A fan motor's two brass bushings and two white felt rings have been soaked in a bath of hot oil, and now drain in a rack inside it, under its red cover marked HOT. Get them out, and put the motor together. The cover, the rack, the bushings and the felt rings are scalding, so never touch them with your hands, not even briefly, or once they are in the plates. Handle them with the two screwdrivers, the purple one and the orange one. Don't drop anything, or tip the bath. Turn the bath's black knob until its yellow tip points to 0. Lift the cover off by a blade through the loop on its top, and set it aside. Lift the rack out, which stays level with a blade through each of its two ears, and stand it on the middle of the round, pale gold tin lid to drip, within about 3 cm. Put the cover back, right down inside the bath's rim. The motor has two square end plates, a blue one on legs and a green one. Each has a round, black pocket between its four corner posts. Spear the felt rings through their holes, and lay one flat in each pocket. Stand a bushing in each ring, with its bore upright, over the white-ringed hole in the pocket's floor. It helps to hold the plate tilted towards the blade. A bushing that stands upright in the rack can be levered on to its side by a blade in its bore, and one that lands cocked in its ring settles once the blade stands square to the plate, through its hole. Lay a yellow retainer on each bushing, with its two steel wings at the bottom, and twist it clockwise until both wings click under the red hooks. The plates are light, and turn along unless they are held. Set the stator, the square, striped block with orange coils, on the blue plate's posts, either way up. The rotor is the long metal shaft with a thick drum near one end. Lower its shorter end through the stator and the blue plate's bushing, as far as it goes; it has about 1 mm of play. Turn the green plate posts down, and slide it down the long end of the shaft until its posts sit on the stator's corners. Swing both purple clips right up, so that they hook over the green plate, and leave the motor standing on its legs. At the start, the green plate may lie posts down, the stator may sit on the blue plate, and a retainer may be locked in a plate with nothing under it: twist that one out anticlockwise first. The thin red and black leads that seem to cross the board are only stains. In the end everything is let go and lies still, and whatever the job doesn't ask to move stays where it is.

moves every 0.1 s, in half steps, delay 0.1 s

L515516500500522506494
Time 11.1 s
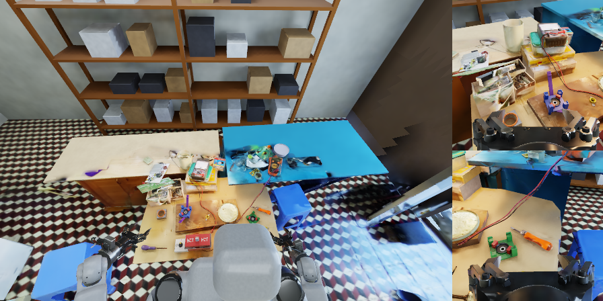C549 R585793343475559577595501531088e596737195 L395757337528559576594497467088e404718196

L527532498498546513494
L533546498495560518489e429452555
L535552498496566520492e425456569
L537556497496570520489
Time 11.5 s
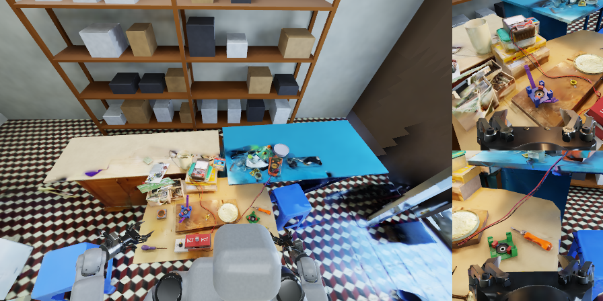C549 R585793343475559577595501531088e596737195 L401763336545563563578506437080e395712203

L537554497496570520492
L537552497496570520488
L537552497496570520492
L537552499496570522489
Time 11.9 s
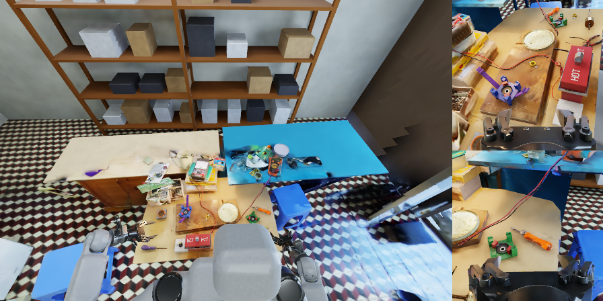C549 R585793343475559577595501531088e596737195 L408774334560573533535514407067e381707221

L539552498496570522492
L541552498496570520488e463474616
L539552496496570520492e470478618
L538550494496568520489
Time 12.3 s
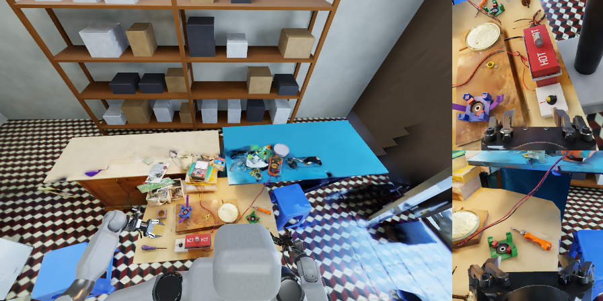C549 R585793343475559577595501531088e596737195 L415784333556583502483513402054e372703244

L539548496496566520492
L536548495497560518488
L536548493497556516492
L530548489496548514492
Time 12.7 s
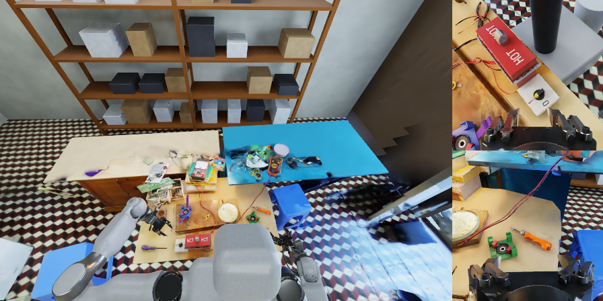C549 R585793343475559577595501531088e596737195 L421794333539589478441506419042e370702265

L530548489497542511495
L530566480498532507500
L533580473497526505500
L527580464495514504500e510498545
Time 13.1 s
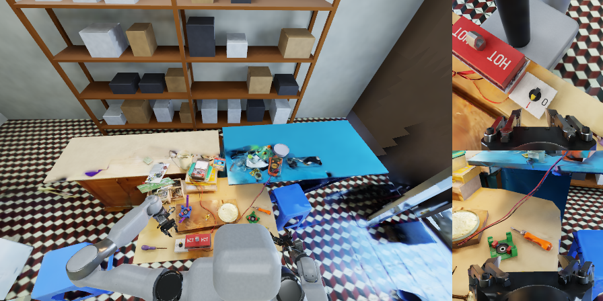C549 R585793343475559577595501531088e596737195 L426805332525592469422500437036e371703279

L525572467496506501500e508496533
L507540481
L503514489
hold
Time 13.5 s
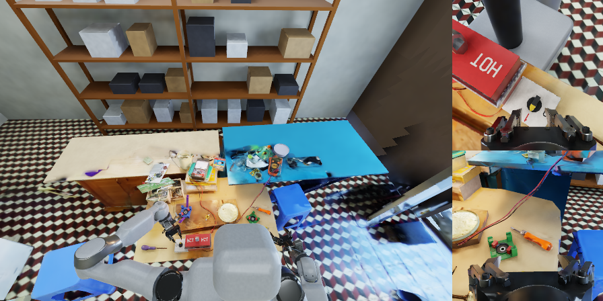C549 R585793343475559577595501531088e596737195 L430816327522592467419498441035e372703284

hold
L504514492
L506528486500498500500
L507530481
L505526484
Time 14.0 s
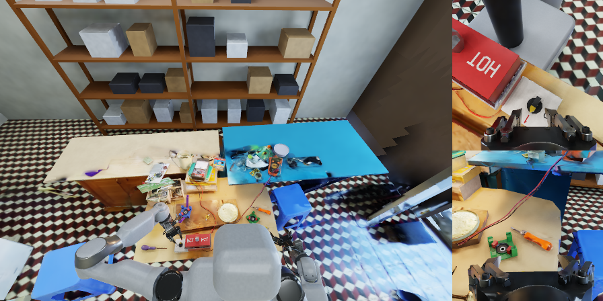C549 R585793343475559577595501531088e596737195 L430820326522592467420499441035e372703285

L507524487
L505522490e505490515
L504514492500498500464e504486513
L497504499500500500464
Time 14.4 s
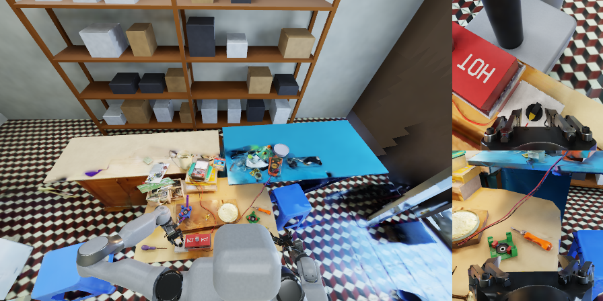C549 R585793343475559577595501531088e596737195 L432824324523592467420499440030e373703286

L498500501500500500476
L500500500500500500492
L500500500500500500492
L500500500500500500492
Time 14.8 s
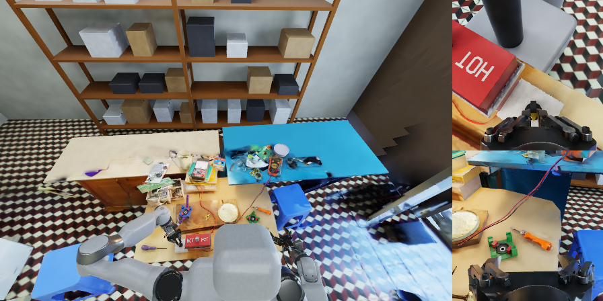C549 R585793343475559577595501531088e596737195 L431824324523592467420499440009e373702286

L500500500500488500492
L500498500500474500492
L501498502500468500492
Re517484501 L501500502500468500492
Re520480502 L502500499500468500492
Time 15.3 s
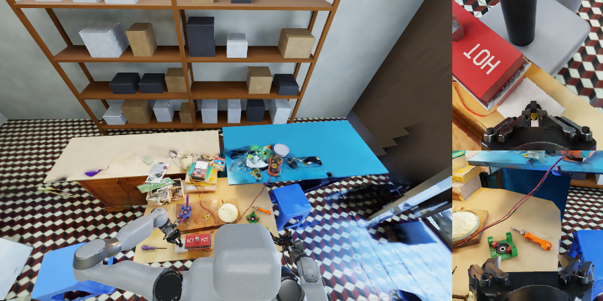C549 R585792343475559577595501530088e596737195 L432824324528592472431498427009e372702282

L502498499500468500492
L502498499500468500492
L502500499500468500492
R498502501494484494500e559468521 L502500499499468498492
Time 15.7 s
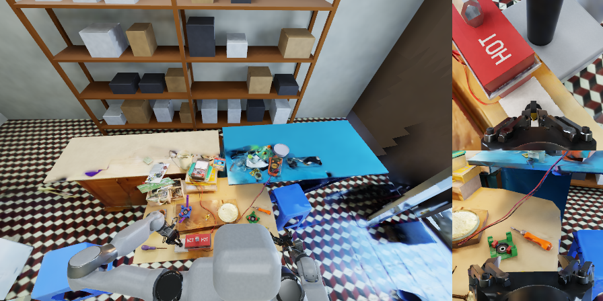C549 R585793343475559577595500531088e600735196 L432824324533592479450498413009e370702275

R498504501490466486500e602450546 L502498499499468498492
R504506501488456481492 L502500499500468500492
R508508500485456479492 L502500499500468500492
R509506501485456479490 L502498499500468500492
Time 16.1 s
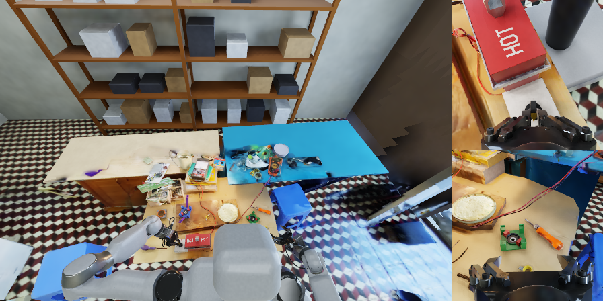C549 R583793342463567564585496553084e616727205 L433824324538592487471498404009e370702268

R507506502485456479494 L502498499500468500492
R507506502485456479492e584440595 L502500499500468500492
R506504505485454479494e575440600 L501500497500468500492
R505506503485454479492 L501498497502470499492
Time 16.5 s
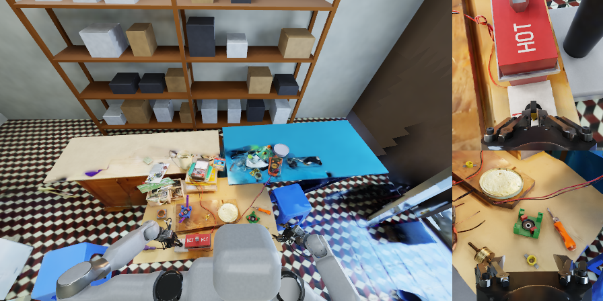C549 R583795342456579542562493578074e633718222 L433824324540592496494498400009e370702262

R506506505488454481494 L502498499500470500492
R504504505486454481492 L501500497499482498492
R506504505486456481495
R504504507488458481493 L503500501500498500523
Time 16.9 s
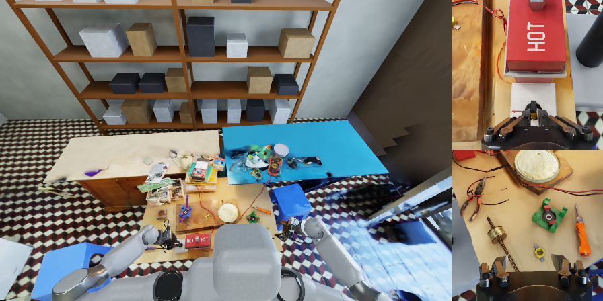C549 R584796341457588518531496595066e643710243 L433824324540592502510498401009e370702257

R502504506488460483495 L503500501500500500523
R500500506493476492500 L500500500500500500520
R500500506499494498500 L500500500500500500506
hold
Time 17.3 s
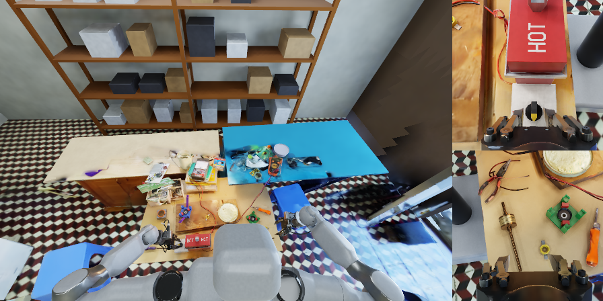C549 R584796342463593504510500600060e646705258 L433824324540592503510498401031e370702256

hold
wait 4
R498506526499504498500 L487472500
R500514552499510498500 L476446497
R503524577497514497492 L453436504503500497500
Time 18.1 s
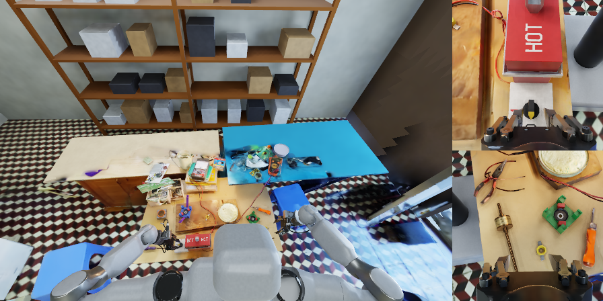C549 R583797346463593505512499599060e646704262 L432821323540592501510497401031e370702253

R507530590496518495492 L436438503503502495500
R507532598498518494490 L407464504503502495500
R509534596498518494494 L393486506504502492500
R508538587496516495492 L383498501501502491500
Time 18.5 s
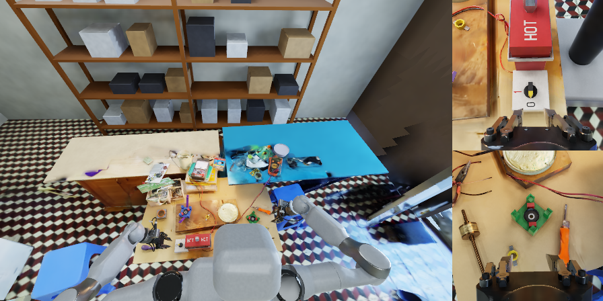C549 R582802364466594508523500597051e645700281 L419812322544590501507498400031e372702243

R505540582497514497494 L380500499501502491500
R500556573499512496500 L379500500501502491505
R494570567499508496500 L378502498500504492505
R490568547 L387508495500504492505
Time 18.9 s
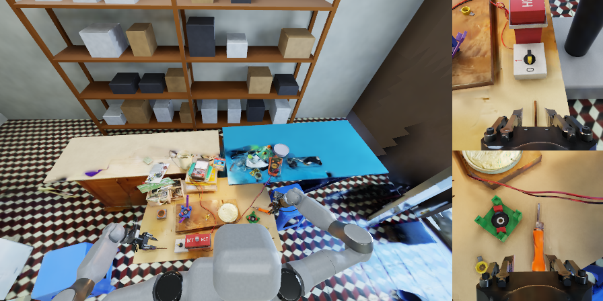C549 R581811380469594510532501595044e640699299 L397811322552586500502499400034e372702244

R495560537 L396512497500502492500
R500534519 L424534492
R502512508 L448554493497500497500
R504500505 L488566489
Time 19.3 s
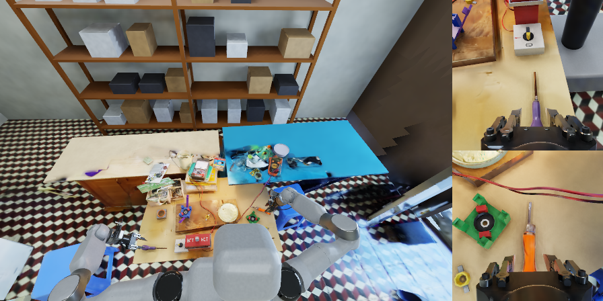C549 R579821385469595509532501595044e636701309 L380815322557583500500500400037e370702253

R503500503 L505570490
Re497490505 L510544486
Re497490505 L503516491
L497502497
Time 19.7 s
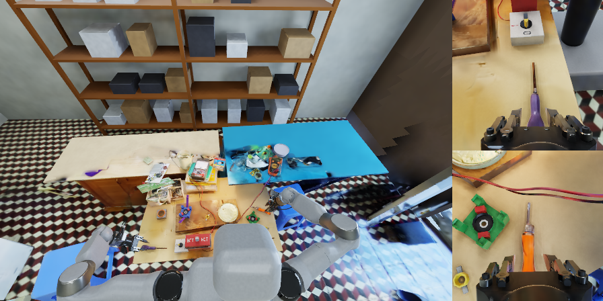C549 R579821386469595510533501595044e636701309 L381824321557582499499499400037e370702262

L499502496
hold
hold
hold
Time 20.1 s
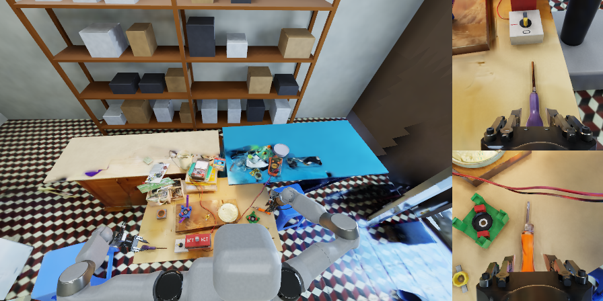C549 R580821386469595510533501595044e635700309 L381825321557582498499498400037e370702262

hold
hold
R490522503 L510516497
R482542503 L519532494
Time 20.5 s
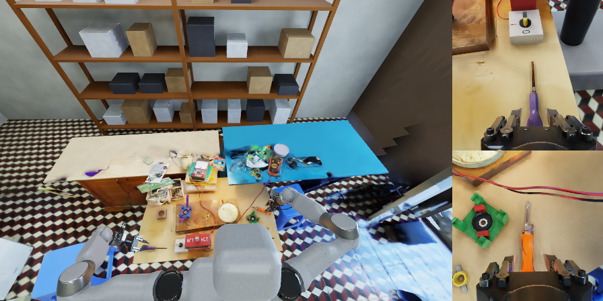C549 R579821386469595510533501594044e635701310 L381825321557582499500499400037e370702263

R483548499 L523532493
R489538499 L519526494
R490532503 L516524497
R490530503 L518524497
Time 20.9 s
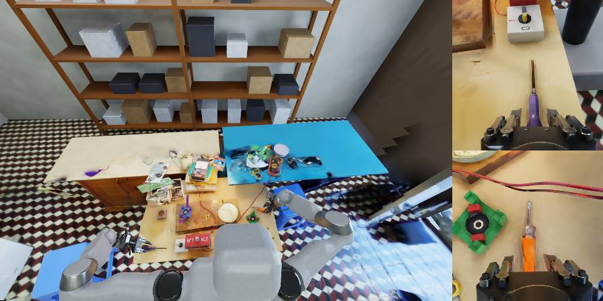C549 R577829387470595510533501595044e632703314 L384831320557582499500499400037e370703265

R494518502500500500460 L512514498500500500463
R498506501500500500460e493490511 L506506498500500500463
R497502499500500500467e494488508 L500502500498500501474
R500500500500500500475 L499500498498500501482
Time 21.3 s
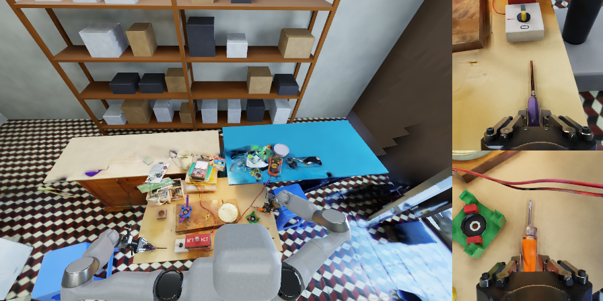C549 R575832387469595510533501594026e631704317 L386833320557582499499499400019e370703267

R501500497500500500475 L499500498499500503482
R499500498500500500475 L500502500501500502482
R499500498 Le500494506
hold
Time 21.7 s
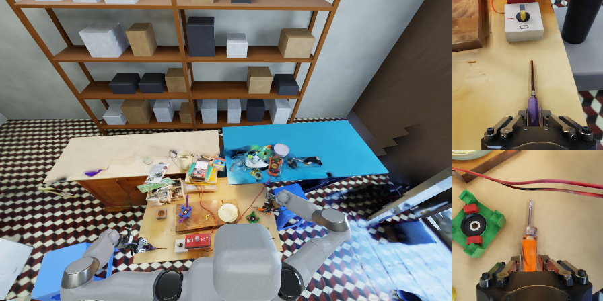C549 R575832387469595510533501595026e631704317 L386833320557582499499499400019e370703267

hold
hold
hold
R512474490 L500472500
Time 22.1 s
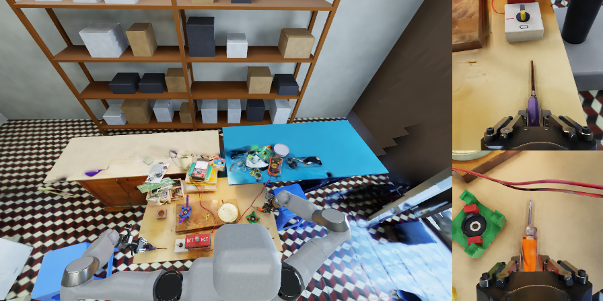C549 R575832387469595510533501595026e631703316 L386833320557582499499499400019e370702266

R524446482 L500444500
R515432468501496502490 L514414512502496499490
R496434453501490502490 L531400520
R464456430501480502490 L560400523
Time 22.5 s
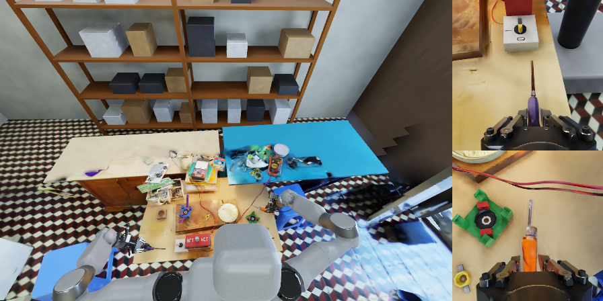C549 R579822382469595509531501595026e635699309 L387822318556583497500496400019e370702255

R437476417501472502490 L577406524506498498490
R422488405499470503490 L593408523
R423486409499472503490 L596408520504498499490
R420484416501474502490 L600416517
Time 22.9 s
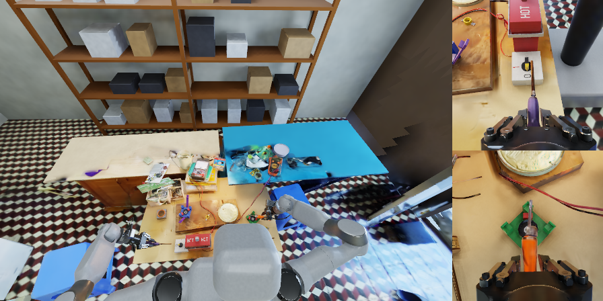C549 R568818366467594504514501599026e639697303 L402804321557582499503497400019e373705241

R413484422501476502490 L596424514503500497490
R407484430501480502490 L598456512e501490496
R405484437500484500490 L600484511e497484509
R401480443498488501490e474486550 L587512502
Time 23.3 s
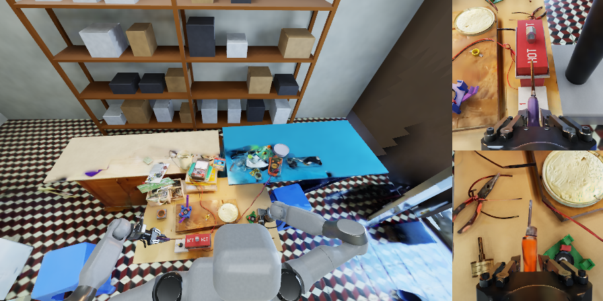C549 R552815352467594500500500600026e638696305 L421793324558582501504499400019e374706237

R397478446499488503490e466484559 L573520500
R402480447501488502490 L539516496
R401482445501488502490 L515506495
R397480444501488502490
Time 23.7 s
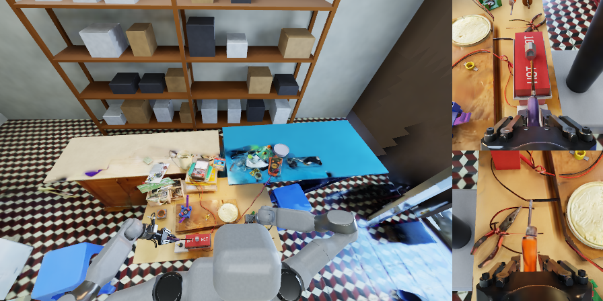C549 R532811341466594497494501600026e631694316 L432796324558581501503499400019e373704240

R397480446501490502490e429484583
R412482452501490502490e427474575
R432486463500490500490
R464494480
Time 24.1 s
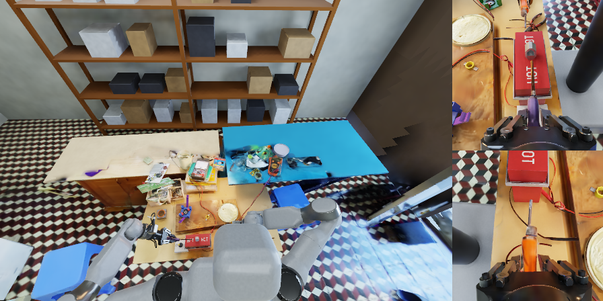C549 R514808332466594495488500599026e619693329 L432796324558581501503499400019e373704240

R484496495e485494513
Re493492504
hold
hold
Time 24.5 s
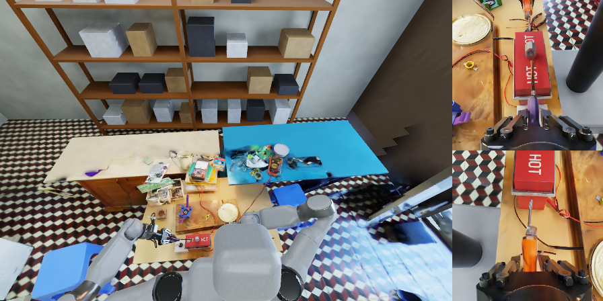C549 R511807330466594495486501599026e616692332 L432796324558582501503498400019e373704240

hold
L517500501501496502490
L536502501
L543502497
L539504496497500499490
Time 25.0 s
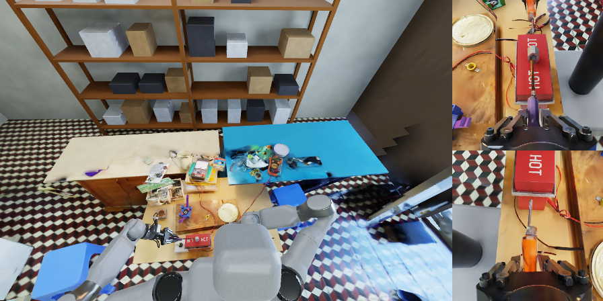C549 R511807330466594494486501599026e616692332 L437796325557582502505499400019e373704241

L537504499
L540504500
L542504500
L544504499
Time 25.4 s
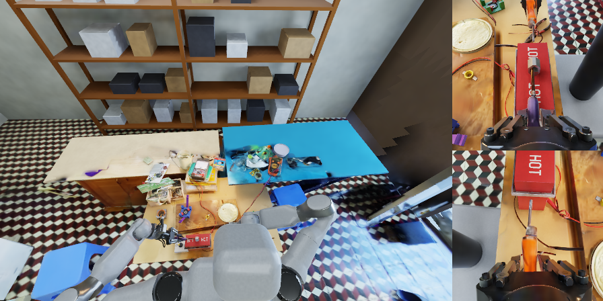C549 R510807330466594495486501599026e616692332 L444797326557582502506498400019e372704244

L529502497500500487490
L513500496503500476490
L496478499501498483490
L494452500
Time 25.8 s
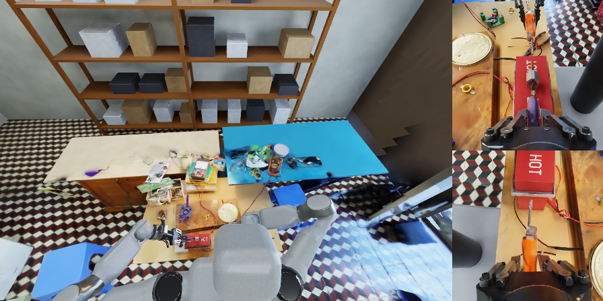C549 R510807330466594495486501599026e616692332 L449797325565576502505498400019e372703245

L492438507
L486438509
L452462513
L423482515
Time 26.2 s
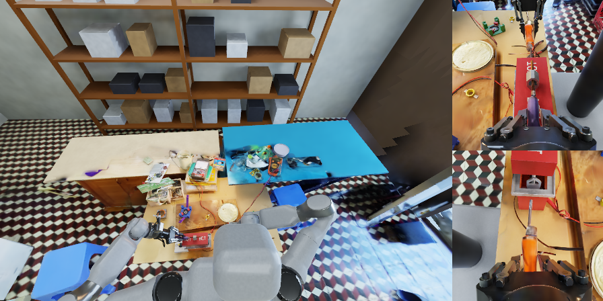C549 R510807330466594495486501599026e616692332 L446787325566575502505497400019e373705240

L397498519
L387504520
L383514522503496501490
L386520519503494501490
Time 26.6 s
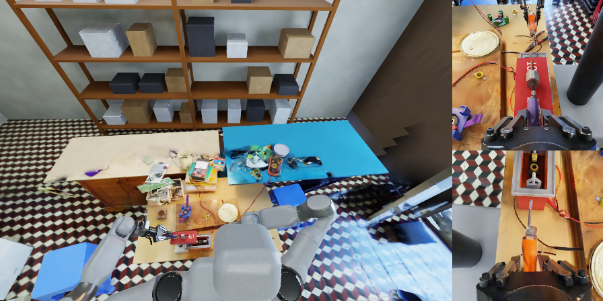C549 R510807330466594495486501599026e616692332 L427787327566575502505498400019e373705239

L393530512500492500490
L394538510499492498490e494484527
L397546507499490498490e492484534
L394550508500488500490
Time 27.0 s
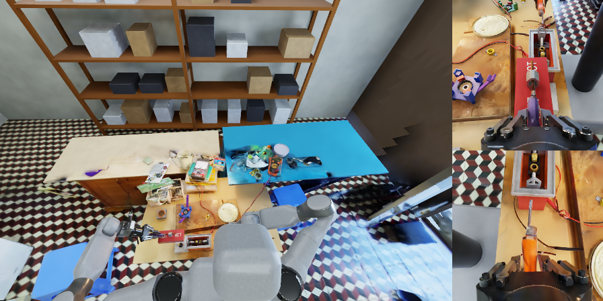C549 R510807330466594495486501599026e616692332 L406793330566575506510499400019e372704243

L397552505500488500490
L399554504499490498490
L413560504497492499490
L425566502498492501490
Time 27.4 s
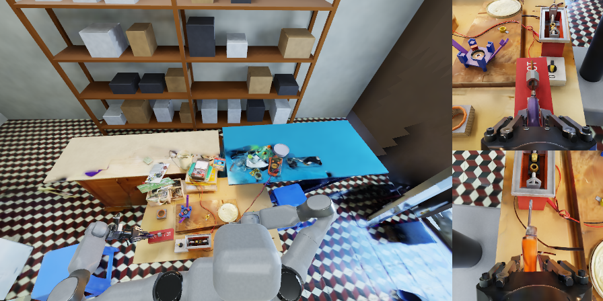C549 R510807330466594495486501599026e616692332 L388803332567574510516499401019e370702253

L457570497
L477574493
L493546492
L496516493
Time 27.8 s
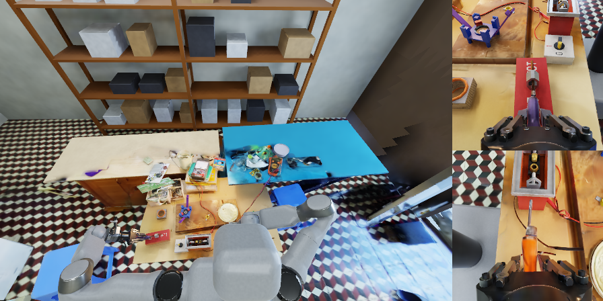C549 R510807330466594495486501599026e616692332 L380816332566574512519499402019e370702264

hold
hold
hold
hold
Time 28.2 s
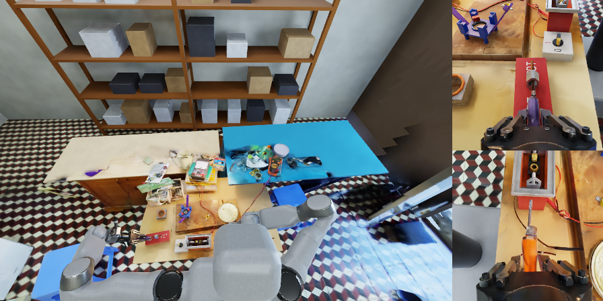C549 R510807330466594495486501599026e616692332 L380817332566574512519498402019e370703266

hold
hold
L503508501499500504490
L504516501499500509490
L508516504497500509490
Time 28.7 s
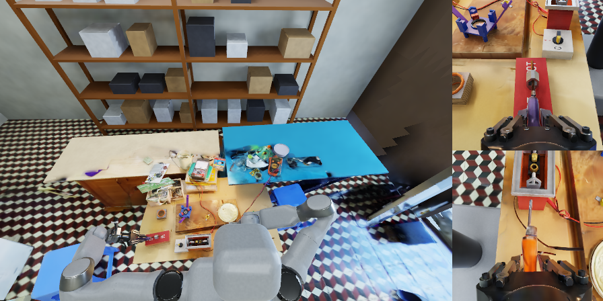C549 R510807330466594495486501599026e616692332 L380819331564576511519499402019e370702265

L508514506499500509490
L504508507499500511490
L503504503498500513490
L504500505499500509490
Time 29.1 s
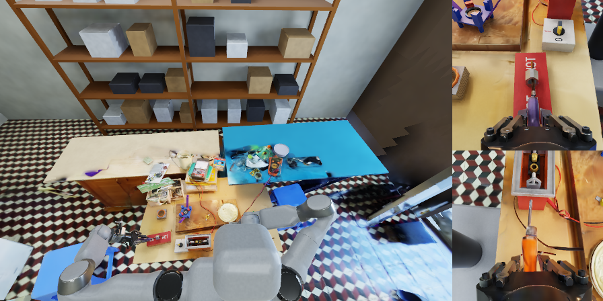C549 R510807330466594495486501599026e616692332 L380822331558581510519498402019e370702263

L506496506
L475496499
L445494492
L426494485
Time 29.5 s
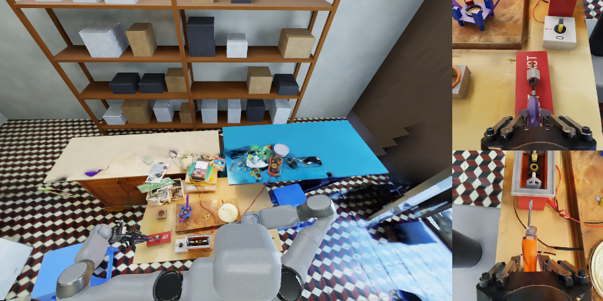C549 R511807330466594495486501599026e616692332 L378821332557582510519499402019e370702262

L423496482
L430486484
L435476485
L461442489
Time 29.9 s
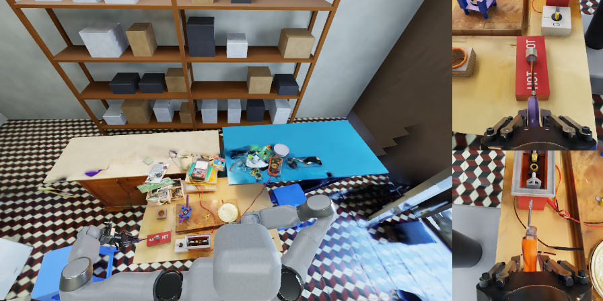C549 R511807330466594495486501599026e616692332 L365818328557582509519498402019e370702265

L486414496
L532424501504502499490
L564450497505504496490
L596478485503508495490
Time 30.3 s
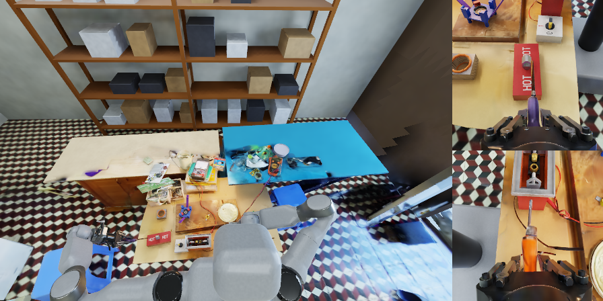C549 R511807330466594495486501599026e616692332 L364806325556582509518498402019e370702254

L609492479501510497490
L621498477501510497490e515514435
L623500477501510496490e516512443
L623502477501510496490
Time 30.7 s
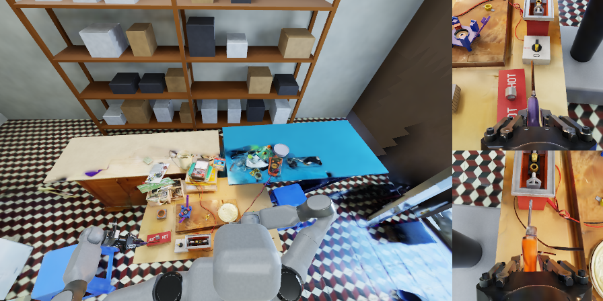C549 R511807330466594495486501599026e616692332 L384804321558581506513498401019e373704241

L620504475501510497490
L614508490501510497490
L608512504499508498490
L589516523
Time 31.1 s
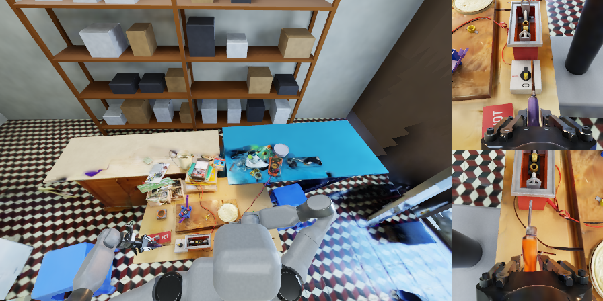C549 R511807330466594495486501599026e616692332 L407805318560580504507499400019e374704236

L571518534
L538512522
L514504504
hold
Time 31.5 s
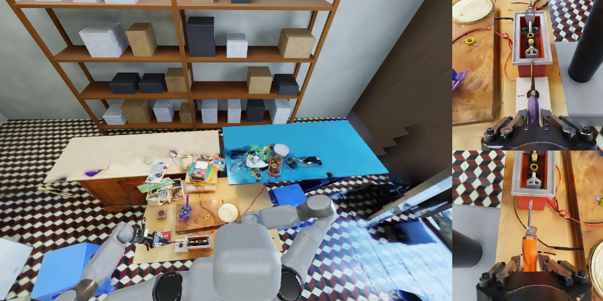C549 R511807330466594495486501599026e616692332 L418808323560580503505499400019e372704242

hold
hold
hold
hold
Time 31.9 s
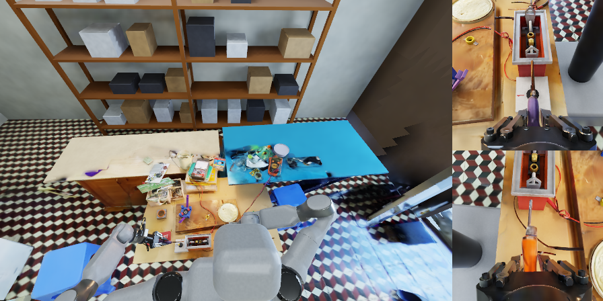C549 R511807330466594495486501599026e615692333 L418808323560580503506499400019e372704242

R488500502501498497490
R476500505
R468498506501496497490e449472532 L513502500
R470500505e444462534 L525500501
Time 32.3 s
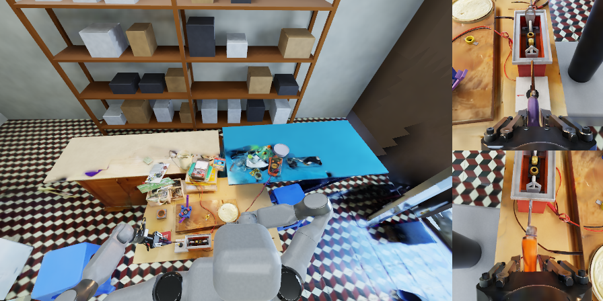C549 R507807330467594494485501599026e612692335 L418808323560580502506499400019e372704242

R475500506 L530500501
R478500503 L528500502499500498490
R473500500e452472521 L527502500
R470500499e444462522 L527502500
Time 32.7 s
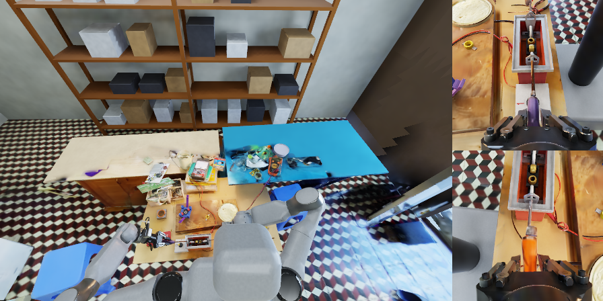C549 R502807330467594494484501599026e603687340 L424808324560580502506498400019e372704243

R489500504 L518502498
L506502500
hold
hold
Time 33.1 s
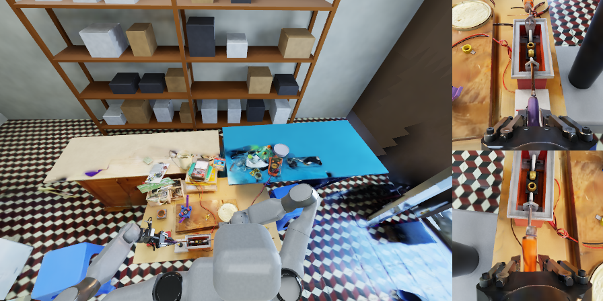C549 R499807330468595495484500599026e596683343 L427808324560580502506498400019e372703244

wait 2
R494500500 L513502500
R485500498 L525502501
R477500499e452470513 L534500500
R477498499e443458513 L534502500
R491494505 L521496500
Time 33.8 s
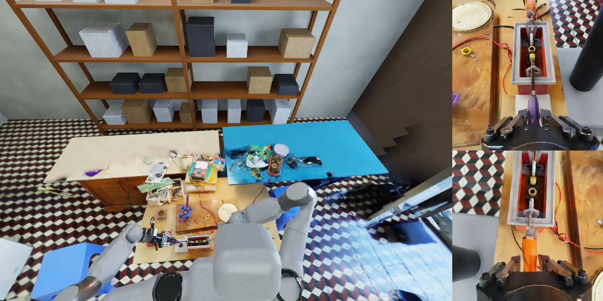C549 R496807330467594494484501599026e592681344 L431809324560580503506498400019e372703245

R499490503 L510490497
R500488500e471454494 L500484500
R501486497e462444493 L501482504
R504466499 L501462504
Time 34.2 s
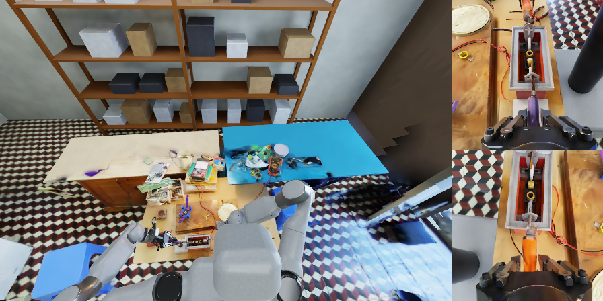C549 R495805331467594495485500599026e587673344 L433807323560580502506498400019e372703244

R503448497 L501444504
R499438498 L503434510
R501438502e493428463 L504434511
R517454520e496430461 L522450529
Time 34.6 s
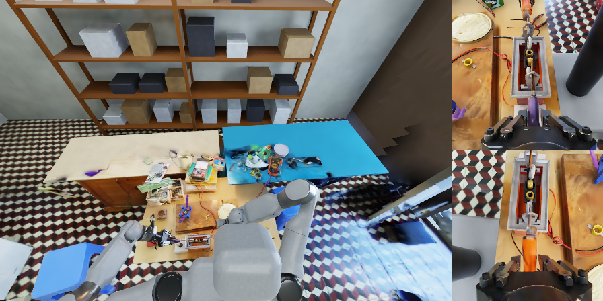C549 R495795331468594494485501599026e587664339 L433798323560580501506497400019e373704241

R536472541 L538468547
R558490566 L558484566
R567498582 L569494579
R576502590e539494477 L574498584
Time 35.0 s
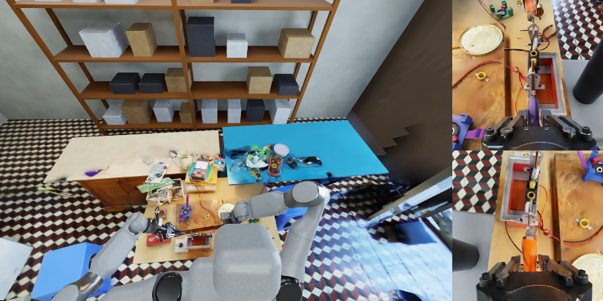C549 R504790339468594494483501599026e591655333 L441792334560580503507498400019e371704250

R574500590e534500481 L574500584
R574502590 L570500585502502506490
R572504584500506500490 L568500584501504510490
R570506570500512500490 L567498586501512510490
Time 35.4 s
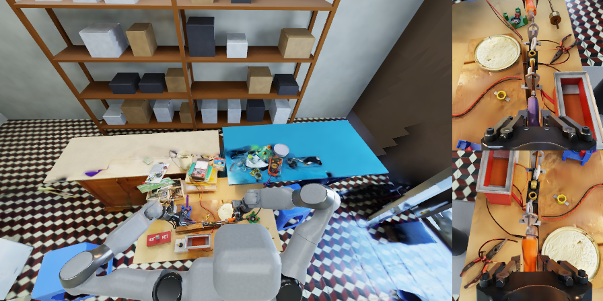C549 R518791356468594494484501599026e599655329 L456793351558581502506498400019e371699275

R565508561502516499490 L561500590500516508490
R557510541500520500490 L553504590501520510490
R549512529500524500490e541520483 L549506590501524510490
R543516516499532498490e545522482 L549506591503530510490
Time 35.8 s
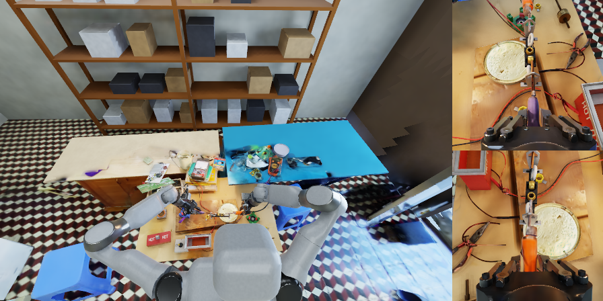C549 R531792367467594498496501600026e605658326 L468794367552585495494498400019e380696302

R535518506500536500490 L546508593503534510490
R525520494500534500490 L544510589502534508490
R524522488498532501490 L546512586504534507490
R515526489498528501490 L540518574505528509490
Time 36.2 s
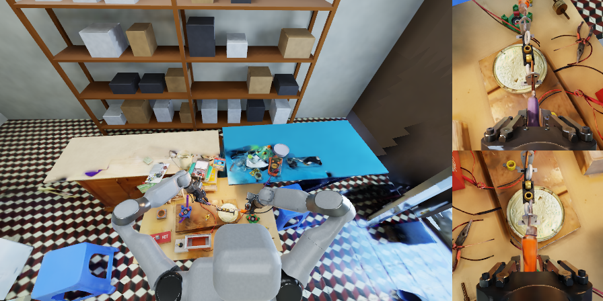C549 R538796369468595507521500598026e613662323 L477796384544588484470498405019e396695326

R514532491498524501490 L537522564505524509490
R506546492498514501490e489516520 L523536539504516507490
R502558493e480520531 L511548522504506507490
R503538495 L502532506
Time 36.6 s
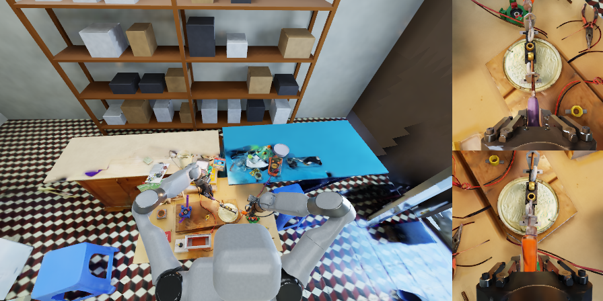C549 R540803368469594511535501594026e615665323 L483802394536591481456499410019e411698337

R503514497 L500510500
hold
hold
hold
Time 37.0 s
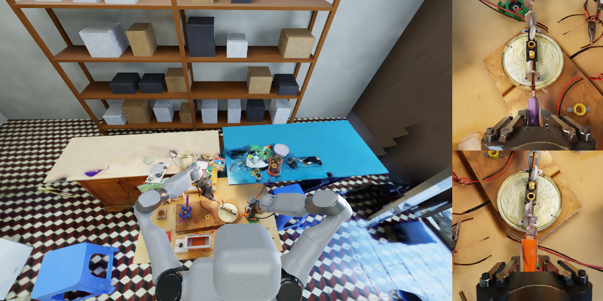C549 R541807368469594511535501594026e613667326 L483805394535592481456498410019e412699338

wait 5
R498508501 L499508503
R496518501 L496516501
R498522501 L497520499
R498520501 L499520496
R499518503 L499520498
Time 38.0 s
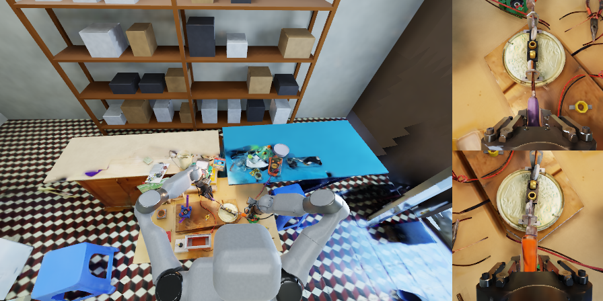C549 R540810368469594511535501594026e612669327 L482807395535592482456499410019e412700338

R501516502 L501520496
R501514502 L501520496
R501512502 L501518496
R515506493 L489508504
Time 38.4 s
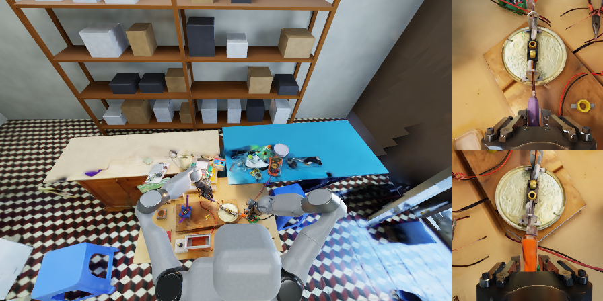C549 R540813368469594511535501594026e612671329 L482810395535592482456499410019e413702339

R529502487 L476498510
R551502474 L455488518
R560502465 L443482524
R540502475 L462488520
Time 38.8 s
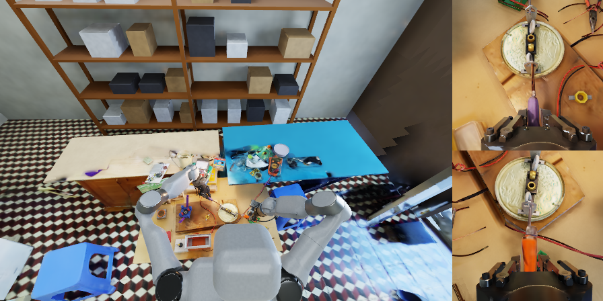C549 R547813366469594511535500594026e615671326 L476809397535592481456498410019e412702339

R513500488 L488496508e505490503
R499498496 L503500497e508492504
R501500496
R501500496 L501504497
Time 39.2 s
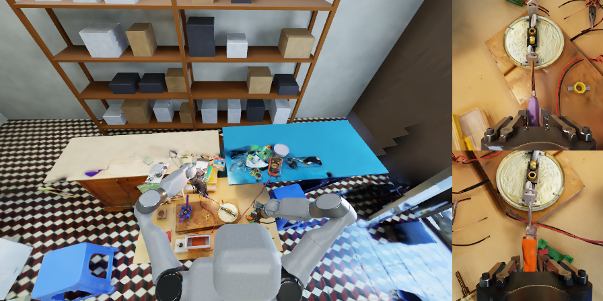C549 R550813364469594511535500594026e618670323 L473807400535592482456499410019e412701338

R501500496 L501504497
L501502497
hold
hold
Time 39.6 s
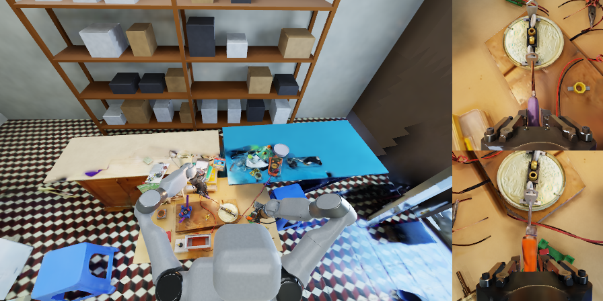C549 R550813363469594511535501594026e618670322 L473807399535592481456498410019e411700338

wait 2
R532506503 L474484489495490497490
R563512508 L448470481490478495490
R599520522501502496490 L409454472486462494490
R614520530 L396446461484456490490
R601520550501500497490e521520487 L388460449491464492490
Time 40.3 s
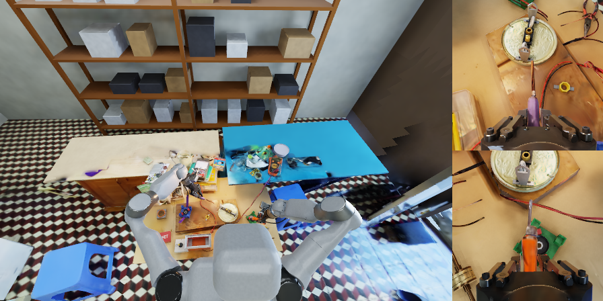C549 R563816364469595510534501594026e621671319 L461801394542589481473492404019e401699330

R583522571501498497490e505528509 L390478442496474493490
R547522596 L390498429498480494490
R527524607501498496490 L380508424501482496490e429490394
R503538585 L379514420503486497490e437494390
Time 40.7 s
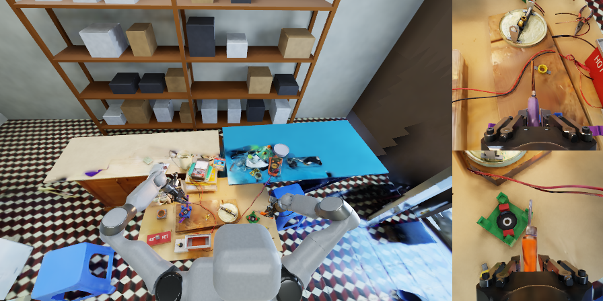C549 R576821377470595509533502594026e622676322 L438798382550586487491490401019e384697311

R497554558 L381512420505486496490
R496550522e489544526 L381514422505486496490
R496532514e497532511 L381514422505484496490
R497520509 L381514422503484497490
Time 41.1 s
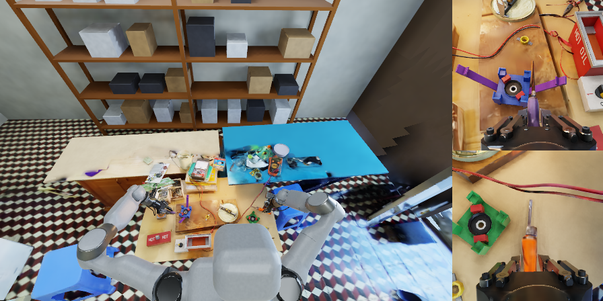C549 R576829386471595508532501595026e616684330 L414801366553585495500494400019e374697289

R500518506 L380514422503484497490
R500508506502500499519 L378514425503484497490
R498500507502500499519 L376514423503484497490
R497500505500500500516 L380518422503484497490
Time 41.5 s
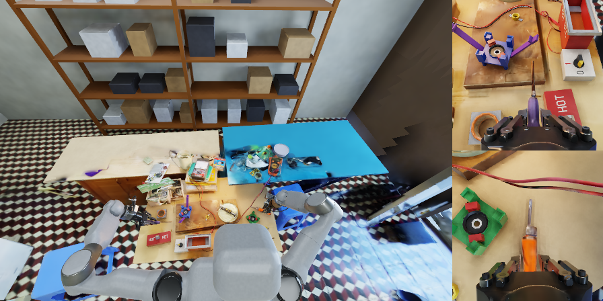C549 R576832386472595509532501595033e616686331 L391804350555583503510497401019e370700271

R497500503500500500505 L382522424503484497490
R497500505 L400540428501488497490
R497500505 L415558430500490500490
L444566442
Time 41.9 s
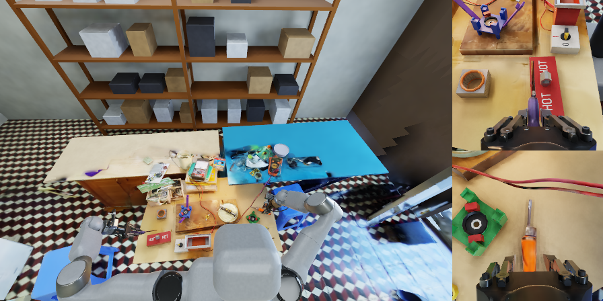C549 R576832387471595509532501595043e616686331 L370810337557581510518499402019e370702264

L464566451
L485540473
L493516483
hold
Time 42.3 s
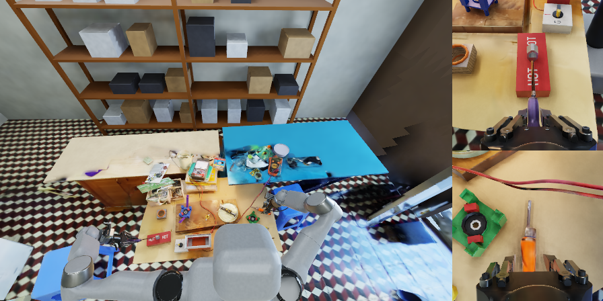C549 R576832387472595509532501595043e616686331 L364820329557582510520498402019e370702268

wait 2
L516502505
L532504509500502500490
L539502511
L535502512
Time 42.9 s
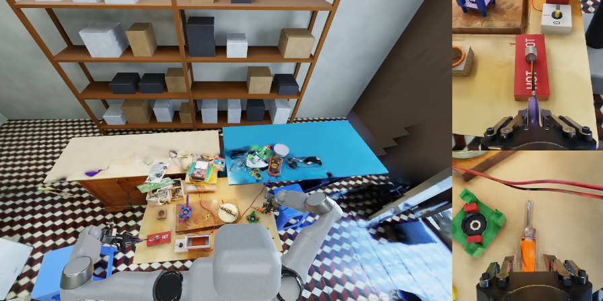C549 R576832387472595509532501595043e616686331 L368821329556582509519498402019e370702266

R507472496 L535502510
R515442493501498502500 L539500511
R485424486501496510505 L540500513
R451424477502496518505 L540502513
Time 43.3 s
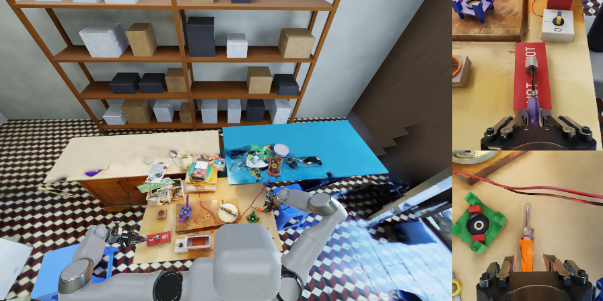C549 R576825387470595509532501595044e618682328 L375822330556582509519498402019e370702265

R406428468503494529509 L526500509503500489490
R383434467504494534507 L512496505505500475490
R370434465503492537510e530510468 L494472494502500485490
R372432466502492535507e527516473 L486448490
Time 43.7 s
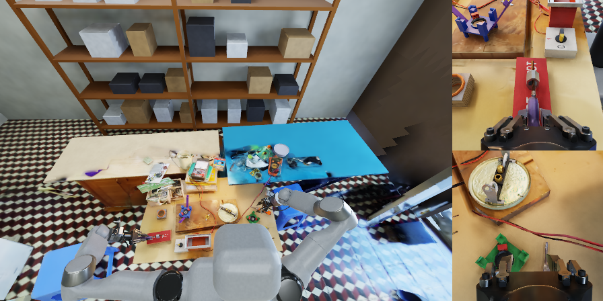C549 R558811382452587510528504596053e623678321 L380820332565575511518499402019e370702266

R373438468504492534511 L509410503
R371446469504492532508 L531394511
R370460473503492529510 L552406511
R369470476504492526507 L566424511
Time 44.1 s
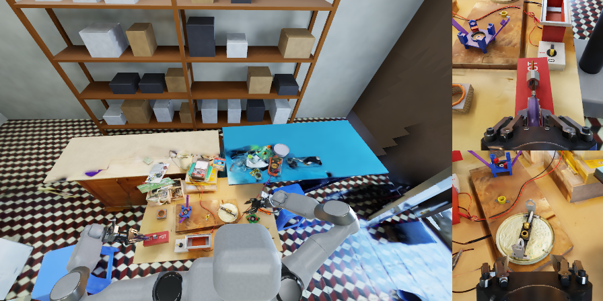C549 R533799377433574510522507597065e625682319 L382805330564576510519497402019e370703253

R366484479505492522509 L586434501
R367496483503494518506 L597436497
R362508488505494515507e449548560 L606440492
R364520492506494513505e442558562 L608442492
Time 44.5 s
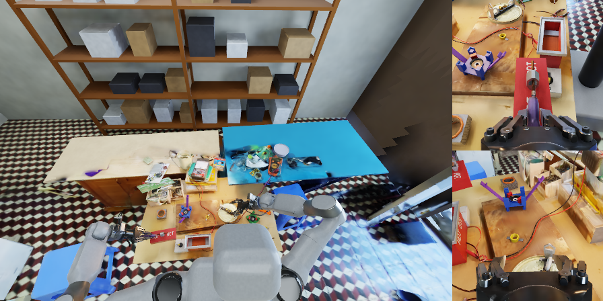C549 R506796375423563510517506598074e617687329 L398793329565576511519498402019e373706239

R365528498505496511508 L609454493502504499490
R364530500505496509506 L609462493502506499490e507486481
R366532502505496509508 L613478492502508499490e501480496
R368532505507496508505 L613492488499510498490
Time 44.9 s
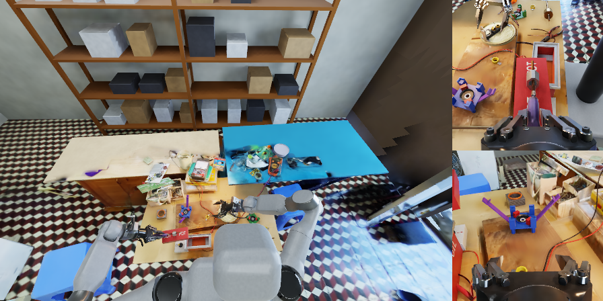C549 R478802375418557510514503599082e602698342 L419785328565575511517499401019e375706233

R383540509506498505500 L615506487499512498490
R394544510503500503500 L616514489499514498490
R418544513 L600516486497514499490
R435540514 L584514487497512499490
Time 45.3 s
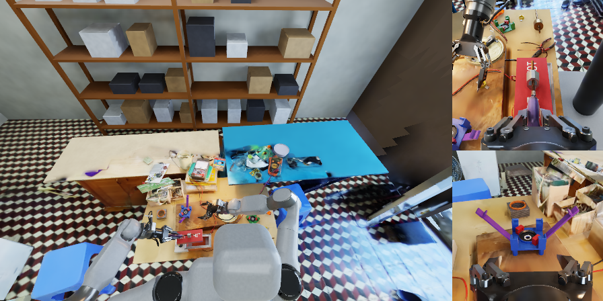C549 R455810375416554510512501599086e584709350 L441786327566574506509500400019e374704237

R468522512 L546510492
R492506507 L517504493
R504500505
R503500503
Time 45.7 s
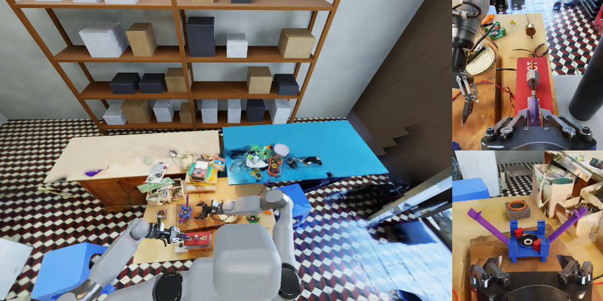C549 R449814377416553510513500599086e577714351 L449788325567574503505499400019e372703241

hold
hold
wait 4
R484510501 L500512500
R465522502 L503524501500498500490
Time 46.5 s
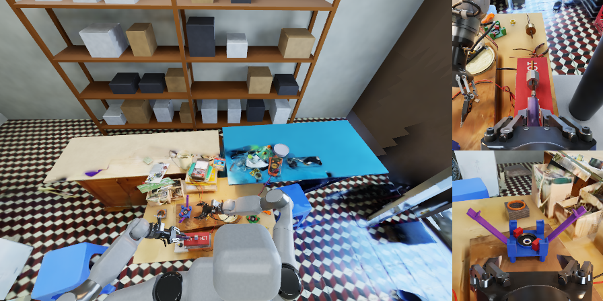C549 R449814377416554511513500599086e577714351 L449788325567574503506499400019e372703241

R460524498499498503496 L502530499
R467522502 L502530499
R471520507 L502528499
R467516502 L502526499
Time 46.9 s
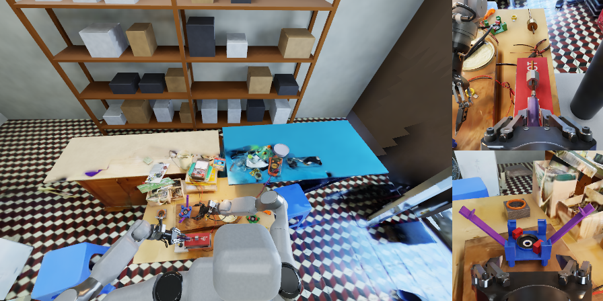C549 R442818378416553510512501599083e571719352 L449794325567574503507499400019e372703243

R479510500500500500475e473504502 L502522499
R491504499500500500475e484496503 L500520500
R497502499502500499482 L500508500500500513490
R500502500500500500486 L498500501498500528490
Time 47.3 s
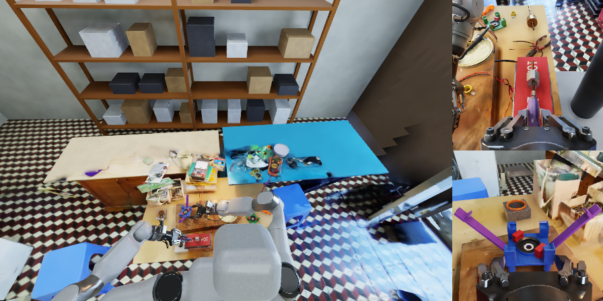C549 R439820378416553510513501599073e567720352 L449798325565576503507498400019e371702246

R499502498500500500486 L505490503502502518490
R499502496500500500486 L508490504
L473496500
R499502496 L445492498
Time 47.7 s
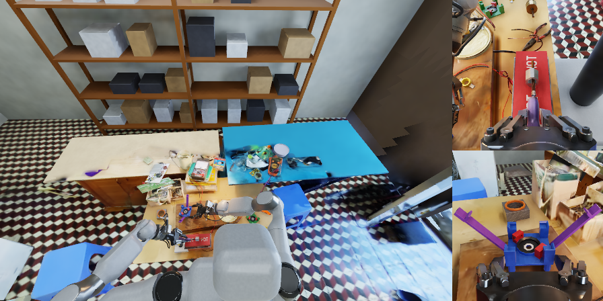C549 R439820379416553511513501599073e567720352 L449798324558582502507498400019e372703245

R499502496 L427492502
L426490504
L426482504
L428472504
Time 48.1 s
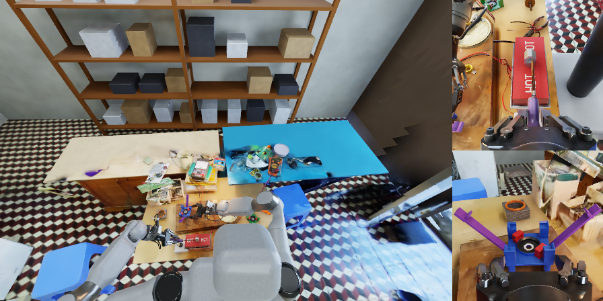C549 R439820378416553511513500599073e567720352 L436796323558582502506498400019e373703239

L443452505
L458438507
L478456509
L490484507
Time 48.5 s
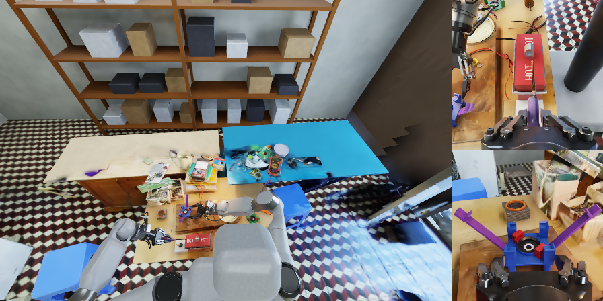C549 R439820378416553511513500599073e567720352 L426787323558582502506498400019e375704234

hold
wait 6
R502476499
R502452499 L501500502
R524434509501500496490
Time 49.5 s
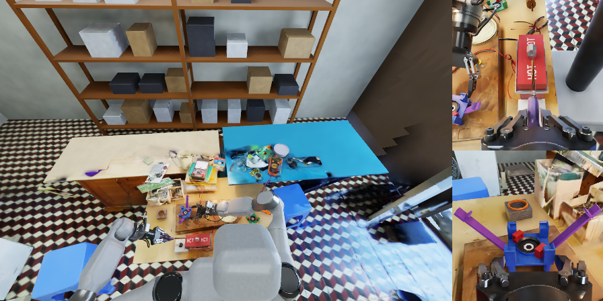C549 R439819377416554510512501599073e568718352 L425786323557582503507499400019e375704233

R545430517501500491490
R577432518500498485490
R598438513500496481490 Le499486504
R614440517500498479490e583418478 Le499484504
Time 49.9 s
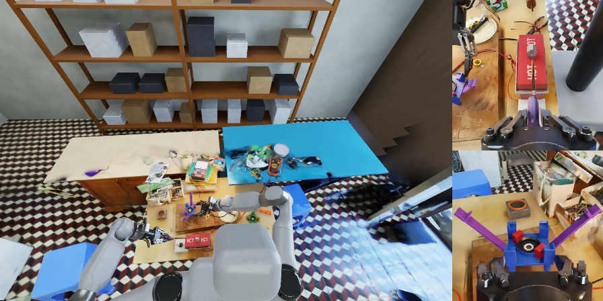C549 R451808378422562508511501599073e577704352 L425786324557582503507499400019e375704233

R614440515500498479490e583424470
R610438516500498479490 L523506512498486492490
R607438515500498479490 L544514526494474487490
R614446517500500479490 L574522538489460485490
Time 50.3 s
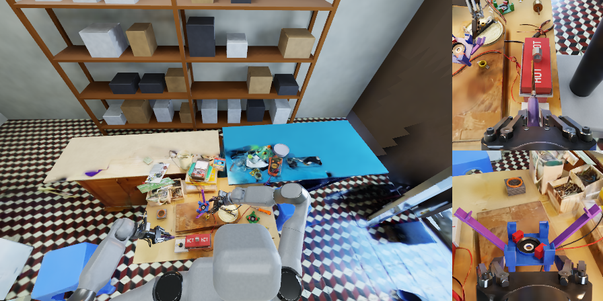C549 R475799379433574505509502600073e592688346 L428787326560580507514498401019e375703235

R616450516500502479490 L596528548488452481490
R616454516499502477490 L612528545486462483490
R614454517500502479490 L614528542486470488490
R615458521498504480490e548460452 L617522545489480491490
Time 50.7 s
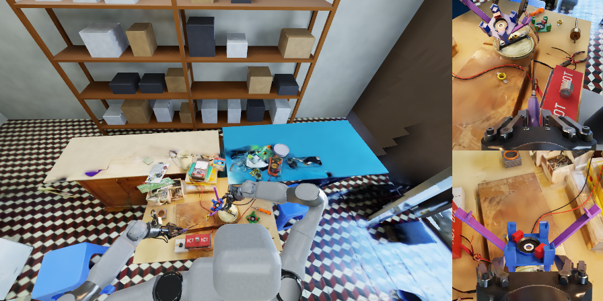C549 R500791381447585503510502599073e601675338 L447791338565573521543488410019e372702243

R619462520498506480490e544464453 L616522544487486493490
R613462519498506480490 L622522548488490495490
R611462520500504479490 L626524549488492495490
R590466520501504483490 L622528542486492496490
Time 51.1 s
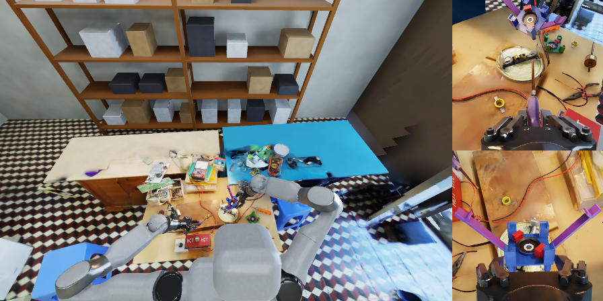C549 R524786382461592501513504599073e608667329 L471794350566572524552479417019e370702267

R574472521500504487490 L612532538485490498490
R538480513 L603540520483484499490
R513486515e489478493 L597546503479478500490e546510622
R499490511e482476497 L576566468473470502490e546514601
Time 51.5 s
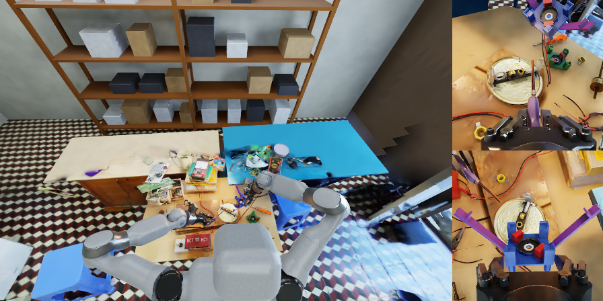C549 R536783383469595500514504599073e610662325 L492800358564574523561470427019e376704295

R497490511 L557580447473466506490
R499490511 L544582459478478503490
R497490511 L543570489489492499490
R497492509 L520542511e530510543
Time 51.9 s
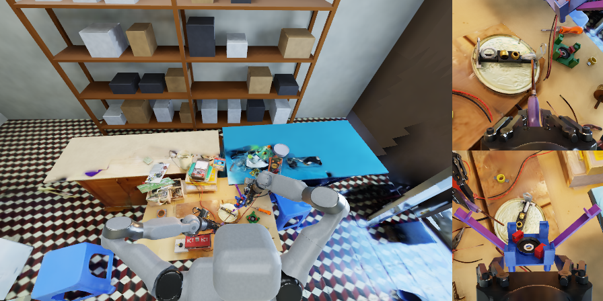C549 R536783384469595501514504599073e608660325 L502814353557579523574463444019e384707311

R497494505e491488499 L512516498e516496524
R497496503e491488499 L505504496
L507502496
L509502495
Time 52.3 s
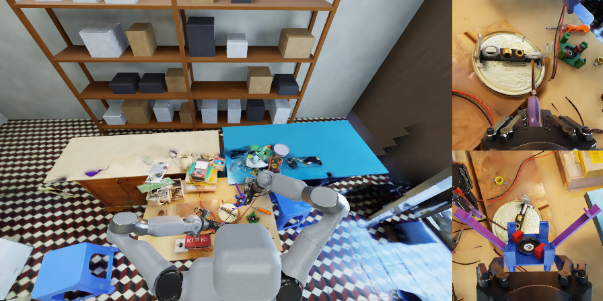C549 R536781385468595502514503599073e607659325 L503817354557579523575463445019e387708316

L508502493
L505500496
hold
hold
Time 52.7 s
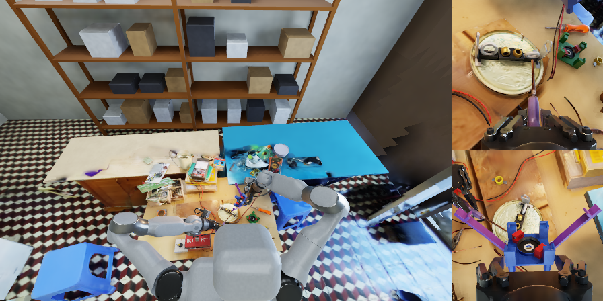C549 R536782385468595501515503599073e607659325 L504817354557579523575462445019e387708316

hold
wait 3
L507506508496502501490
L515510516493502504490
L520510525
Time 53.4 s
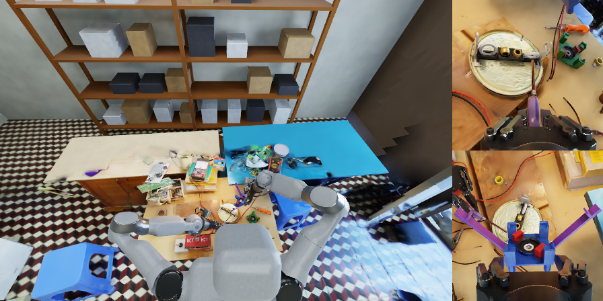C549 R536782385468595501515503599073e607659325 L505818354557579521575461446019e389708318

L522506531e537482545
L523508533e539480544
L521506535
L511496522509500495490
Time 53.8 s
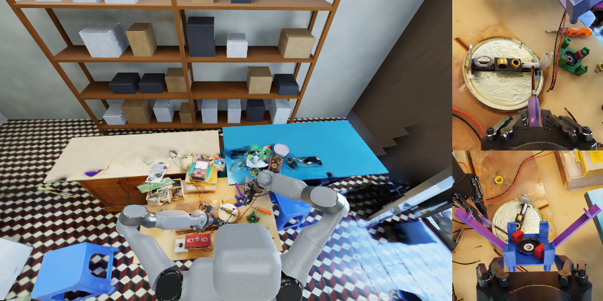C549 R536782385468595501515503599073e607659325 L510819360556580520575461446019e395707325

L505482509515500489490
L500480494515502487490e482490483
L500482492515502487490e485486486
L482474510520512496490
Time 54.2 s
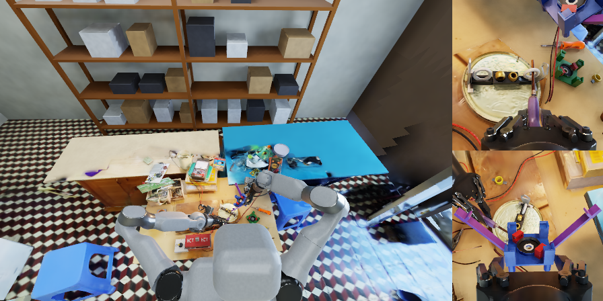C549 R536782385468595501515503599073e607659325 L512816363562573528572461442019e393706323

L465468521522520504490
L450450543530528509490
L440442550536534510490
L441438558539534511490
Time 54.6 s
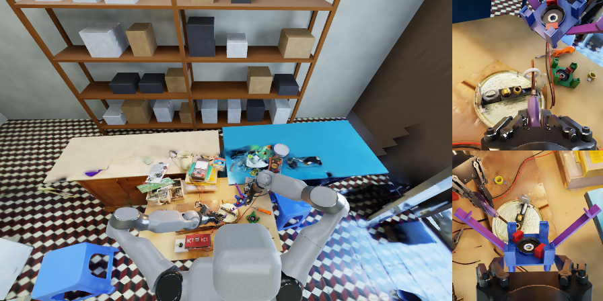C549 R536782385468595501515503599073e607659325 L506807367567568531560475424019e389699318

L443442558540534513490
L458442555540536513490
L469444556540534513490
L487450552540536513490
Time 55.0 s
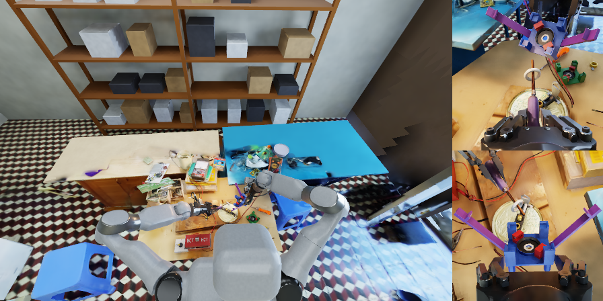C549 R536782385468595501515503599073e607659325 L497796377570565531538504408019e385691312

L498454549540536515490
L513460542539538517490
L526462538538538515490
L532464534536536514490e522484525
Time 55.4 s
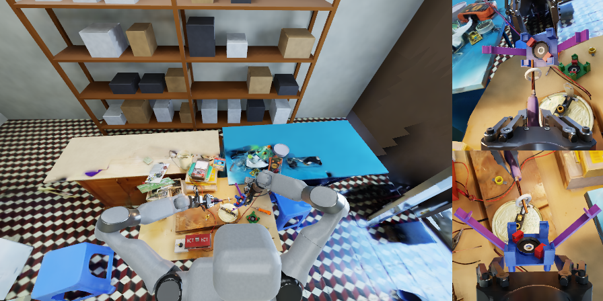C549 R536782385468595501515503599073e607659325 L498787385572563530511533406019e388686314

L528466531533532513490
L517476520519516507490
L505492509505504503490
L499500504
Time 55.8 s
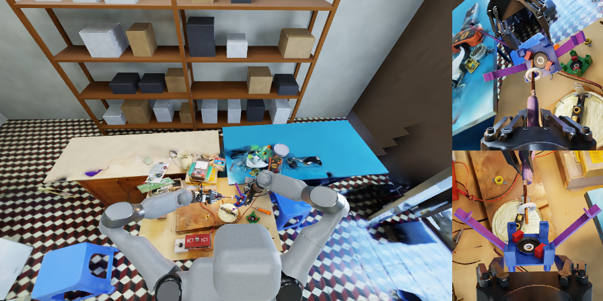C549 R536782385468595501515503599073e607659325 L502782390573562529492549413019e391684317

L499500503
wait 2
L507498502507500515490
L517496501513500527490
L530490495516502531490
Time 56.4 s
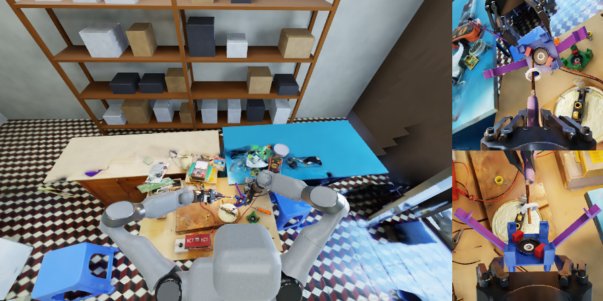C549 R536782385468595501515503599073e607659325 L502783391568567531489551415019e393681319

L531492492515502529490
L531492492513504527490
L529490493513504527490
L527490498512504526490
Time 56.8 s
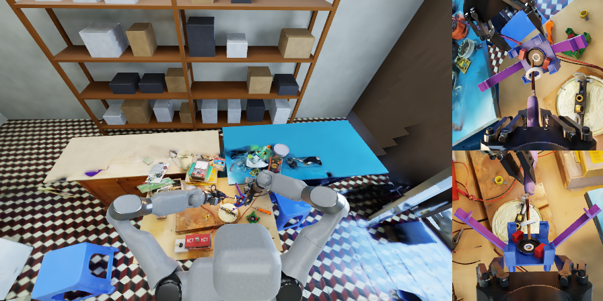C549 R536782385468595502515503599073e607659325 L507782390553576537477555420019e402673324

L528490496511504522490
L518484498512504524490
L515478500512504526490
L513474500510504526490
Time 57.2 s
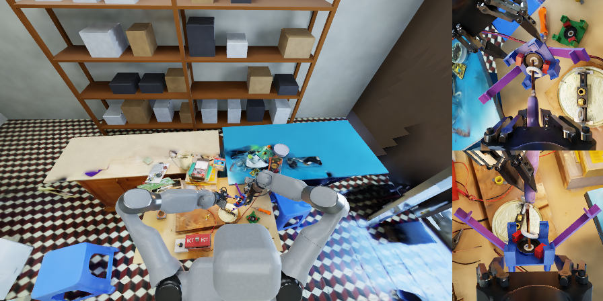C549 R536782385468595502515503599073e607659325 L511780390540581543466556425019e412666329

L512474498510506526490
L513474500513506527490e586432501
L515476502513506527490e597430495
L511476503513506529490
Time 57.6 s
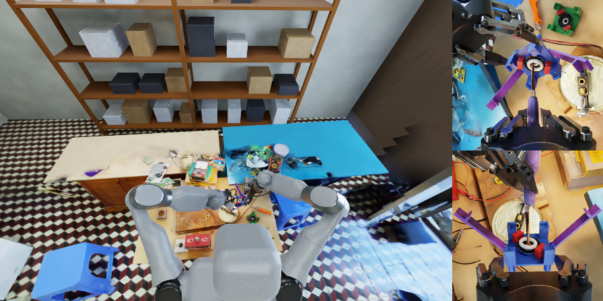C549 R536782385468595501515503599073e607659325 L513775389526584547453554430019e426656330

L509478501513504527490
L509486501507502515490
L505494503e524484495
L491492505e508482487
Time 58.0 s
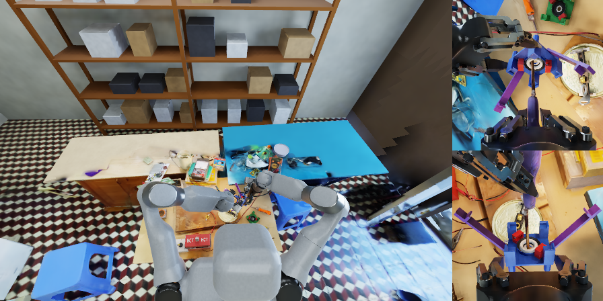C549 R536782385468595501515503599073e607659325 L515772389515584552444550434019e439648329

L485484505
L475484506498500494490
L468488506496498489490
L460494506494494481490e442498476
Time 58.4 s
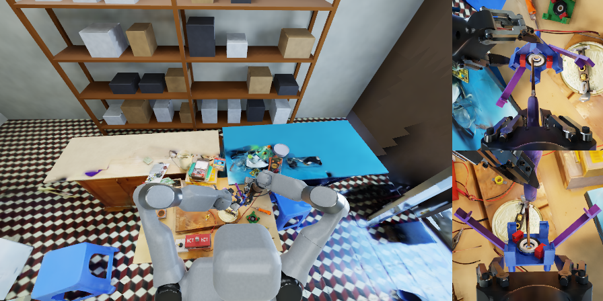C549 R536782385468595501515503599073e607659325 L512769390518584551446551434019e436646326

L461498504490496476490e435502472
L454500506490494476490
L454500508490492474490
L473502502493496483490
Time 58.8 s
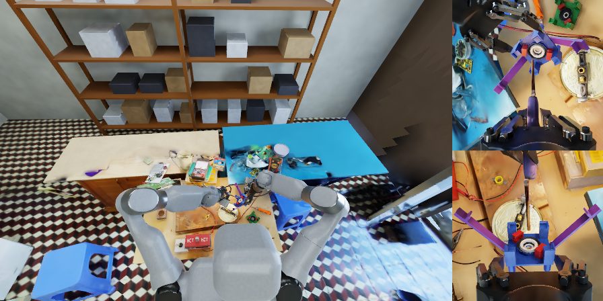C549 R536782385468595501515503599073e607659325 L505768391530583546457555429019e423647321

L488504502
L499502498
hold
hold
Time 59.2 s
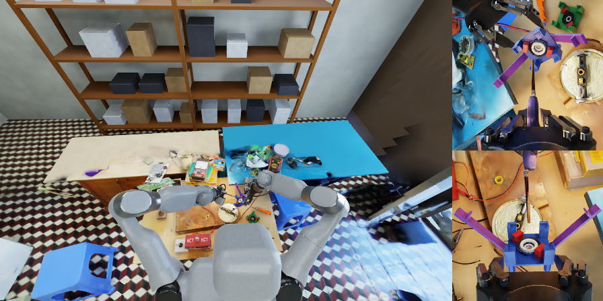C549 R536782385468595501515503599073e607659325 L503768391534583545460556427019e417650319

L479518492489484491490
L458534486478468482490
L442544482470458478490
L440546481468456477490
L442546480467454475490
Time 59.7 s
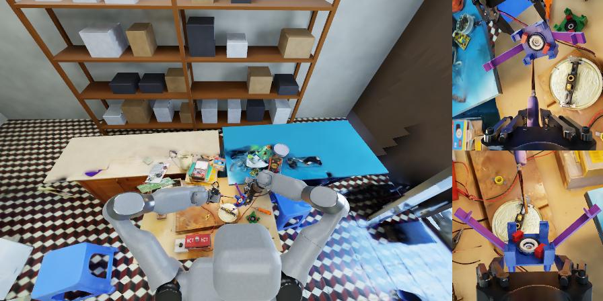C549 R536782385468595501515503599073e607659325 L496774387536585539485546413019e409655318

L447546477467454475490
L455548470468454477490
L462550466468456478490
L474556456468456477490e467540489
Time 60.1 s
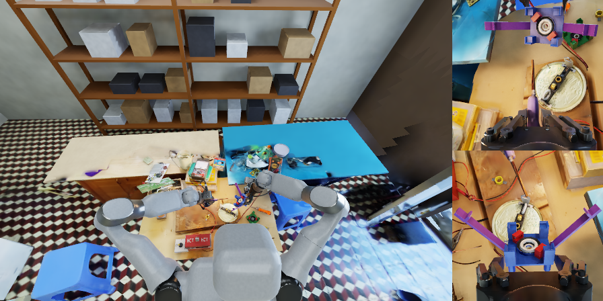C549 R536782385468595502515503599073e607659325 L488783382540586531522524405019e398665315

L480560450466454477490e470540491
L492568440465456475490
L499574435465456475490
L511578427465456475490
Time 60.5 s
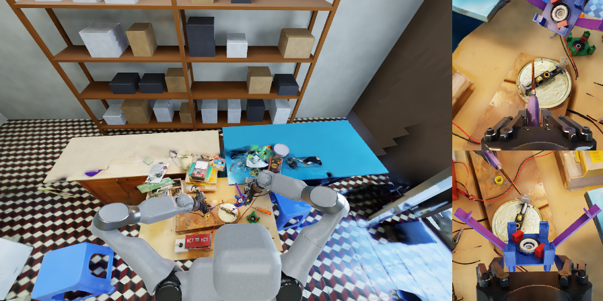C549 R536782385468595502515503599073e607659325 L485794372547585524554495416019e391674313

L518580423467456475490
L524576434470462476490
L523572447473466481490
L523564487484480490490
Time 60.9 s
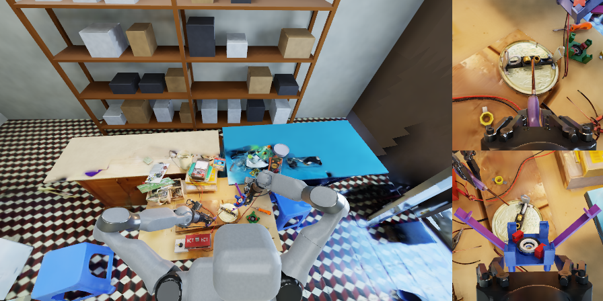C549 R536782385468595502515503599073e607659325 L489809360554581521572467439019e387687313

L526560509492492496490
L515534516
L506514505
hold
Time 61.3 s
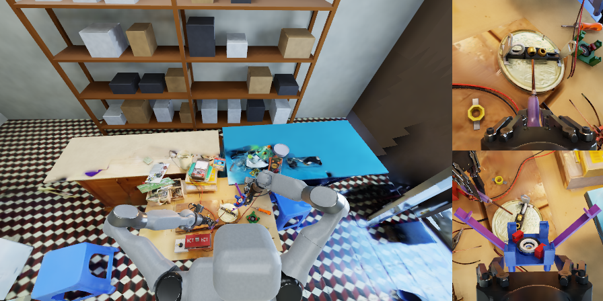C549 R536782385468595502515503599073e607659325 L492818360556581520575462446019e390693319

hold
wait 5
L504502507501500497490
L510502512503498497490
L510502514
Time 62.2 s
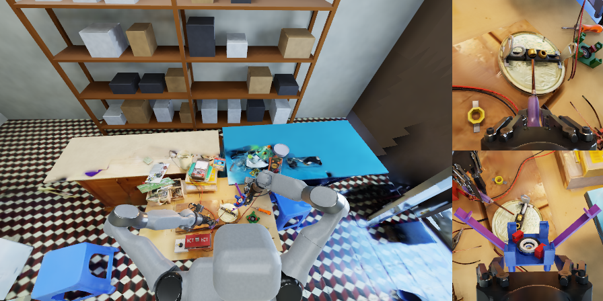C549 R536782385468595502515503599073e607659325 L493818361556580521575462446019e391694320

L509502510
L508502512
L507502510
L506500506
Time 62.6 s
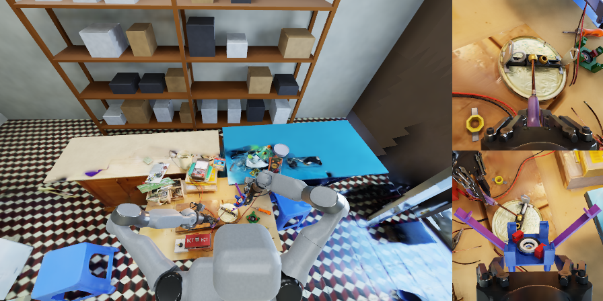C549 R536782385468595502515503599073e607659325 L495819363556579522575462446019e392695321

hold
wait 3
L503502501
L506502506
L509502510
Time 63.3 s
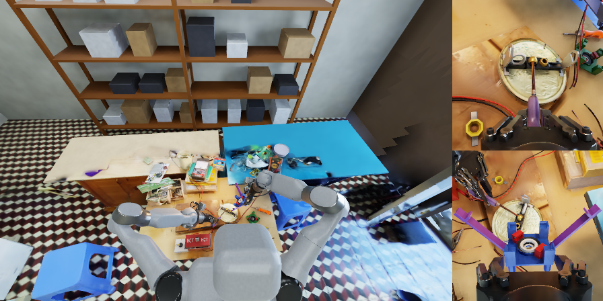C549 R536782385468595502515503599073e607659325 L496819365557579522575462446019e393695322

L509502510
L509502508
L509502510
L506492506506500494490
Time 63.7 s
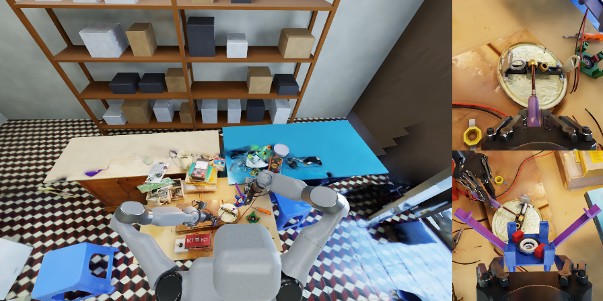C549 R536782385468595502515503599073e607659325 L498819367557579522575462446019e394695324

L501482502515500489490
L499480496517500486490
L500482492514500485490
L484468509522514495490
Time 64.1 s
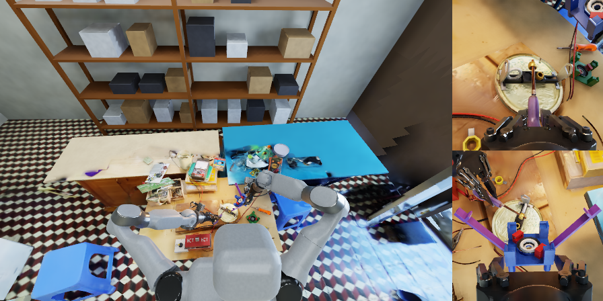C549 R536782385468595502515503599073e607659325 L499815368563572530572462442019e391696320

L468456525531528505490
L457434549541536510490
L448426556545538511490
L460424561548540512490e480468462
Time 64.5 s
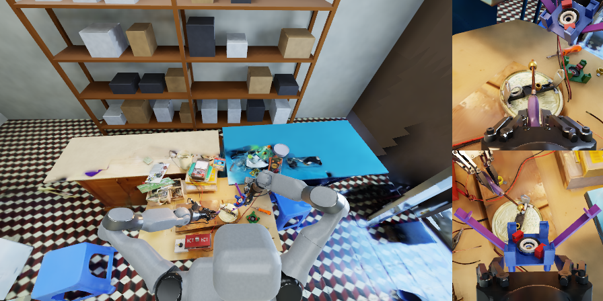C549 R536782385468595502515503599073e607659325 L493805373568566532557480420019e387692314

L472428559546540513490
L496432554546542513490
L510436553547542515490
L533448540545542515490
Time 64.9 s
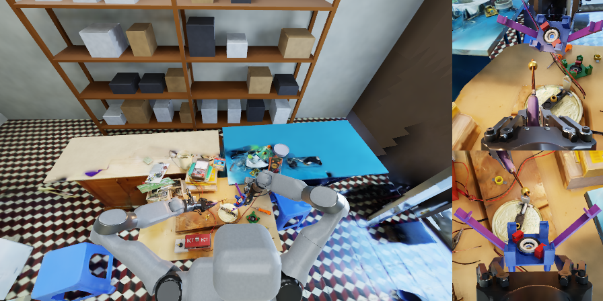C549 R536782385468595502515503599073e607659325 L489793383571563532530514406019e386685311

L549450537547544515490
L557454528542540514490
L554456527538536513490
L534472515521520508490
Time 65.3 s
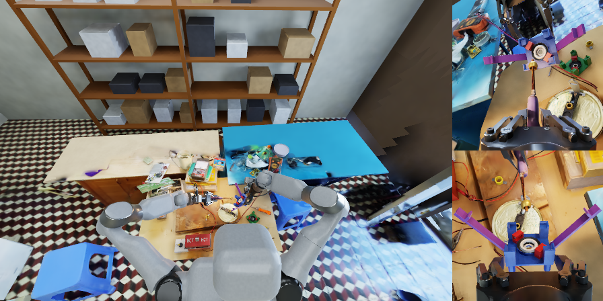C549 R536782385468595502515503599073e607659325 L498784389573562529498544410019e391681317

L511486509507506502490e501502502
L499498503e494508495
L497500503
L497500503
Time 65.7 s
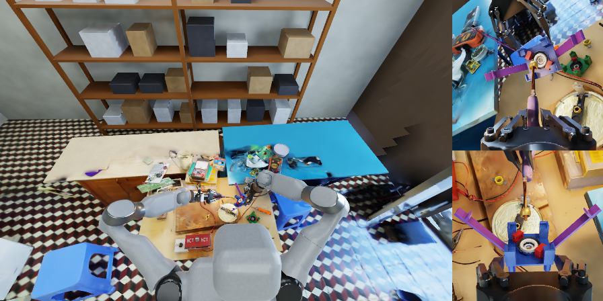C549 R536782385468595502515503599073e607659325 L501782390574561528492549413019e393680318

hold
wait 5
L511498501508500512490
L521496500512500526490
L537490491513502529490
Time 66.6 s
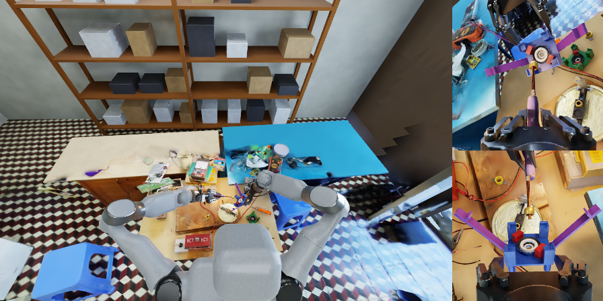C549 R536782385468595502515503599073e607659325 L501783391569565531490551415019e395678319

L537490491515502529490
L534490489515504527490
L532492490512504526490
L531490492510504524490
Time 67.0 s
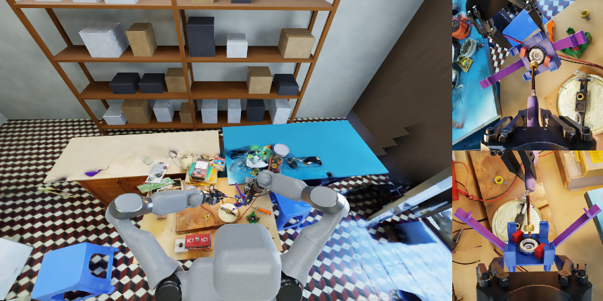C549 R536782385468595502515503599073e607659325 L506782391554575538478556420019e404669324

L531490492509504522490
L522484495511504522490e545472515
L516480497512506524490e547466510
L516478497510506526490
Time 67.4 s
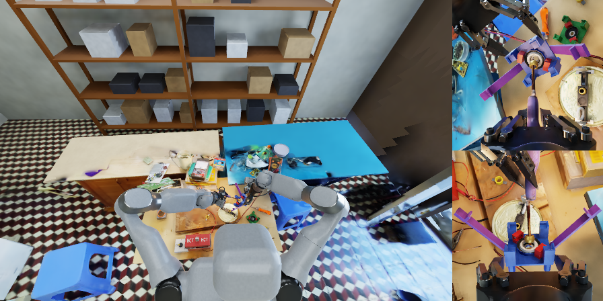C549 R536782385468595502515503599073e607659325 L510780390542580542467557424019e414663327

L516478497510506526490
L517478495510506526490
L515478495511506528490e583444497
L520478496512506526490e592444494
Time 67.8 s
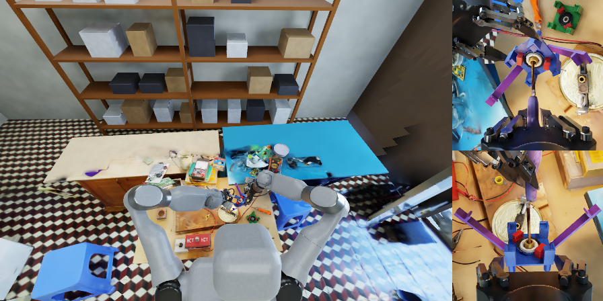C549 R536782385468595502515503599073e607659325 L512776390527584547454554430019e426654329

L515480500513506527490
L510490499507504517490
L506496500
L492494502
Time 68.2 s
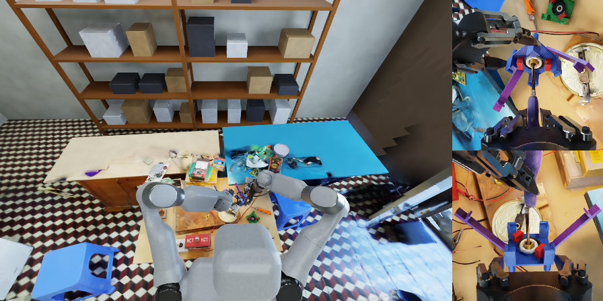C549 R536782385468595502515503599073e607659325 L514773390517584551444551435019e439647328

L484486503
L476486503498500492490
L471490503494500487490
L463496503492496481490e442498476
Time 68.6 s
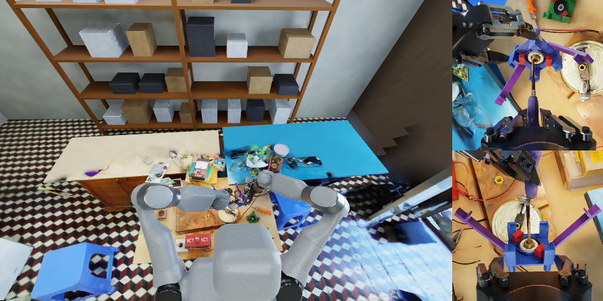C549 R536782385468595502515503599073e607659325 L511770390520584551446552434019e434646325

L463498501490494476490e435504474
L456502501488494474490
L457504503487494473490
L473504502493496483490
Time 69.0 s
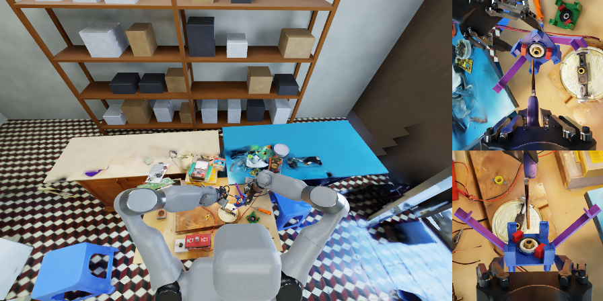C549 R536782385468595502515503599073e607659325 L504769391532583546458556429019e422647321

L487506500498498494490
L503504497
L503504495
L501504496
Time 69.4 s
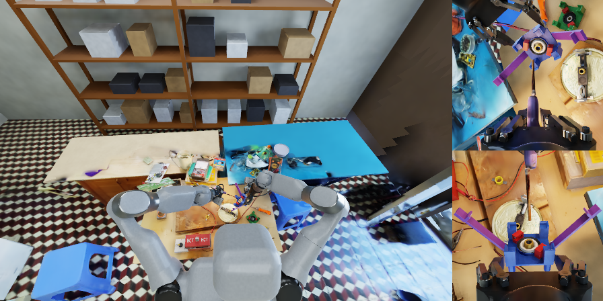C549 R536782385468595502515503599073e607659325 L502769392535582545461557427019e416650319

L501504496
L501502497
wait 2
L487492493487488485490
L476482489477474472490
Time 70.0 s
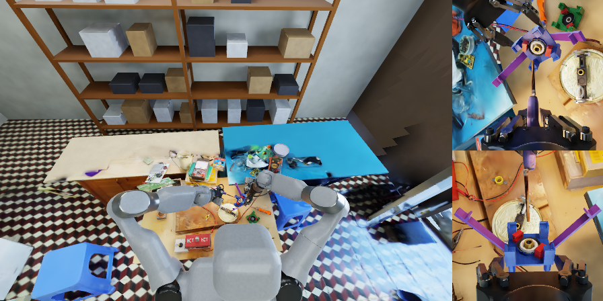C549 R536782385468595502515503599073e607659325 L502770390537582544463556426019e414650318

L463476488472464465490
L463476482470462463490
L463484476471462467490
Re489488499 L465494475473464473490
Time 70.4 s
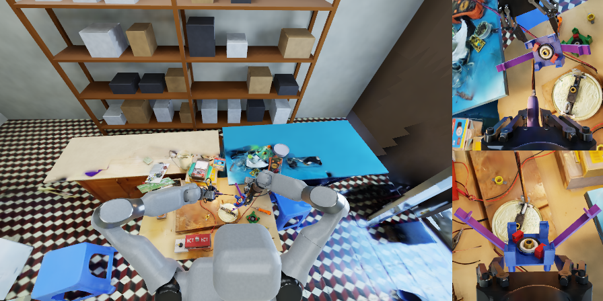C549 R536782385468595502515503599073e607659325 L496766387547580537496544410019e401656311

R471510501504508511490e499502503 L461506470472466477490
R444518503507516521490 L459508469473466479490e448540460
R414528491507522529490 L458512465471464480490
R393530491509524535490 L463512461469464480490
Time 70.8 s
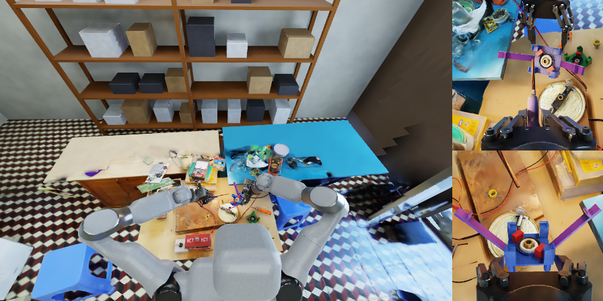C549 R528784387460591509523501597073e608662326 L489766381552579534526523406019e390664302

R385534487507524536490 L463512461469462480490
R387538487507526536490 L462510464468462478490
R386538485510526532490e499588538 L466508464471464480490
R389544480509524529490e485594545 L469504468471464482490e480508456
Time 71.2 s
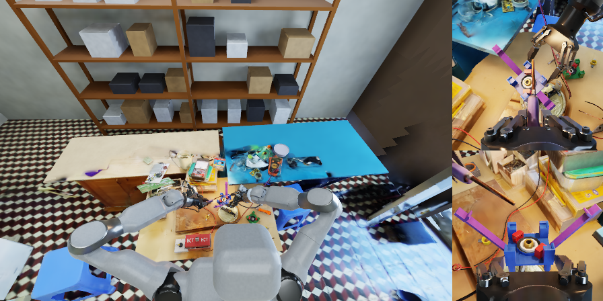C549 R506790388442577526541500591073e609675332 L482768373555578530552496415019e382670293

R388544476508524525490 L483500480484480490490e497486478
R388548476509524522490 L490500495496496499490
R389550472510524518490
R395554472509526514490
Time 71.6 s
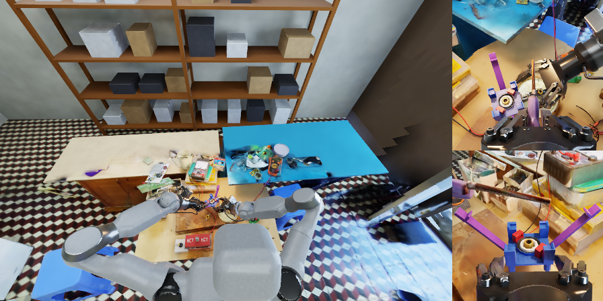C549 R484799386437564544558501582073e601694342 L479769370556577529561485422019e380670289

R394552474509524514490 Le514472504
R397554480510524514490 Le518466505
R424560484507518510490
R448566489504512507490
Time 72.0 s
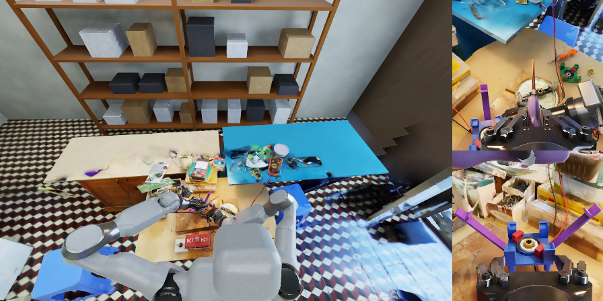C549 R464809381440554559571501571073e581714350 L479768370556578529561485422019e382667289

R484552503503508501490e450536501
R496538501e466510504 Le516472505
R504524505 Le519468507
R501520502
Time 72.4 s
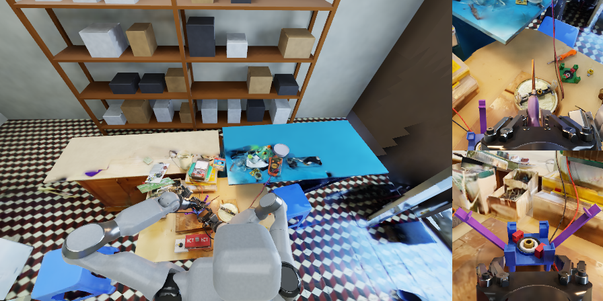C549 R460818381442552562574501568073e572723351 L479768370556577529561484422019e383665290

R499512498500500500516
R499506498500500500516
R499502498500500500513e487488504
Re487488504 Le509484503
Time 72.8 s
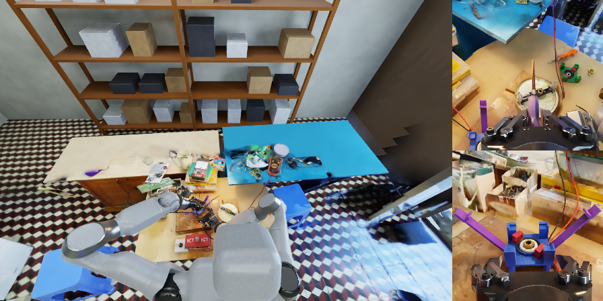C549 R460820381442552563574501567085e571723351 L479768370556578529561485422019e384664290

Le509486503
R504502499
hold
hold
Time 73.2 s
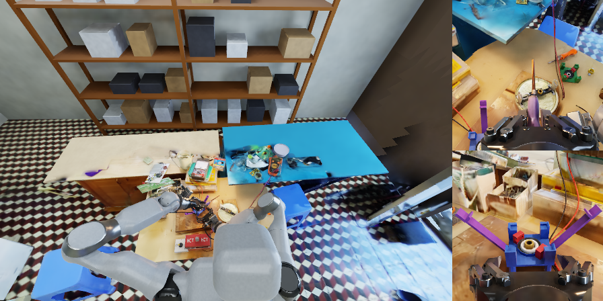C549 R460820381442552563574501568087e569722351 L479768370556578529561485422019e385662290

hold
hold
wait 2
R517484480
R534470462
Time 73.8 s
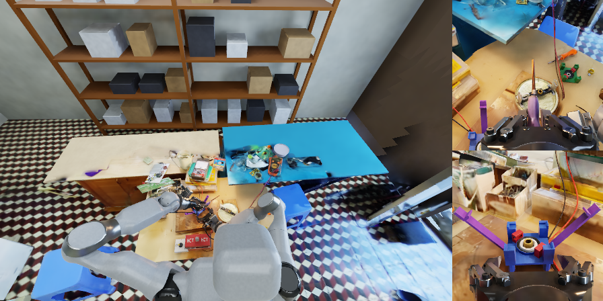C549 R460819381442552563574501567087e571721351 L479768370556577529561485422019e385662290

R573462452
R602458450500500500500
R626462455502502499500
R628462454503502501500
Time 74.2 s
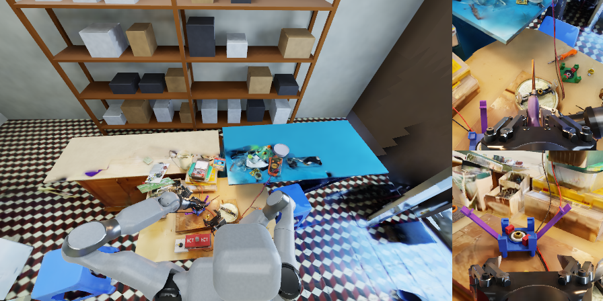C549 R476811373442551564574500567087e583714350 L479768370556577529561485422019e385662290

R633468457
R632472459500504500500
R633480463
R635488464499504498500e634474406
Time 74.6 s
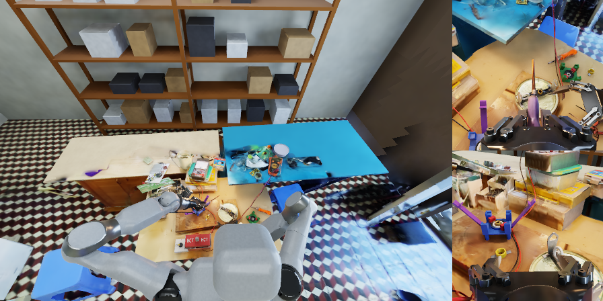C549 R503805365442549565575500566087e604705341 L479768370556577529561485422019e385662290

R638500472497506497500e638480384
R639512476495508497500
R636520481497508497500
R640528484494510495500e590480363
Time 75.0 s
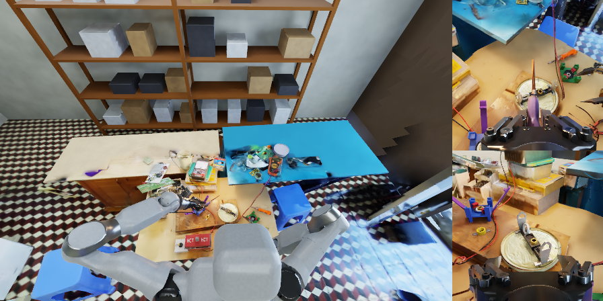C549 R530805358445551566577500564087e628699319 L479768370556577529561485422019e385662290

R643536487494510494500e584486346
R646536490494510495500
R627542496496508495500
R611546505496508495500
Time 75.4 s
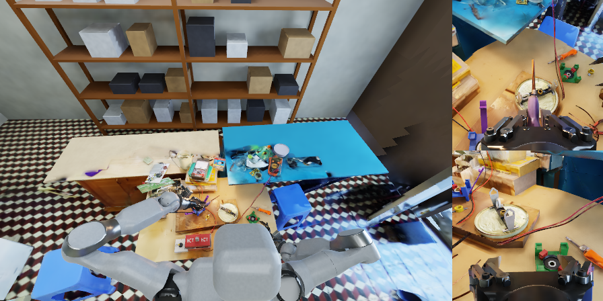C549 R556812354449556566580502560087e642696295 L479768370556577529561485422019e385662290

R558552518499504496500e511534469
R518560530e494546533
R500538521
R498516507
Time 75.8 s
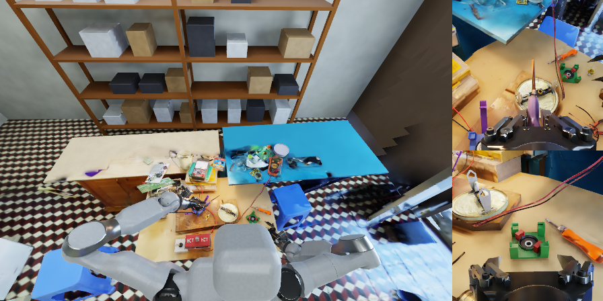C549 R565821358452557567582501558087e643700292 L479768370556577529561485422019e385662290

R504504501
R503500503
R503500503
R503500503
R503500503
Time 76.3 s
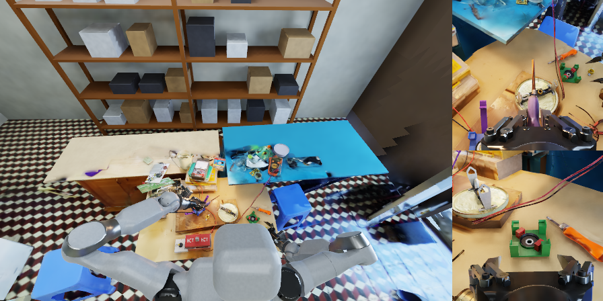C549 R565823358452557567581501558087e642701295 L479768370556577529561485422019e385662290

hold
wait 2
R492514515
R482528529
R478528530497500499495
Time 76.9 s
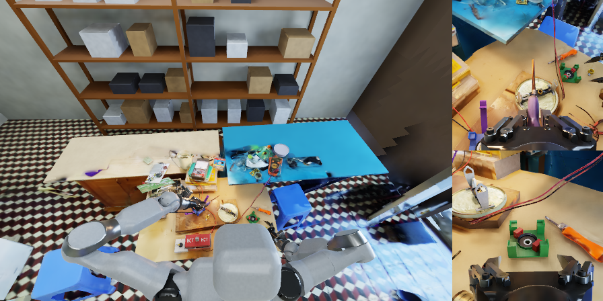C549 R564824360452557567582501558087e641702298 L479768370556577529561485422019e385662290

R484526522497500499495e485522534
R484522522500500500495e486522528
R484524524
R490514514500500500475
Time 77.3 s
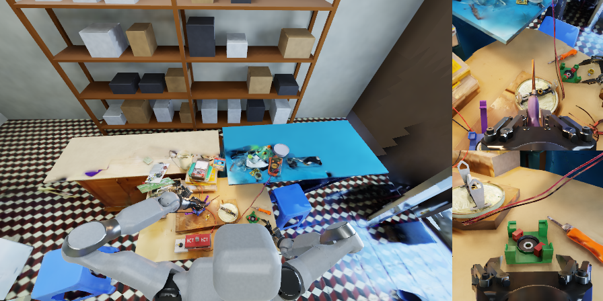C549 R561829365453558567582501557082e637706306 L479768370556577529561485422019e385662290

R497506505500500500476
R502502499500500500483
R502502499499500498486
R502502499499500498486
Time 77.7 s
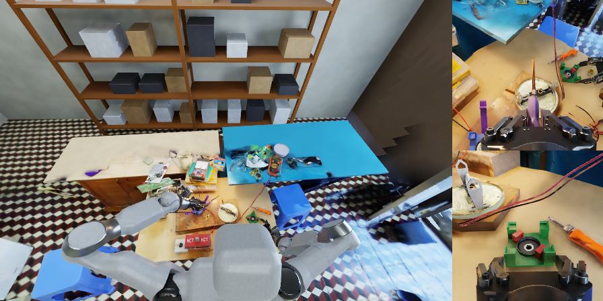C549 R560830367453557567582501557073e636707309 L479768370556577529561485422019e385662290

R499502498500500500486
hold
hold
hold
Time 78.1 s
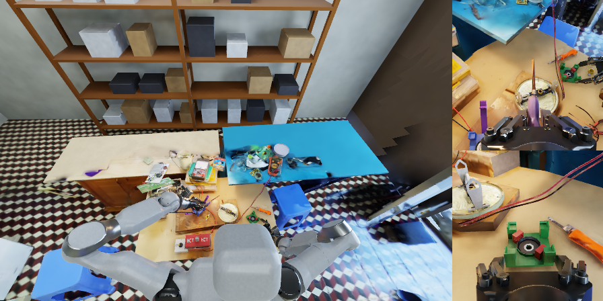C549 R560830367453557567582501557073e636707308 L479768370556577529561485422019e385662291

hold
R499476498 L494524494496498495490
R499452498497498499490 L489550485493498492490
R478434484491494499490 L483586474486494490490
R456430472485490498490 L486602469484492488490
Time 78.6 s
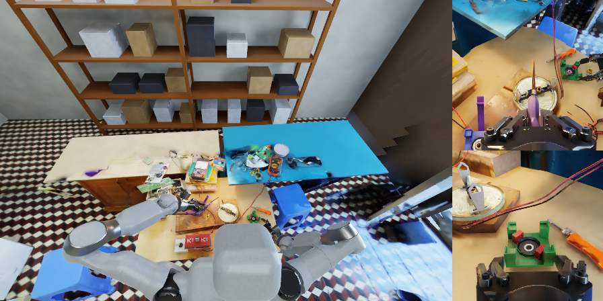C549 R560826365453560565581500559073e638703304 L478774369559576528561480423019e384665292

R428430451474482496490 L494606468481486491490
R416430440466478492490 L505600469480484496490e499550544
R414430453470476484490e497458497 L520598471481482500490e507548556
R421436468475476479490e476454543 L527600473482480502490
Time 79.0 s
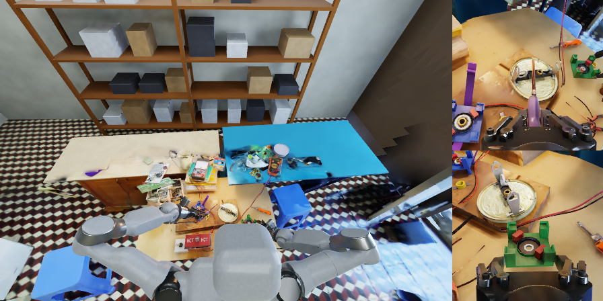C549 R549815355452576543574508567073e640692297 L477794364560576525567468433019e384674300

R429440493478478471490 L533598477482484502490
R437444505481478464490 L533594486484486501490
R443450513484476463490 L529576506490492501490
R449456518486478462490 L526562515
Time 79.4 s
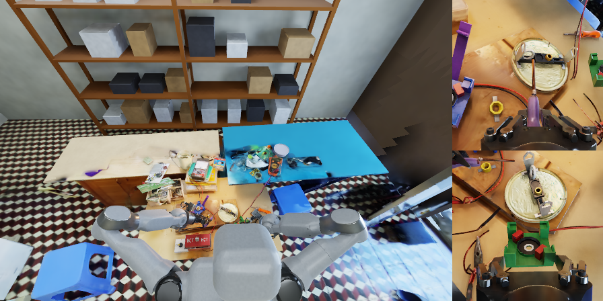C549 R537806351467592521564506576073e629680313 L483812361557579523575462446019e389682314

R470474520495488478490e411436565 L514532517e512530524
R484486517503496495490e460464521 L504512505e499516503
R503500503
R501498504
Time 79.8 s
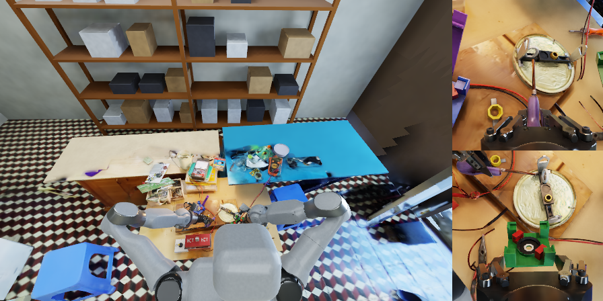C549 R532802353479597514559501581073e615670325 L486818363557579523575461446019e392687319

R499498504
R499498504
R499498503
hold
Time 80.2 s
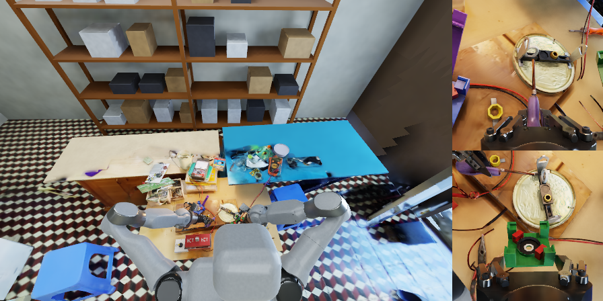C549 R532801353479597515559501581073e615670325 L486818363557579522575461446019e392687320

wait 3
L506502506
L511506515
L520506523
L523506528
L527506532
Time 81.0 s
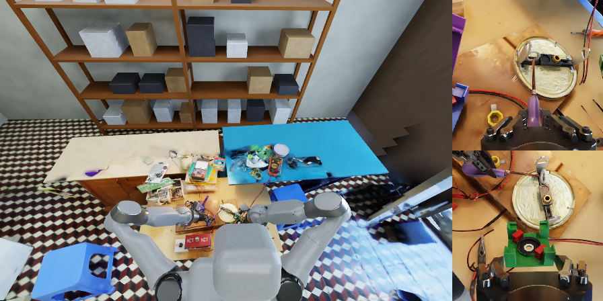C549 R532801353478596515559501581073e615670325 L488819367557579522575462446019e394688322

L527506532
L518494517507500496490
L508482506515500489490
L502478499516498485490
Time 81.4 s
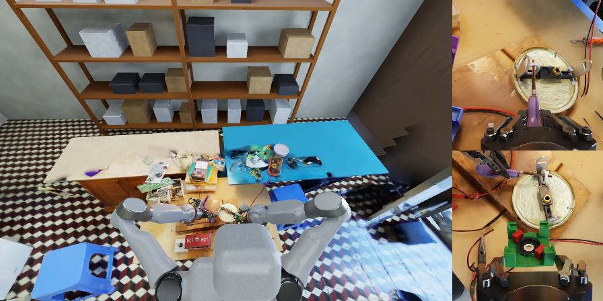C549 R532801353478596515559501581073e615670325 L492818372558577525574462445019e397690325

L500480494514498485490
L500482494522516491490
L499484490531532499490
L495482497538538501490e487500485
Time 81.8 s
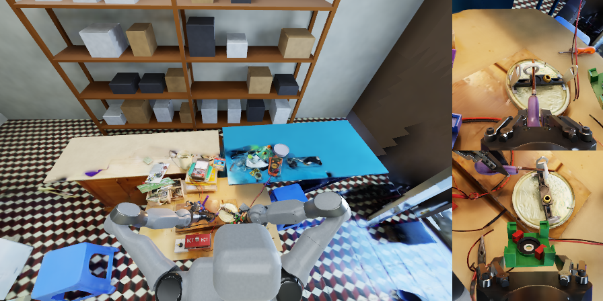C549 R532801353478596515559501581073e615670325 L493814371566568531566466433019e392691320

L496474501542540502490e486500483
L497474505542540502490
L502474506540542502490
L504476511540544502490
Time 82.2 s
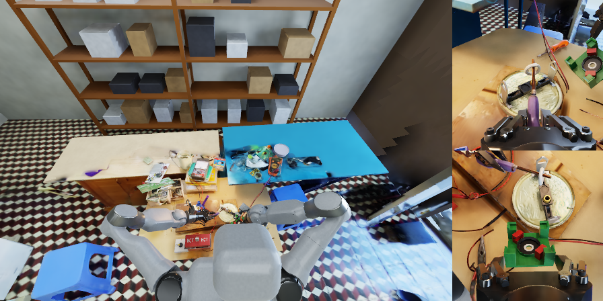C549 R532801353478596515559501581073e615670325 L492810370574560529543491410019e390691319

L507476510540544502490
L512480511541544504490
L516480510541544504490
L523482512541542504490e507510510
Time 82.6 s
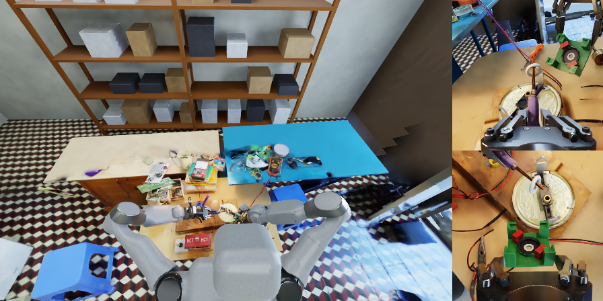C549 R532801353478596515559501581073e615670325 L494806371581555521511520403019e392690321

L527484513544544505490e505516509
L535482510543544503490
L536482508541544504490
L537482503537540503490
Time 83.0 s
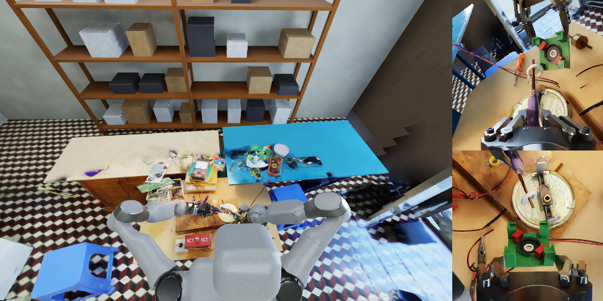C549 R532801353478596515559501581073e615670325 L499804373584554511479549415019e395692324

L536482501533536504490e507510510
L523488499518522503490e499512503
L511490501504506499490
hold
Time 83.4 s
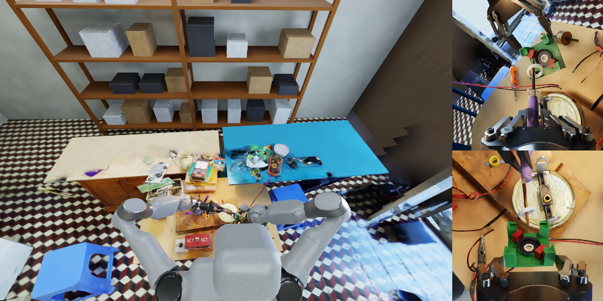C549 R532801353478596515559501581073e615670325 L504801373583555504462562431019e397693326

L501498496
L503498495
L503498495
hold
hold
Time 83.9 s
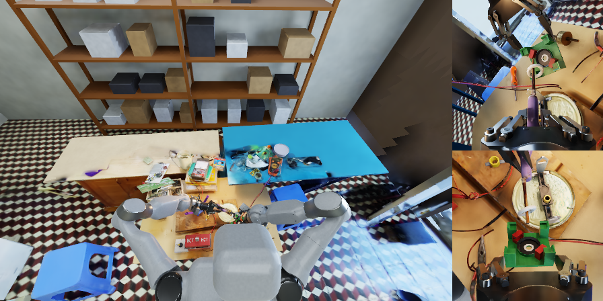C549 R532801353478596515559501581073e615670325 L504801373584555504462562431019e397693326

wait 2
L509498495513500508490
L518496490524500516490
L524488484527500519490
L524490482527500519490
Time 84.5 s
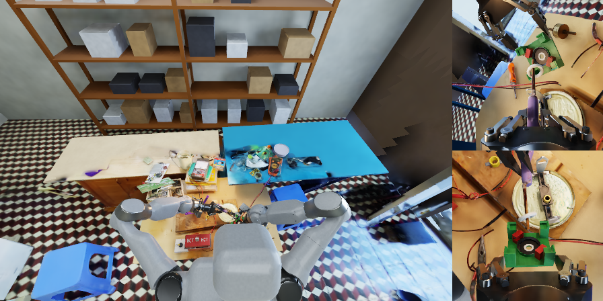C549 R532801353478596515559501581073e615670325 L506802372579560510458566438019e396691325

L524490482526502517490
L524492482524502516490
L522490485522502516490
L522492483519502515490
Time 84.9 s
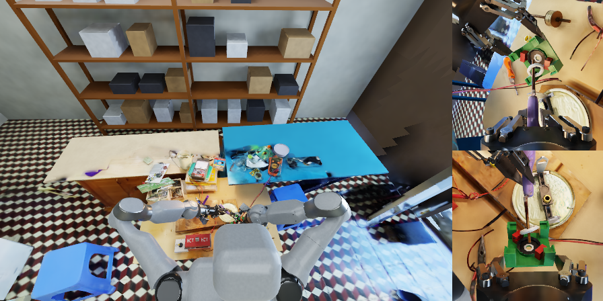C549 R532801353478596515559501581073e615670325 L510800370571567521449570450019e397686325

L515484489522504516490e512482505
L510478493522506518490
L513472496524506518490
L513472496524508518490
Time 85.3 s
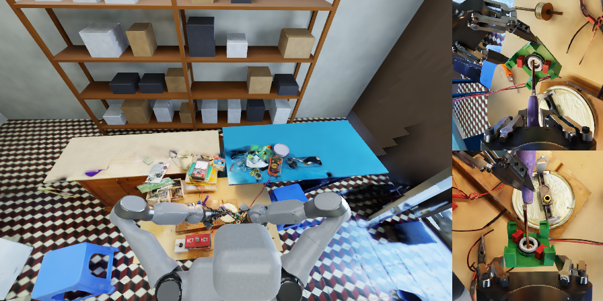C549 R532801353478596515559501581073e615670325 L512798368563572530439570462019e400682326

L515474493522508518490
L511474496525506519490
L514476491525506519490
L515476489522506518490
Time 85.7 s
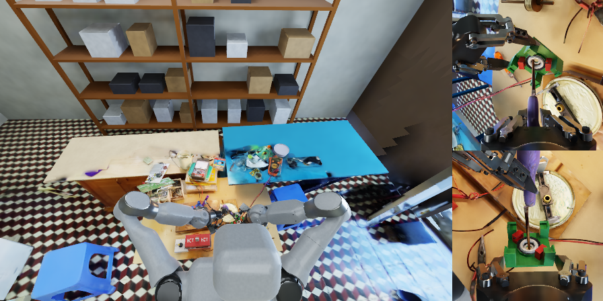C549 R532801353478596515559501581073e615670325 L514793368555574539428566476019e406676329

L510484493514504510490
L506490498505502503490
L494488508
L489482512
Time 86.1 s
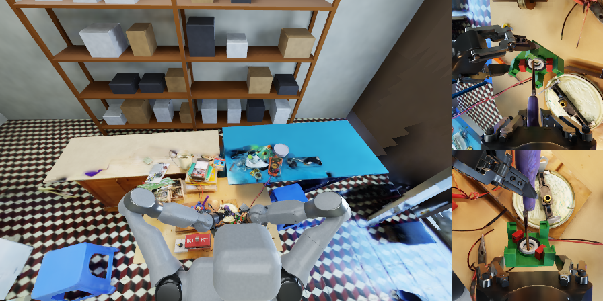C549 R532801353478597515559501581073e615670325 L515791366551574543424562483019e411672331

L480484517496498495490
L472488519491498492490e454504466
L465492528486494488490
L463492530483492484490
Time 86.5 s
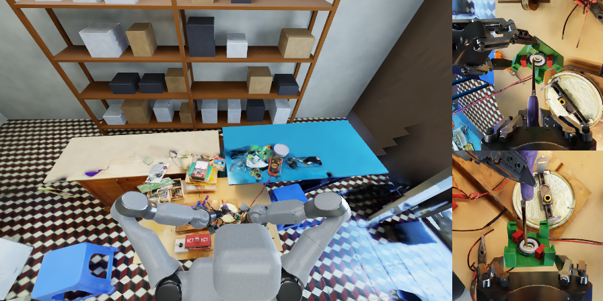C549 R532801353478597515559501581073e615670325 L512788368554574539427565479019e404672326

L462496533481490481490
L460498533479490479490
L472502523488492489490
L484502517
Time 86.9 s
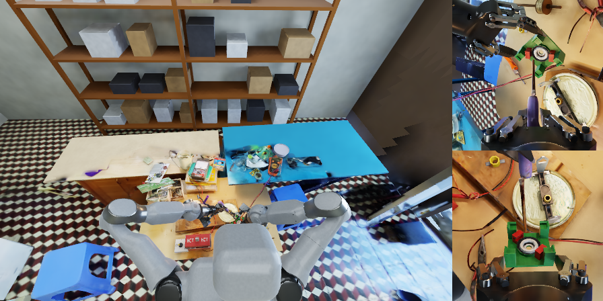C549 R532801353478597515559501581073e615670325 L506788372562572531437570466019e396675319

L497500503
L497500503
L497500505
L497500505
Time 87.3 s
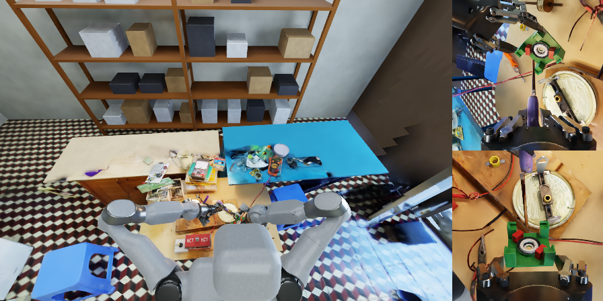C549 R532801353478597515559501581073e615670325 L506788372562572531437570465019e395676318

L497500505
hold
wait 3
L490498507502496518490
L479498515504492534490
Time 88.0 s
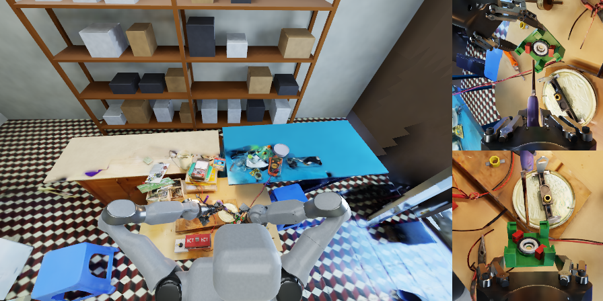C549 R532801353478597515559501581073e615670325 L504788373560573533436568464019e396674319

L488490516509492541490
L489494520507488544490
L497502532508488539490
L502508546511486536490
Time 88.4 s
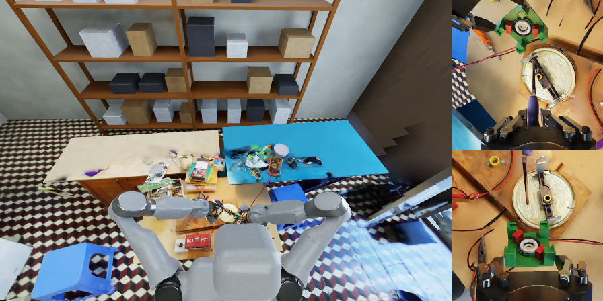C549 R532801353478597515559501581073e615670325 L499788378532586540422548460019e409665326

L503520556514484531490
L508530554513484527490
L512546532507490517490
L518552511502496508490
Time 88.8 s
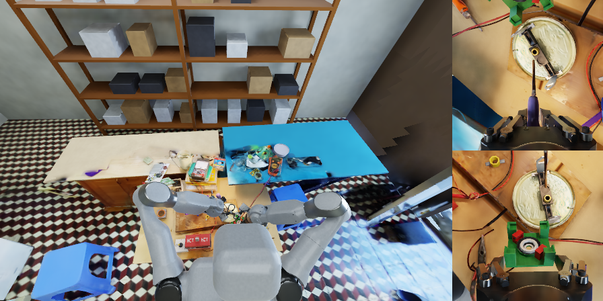C549 R532801353478597515559501581073e615670325 L499793388509586551418535455019e428664336

L510536497
L503516497
hold
hold
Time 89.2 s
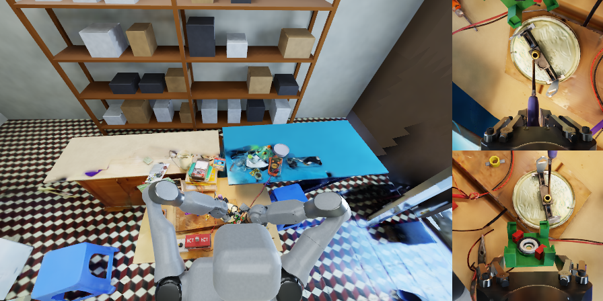C549 R532801353478597515559501581073e615670325 L501798389506586551418534454019e434668340

hold
L501506497
L501508497
L501510496
L501510496
L503510495
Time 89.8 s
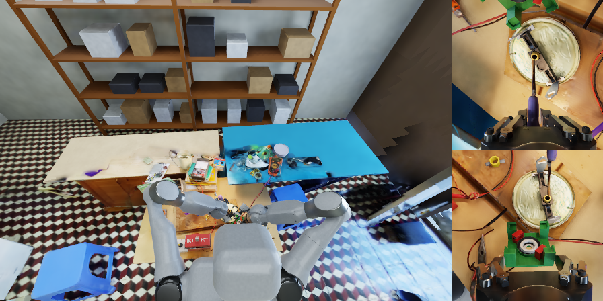C549 R532801353478597515559501581073e615670325 L501799389506586551418534454019e435669341

L503508497
L504508499
L502510499
L502508499
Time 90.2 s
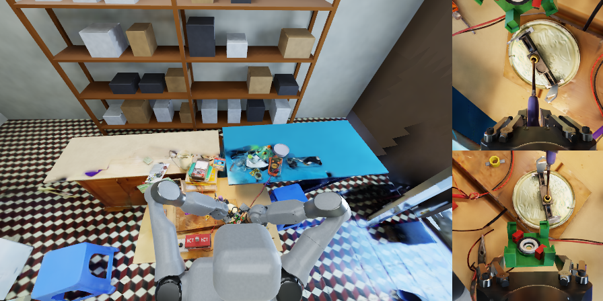C549 R532801353478597515559501581073e615670325 L501801388506586551418533454019e435670341

L499508498
L502510499e493518504
L502510499e491518505
L501506497
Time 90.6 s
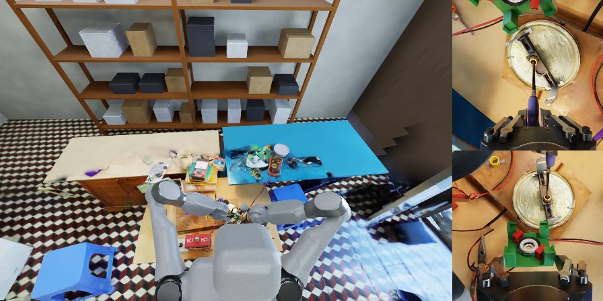C549 R532801353478597515559501581073e615670325 L502803388506586551418533454019e435672342

hold
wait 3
L495502497498488494490
L487504493495478489490
L486508490491474486490
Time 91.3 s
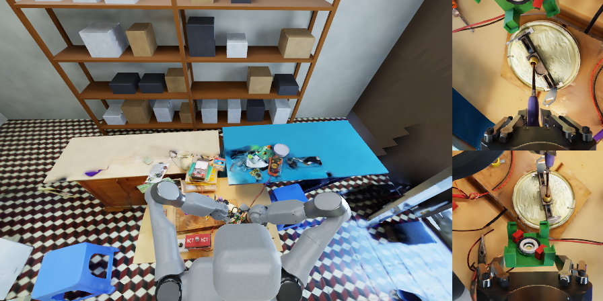C549 R532801353478597515559501581073e615670325 L501803388505586551421535449019e434673342

L487506492493472485490e536460493
L484504495495472489490e536460493
L483504493495474489490
L485506492494474487490
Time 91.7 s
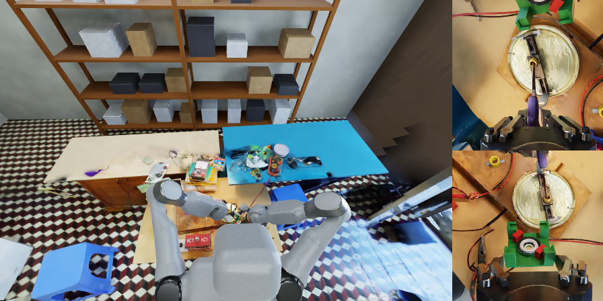C549 R532801353478596515559501581073e615670325 L499805385505588546438539432019e437669342

L482508491494474487490
L484508490495474485490
L484510488495474483490
L485514484494476481490e474508496
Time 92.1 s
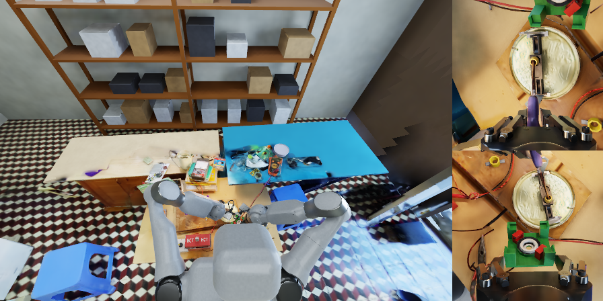C549 R532801353478596515559501581073e615670325 L496807383506590544456542420019e434669341

L489514485493476479490e475506495
L491514484494478481490
L490514486496480480490
L494518481495480476490
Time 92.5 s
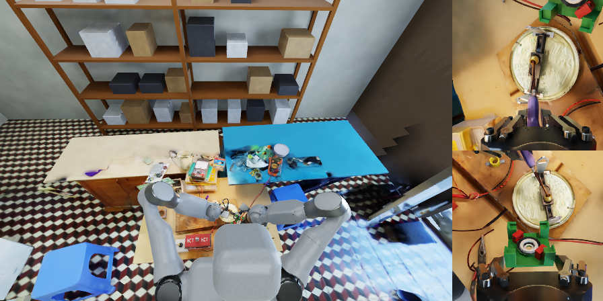C549 R532801353478596515559501581073e615670325 L493809381510590542476543413019e428672340

L496520480494480475490e481504493
L498520482496482474490e494494495
L490518486497482478490
L491520484497480476490
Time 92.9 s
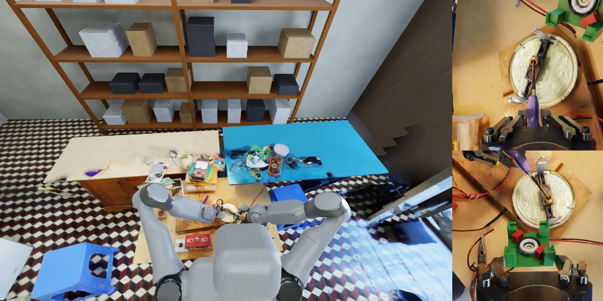C549 R532801353478596515559501581073e615670325 L493812378521588542496544410019e421675338

L496522480498482473490
L497524478498482473490e461534489
L498524480496482472490e463536488
L498524480496482474490
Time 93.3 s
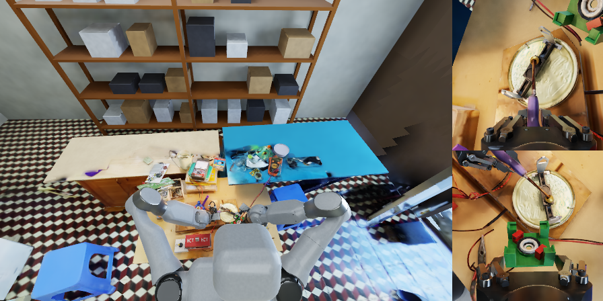C549 R532801353478596515559501581073e615670325 L493816375531584544516541410019e412682336

L497524482498480473490
L504524480497482471490
L504524480497482471490
L500516487497488484490
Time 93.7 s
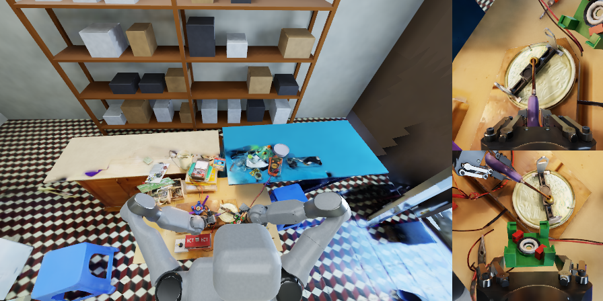C549 R532801353478596515559501581073e615670325 L494820372541578548535535413019e405691333

L500508494499496496490
L503498503
L503498501
hold
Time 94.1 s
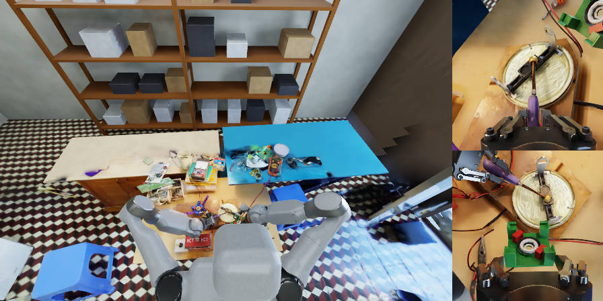C549 R532801353478596515559501581073e615670325 L494821371542576549539533414019e403694332

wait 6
L502498499
hold
L507498502
L513500507
L516500510
L513502508
L506490506501500496490
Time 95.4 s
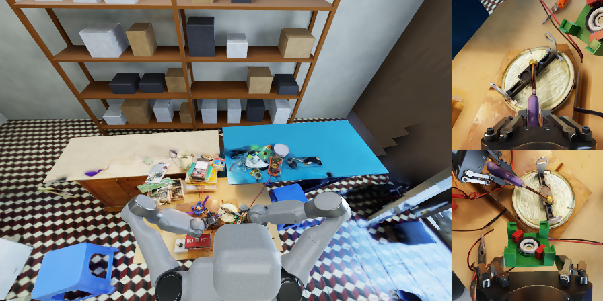C549 R532801353478596515559501581073e615670325 L496821372543576549540533414019e404694332

L501478502504500492490
L499470503505500490490
L499472498505500488490
L496464501510520491490
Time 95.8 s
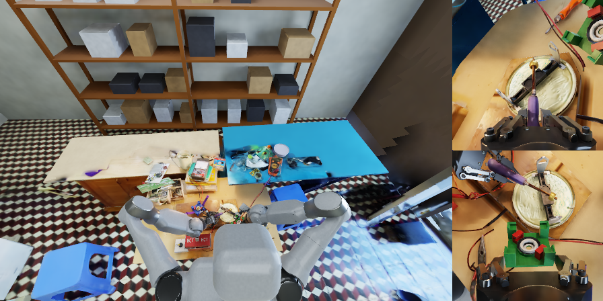C549 R532801353478596515559501581073e615670325 L497817373547572551541533415019e401693330

L494458500515538493490
L486450510521548493490e461464456
L487450512521552493490e466472458
L491460518522552495490
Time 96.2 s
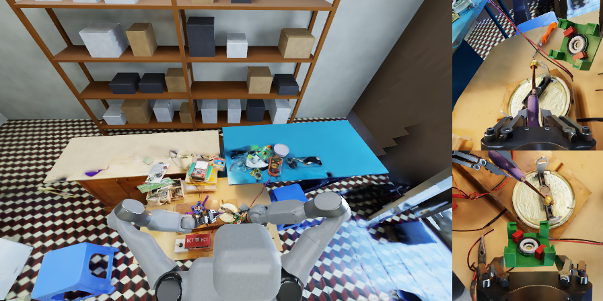C549 R532801353478596515559501581073e615670325 L499807371566562541517541410019e396688324

L500466519524554495490
L507482517522556497490
L512492517523554499490
L519498513521550500490e522524529
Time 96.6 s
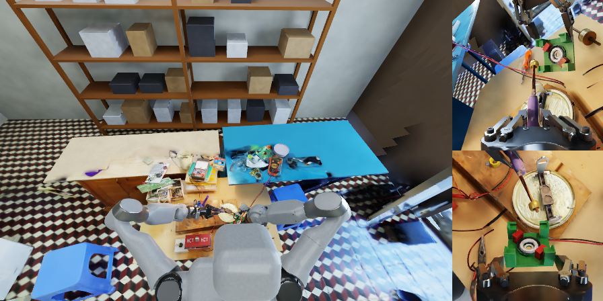C549 R532801353478596515559501581073e615670325 L500801372582554519483555418019e396686324

L522500510519546500490e518532526
L514500510511524501490
L505500511503506501490
hold
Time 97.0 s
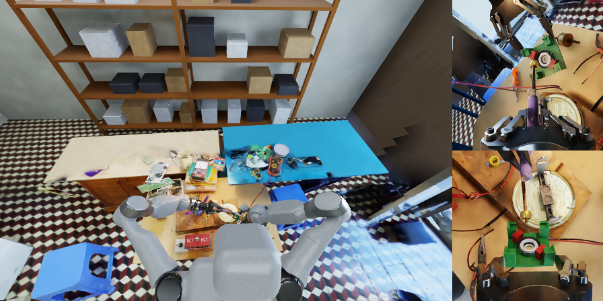C549 R532801353478596515559501581073e615670325 L503801373585553504464562431019e400690328

hold
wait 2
L509498495513500508490
L518496490524500516490
L526488483526500517490
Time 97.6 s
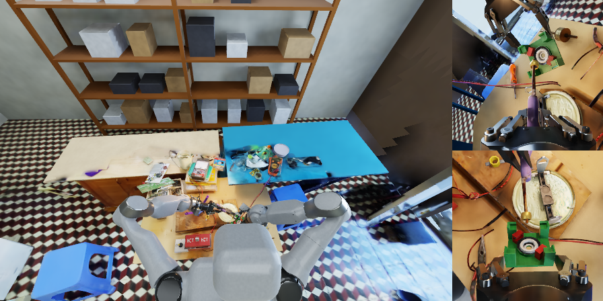C549 R532801353478596515559501581073e615670325 L504802373582557507461564434019e400688328

L526488482527500519490
L525490480526502517490
L525490480524502516490e504482499
L522492483522502516490
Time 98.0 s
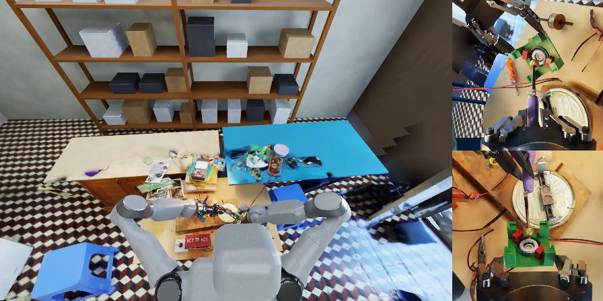C549 R532801353478596515559501581073e615670325 L508800371574565518452570447019e400683327

L524488484519504515490
L519482488520506517490
L513478494522506518490
L511476495524506518490
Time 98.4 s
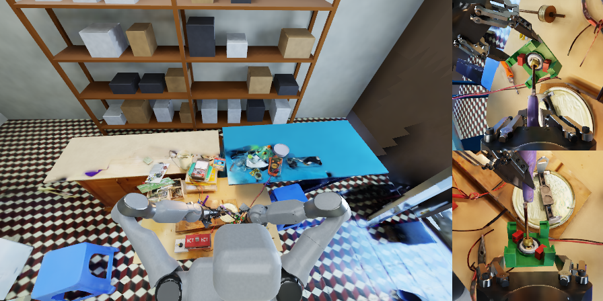C549 R532801353478596515559501581073e615670325 L511799369566570526442570459019e403679328

L512476492524506518490
L512478490522506518490
L512478492522506518490
L514478491524508518490
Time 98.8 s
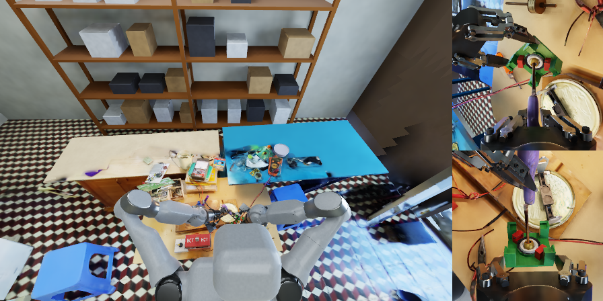C549 R532801353478596515559501581073e615670325 L513795368558573536432568472019e409672329

L515478489525508519490
L510486493514504512490
L507492496e503500501
L494490506e484500490
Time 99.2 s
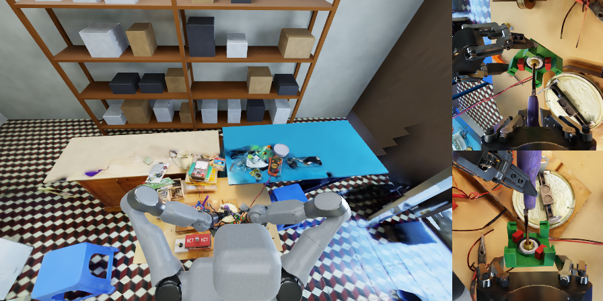C549 R532801353478597515559501581073e615670325 L515792367552574543424563483019e415668331

L488484510
L481484514494498495490
L474486517489496491490
L464490526485494486490
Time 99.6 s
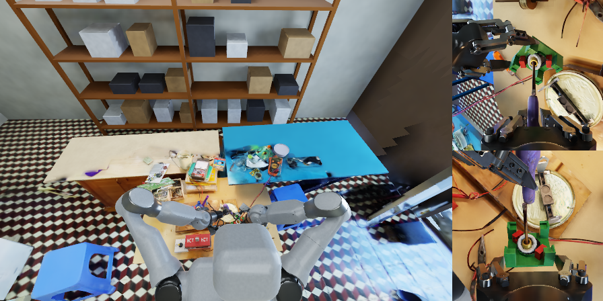C549 R532801353478597515559501581073e615670325 L513790368554574540426564481019e411668328

L463494528482492483490
L459498531480490483490
L461500531480490481490
L474500523488494489490
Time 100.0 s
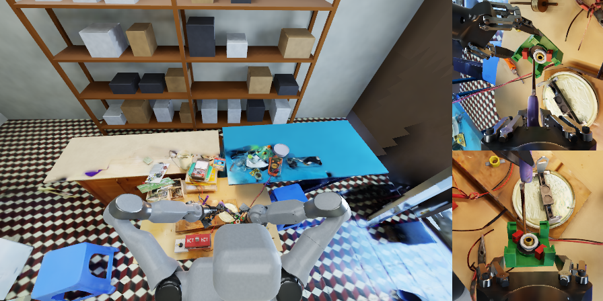C549 R532801353478597515559501581073e615670325 L507788371561572532435569468019e402669322

L485502513
hold
hold
hold
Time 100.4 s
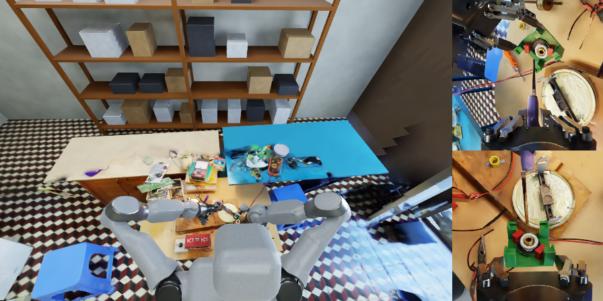C549 R532801353478597515559501581073e615670325 L505789373563571531438570465019e399671321

L505502496509502508490
L513504494517504514490
L522504485520506517490
L524502484522506516490
L526500482522508516490
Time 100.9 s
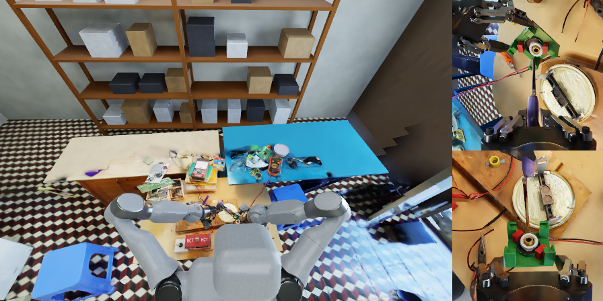C549 R532801353478597515559501581073e615670325 L507790373557573538431567474019e404669324

L526504482519506515490
L521506485511504509490
L515510487
L509510495
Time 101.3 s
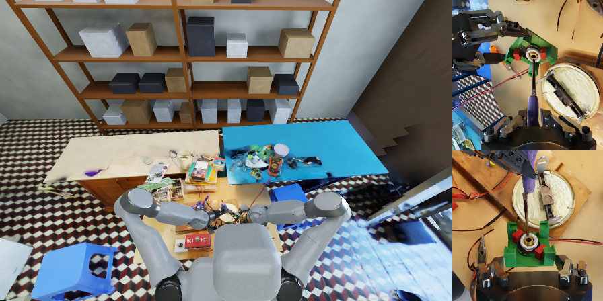C549 R532801353478597515559501581073e615670325 L511791370552573544424563483019e411667329

L511510495
L511508495
L511510495
L510504497
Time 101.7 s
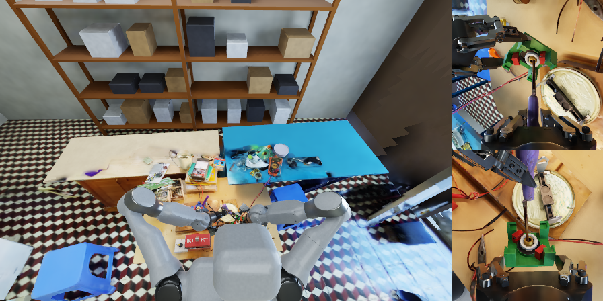C549 R532801353478597515559501581073e615670325 L512793369552574544424563484019e413669331

L506498498
L504494501
L504494499
L506492500
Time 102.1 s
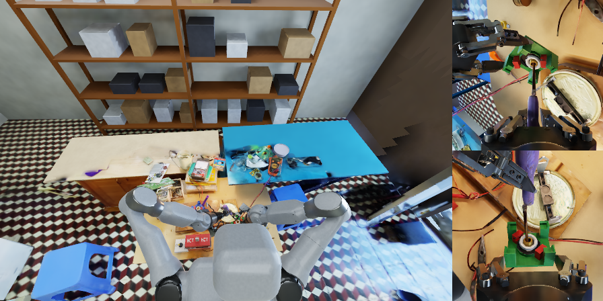C549 R532801353478597515559501581073e615670325 L513793368552574544424563483019e413670331

L506492498
L506490500e495502497
L506492500
L504494501
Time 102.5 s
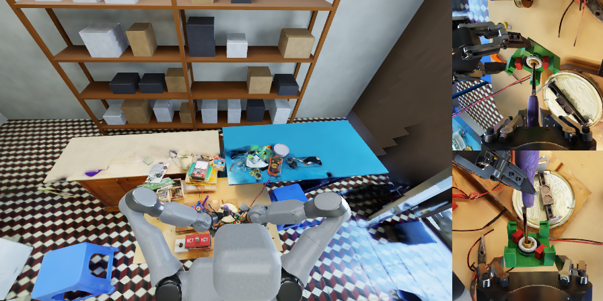C549 R532801353478597515559501581073e615670325 L514792367552574544424563484019e413669331

hold
hold
hold
hold
hold
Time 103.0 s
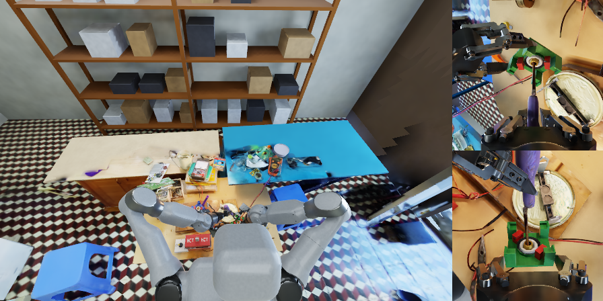C549 R532801353478597515559501581073e615670325 L514791367552573544424563484019e413670331

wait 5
L499500503
L499498503
L497498503
L497498503
L494494506
L488490508
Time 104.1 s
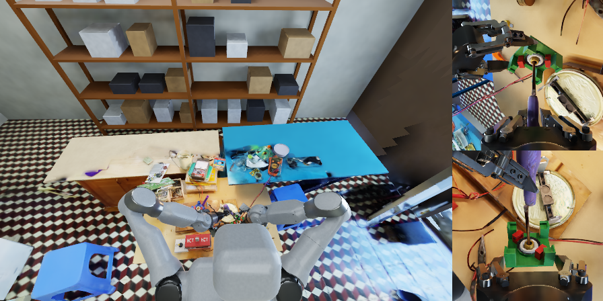C549 R532801353478597515559501581073e615670325 L514791368552573544424563484019e412670330

L481490512494500495490
L476494516489498493490
L467496523486494488490
L465496523480494483490
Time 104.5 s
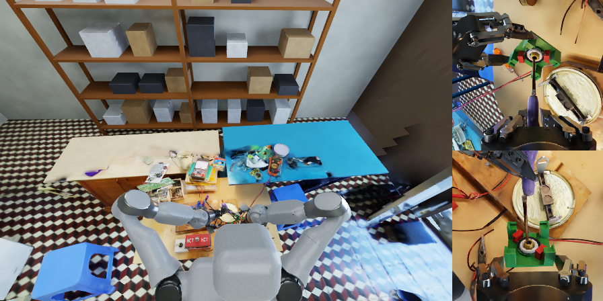C549 R532801353478597515559501581073e615670325 L511789369555573540427565480019e407669326

L460502527477492480490
L461502529477490480490
L474504518486494490490
L488502510
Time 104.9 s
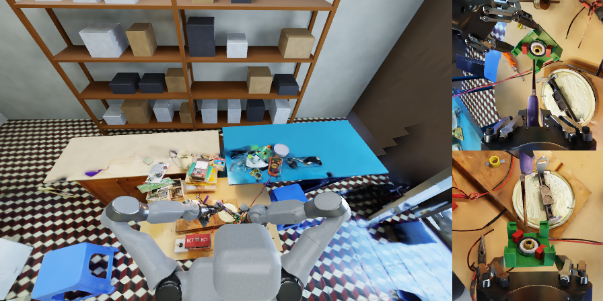C549 R532801353478597515559501581073e615670325 L505789373562571532437570467019e399672320

Le495506497
hold
hold
hold
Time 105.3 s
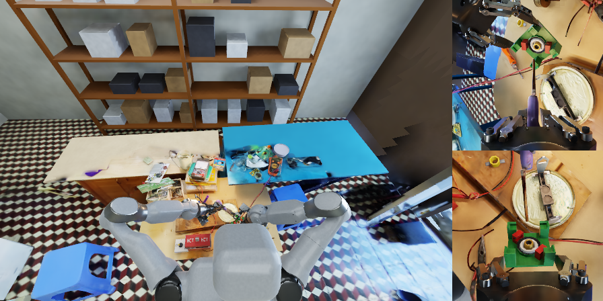C549 R532801353478597515559501581073e615670325 L504789374562571532437570466019e397673319

hold
L468502499494498500490
L437502499490498501490
Re475468506 L393504506486494502490
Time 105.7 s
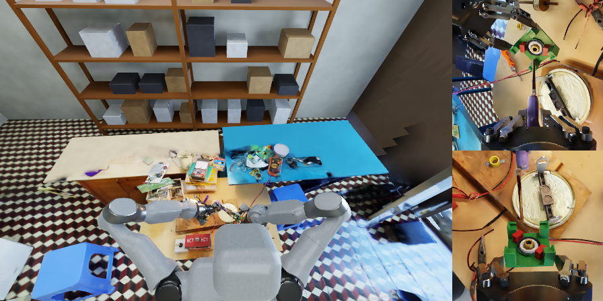C549 R532801353478597515559501581073e615669325 L501790373563572530438569464019e395673317

Re464458507 L370504507482494503490
R519508500513508507490 L354508508481492506490
R529518499524518518490 L351508506481492506490e447520422
R534528481525524519490 L358514494478486503490e448530422
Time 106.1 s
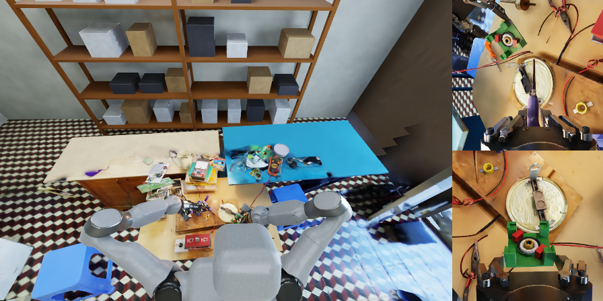C549 R533801356475594524563497578073e615668324 L476791372560577521437562453019e386673304

R531528480525524521490 L364518486479480500490
R530526482525520521490 L383522474479480500490
R533530484523520520490 L396524467479478500490
R531530492519518519490 L406526460479476498490
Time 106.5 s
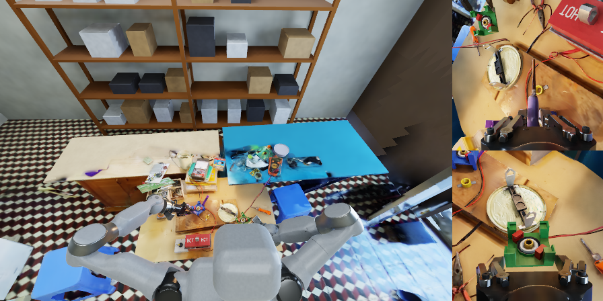C549 R540806356468581548575491565073e628681315 L451795367558580515443553437019e378678289

R534534496517514520490 L408530453478474496490e467546422
R549540516519510521490 L408536445478470496490e467562408
R563550527517508522490 L411536442478468496490
R572558543513502521490 L415536441478466496490
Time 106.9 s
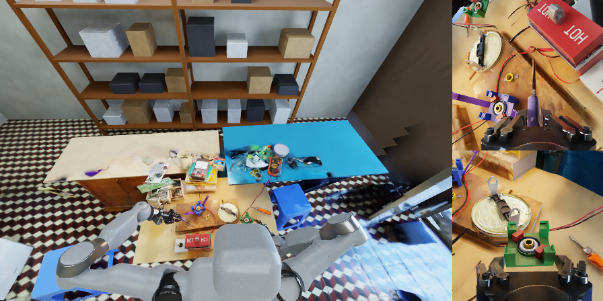C549 R548812358461567563582494557073e635693309 L432801356557582512458542419019e372686275

R572558551511496522490 L415536443478466496490e496504447
R555560544509496514490e503544497 L417536442477466494490
R534560527506496506490e495550512 L401540430475468499490
R505542509502496506490 L406544427475468499490
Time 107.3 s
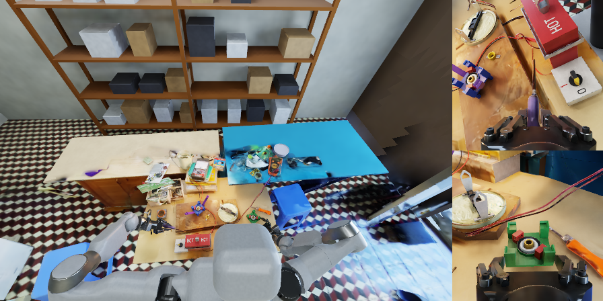C549 R560824366454558567582500557073e637701306 L416808344557581513480529406019e371686266

R495526504 L408544426474468498490
R486512502 L410542427474468498490
R486510502 L407544424472468498490
R486502502501496504516e497510505 L417544429475470499490e495520491
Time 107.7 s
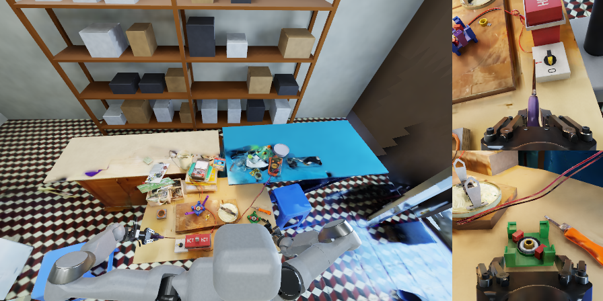C549 R562830367453558567582501557073e636706308 L399815331556582512503512401019e373682268

R489502499501496502516e500506500 L422546436479472498490e491534484
R491500497501498502513 L450558459485482498490
R487496500 L467572475492490500490
R487494498 L489558493497494499490
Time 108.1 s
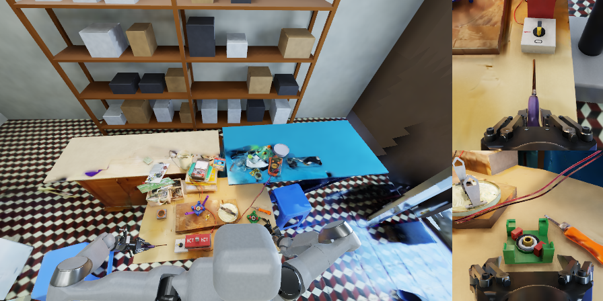C549 R562831367453557567582500557087e636707308 L387825320555583510518499402019e371689265

R485494498 L495540497
R489498497 L497524503
R493498498 L499518503
L499508503499500503520
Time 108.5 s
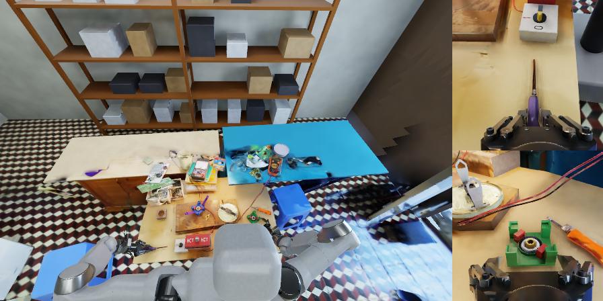C549 R561830367452557567581501558087e636707309 L386833319556582510520498402019e370698261

L499504503499500503520
L499502503500500500517
L500502500500500500505
hold
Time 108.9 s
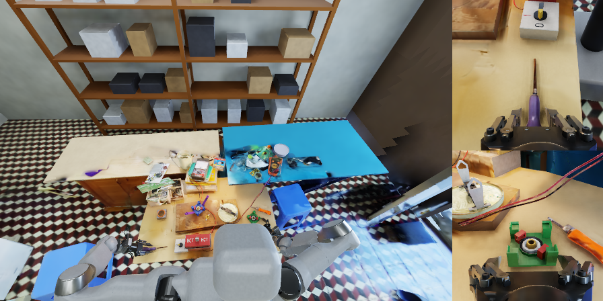C549 R560830367451557567581501558087e636707309 L386833320555583510520498402037e370700261

hold
hold
hold
R515484481 L484474497
R528468462497498499500 L469448493
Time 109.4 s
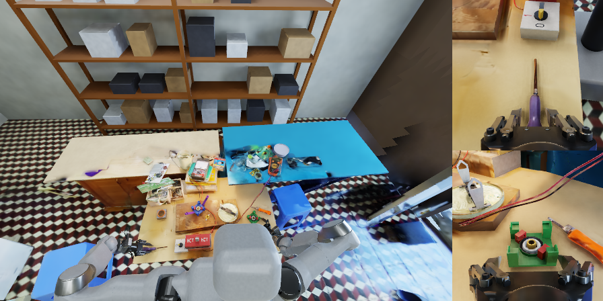C549 R560829367451556567581501559087e636706307 L386833320555583510520499402037e370697262

R537482463485492492500 L492424507494488506500
R528494481476484489500 L526416517488476508500
R525502505470478484500 L574410529482470510500
R524514511465474482500e495464506 L595412537478464511500
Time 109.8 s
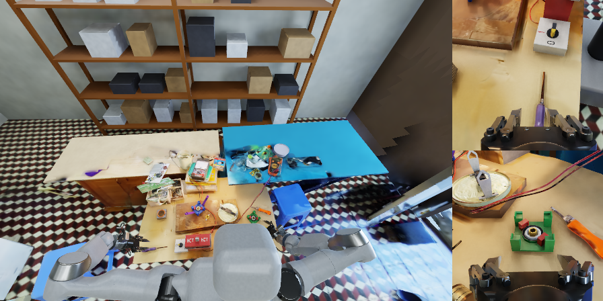C549 R566828359449568553575505565087e641698298 L386817324550586512533495406037e374678269

R527518521462472478500e477464547 L612406545480462510500
R529518525459472475500 L613406549481462512500
R528506523465476475500 L614418550483466512500
R500500500500500500500 L500500500500500500500
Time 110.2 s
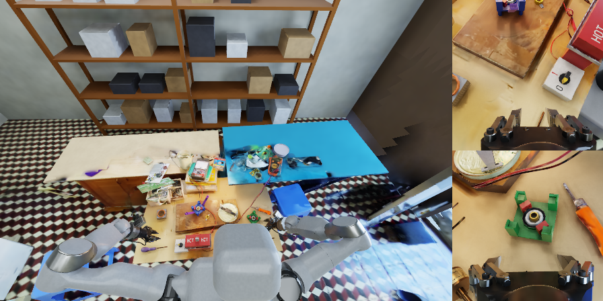C549 R569831359452585520563517576087e636691306 L406800333538592512560485422037e384656273

R500500500500500500500 L500500500500500500500
R495514464490502501500 L495500497491484505500
R491502499 L526478517
hold
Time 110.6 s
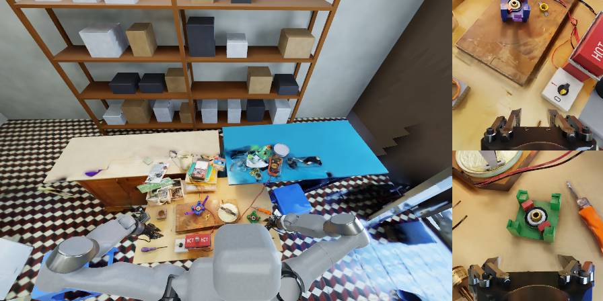C549 R568831359452586518562518576088e635690308 L408798335536592512563485424037e386654274

hold
hold
R511484495497502490494 L528494514499494503500
R518464490495504483494 L555490529497488505500
R516454491496506480486 L598482545496482508500
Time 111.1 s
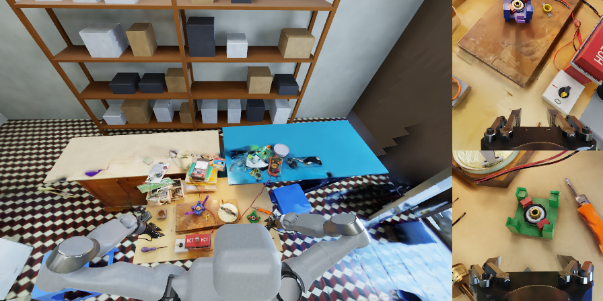C549 R570830358457589517564516575085e635688307 L411797337534593512567485427037e386654275

R517462488495506476489 L617480554493478511500
R520476483492504475476 L638488560495480510500
R522484485494504475481 L639500562495482510500
R528490483494504473471 L637516556496484508500e558496641
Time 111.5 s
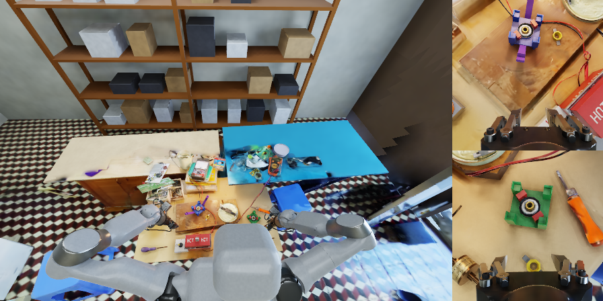C549 R575824356475596514569508572064e635681305 L432795349524596514580489441037e388655284

R528492481491504471480 L629528556499488509500e593482658
R512494492495502485488e461460543 L622546554499490511500
R496494501e463460537 L623556558501488510500
R504498499 L615560554500488508500
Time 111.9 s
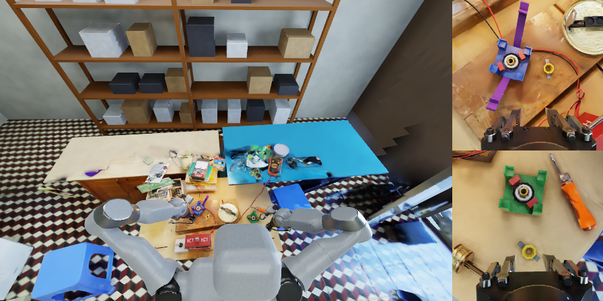C549 R579823353489599511572501570041e630676311 L457801361515598515587494452037e403655312

L606562551500490508500
Re480482517 L569566539502496506500
Re475478522 L538568528
L510544514
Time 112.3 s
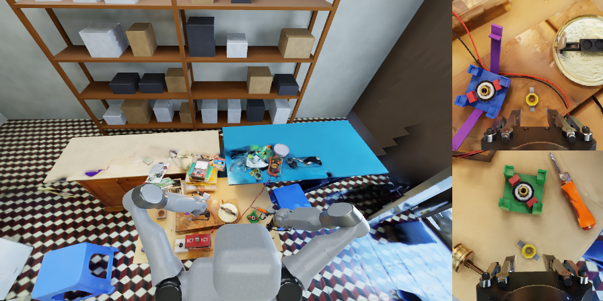C549 R579823353489599511572501570041e627673313 L474814369509598516590499456037e421664332

L504516507
L504500507
L504500505
L504500505
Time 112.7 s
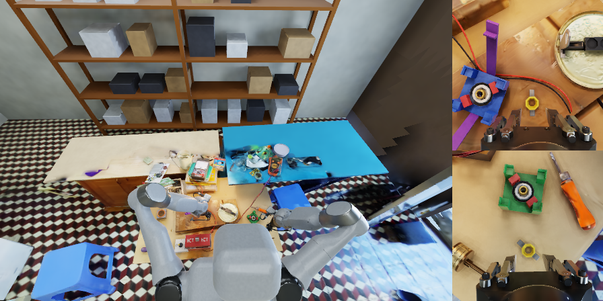C549 R579823353489599511572500570041e626672314 L474817370508598516590499456037e422667335

L503500503
hold
hold
hold
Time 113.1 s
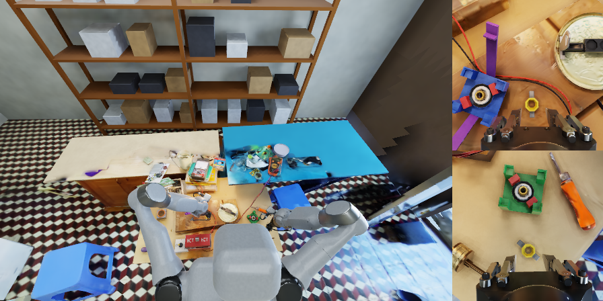C549 R579823353489599511572500570041e625672315 L474817370509598516590499457037e423668336

hold
R498518501 L501518502
R497534503500498500500 L501534504
R499536504 L499538504
R499530509 L499532504
R499526509 L499528504
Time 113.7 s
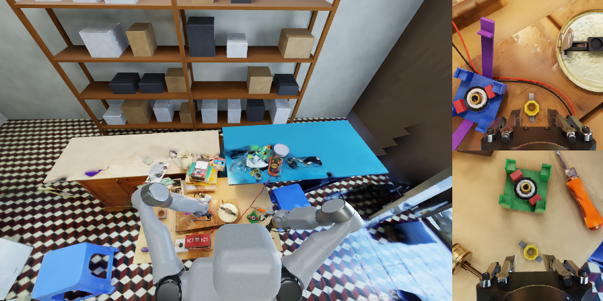C549 R578828353489599510571501570041e624675319 L475823371509598516590499456037e424672338

R499524509 L501526502
R500514508502498499467 L498516501500498500470
R502504506502498499467 L497506499500498500470e492510500
R502500506502500499477 L496502499500500500479e491506499
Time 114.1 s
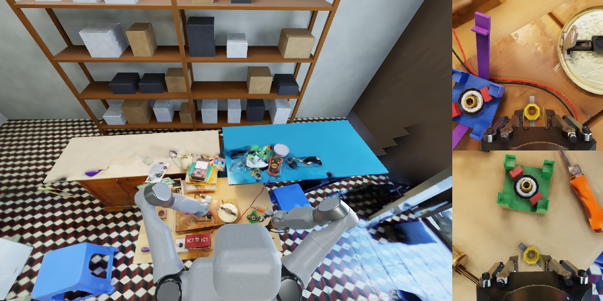C549 R578832353489599510571501571027e623678321 L475826372509598517590499457026e425675340

R501500504500500500485 L499502496498500501485
R501500504500500500485e494496506 L498502494498500501485
R501500504500500500485 L498502494498500501485
R503500503 L499502496
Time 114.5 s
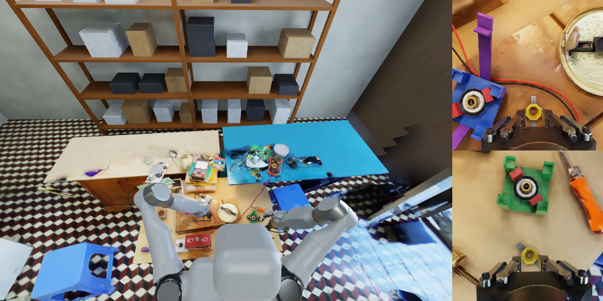C549 R578832354489599510570501571023e622678322 L475827372509598517590499457023e424675339

L499502496
hold
hold
hold
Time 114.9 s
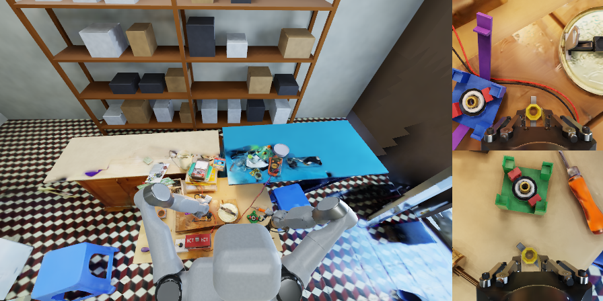C549 R578832354489599510570501571023e622677322 L475827372509598517590499457023e424675339

hold
R498470501500498500490 L499474498
R495438504502496499490 L499446498
R474436523504478501490 L488418516503514495490
R459452536505460503490 L477408526506528492490
R447466552503444501490 L452428542507526496490
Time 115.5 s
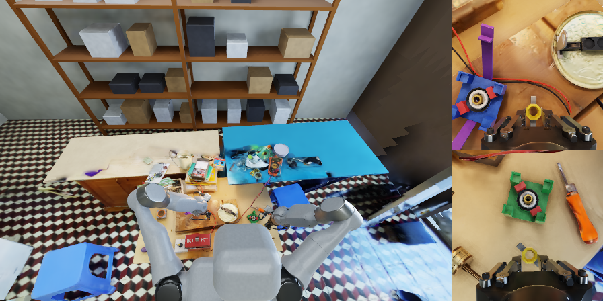C549 R575822356487599510562500578023e620670320 L474816371512598515587497450023e420668335

R439470565504438501490 L443450551504522501490
R433476567501440497490 L434466563504518505490
R434482556496442495490 L432470569504516505490e514474491
R453510544499460496490 L451502551503510503490e528490510
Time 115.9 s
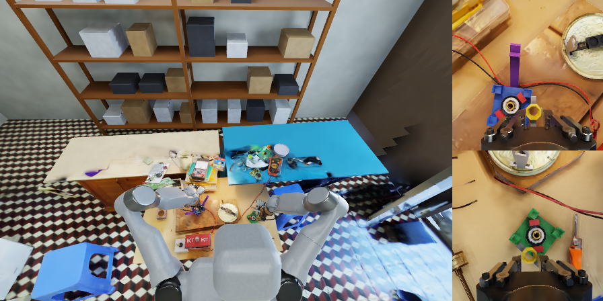C549 R563817367485599504524500597023e608666329 L463808379515598513577497436023e415663328

R475538529499480498490e472538538 L470530537503506503490
R493534504497492499490e494532521 L490528514
R493510504 L497508509
R495500504 L504496511
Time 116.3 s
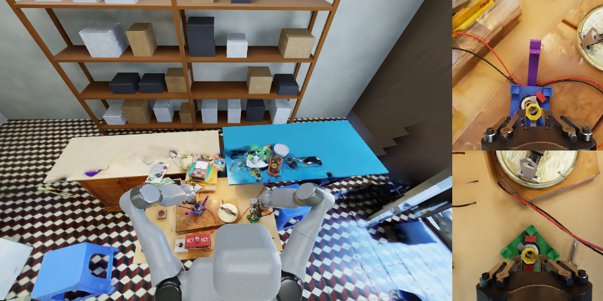C549 R558821371486599500510501600023e601669336 L458811384513598512574498433023e418663331

L503496510
L502496506
L501498504
hold
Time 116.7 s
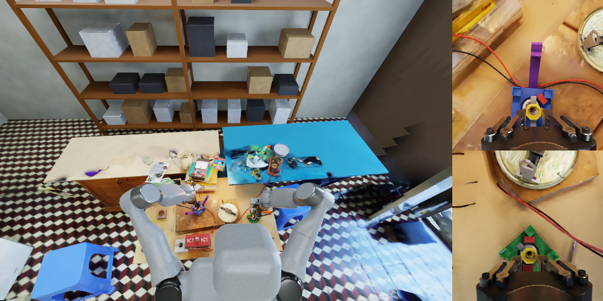C549 R558821372486599501509501600023e600669336 L458811385514598513574499433023e418663331

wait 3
R502510499 L499512503501496497490
R504522499 L499524503503494497490
R504526499 L497528499501494497490
R502524499 L499526496501496497490
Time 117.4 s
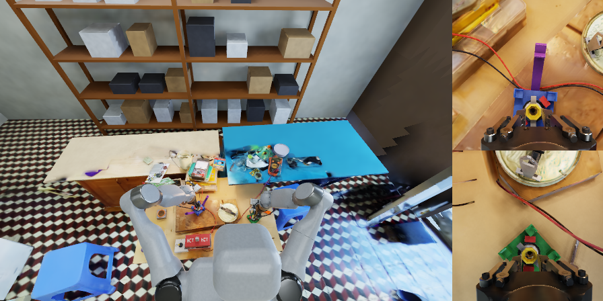C549 R558824371486599500509501600023e600671337 L458813386515598515576499435023e418665331

R501518502 L499520498e511506509
R499514503 L499518496e514504510
R499512503 L499516496
R498512501 L497514497
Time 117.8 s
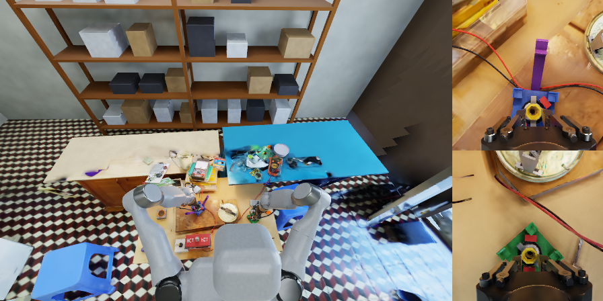C549 R559827371486599500509501600023e600674338 L458817386515597516577499436023e419666333

R498506501501512502490 L499510496500514500490
R498504501501526502490 L499506498500528500490
R503504495500534500490 L499506496498532501490
R503504495500534500490 L497506497498534501490
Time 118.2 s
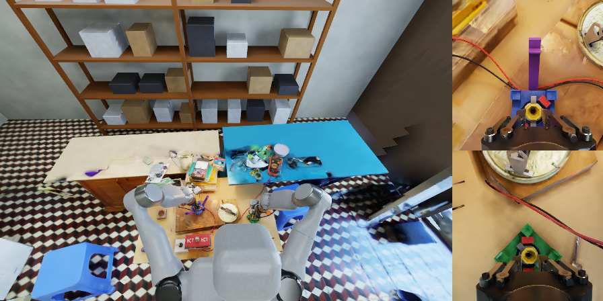C549 R558828372485599503521500598023e602675338 L458818386518597514567499426023e420667334

R501504496500534500490e529516487 L497506497500534500490
R501504496500534500490e526514488 L497506497500532500490
R500504494500534500490 L496506495499532503490
R502504493500534500490 L496506495499534503490
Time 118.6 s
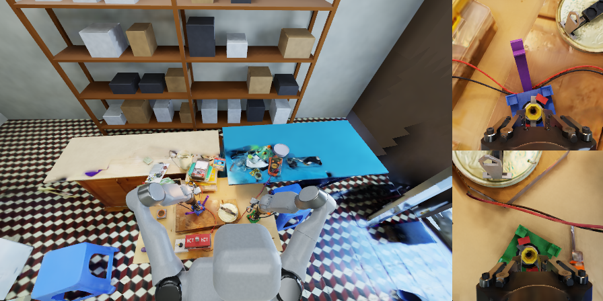C549 R558828372487599507545500589023e606677336 L458818385521597510547499412023e422667334

R501504491499534503490 L497506497500534500490e504508505
R500504492498534501490e500500500 L497506497500532500490e499510504
R500504494500534500490e491496505 L497506497501532502490
R502504493500532500490 L497506497499534503490
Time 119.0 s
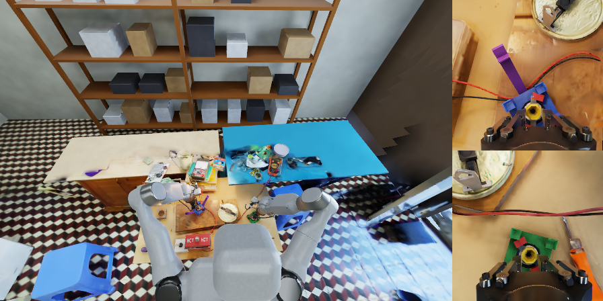C549 R558828373488599510566500575023e609679334 L458818385522597505523499403023e423667336

R503504491498534501490 L497506497498534501490
R501504491498534501490 L495506497500532500490
R501504491500534500490e497502503 L495506497501532502490
R501504491500534500490e495502504 L495506497499532503490e497514505
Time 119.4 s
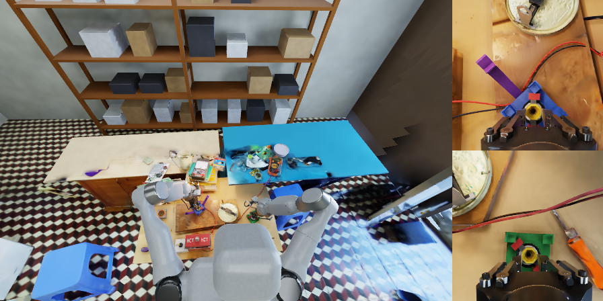C549 R558828373491599513583500556023e609680334 L457818384523597499498499400023e426668337

R503502491497518499490 L496504499499518503490e490512501
R501500491 L499502498
R502500493498498501514 L499502498500498500514
R503500495500498500508 L499502498500498500508
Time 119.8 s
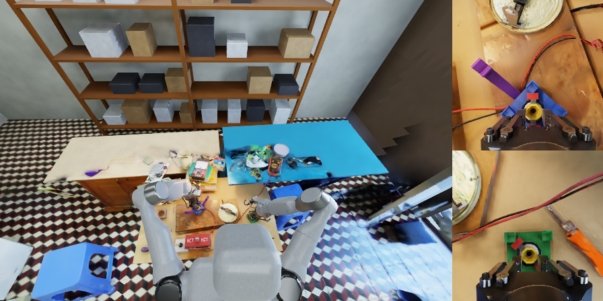C549 R558828372492599514588500547024e608679335 L457818384521598496487499401024e425669337

R503502497500500500506 L499502498500498500506
R503502497e492494502
R503500497e492494502
hold
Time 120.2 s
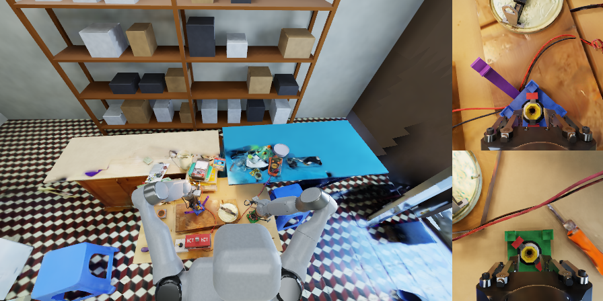C549 R558828372492599513588501547031e608679335 L457818384521598496488499401031e425669337

hold
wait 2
R503474495 L494472500
R503446491 L485442500
R503436489505496515507 L465434502501480502500
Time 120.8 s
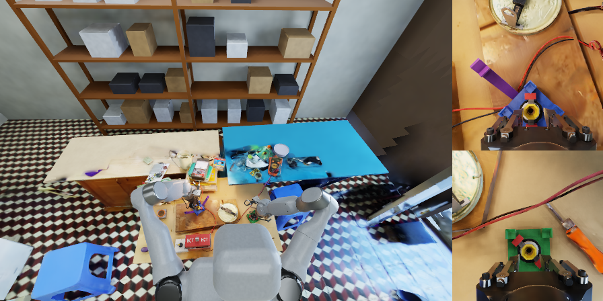C549 R558824371492599513588501547031e610677332 L456815383522598496488499401031e424667336

R503440484507492529507 L451448498499464503500
R509452474508490539518 L436470489495450504500
R504454478514486546515e595514387 L429482488495440506500e445490458
R512472471523492539522 L425488488495436506500e441496458
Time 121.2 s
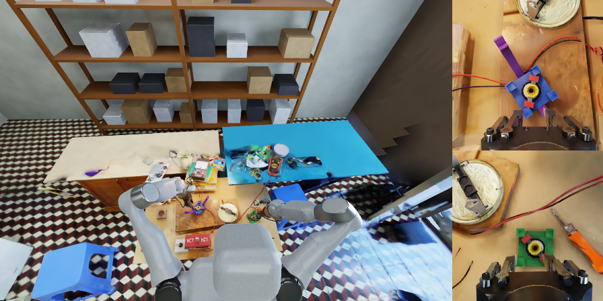C549 R558813368469593518582517555044e625674315 L446806383520598500517497402031e417660328

R516482470529500533515 L431486488495436504500
R515498460534508523519 L429488488497438503500
R520510462540514513513 L428490485501440502500
R515518460542518508518 L426494479504440501500
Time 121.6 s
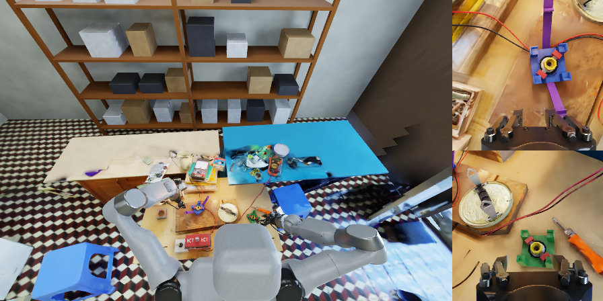C549 R563810363452578540579518559067e641684291 L433804381516599506560496420031e407660320

R517524461543522503512e529584405 L428496476506442500500
R513532467536520501513e521612387 L424502471512440498514e451494438
R507538477530516503507 L421506468518440497514e451496429
R497542509520510502500 L417510463524442495523
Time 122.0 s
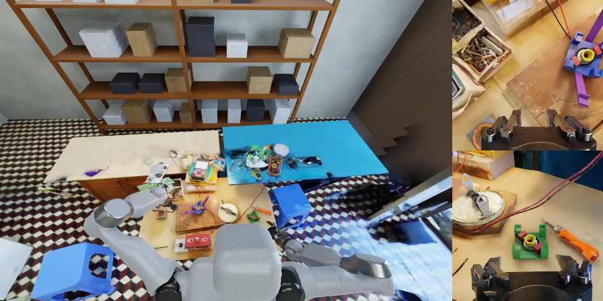C549 R566815356458562566585503552084e646702269 L417804378510598519588500453038e396660307

R498554521504506499500e471640386 L419512460527442494515
R498530521e476594415 L424516459527442492521
R514508510 L427516462529444493514
R508502504 L436524476525454494516
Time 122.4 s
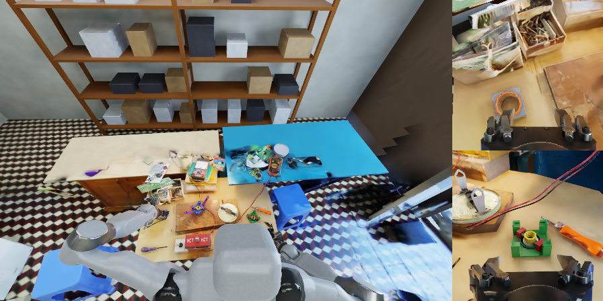C549 R564822359460558571587501549087e643724253 L400807372501591541600502493063e383666289

R504502501 L449536484519462494510e460562445
R504502501 L466548511511478496506e468572478
R504502501 L483560526504492499500
R504502501 L491536526
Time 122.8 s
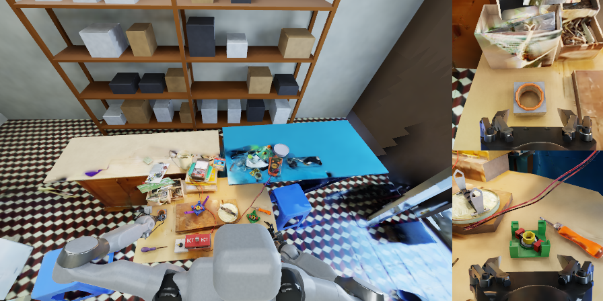C549 R565822359460558571587501549087e643724253 L392815371494587550599498515075e375677280

L495512512
L497498505
L497496505
L497496505
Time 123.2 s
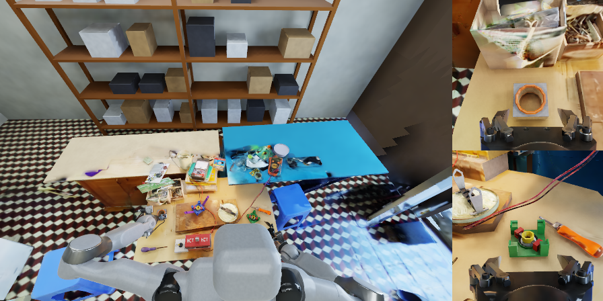C549 R565822359460558571587501549087e643723253 L391818372494587550599498515075e375681283

L497498503
hold
hold
hold
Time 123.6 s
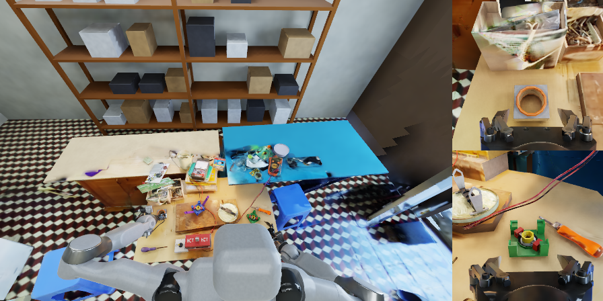C549 R565822359460558571587501549087e643725252 L391818373493586550599499516075e375681283

hold
R492514515 L498516507
R482528531 L495532516
R481530533501502502495 L495536516
R486524529503500501495 L497532516
R487524525500500500495 L498530515
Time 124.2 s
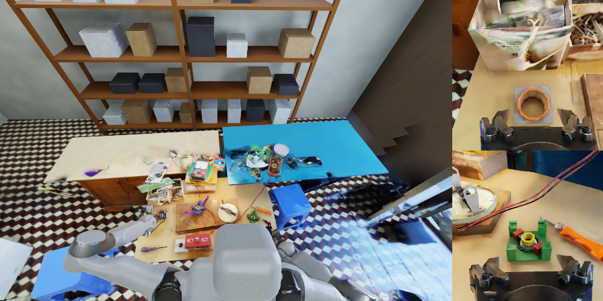C549 R562827364460557571587501549085e639734251 L390823376493586550599499516075e376683288

R487526525 L500530515
R488514514500500500476 L500530513
R495506504500500500476 L498530515
R497502499500500500483 L499518509500500500474
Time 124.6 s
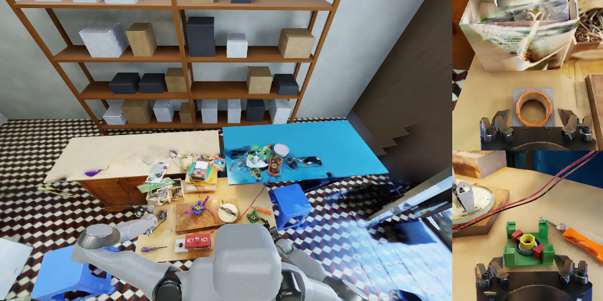C549 R561830368460557571587500549074e637741251 L389828379493586550599499516075e377686295

R497502499500500500486 L501506504500500500474e498508501
R497502499500500500486 L502502499500500500481
R497502499500500500486 L502502499500500500487
L504502499500500500487
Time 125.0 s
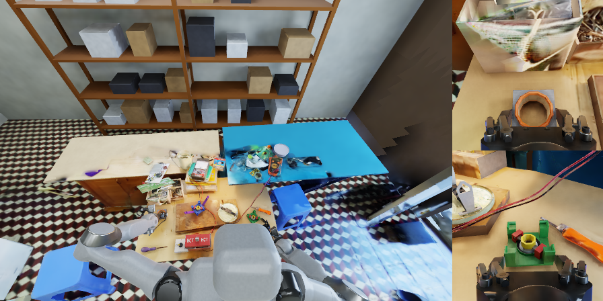C549 R561830368460557571587500549073e637741251 L389830380493586551599499516064e378687296

L503502497499500498487
hold
hold
hold
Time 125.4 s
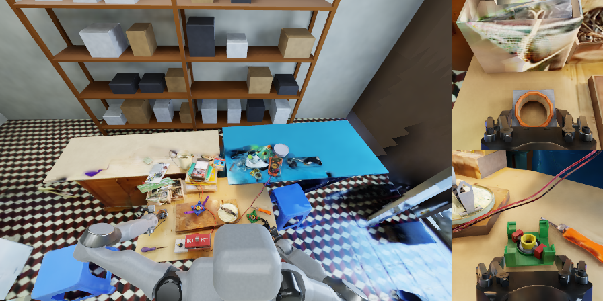C549 R560830368460557572587500549073e637740251 L389830380493586551599498516064e377687295

hold
R499476498 L502472499
R499452498 L502440499
R489428499511492495490 L522416516503508501490
R478420496522484491490 L546412526503514501490
R462426480536470482490 L581424538503524501490
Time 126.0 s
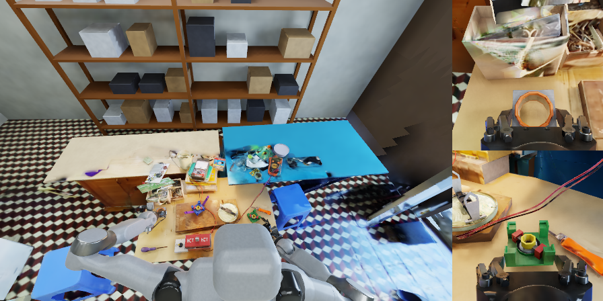C549 R560822367459556572586496551073e640734252 L392819380495586550599499512064e376683289

R454428472549462476490 L603438548503532501490e512478519
R449436464551460476490e507474496 L617448547503538501490e516482533
R449438464551460474490e505478496 L619452545504538501490
R454434472553462475490 L615462533503540501490
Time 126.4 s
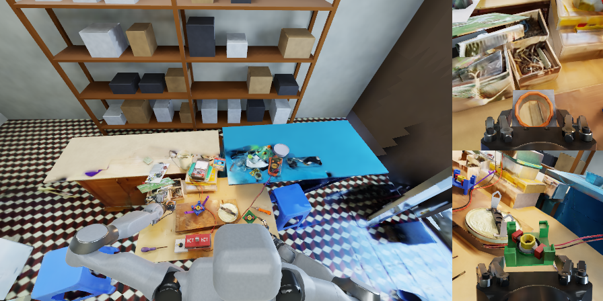C549 R551809361448539576566462565073e642727252 L412807388506586551599500490064e379677292

R452430475554462477490 L610466524500542500490
R454440474552464480490 L606474511500546500490
R457442476555466481490 L602478504500548500490e517490528
R459442481557468482490 L598490491498552501490e517496526
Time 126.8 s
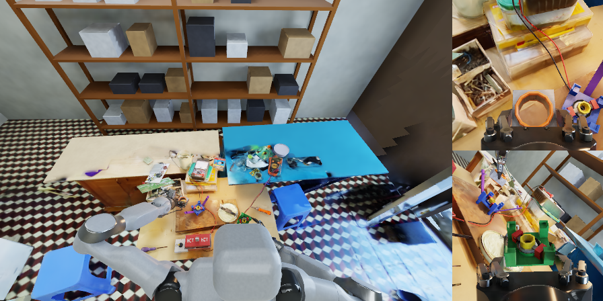C549 R541796354432519570539428557073e643726253 L434801391521586547591499459064e384672301

R457440482560468484490 L596492485500554500490
R456440486562468489490e481552485 L585500482500548500490
R458444486562468491490e476564491 L577502486499544498490
R462442493565470492490 L550526493499530498490
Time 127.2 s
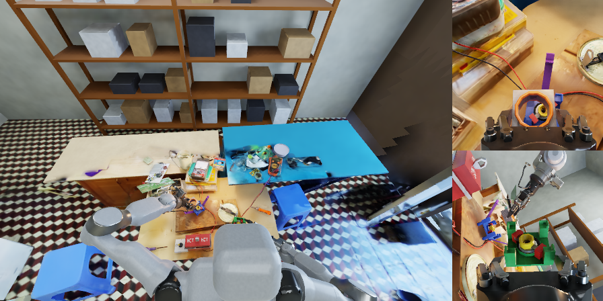C549 R531785348417500555519406527073e640733252 L453801386537586535571498429064e388671307

R461440495565470492490 L526546502502516499490
R463448495557474495490 L508538500
R469452495549476495490 L505512503e497514503
R483470499527486498490e496512528 L502496508e494506495
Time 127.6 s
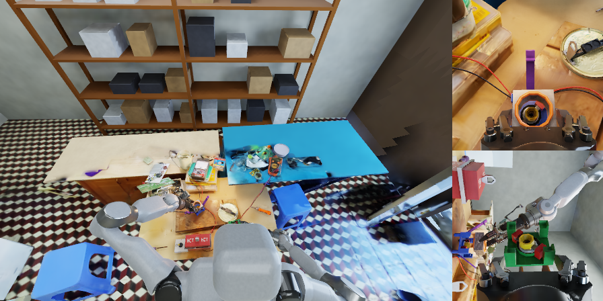C549 R522775346407485533511401488073e636744254 L458807385541586530562498422064e392674313

R497484505509498501490e503498516 L500496506
L499498504
R503496501 L499498504
R503496501
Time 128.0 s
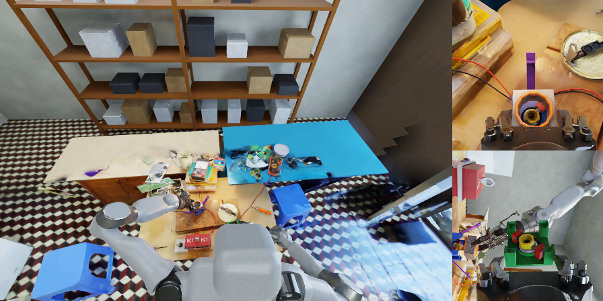C549 R521773346406483528512402481073e635745257 L458807385541586531562498422064e391674313

R501496502
R501496502
R501496502
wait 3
L499510498500498500490
L497520499499496503490
L501520496
L501514497
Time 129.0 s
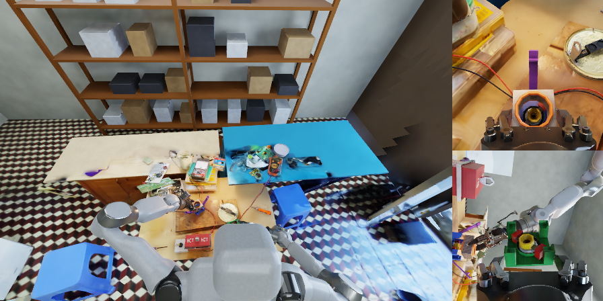C549 R521773346406483528512403481073e635745257 L457809386540586531564499423064e391675314

L499512498
L501510497
L504508499
L503506501
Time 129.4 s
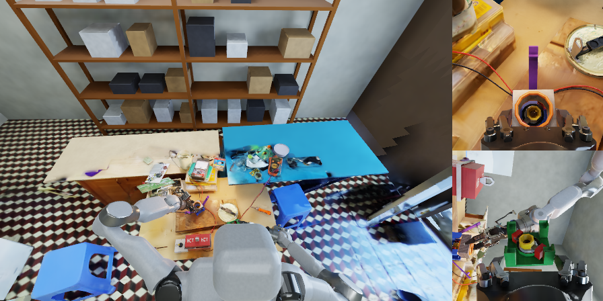C549 R521773346406483528512403481073e635745257 L457811385539587531564499423064e392676315

L503506501
L503506501
L504506499
L502506499
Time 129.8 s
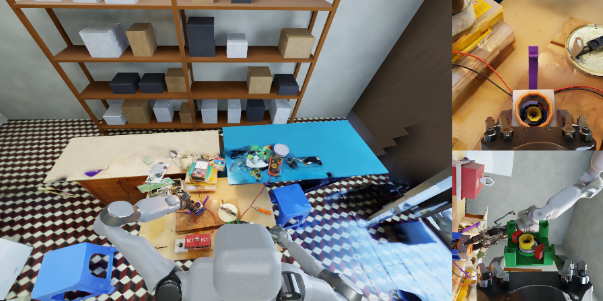C549 R521773346406483528512403481073e635745257 L457812386539587531564499423064e392677316

L501504497
hold
hold
hold
hold
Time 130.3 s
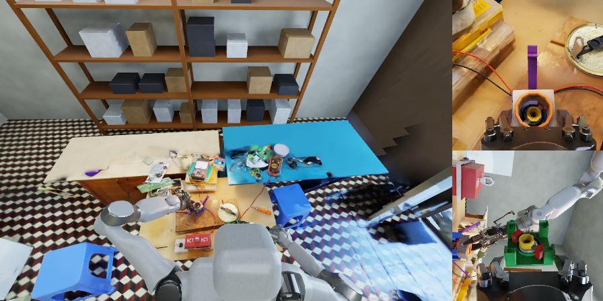C549 R521773346406483528512403481073e635745257 L457812386539587531564499423064e392677316

hold
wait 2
L500502500500502500515
L500502500500502500515
L500502500500500500512
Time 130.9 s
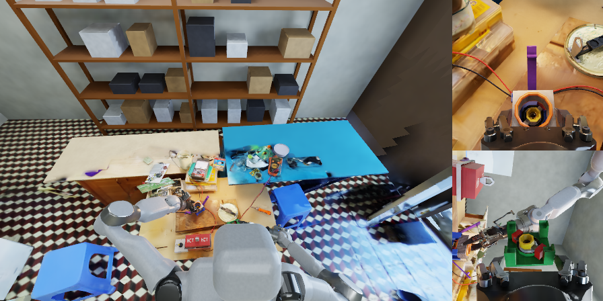C549 R521773346406483528512403481073e635745257 L458812386540586531563499423070e392677316

hold
L488476489
L477450480
L488430468489498493500
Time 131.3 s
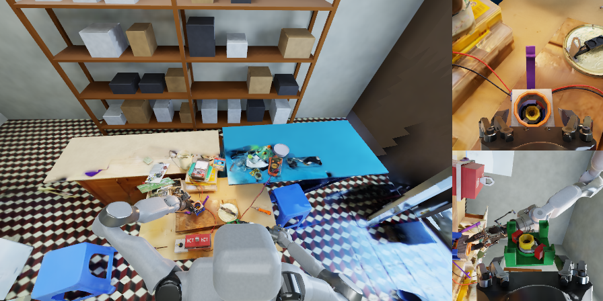C549 R521773346406483528512403481073e635745257 L457810384540586531563499423077e391676314

L508426458478496484500
L545434450463492468500
L572446442451488457500e493512498
L581450443447490456506e502520518
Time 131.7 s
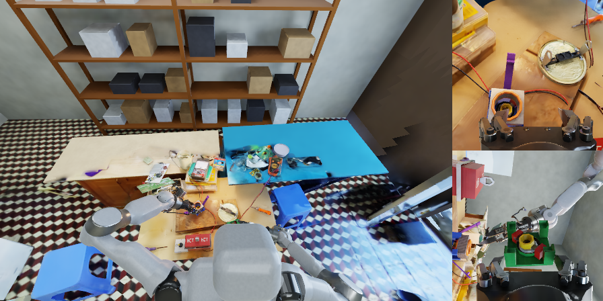C549 R521773346406483528512403481073e635745257 L463796373554583514563471428077e388672306

L580450442446494454506
L575448445450498455507
L569448445453500456500
L566444444454506453500e528524550
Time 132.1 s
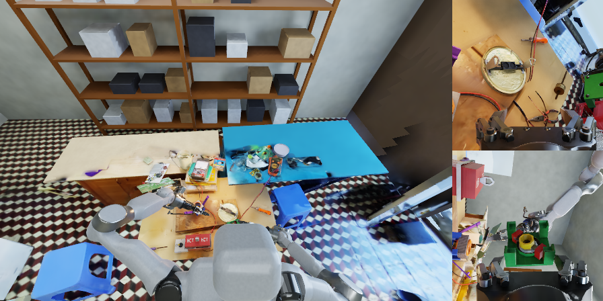C549 R521773346406483528512403481073e635745257 L480784361579560489548428450084e389676311

L563442441456508453500e534526556
L559452446460508460500
L559456446463508463500
L562478458478506477500
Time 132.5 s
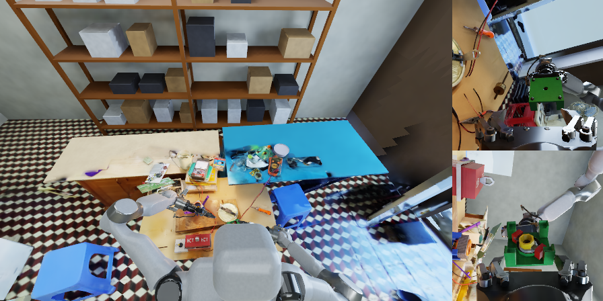C549 R521773346406483528512403481073e635745257 L493770350592525471518405474085e394682321

L563500468491502490500
L540500481e519500519
L514498491e514496510
hold
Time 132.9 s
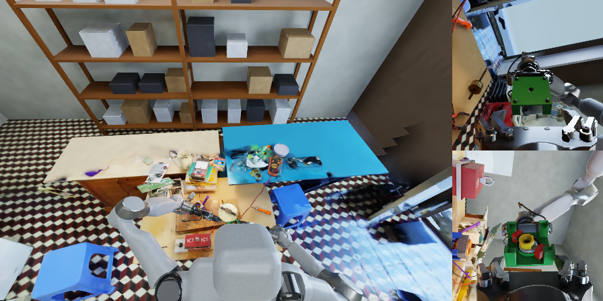C549 R521773346406483528512403481073e635745257 L502769344594516468510402480085e398686325

hold
hold
L517504495
L536510489
L541510483
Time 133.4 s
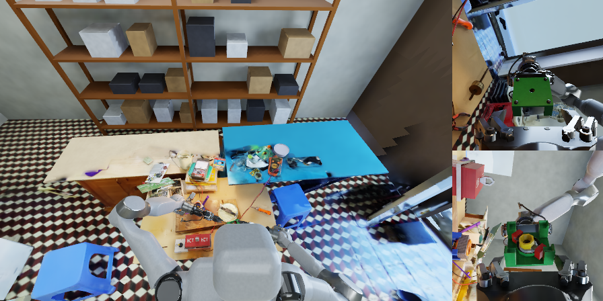C549 R521773346406483528512403481073e635745257 L504770344594516469510403480085e399685326

L535506485
L532506488498502501496e525496519
L533506486e527494521
L519506488500500500473
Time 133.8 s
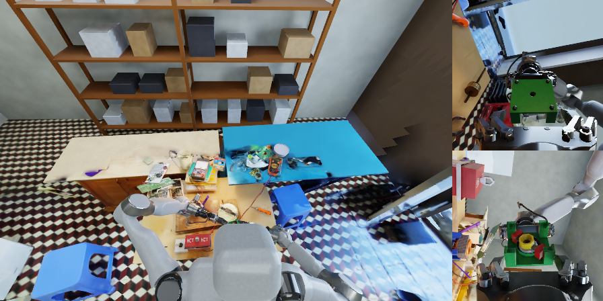C549 R521773346406483528512403481073e635745257 L511771342593516468510402481083e402686329

L505502494500500500475
L499500498500500500483
L500500500500500500486
L500500500500500500486
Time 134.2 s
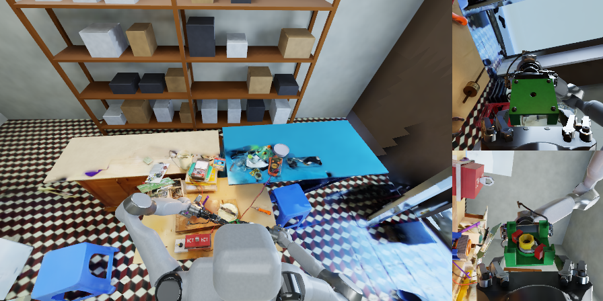C549 R521773346406483528512403481073e635745257 L513771341593516468510402480073e404686330

L500500500500500500485
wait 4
R500500500500500500514
R500500500499500498514
R500500500499500498511
hold
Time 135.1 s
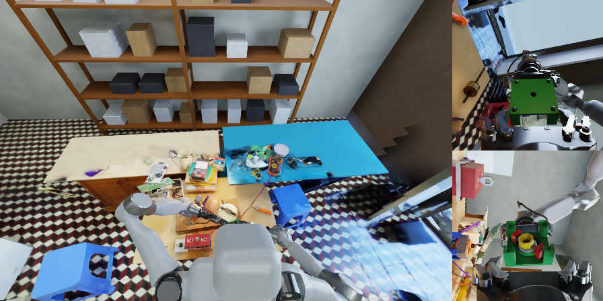C549 R521772346406483528512403481083e636744257 L513771341593516468510402480073e403686330

R527508492
R553512483
R568538489491506486500e535422504 Le513490508
R564554497482512476500e540402508 Le516488510
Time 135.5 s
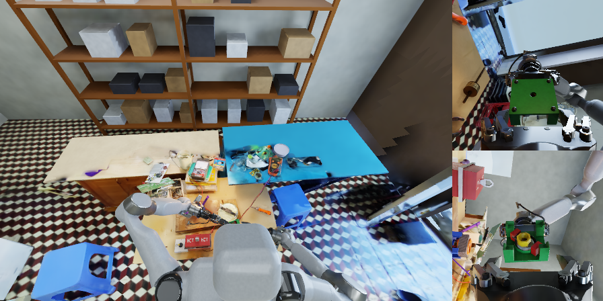C549 R528774344406484529511402481085e638738257 L513772341593516468510402481073e403685330

R545570503470518463500 L478498515511496507490
R528578510461524456500 L454496535519490513490
R518574509460524452500 L428492558532486522490
R514572506458524452500 L414492567539484525490
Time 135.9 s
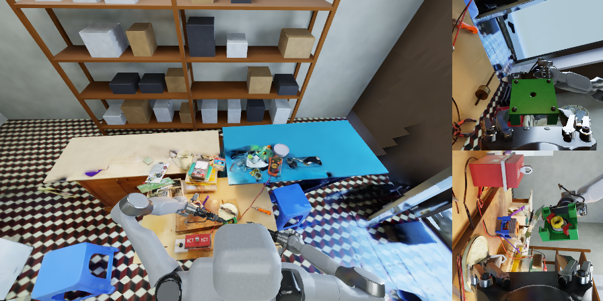C549 R538789348412519544482402505085e645716262 L507772345593526474518406472073e401679326

R519564500457524457500 L406486575542482527490
R525556494457524461500 L405488573542480527490
R534548489453526464494 L405488573544484526490e451470409
R538536486452528467494 L404488569543486524490e452486414
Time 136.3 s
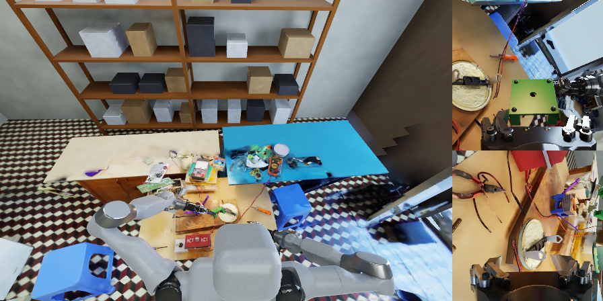C549 R546804349435559547457420541084e646697273 L488772360587549496541424450073e392669310

R546524479451530471483e491452532 L408488566539488519490
R551516476451532477486e491458530 L411492559539492517490
R563510468447532479477 L409496558538494520490
R568504464447534483484 L408496560537496518490
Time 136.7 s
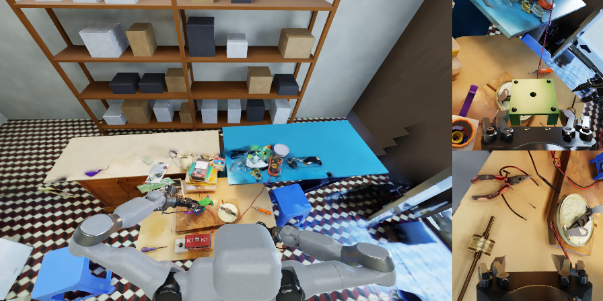C549 R557810344459585532459451577067e645688279 L469772372578560518555448434073e384668296

R570500470450534482477 L406494561539496517490e469524449
R575504471450534482485 L403498559539496517490e469532447
R559512475459528488482 L408494560538496515490
R549522483467524489489 L408494560539496517490
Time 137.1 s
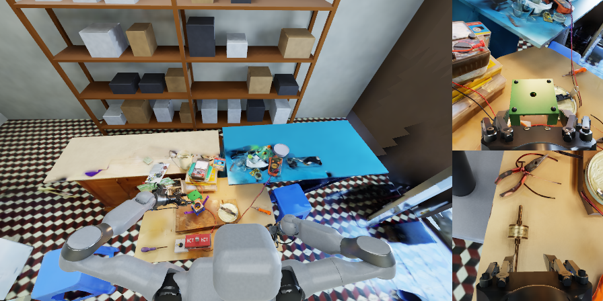C549 R570810336474596506477488596042e643683284 L450772384570562536561475425073e379672286

R523542487481514493490 L421498550532496515490
R503556495492504496495 L435498539524496511490
R497540490 L465498521514498506490e492514488
R501514496 L487498506e495510491
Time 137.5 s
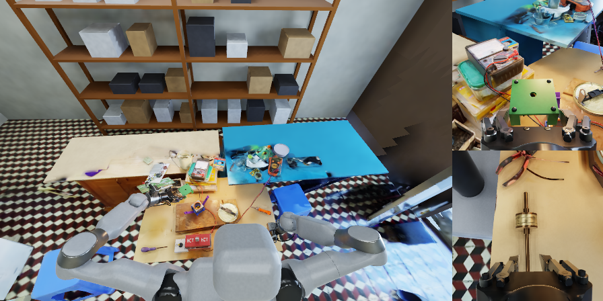C549 R574818334478597497485500599031e640683293 L436773393562560550564498423073e376675282

L503496501
hold
hold
hold
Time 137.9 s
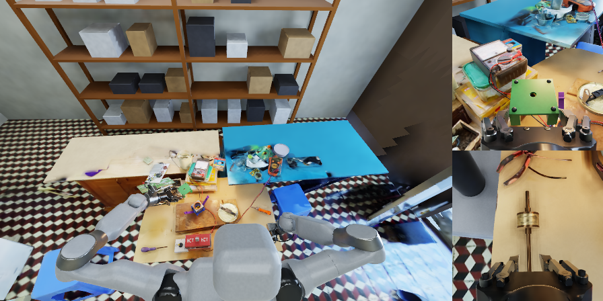C549 R574819334478598496485500599031e640683294 L435772394562559551564499423073e376677281

hold
hold
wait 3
R496518499
R491536499
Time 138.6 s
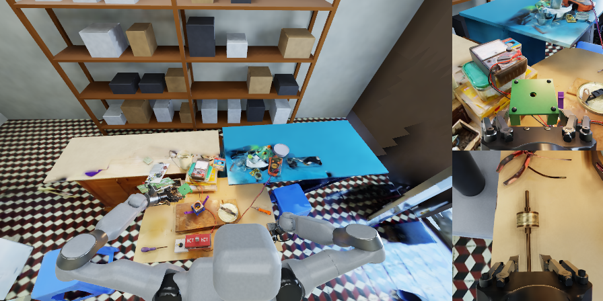C549 R573820334478598496485500599031e640683295 L435772394562559551564499423073e376676281

R492540496
R492534496
R493528498
R493526498
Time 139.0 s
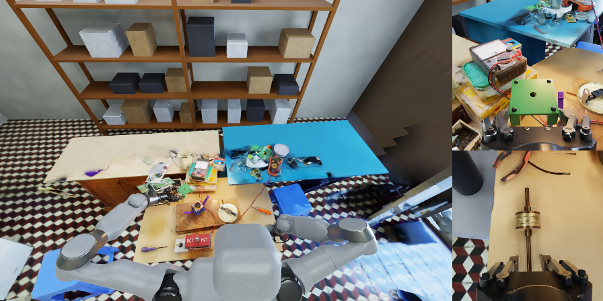C549 R572827334479598496485501599031e637685302 L435772394562559551564499423073e376676281

R497516499500500500469
R497504499500500500469
R498500501501500502480
R498500501501500502493
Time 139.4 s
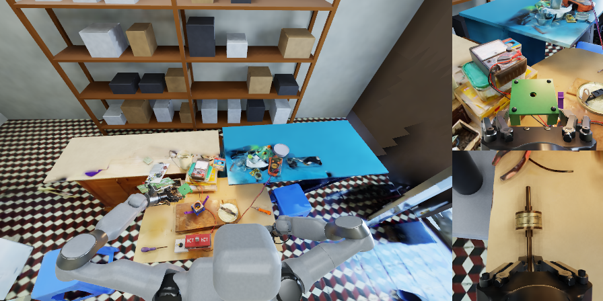C549 R572829334479598496485501599007e636686304 L435772394562559551564499423073e376676281

R498500501500500500493
R497500499500500500493
R498498501
R499498498
R499500498
hold
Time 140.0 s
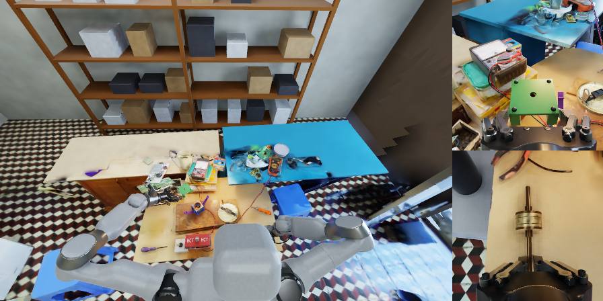C549 R572829334479598496485500599007e637686304 L435772394562559551564499423073e376676281

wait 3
R498466501
R496434501503498501493
R474420518516484503493
R457422524526472504493
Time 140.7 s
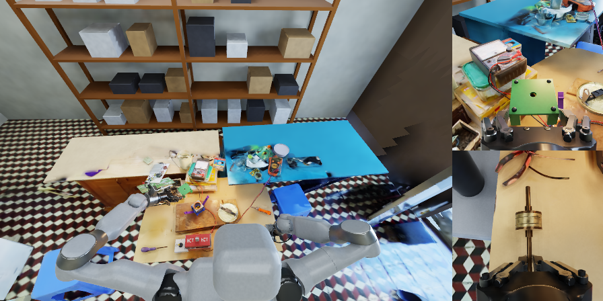C549 R571821334478598498482498598007e638684298 L435772394562559551564499423073e376676281

R436426530535460506493
R427434533540452507493
R423436536542448508493e506494477
R425436536542450508493e506498477
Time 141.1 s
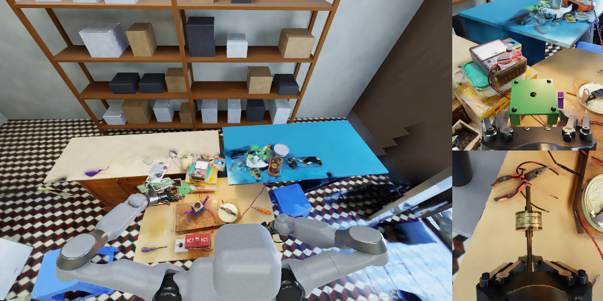C549 R559807341473595516455473585007e640680292 L435772394562559551564499423073e376676281

R423434536545452509493
R425434536544450507493
R425438534542452506493
R426438540544452505493
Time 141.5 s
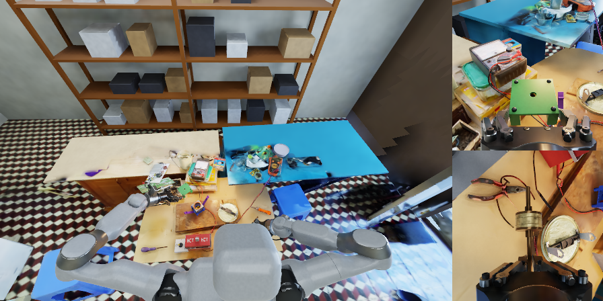C549 R544794349459585532431448551007e640678290 L435772394562559551564499423073e376676281

R422442539544454505493
R421448537543456503493
R414452539546458500493
R409456543548460500493
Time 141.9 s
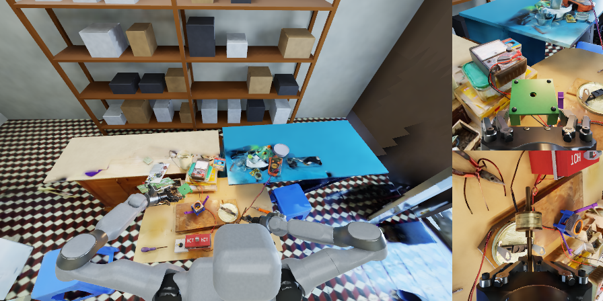C549 R528783357444572541423437507007e636675297 L435772394562559551564499423073e376676281

R397460545552460499493e446494596
R390464549554462498493e435502606
R381468549556464499493
R377472551558466499493
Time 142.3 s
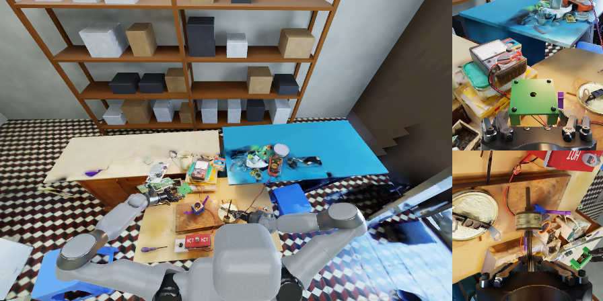C549 R507775365433556548426444462007e624673317 L435772394562559551564499423073e376676281

R377476549558468497493
R377472551558468497493e413538584
R378470552558468497493e425548567
R380470558558470499493
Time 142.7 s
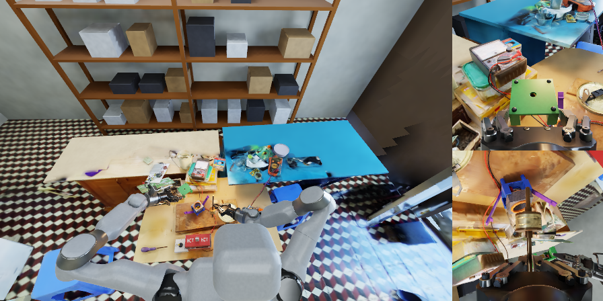C549 R482771374421538549440470426007e604677337 L435772394562559551564499423073e376676281

R383480555552472499493
R393494554544478499493e432554544
R421522548525490501493e464582532
R446546542509500501493
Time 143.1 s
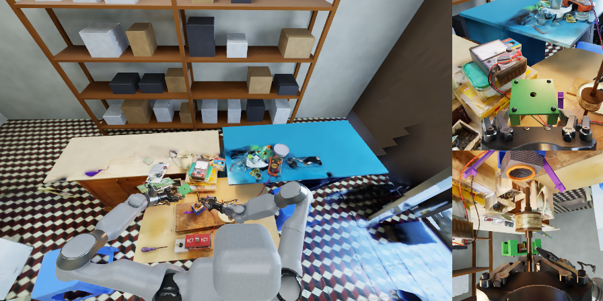C549 R459769382413524543455498411007e588685347 L435772394562559551564499423073e376676281

R470558524
R486554515e502578506
R497554511e520584498
R502554512
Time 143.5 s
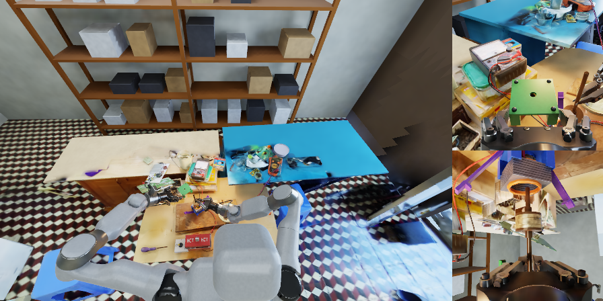C549 R454782385413523543456500410007e584700350 L435772394562559551564499423073e376676281

R499526509
R498504507e506518498
R498494507e508510498
R500492506
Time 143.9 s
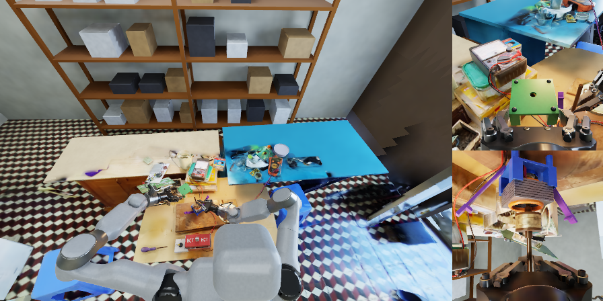C549 R454788386413523544455500411007e586707350 L435772394562559551564499423073e376676281

R498490507
R498492507
R497492505
R499496503
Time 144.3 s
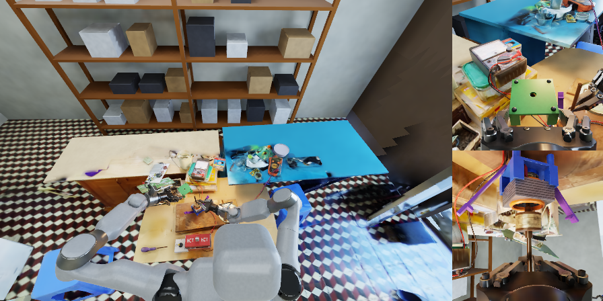C549 R454787386413523544455500411007e586708350 L435772394562559551564499423073e376676281

hold
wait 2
R501504502
R503510501
R502512499498500501493e513522494
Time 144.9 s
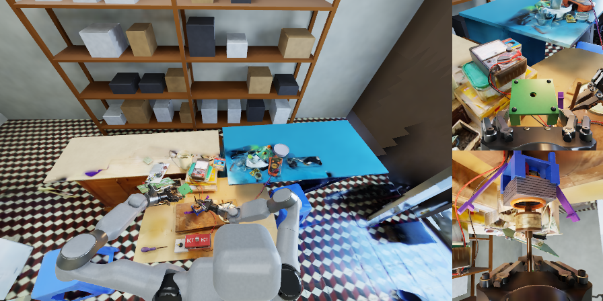C549 R454787387413522544455500411007e586709349 L435772394562559551564499423073e376676281

R499514498e515526493
R500516500
R500514500
R499510498
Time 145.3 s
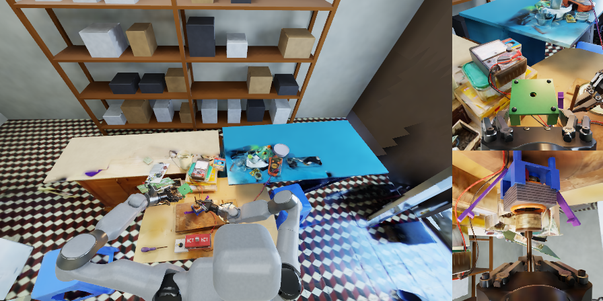C549 R454789387413522544455499411007e587712349 L435772394562559551564499423073e376676281

R499510496
R499514496
R499518496
R501518496
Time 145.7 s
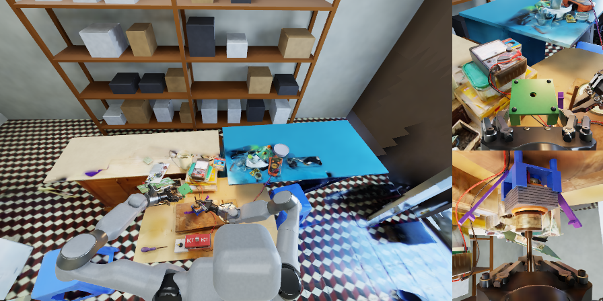C549 R454790388413521544454499411007e587713349 L435772394562559551564499423073e376676281

R500500500500500500493
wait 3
R499500498
R499498498
R501498496
R502498493
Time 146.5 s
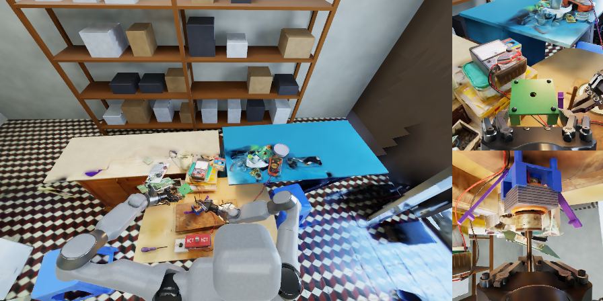C549 R454790388413521544454499411007e587714349 L435772394562559551564499423073e376676281

R502498493
R501500496e509506495
Re507506496
hold
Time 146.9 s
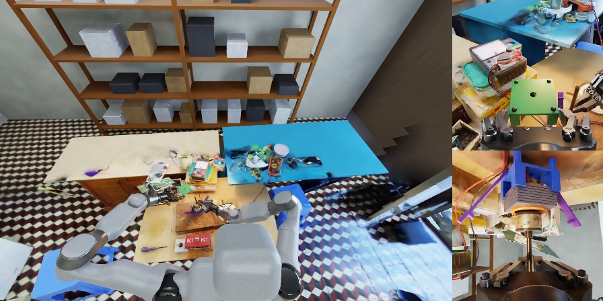C549 R454790387413521545454500411007e588714348 L435772394562559551564499423073e376676281

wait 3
R497502499
R497504499500498500493
R497506499
R501506502
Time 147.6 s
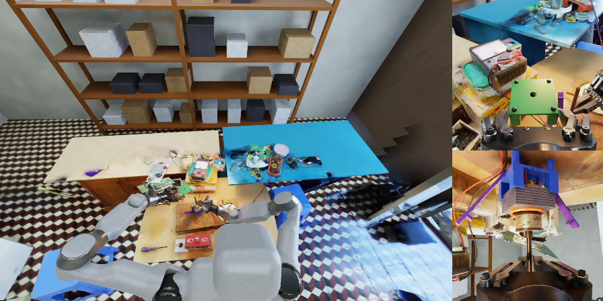C549 R454790387413521544455499411007e588714348 L435772394562559551564499423073e376676281

R500508500
R500510500
R500512500
R502512499
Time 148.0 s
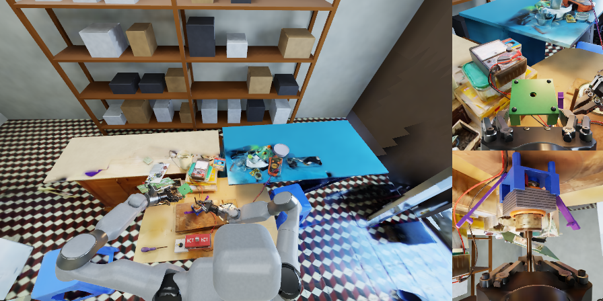C549 R454791387413521544455499411007e588715348 L435772394562559551564499423073e376676281

R501514497
R501516497
R502514499
R502514499
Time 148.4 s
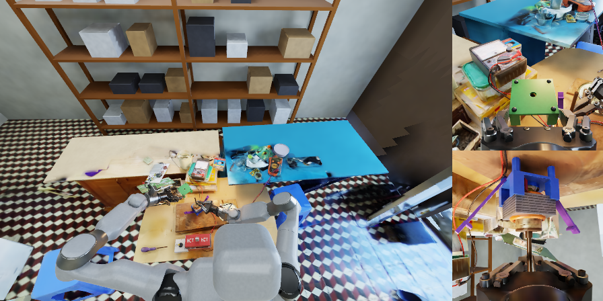C549 R454793387412521544455499411007e587717348 L435772394562559551564499423073e376676281

R502518499
R502520499
R504524499
R502520499
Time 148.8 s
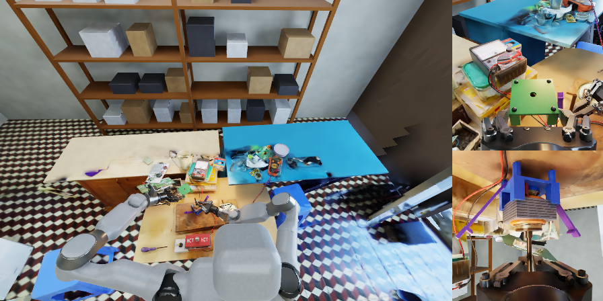C549 R454795387413521544455499411007e586718348 L435772394562559551564499423073e376676281

R502516499
R502514499
R502514499
R501514497
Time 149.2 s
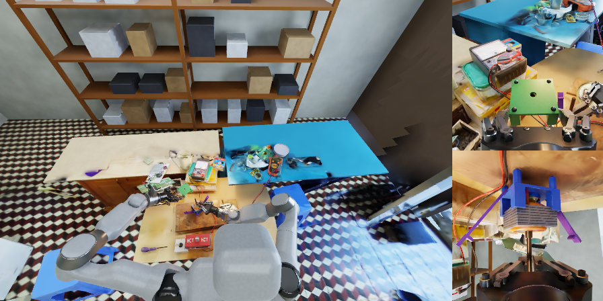C549 R454797387413521544455499411007e586719348 L435772394562559551564499423073e376676281

R502510499
R502506499
R502504499
hold
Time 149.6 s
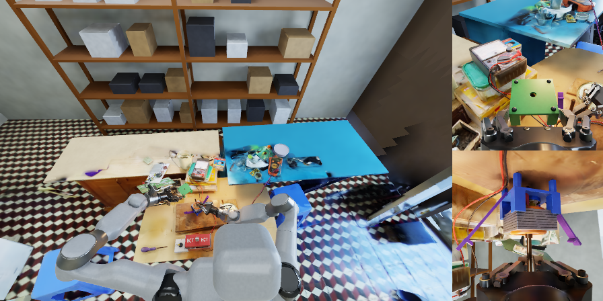C549 R454798387413521544455499411007e586720348 L435772394562559551564499423073e376676281

hold
L524502482
L550504466
L573508450496502501490
L580508446
L568516456e493518483
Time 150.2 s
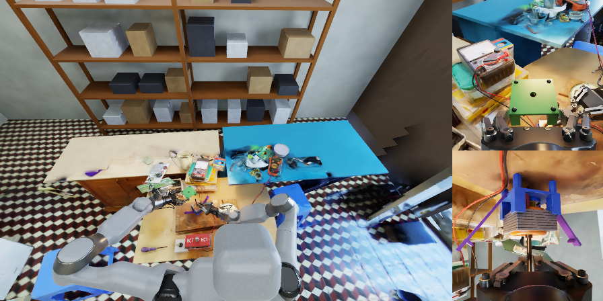C549 R454799387413521544455499411007e586720348 L444773388561560551565499424073e375677278

L551528463e491522492
L526520482
L512506490
hold
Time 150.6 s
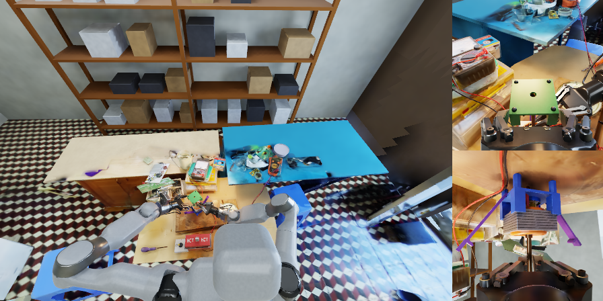C549 R454799387413521544455499411007e586720348 L452777382562561550564498423073e374679276

hold
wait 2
L500504500
L500508500
L502510499
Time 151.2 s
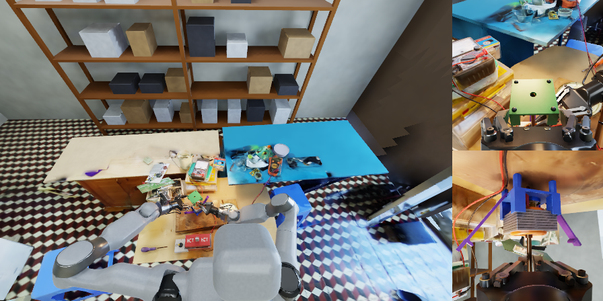C549 R454799387413521544455499411007e585720348 L453777382562560550564498423073e374679276

L501506502
L501506502
L501506502
L501508502
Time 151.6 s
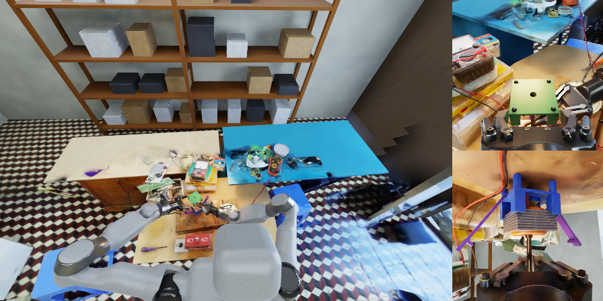C549 R454799387413521544455499411007e585720348 L453779382562561550564498423073e374679277

L501508502
L501508502
L501508502
L501508502
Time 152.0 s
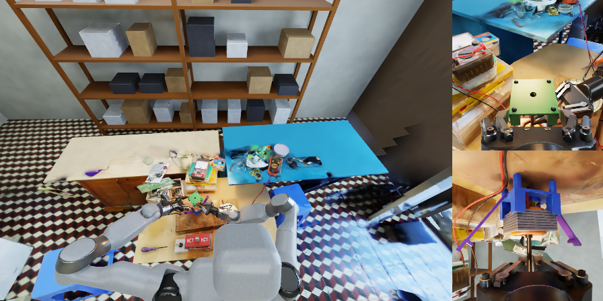C549 R454799387413521544455499411007e585720348 L453780382562561550564498423073e374679279

L501510502
L501510502
L501508502
L501504502
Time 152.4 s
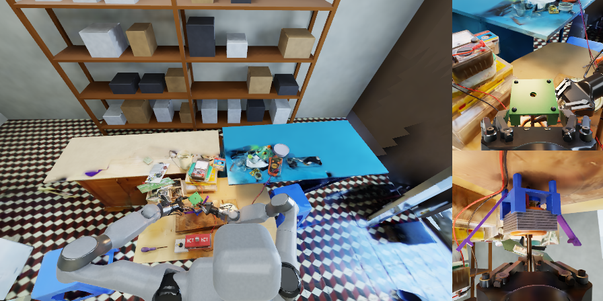C549 R454799387413521544455499411007e585720348 L453782382562561550564498423073e375680280

L501504502
L499508503
L500510500
L499512498
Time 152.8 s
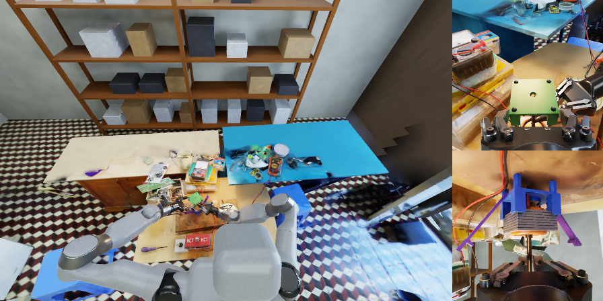C549 R454799387413521544455499411007e585720348 L453783383562560551564499423073e375680281

L500500500
L500500500500500500490
hold
hold
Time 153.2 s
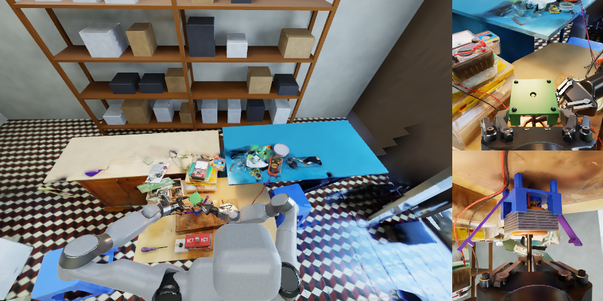C549 R454799387413521544455500411007e585720348 L453783383562560551564499423073e375680281

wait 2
R499500498500500500517
R499500498500500500517
R499500498500500500515
R500498500500500500505
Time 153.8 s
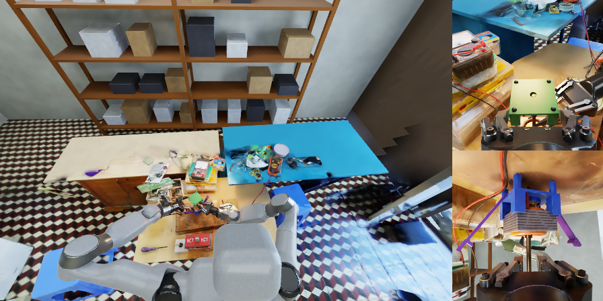C549 R454799387413521544455500411021e586720348 L453783383562560551564499423073e375680281

R527492487
R555486475
R580482469498500494500
R583478464497496490500
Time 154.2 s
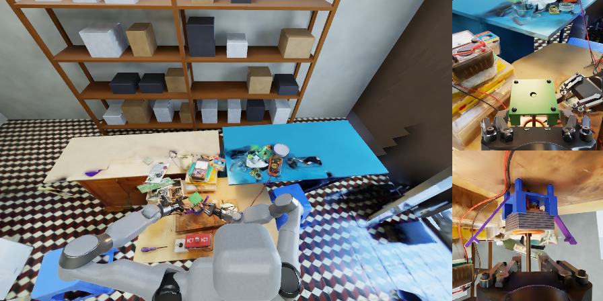C549 R461797383413522543455500410023e591716346 L453783383562560551564499423073e375680282

R566480477493492477500 L500510500
R548490492489488466500e541418483 L499520498
R534484508489482459491e516404491 L499526496
R535490518486482454491 L499526498
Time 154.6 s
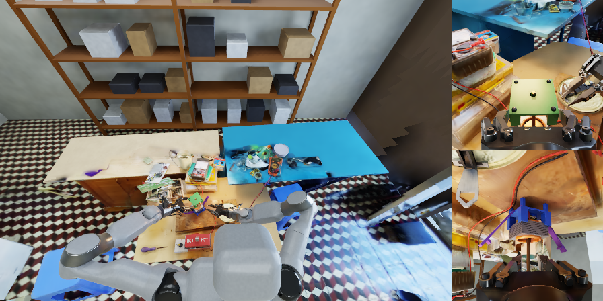C549 R474797379416542535463502407022e601702343 L453786382562559551564499423073e375680283

R527498533488484460488 L500534500
R521510546488486468493 L498544501
R516534566489492485495 L497550499
R511544582490498501500 L497550499
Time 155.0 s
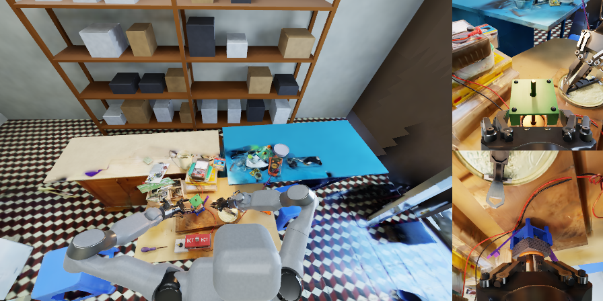C549 R479799383427566519475500403010e596690344 L453793382562559551564499423073e376682288

R509564591488504514500 L499550498
R503566597490506522500 L499550498
R485552572493506517500 L499530498e502516514
R463530543497506509500 L497512499e497510499
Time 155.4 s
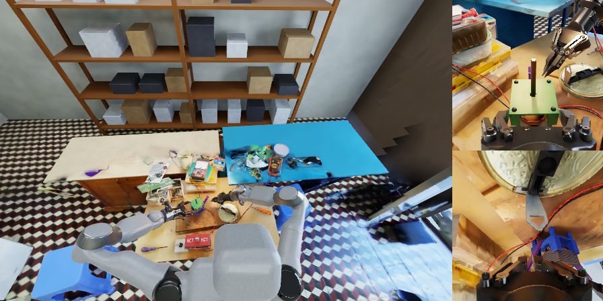C549 R479811398421560513475489404008e590702348 L453802382562559551564499423073e378684295

R464504518500502506500
R488498510e487500504
R503496510e494492502
R502496506
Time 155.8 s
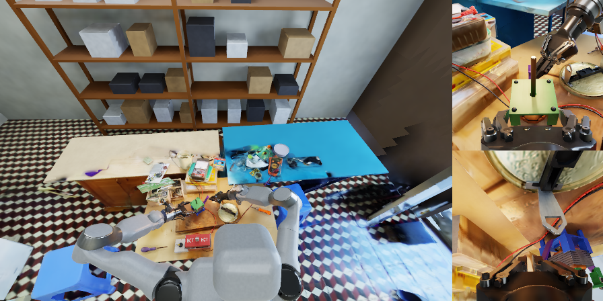C549 R475813401419558514474486404008e586707350 L453802382562559551564499423073e377686295

R501496504
R499496504
R499498504
R501498502
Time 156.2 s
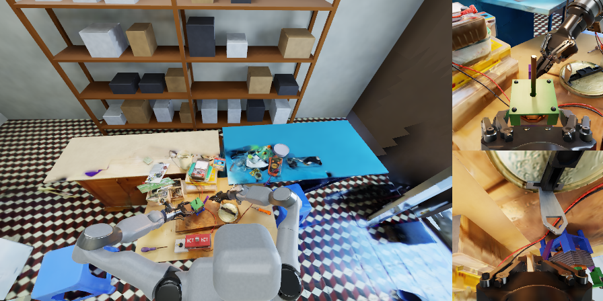C549 R475813401419558514474487404008e585707350 L453802382562560551564499423073e377686295

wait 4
L500502500
L498506501499502503490
L498508501
L500508500
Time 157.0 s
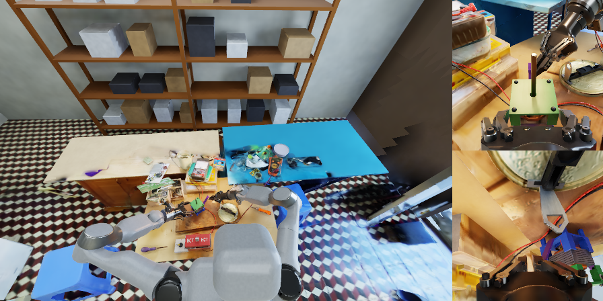C549 R475813401419557514474487404008e585707350 L453803382562560550564499423073e377686295

L502508499
L501506502
L501504502
L501504502
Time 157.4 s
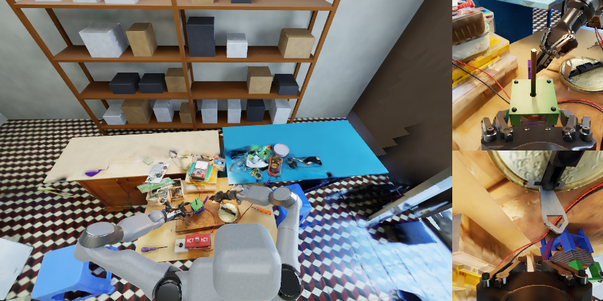C549 R475813401419557514474487404008e586707350 L453805382562561550563499423073e378686296

hold
L501502502
hold
hold
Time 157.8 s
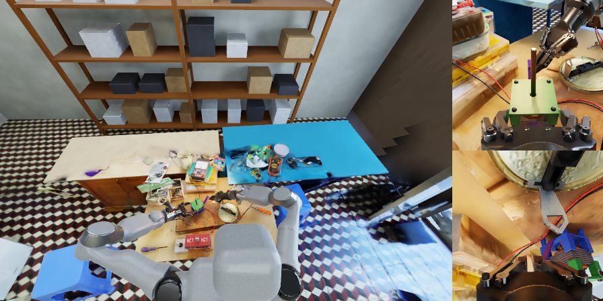C549 R475813401419557514474487404008e586707350 L453805382562561550563499423073e378686297

hold
hold
L500502500500500500514
L500502500500500500514
L500500500499500498512
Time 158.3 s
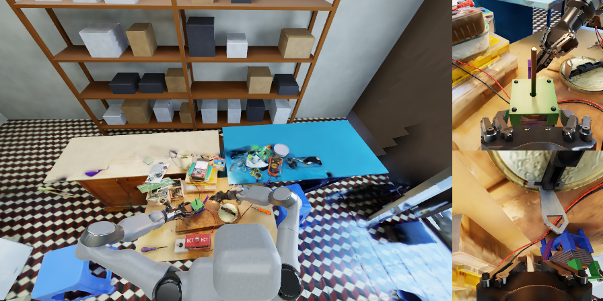C549 R475813401419557514474487404008e586707350 L453805382562561550563499423078e378686297

hold
L483482484
L466464471
L445474456497506499495
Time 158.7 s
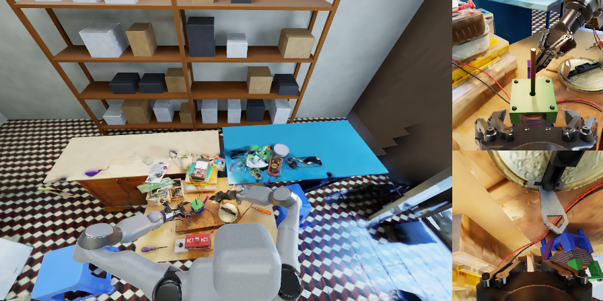C549 R475813401419557514474487404008e586707350 L451803380563560550563499422086e377686293

L438490448496514495495
L428530451493518490486
L430556457490524486489
L444556474488512481460
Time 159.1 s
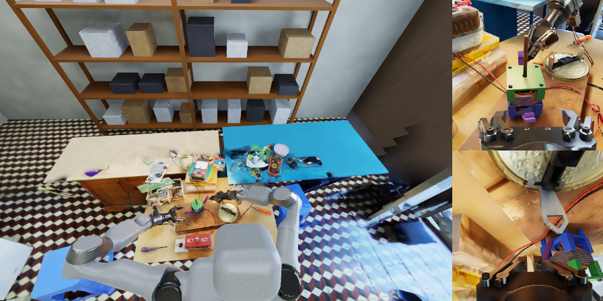C549 R475813401419557514474487404008e586707350 L440803369572557539552492415076e374689284

L459538496488496474460e506552540
L499534509492494481460e506546532
L527536519498498494462
L531518513499502498474
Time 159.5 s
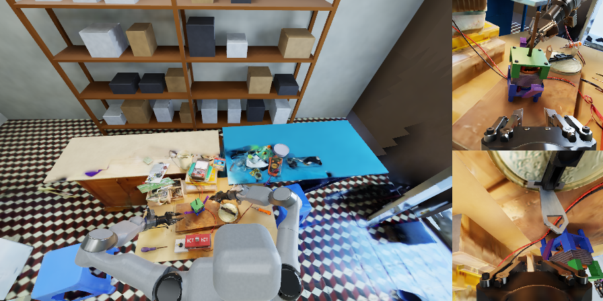C549 R475813401419557514474487404008e586707350 L436811369579549535550479416026e375696293

L511506503500500500487
hold
hold
hold
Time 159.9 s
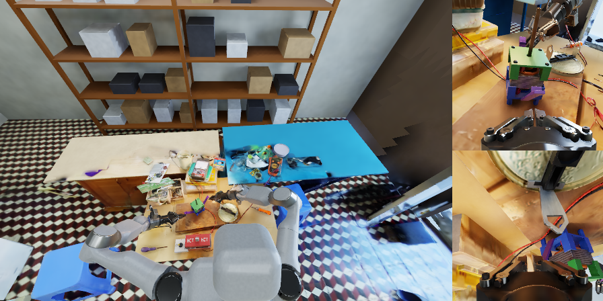C549 R475813401419557514474487404008e586707350 L439813370580549535550479416003e376697296

hold
R494490494 L506488506
R488480487 L514480512
R481476481 L520478517
R478478477 L522480516
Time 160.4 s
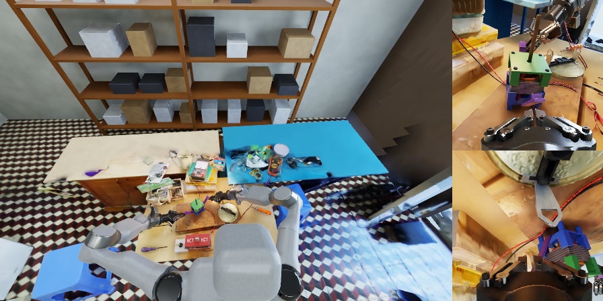C549 R473811400419557514474487404008e586705350 L440810371580549536550480416003e376696296

R475480479 L524482516
R472480477 L526482517e500502500
R470482478 L529486518e501504502
R467484475 L527488521
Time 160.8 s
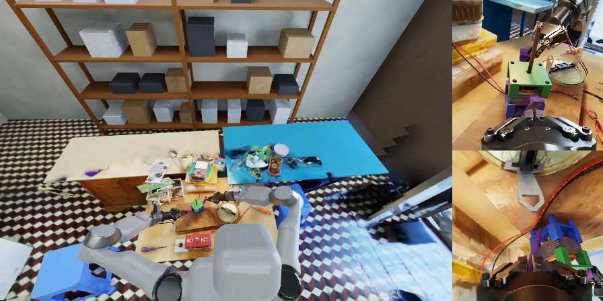C549 R470808397420558515473487405008e586703350 L444807374579549535550480416003e376695296

R473490479 L521494514
R478494482 L518496511
R481496485 L515498508
R481496485 L515500508
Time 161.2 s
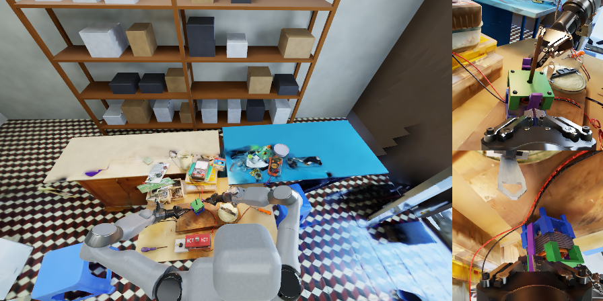C549 R466806394420558515473487404008e585702350 L448806377580549536550480416003e377695298

R486496490 L510500505
R492496494 L505500503
R494498495
R494498495
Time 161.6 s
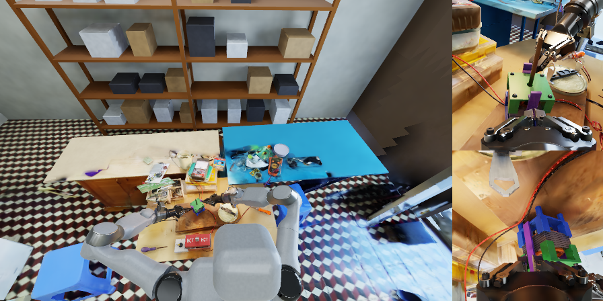C549 R465806393419558514474487404008e584702350 L449806378580549536550480416003e377695299

R494498495
R495498497
R495498497
R496498499
R497498499
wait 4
R517484495 L483488493499502498500
R535472491 L466476483
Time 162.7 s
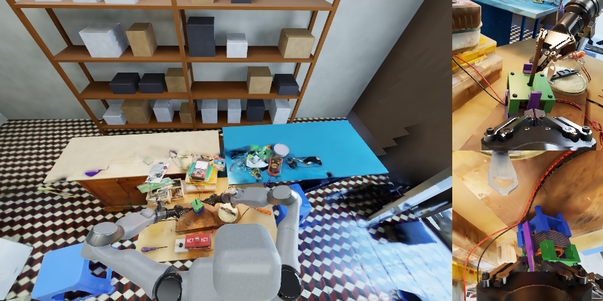C549 R465805392419557514474487404007e585701350 L449805377580549535549479416002e377695297

R556458493500500500513 L442462480500498500517
R570452495501502497513 L433456475501498502517
R562454497501502497539 L446452481501498502540
R547460496499502498532 L460454487500498500534
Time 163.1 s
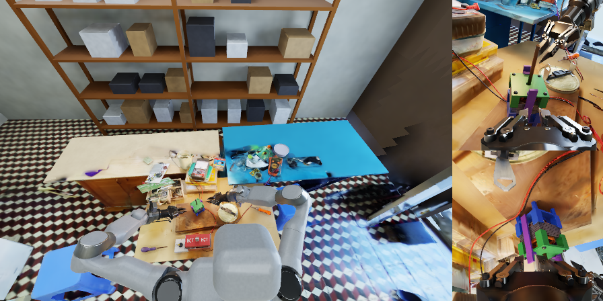C549 R473795390419557514475487404022e593694346 L439798373580549534549479416021e374693287

R529482499499502498522 L481472493502500499523
R516500503499502498506 L491492497502500499507
R511510503 L496502495
R512510505 L497502497
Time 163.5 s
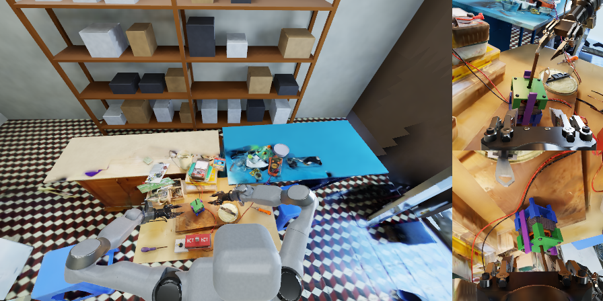C549 R477791389418556513475487404049e598690344 L436793372580549535549479416049e372693281

R513510507 L497502497
R513510507 L497502497
R509506508 L497502497
R506504506
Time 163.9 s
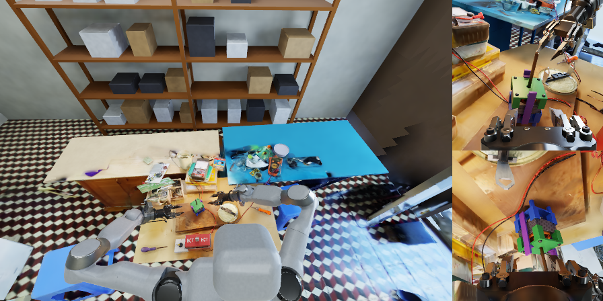C549 R477791389419557513475487404049e598690344 L436793372580548535549479416049e372693280

R503502503
hold
hold
hold
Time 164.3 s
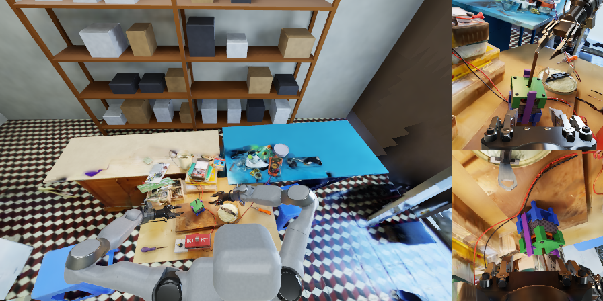C549 R478792390419557514474487404049e598690344 L436793372580548535549479416049e372693280

hold
hold
hold
hold
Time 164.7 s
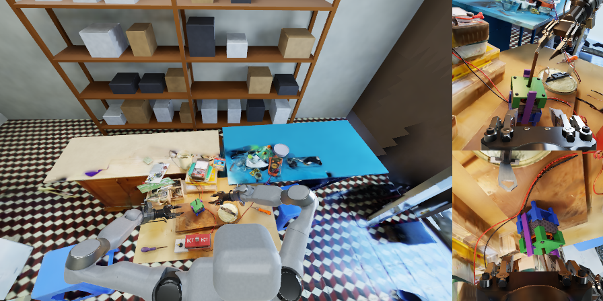C549 R478792390419557514474487404049e598690344 L436793372580548535549479416049e372693280

hold
hold
hold
hold
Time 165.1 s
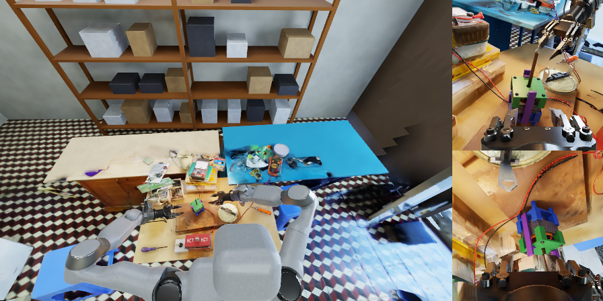C549 R478792390419557514474487404049e598690344 L436793372580548535549479416049e372693280

hold
hold
hold
hold
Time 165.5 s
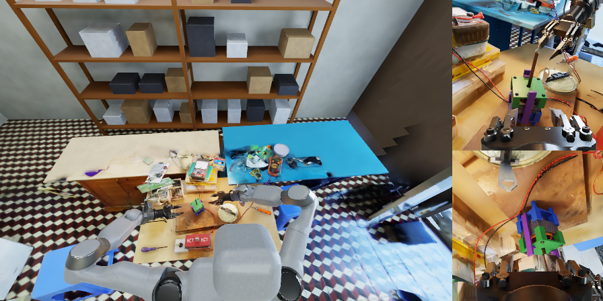C549 R478792390419557514474487404049e598690344 L436793372580548535549479416049e372693280

done
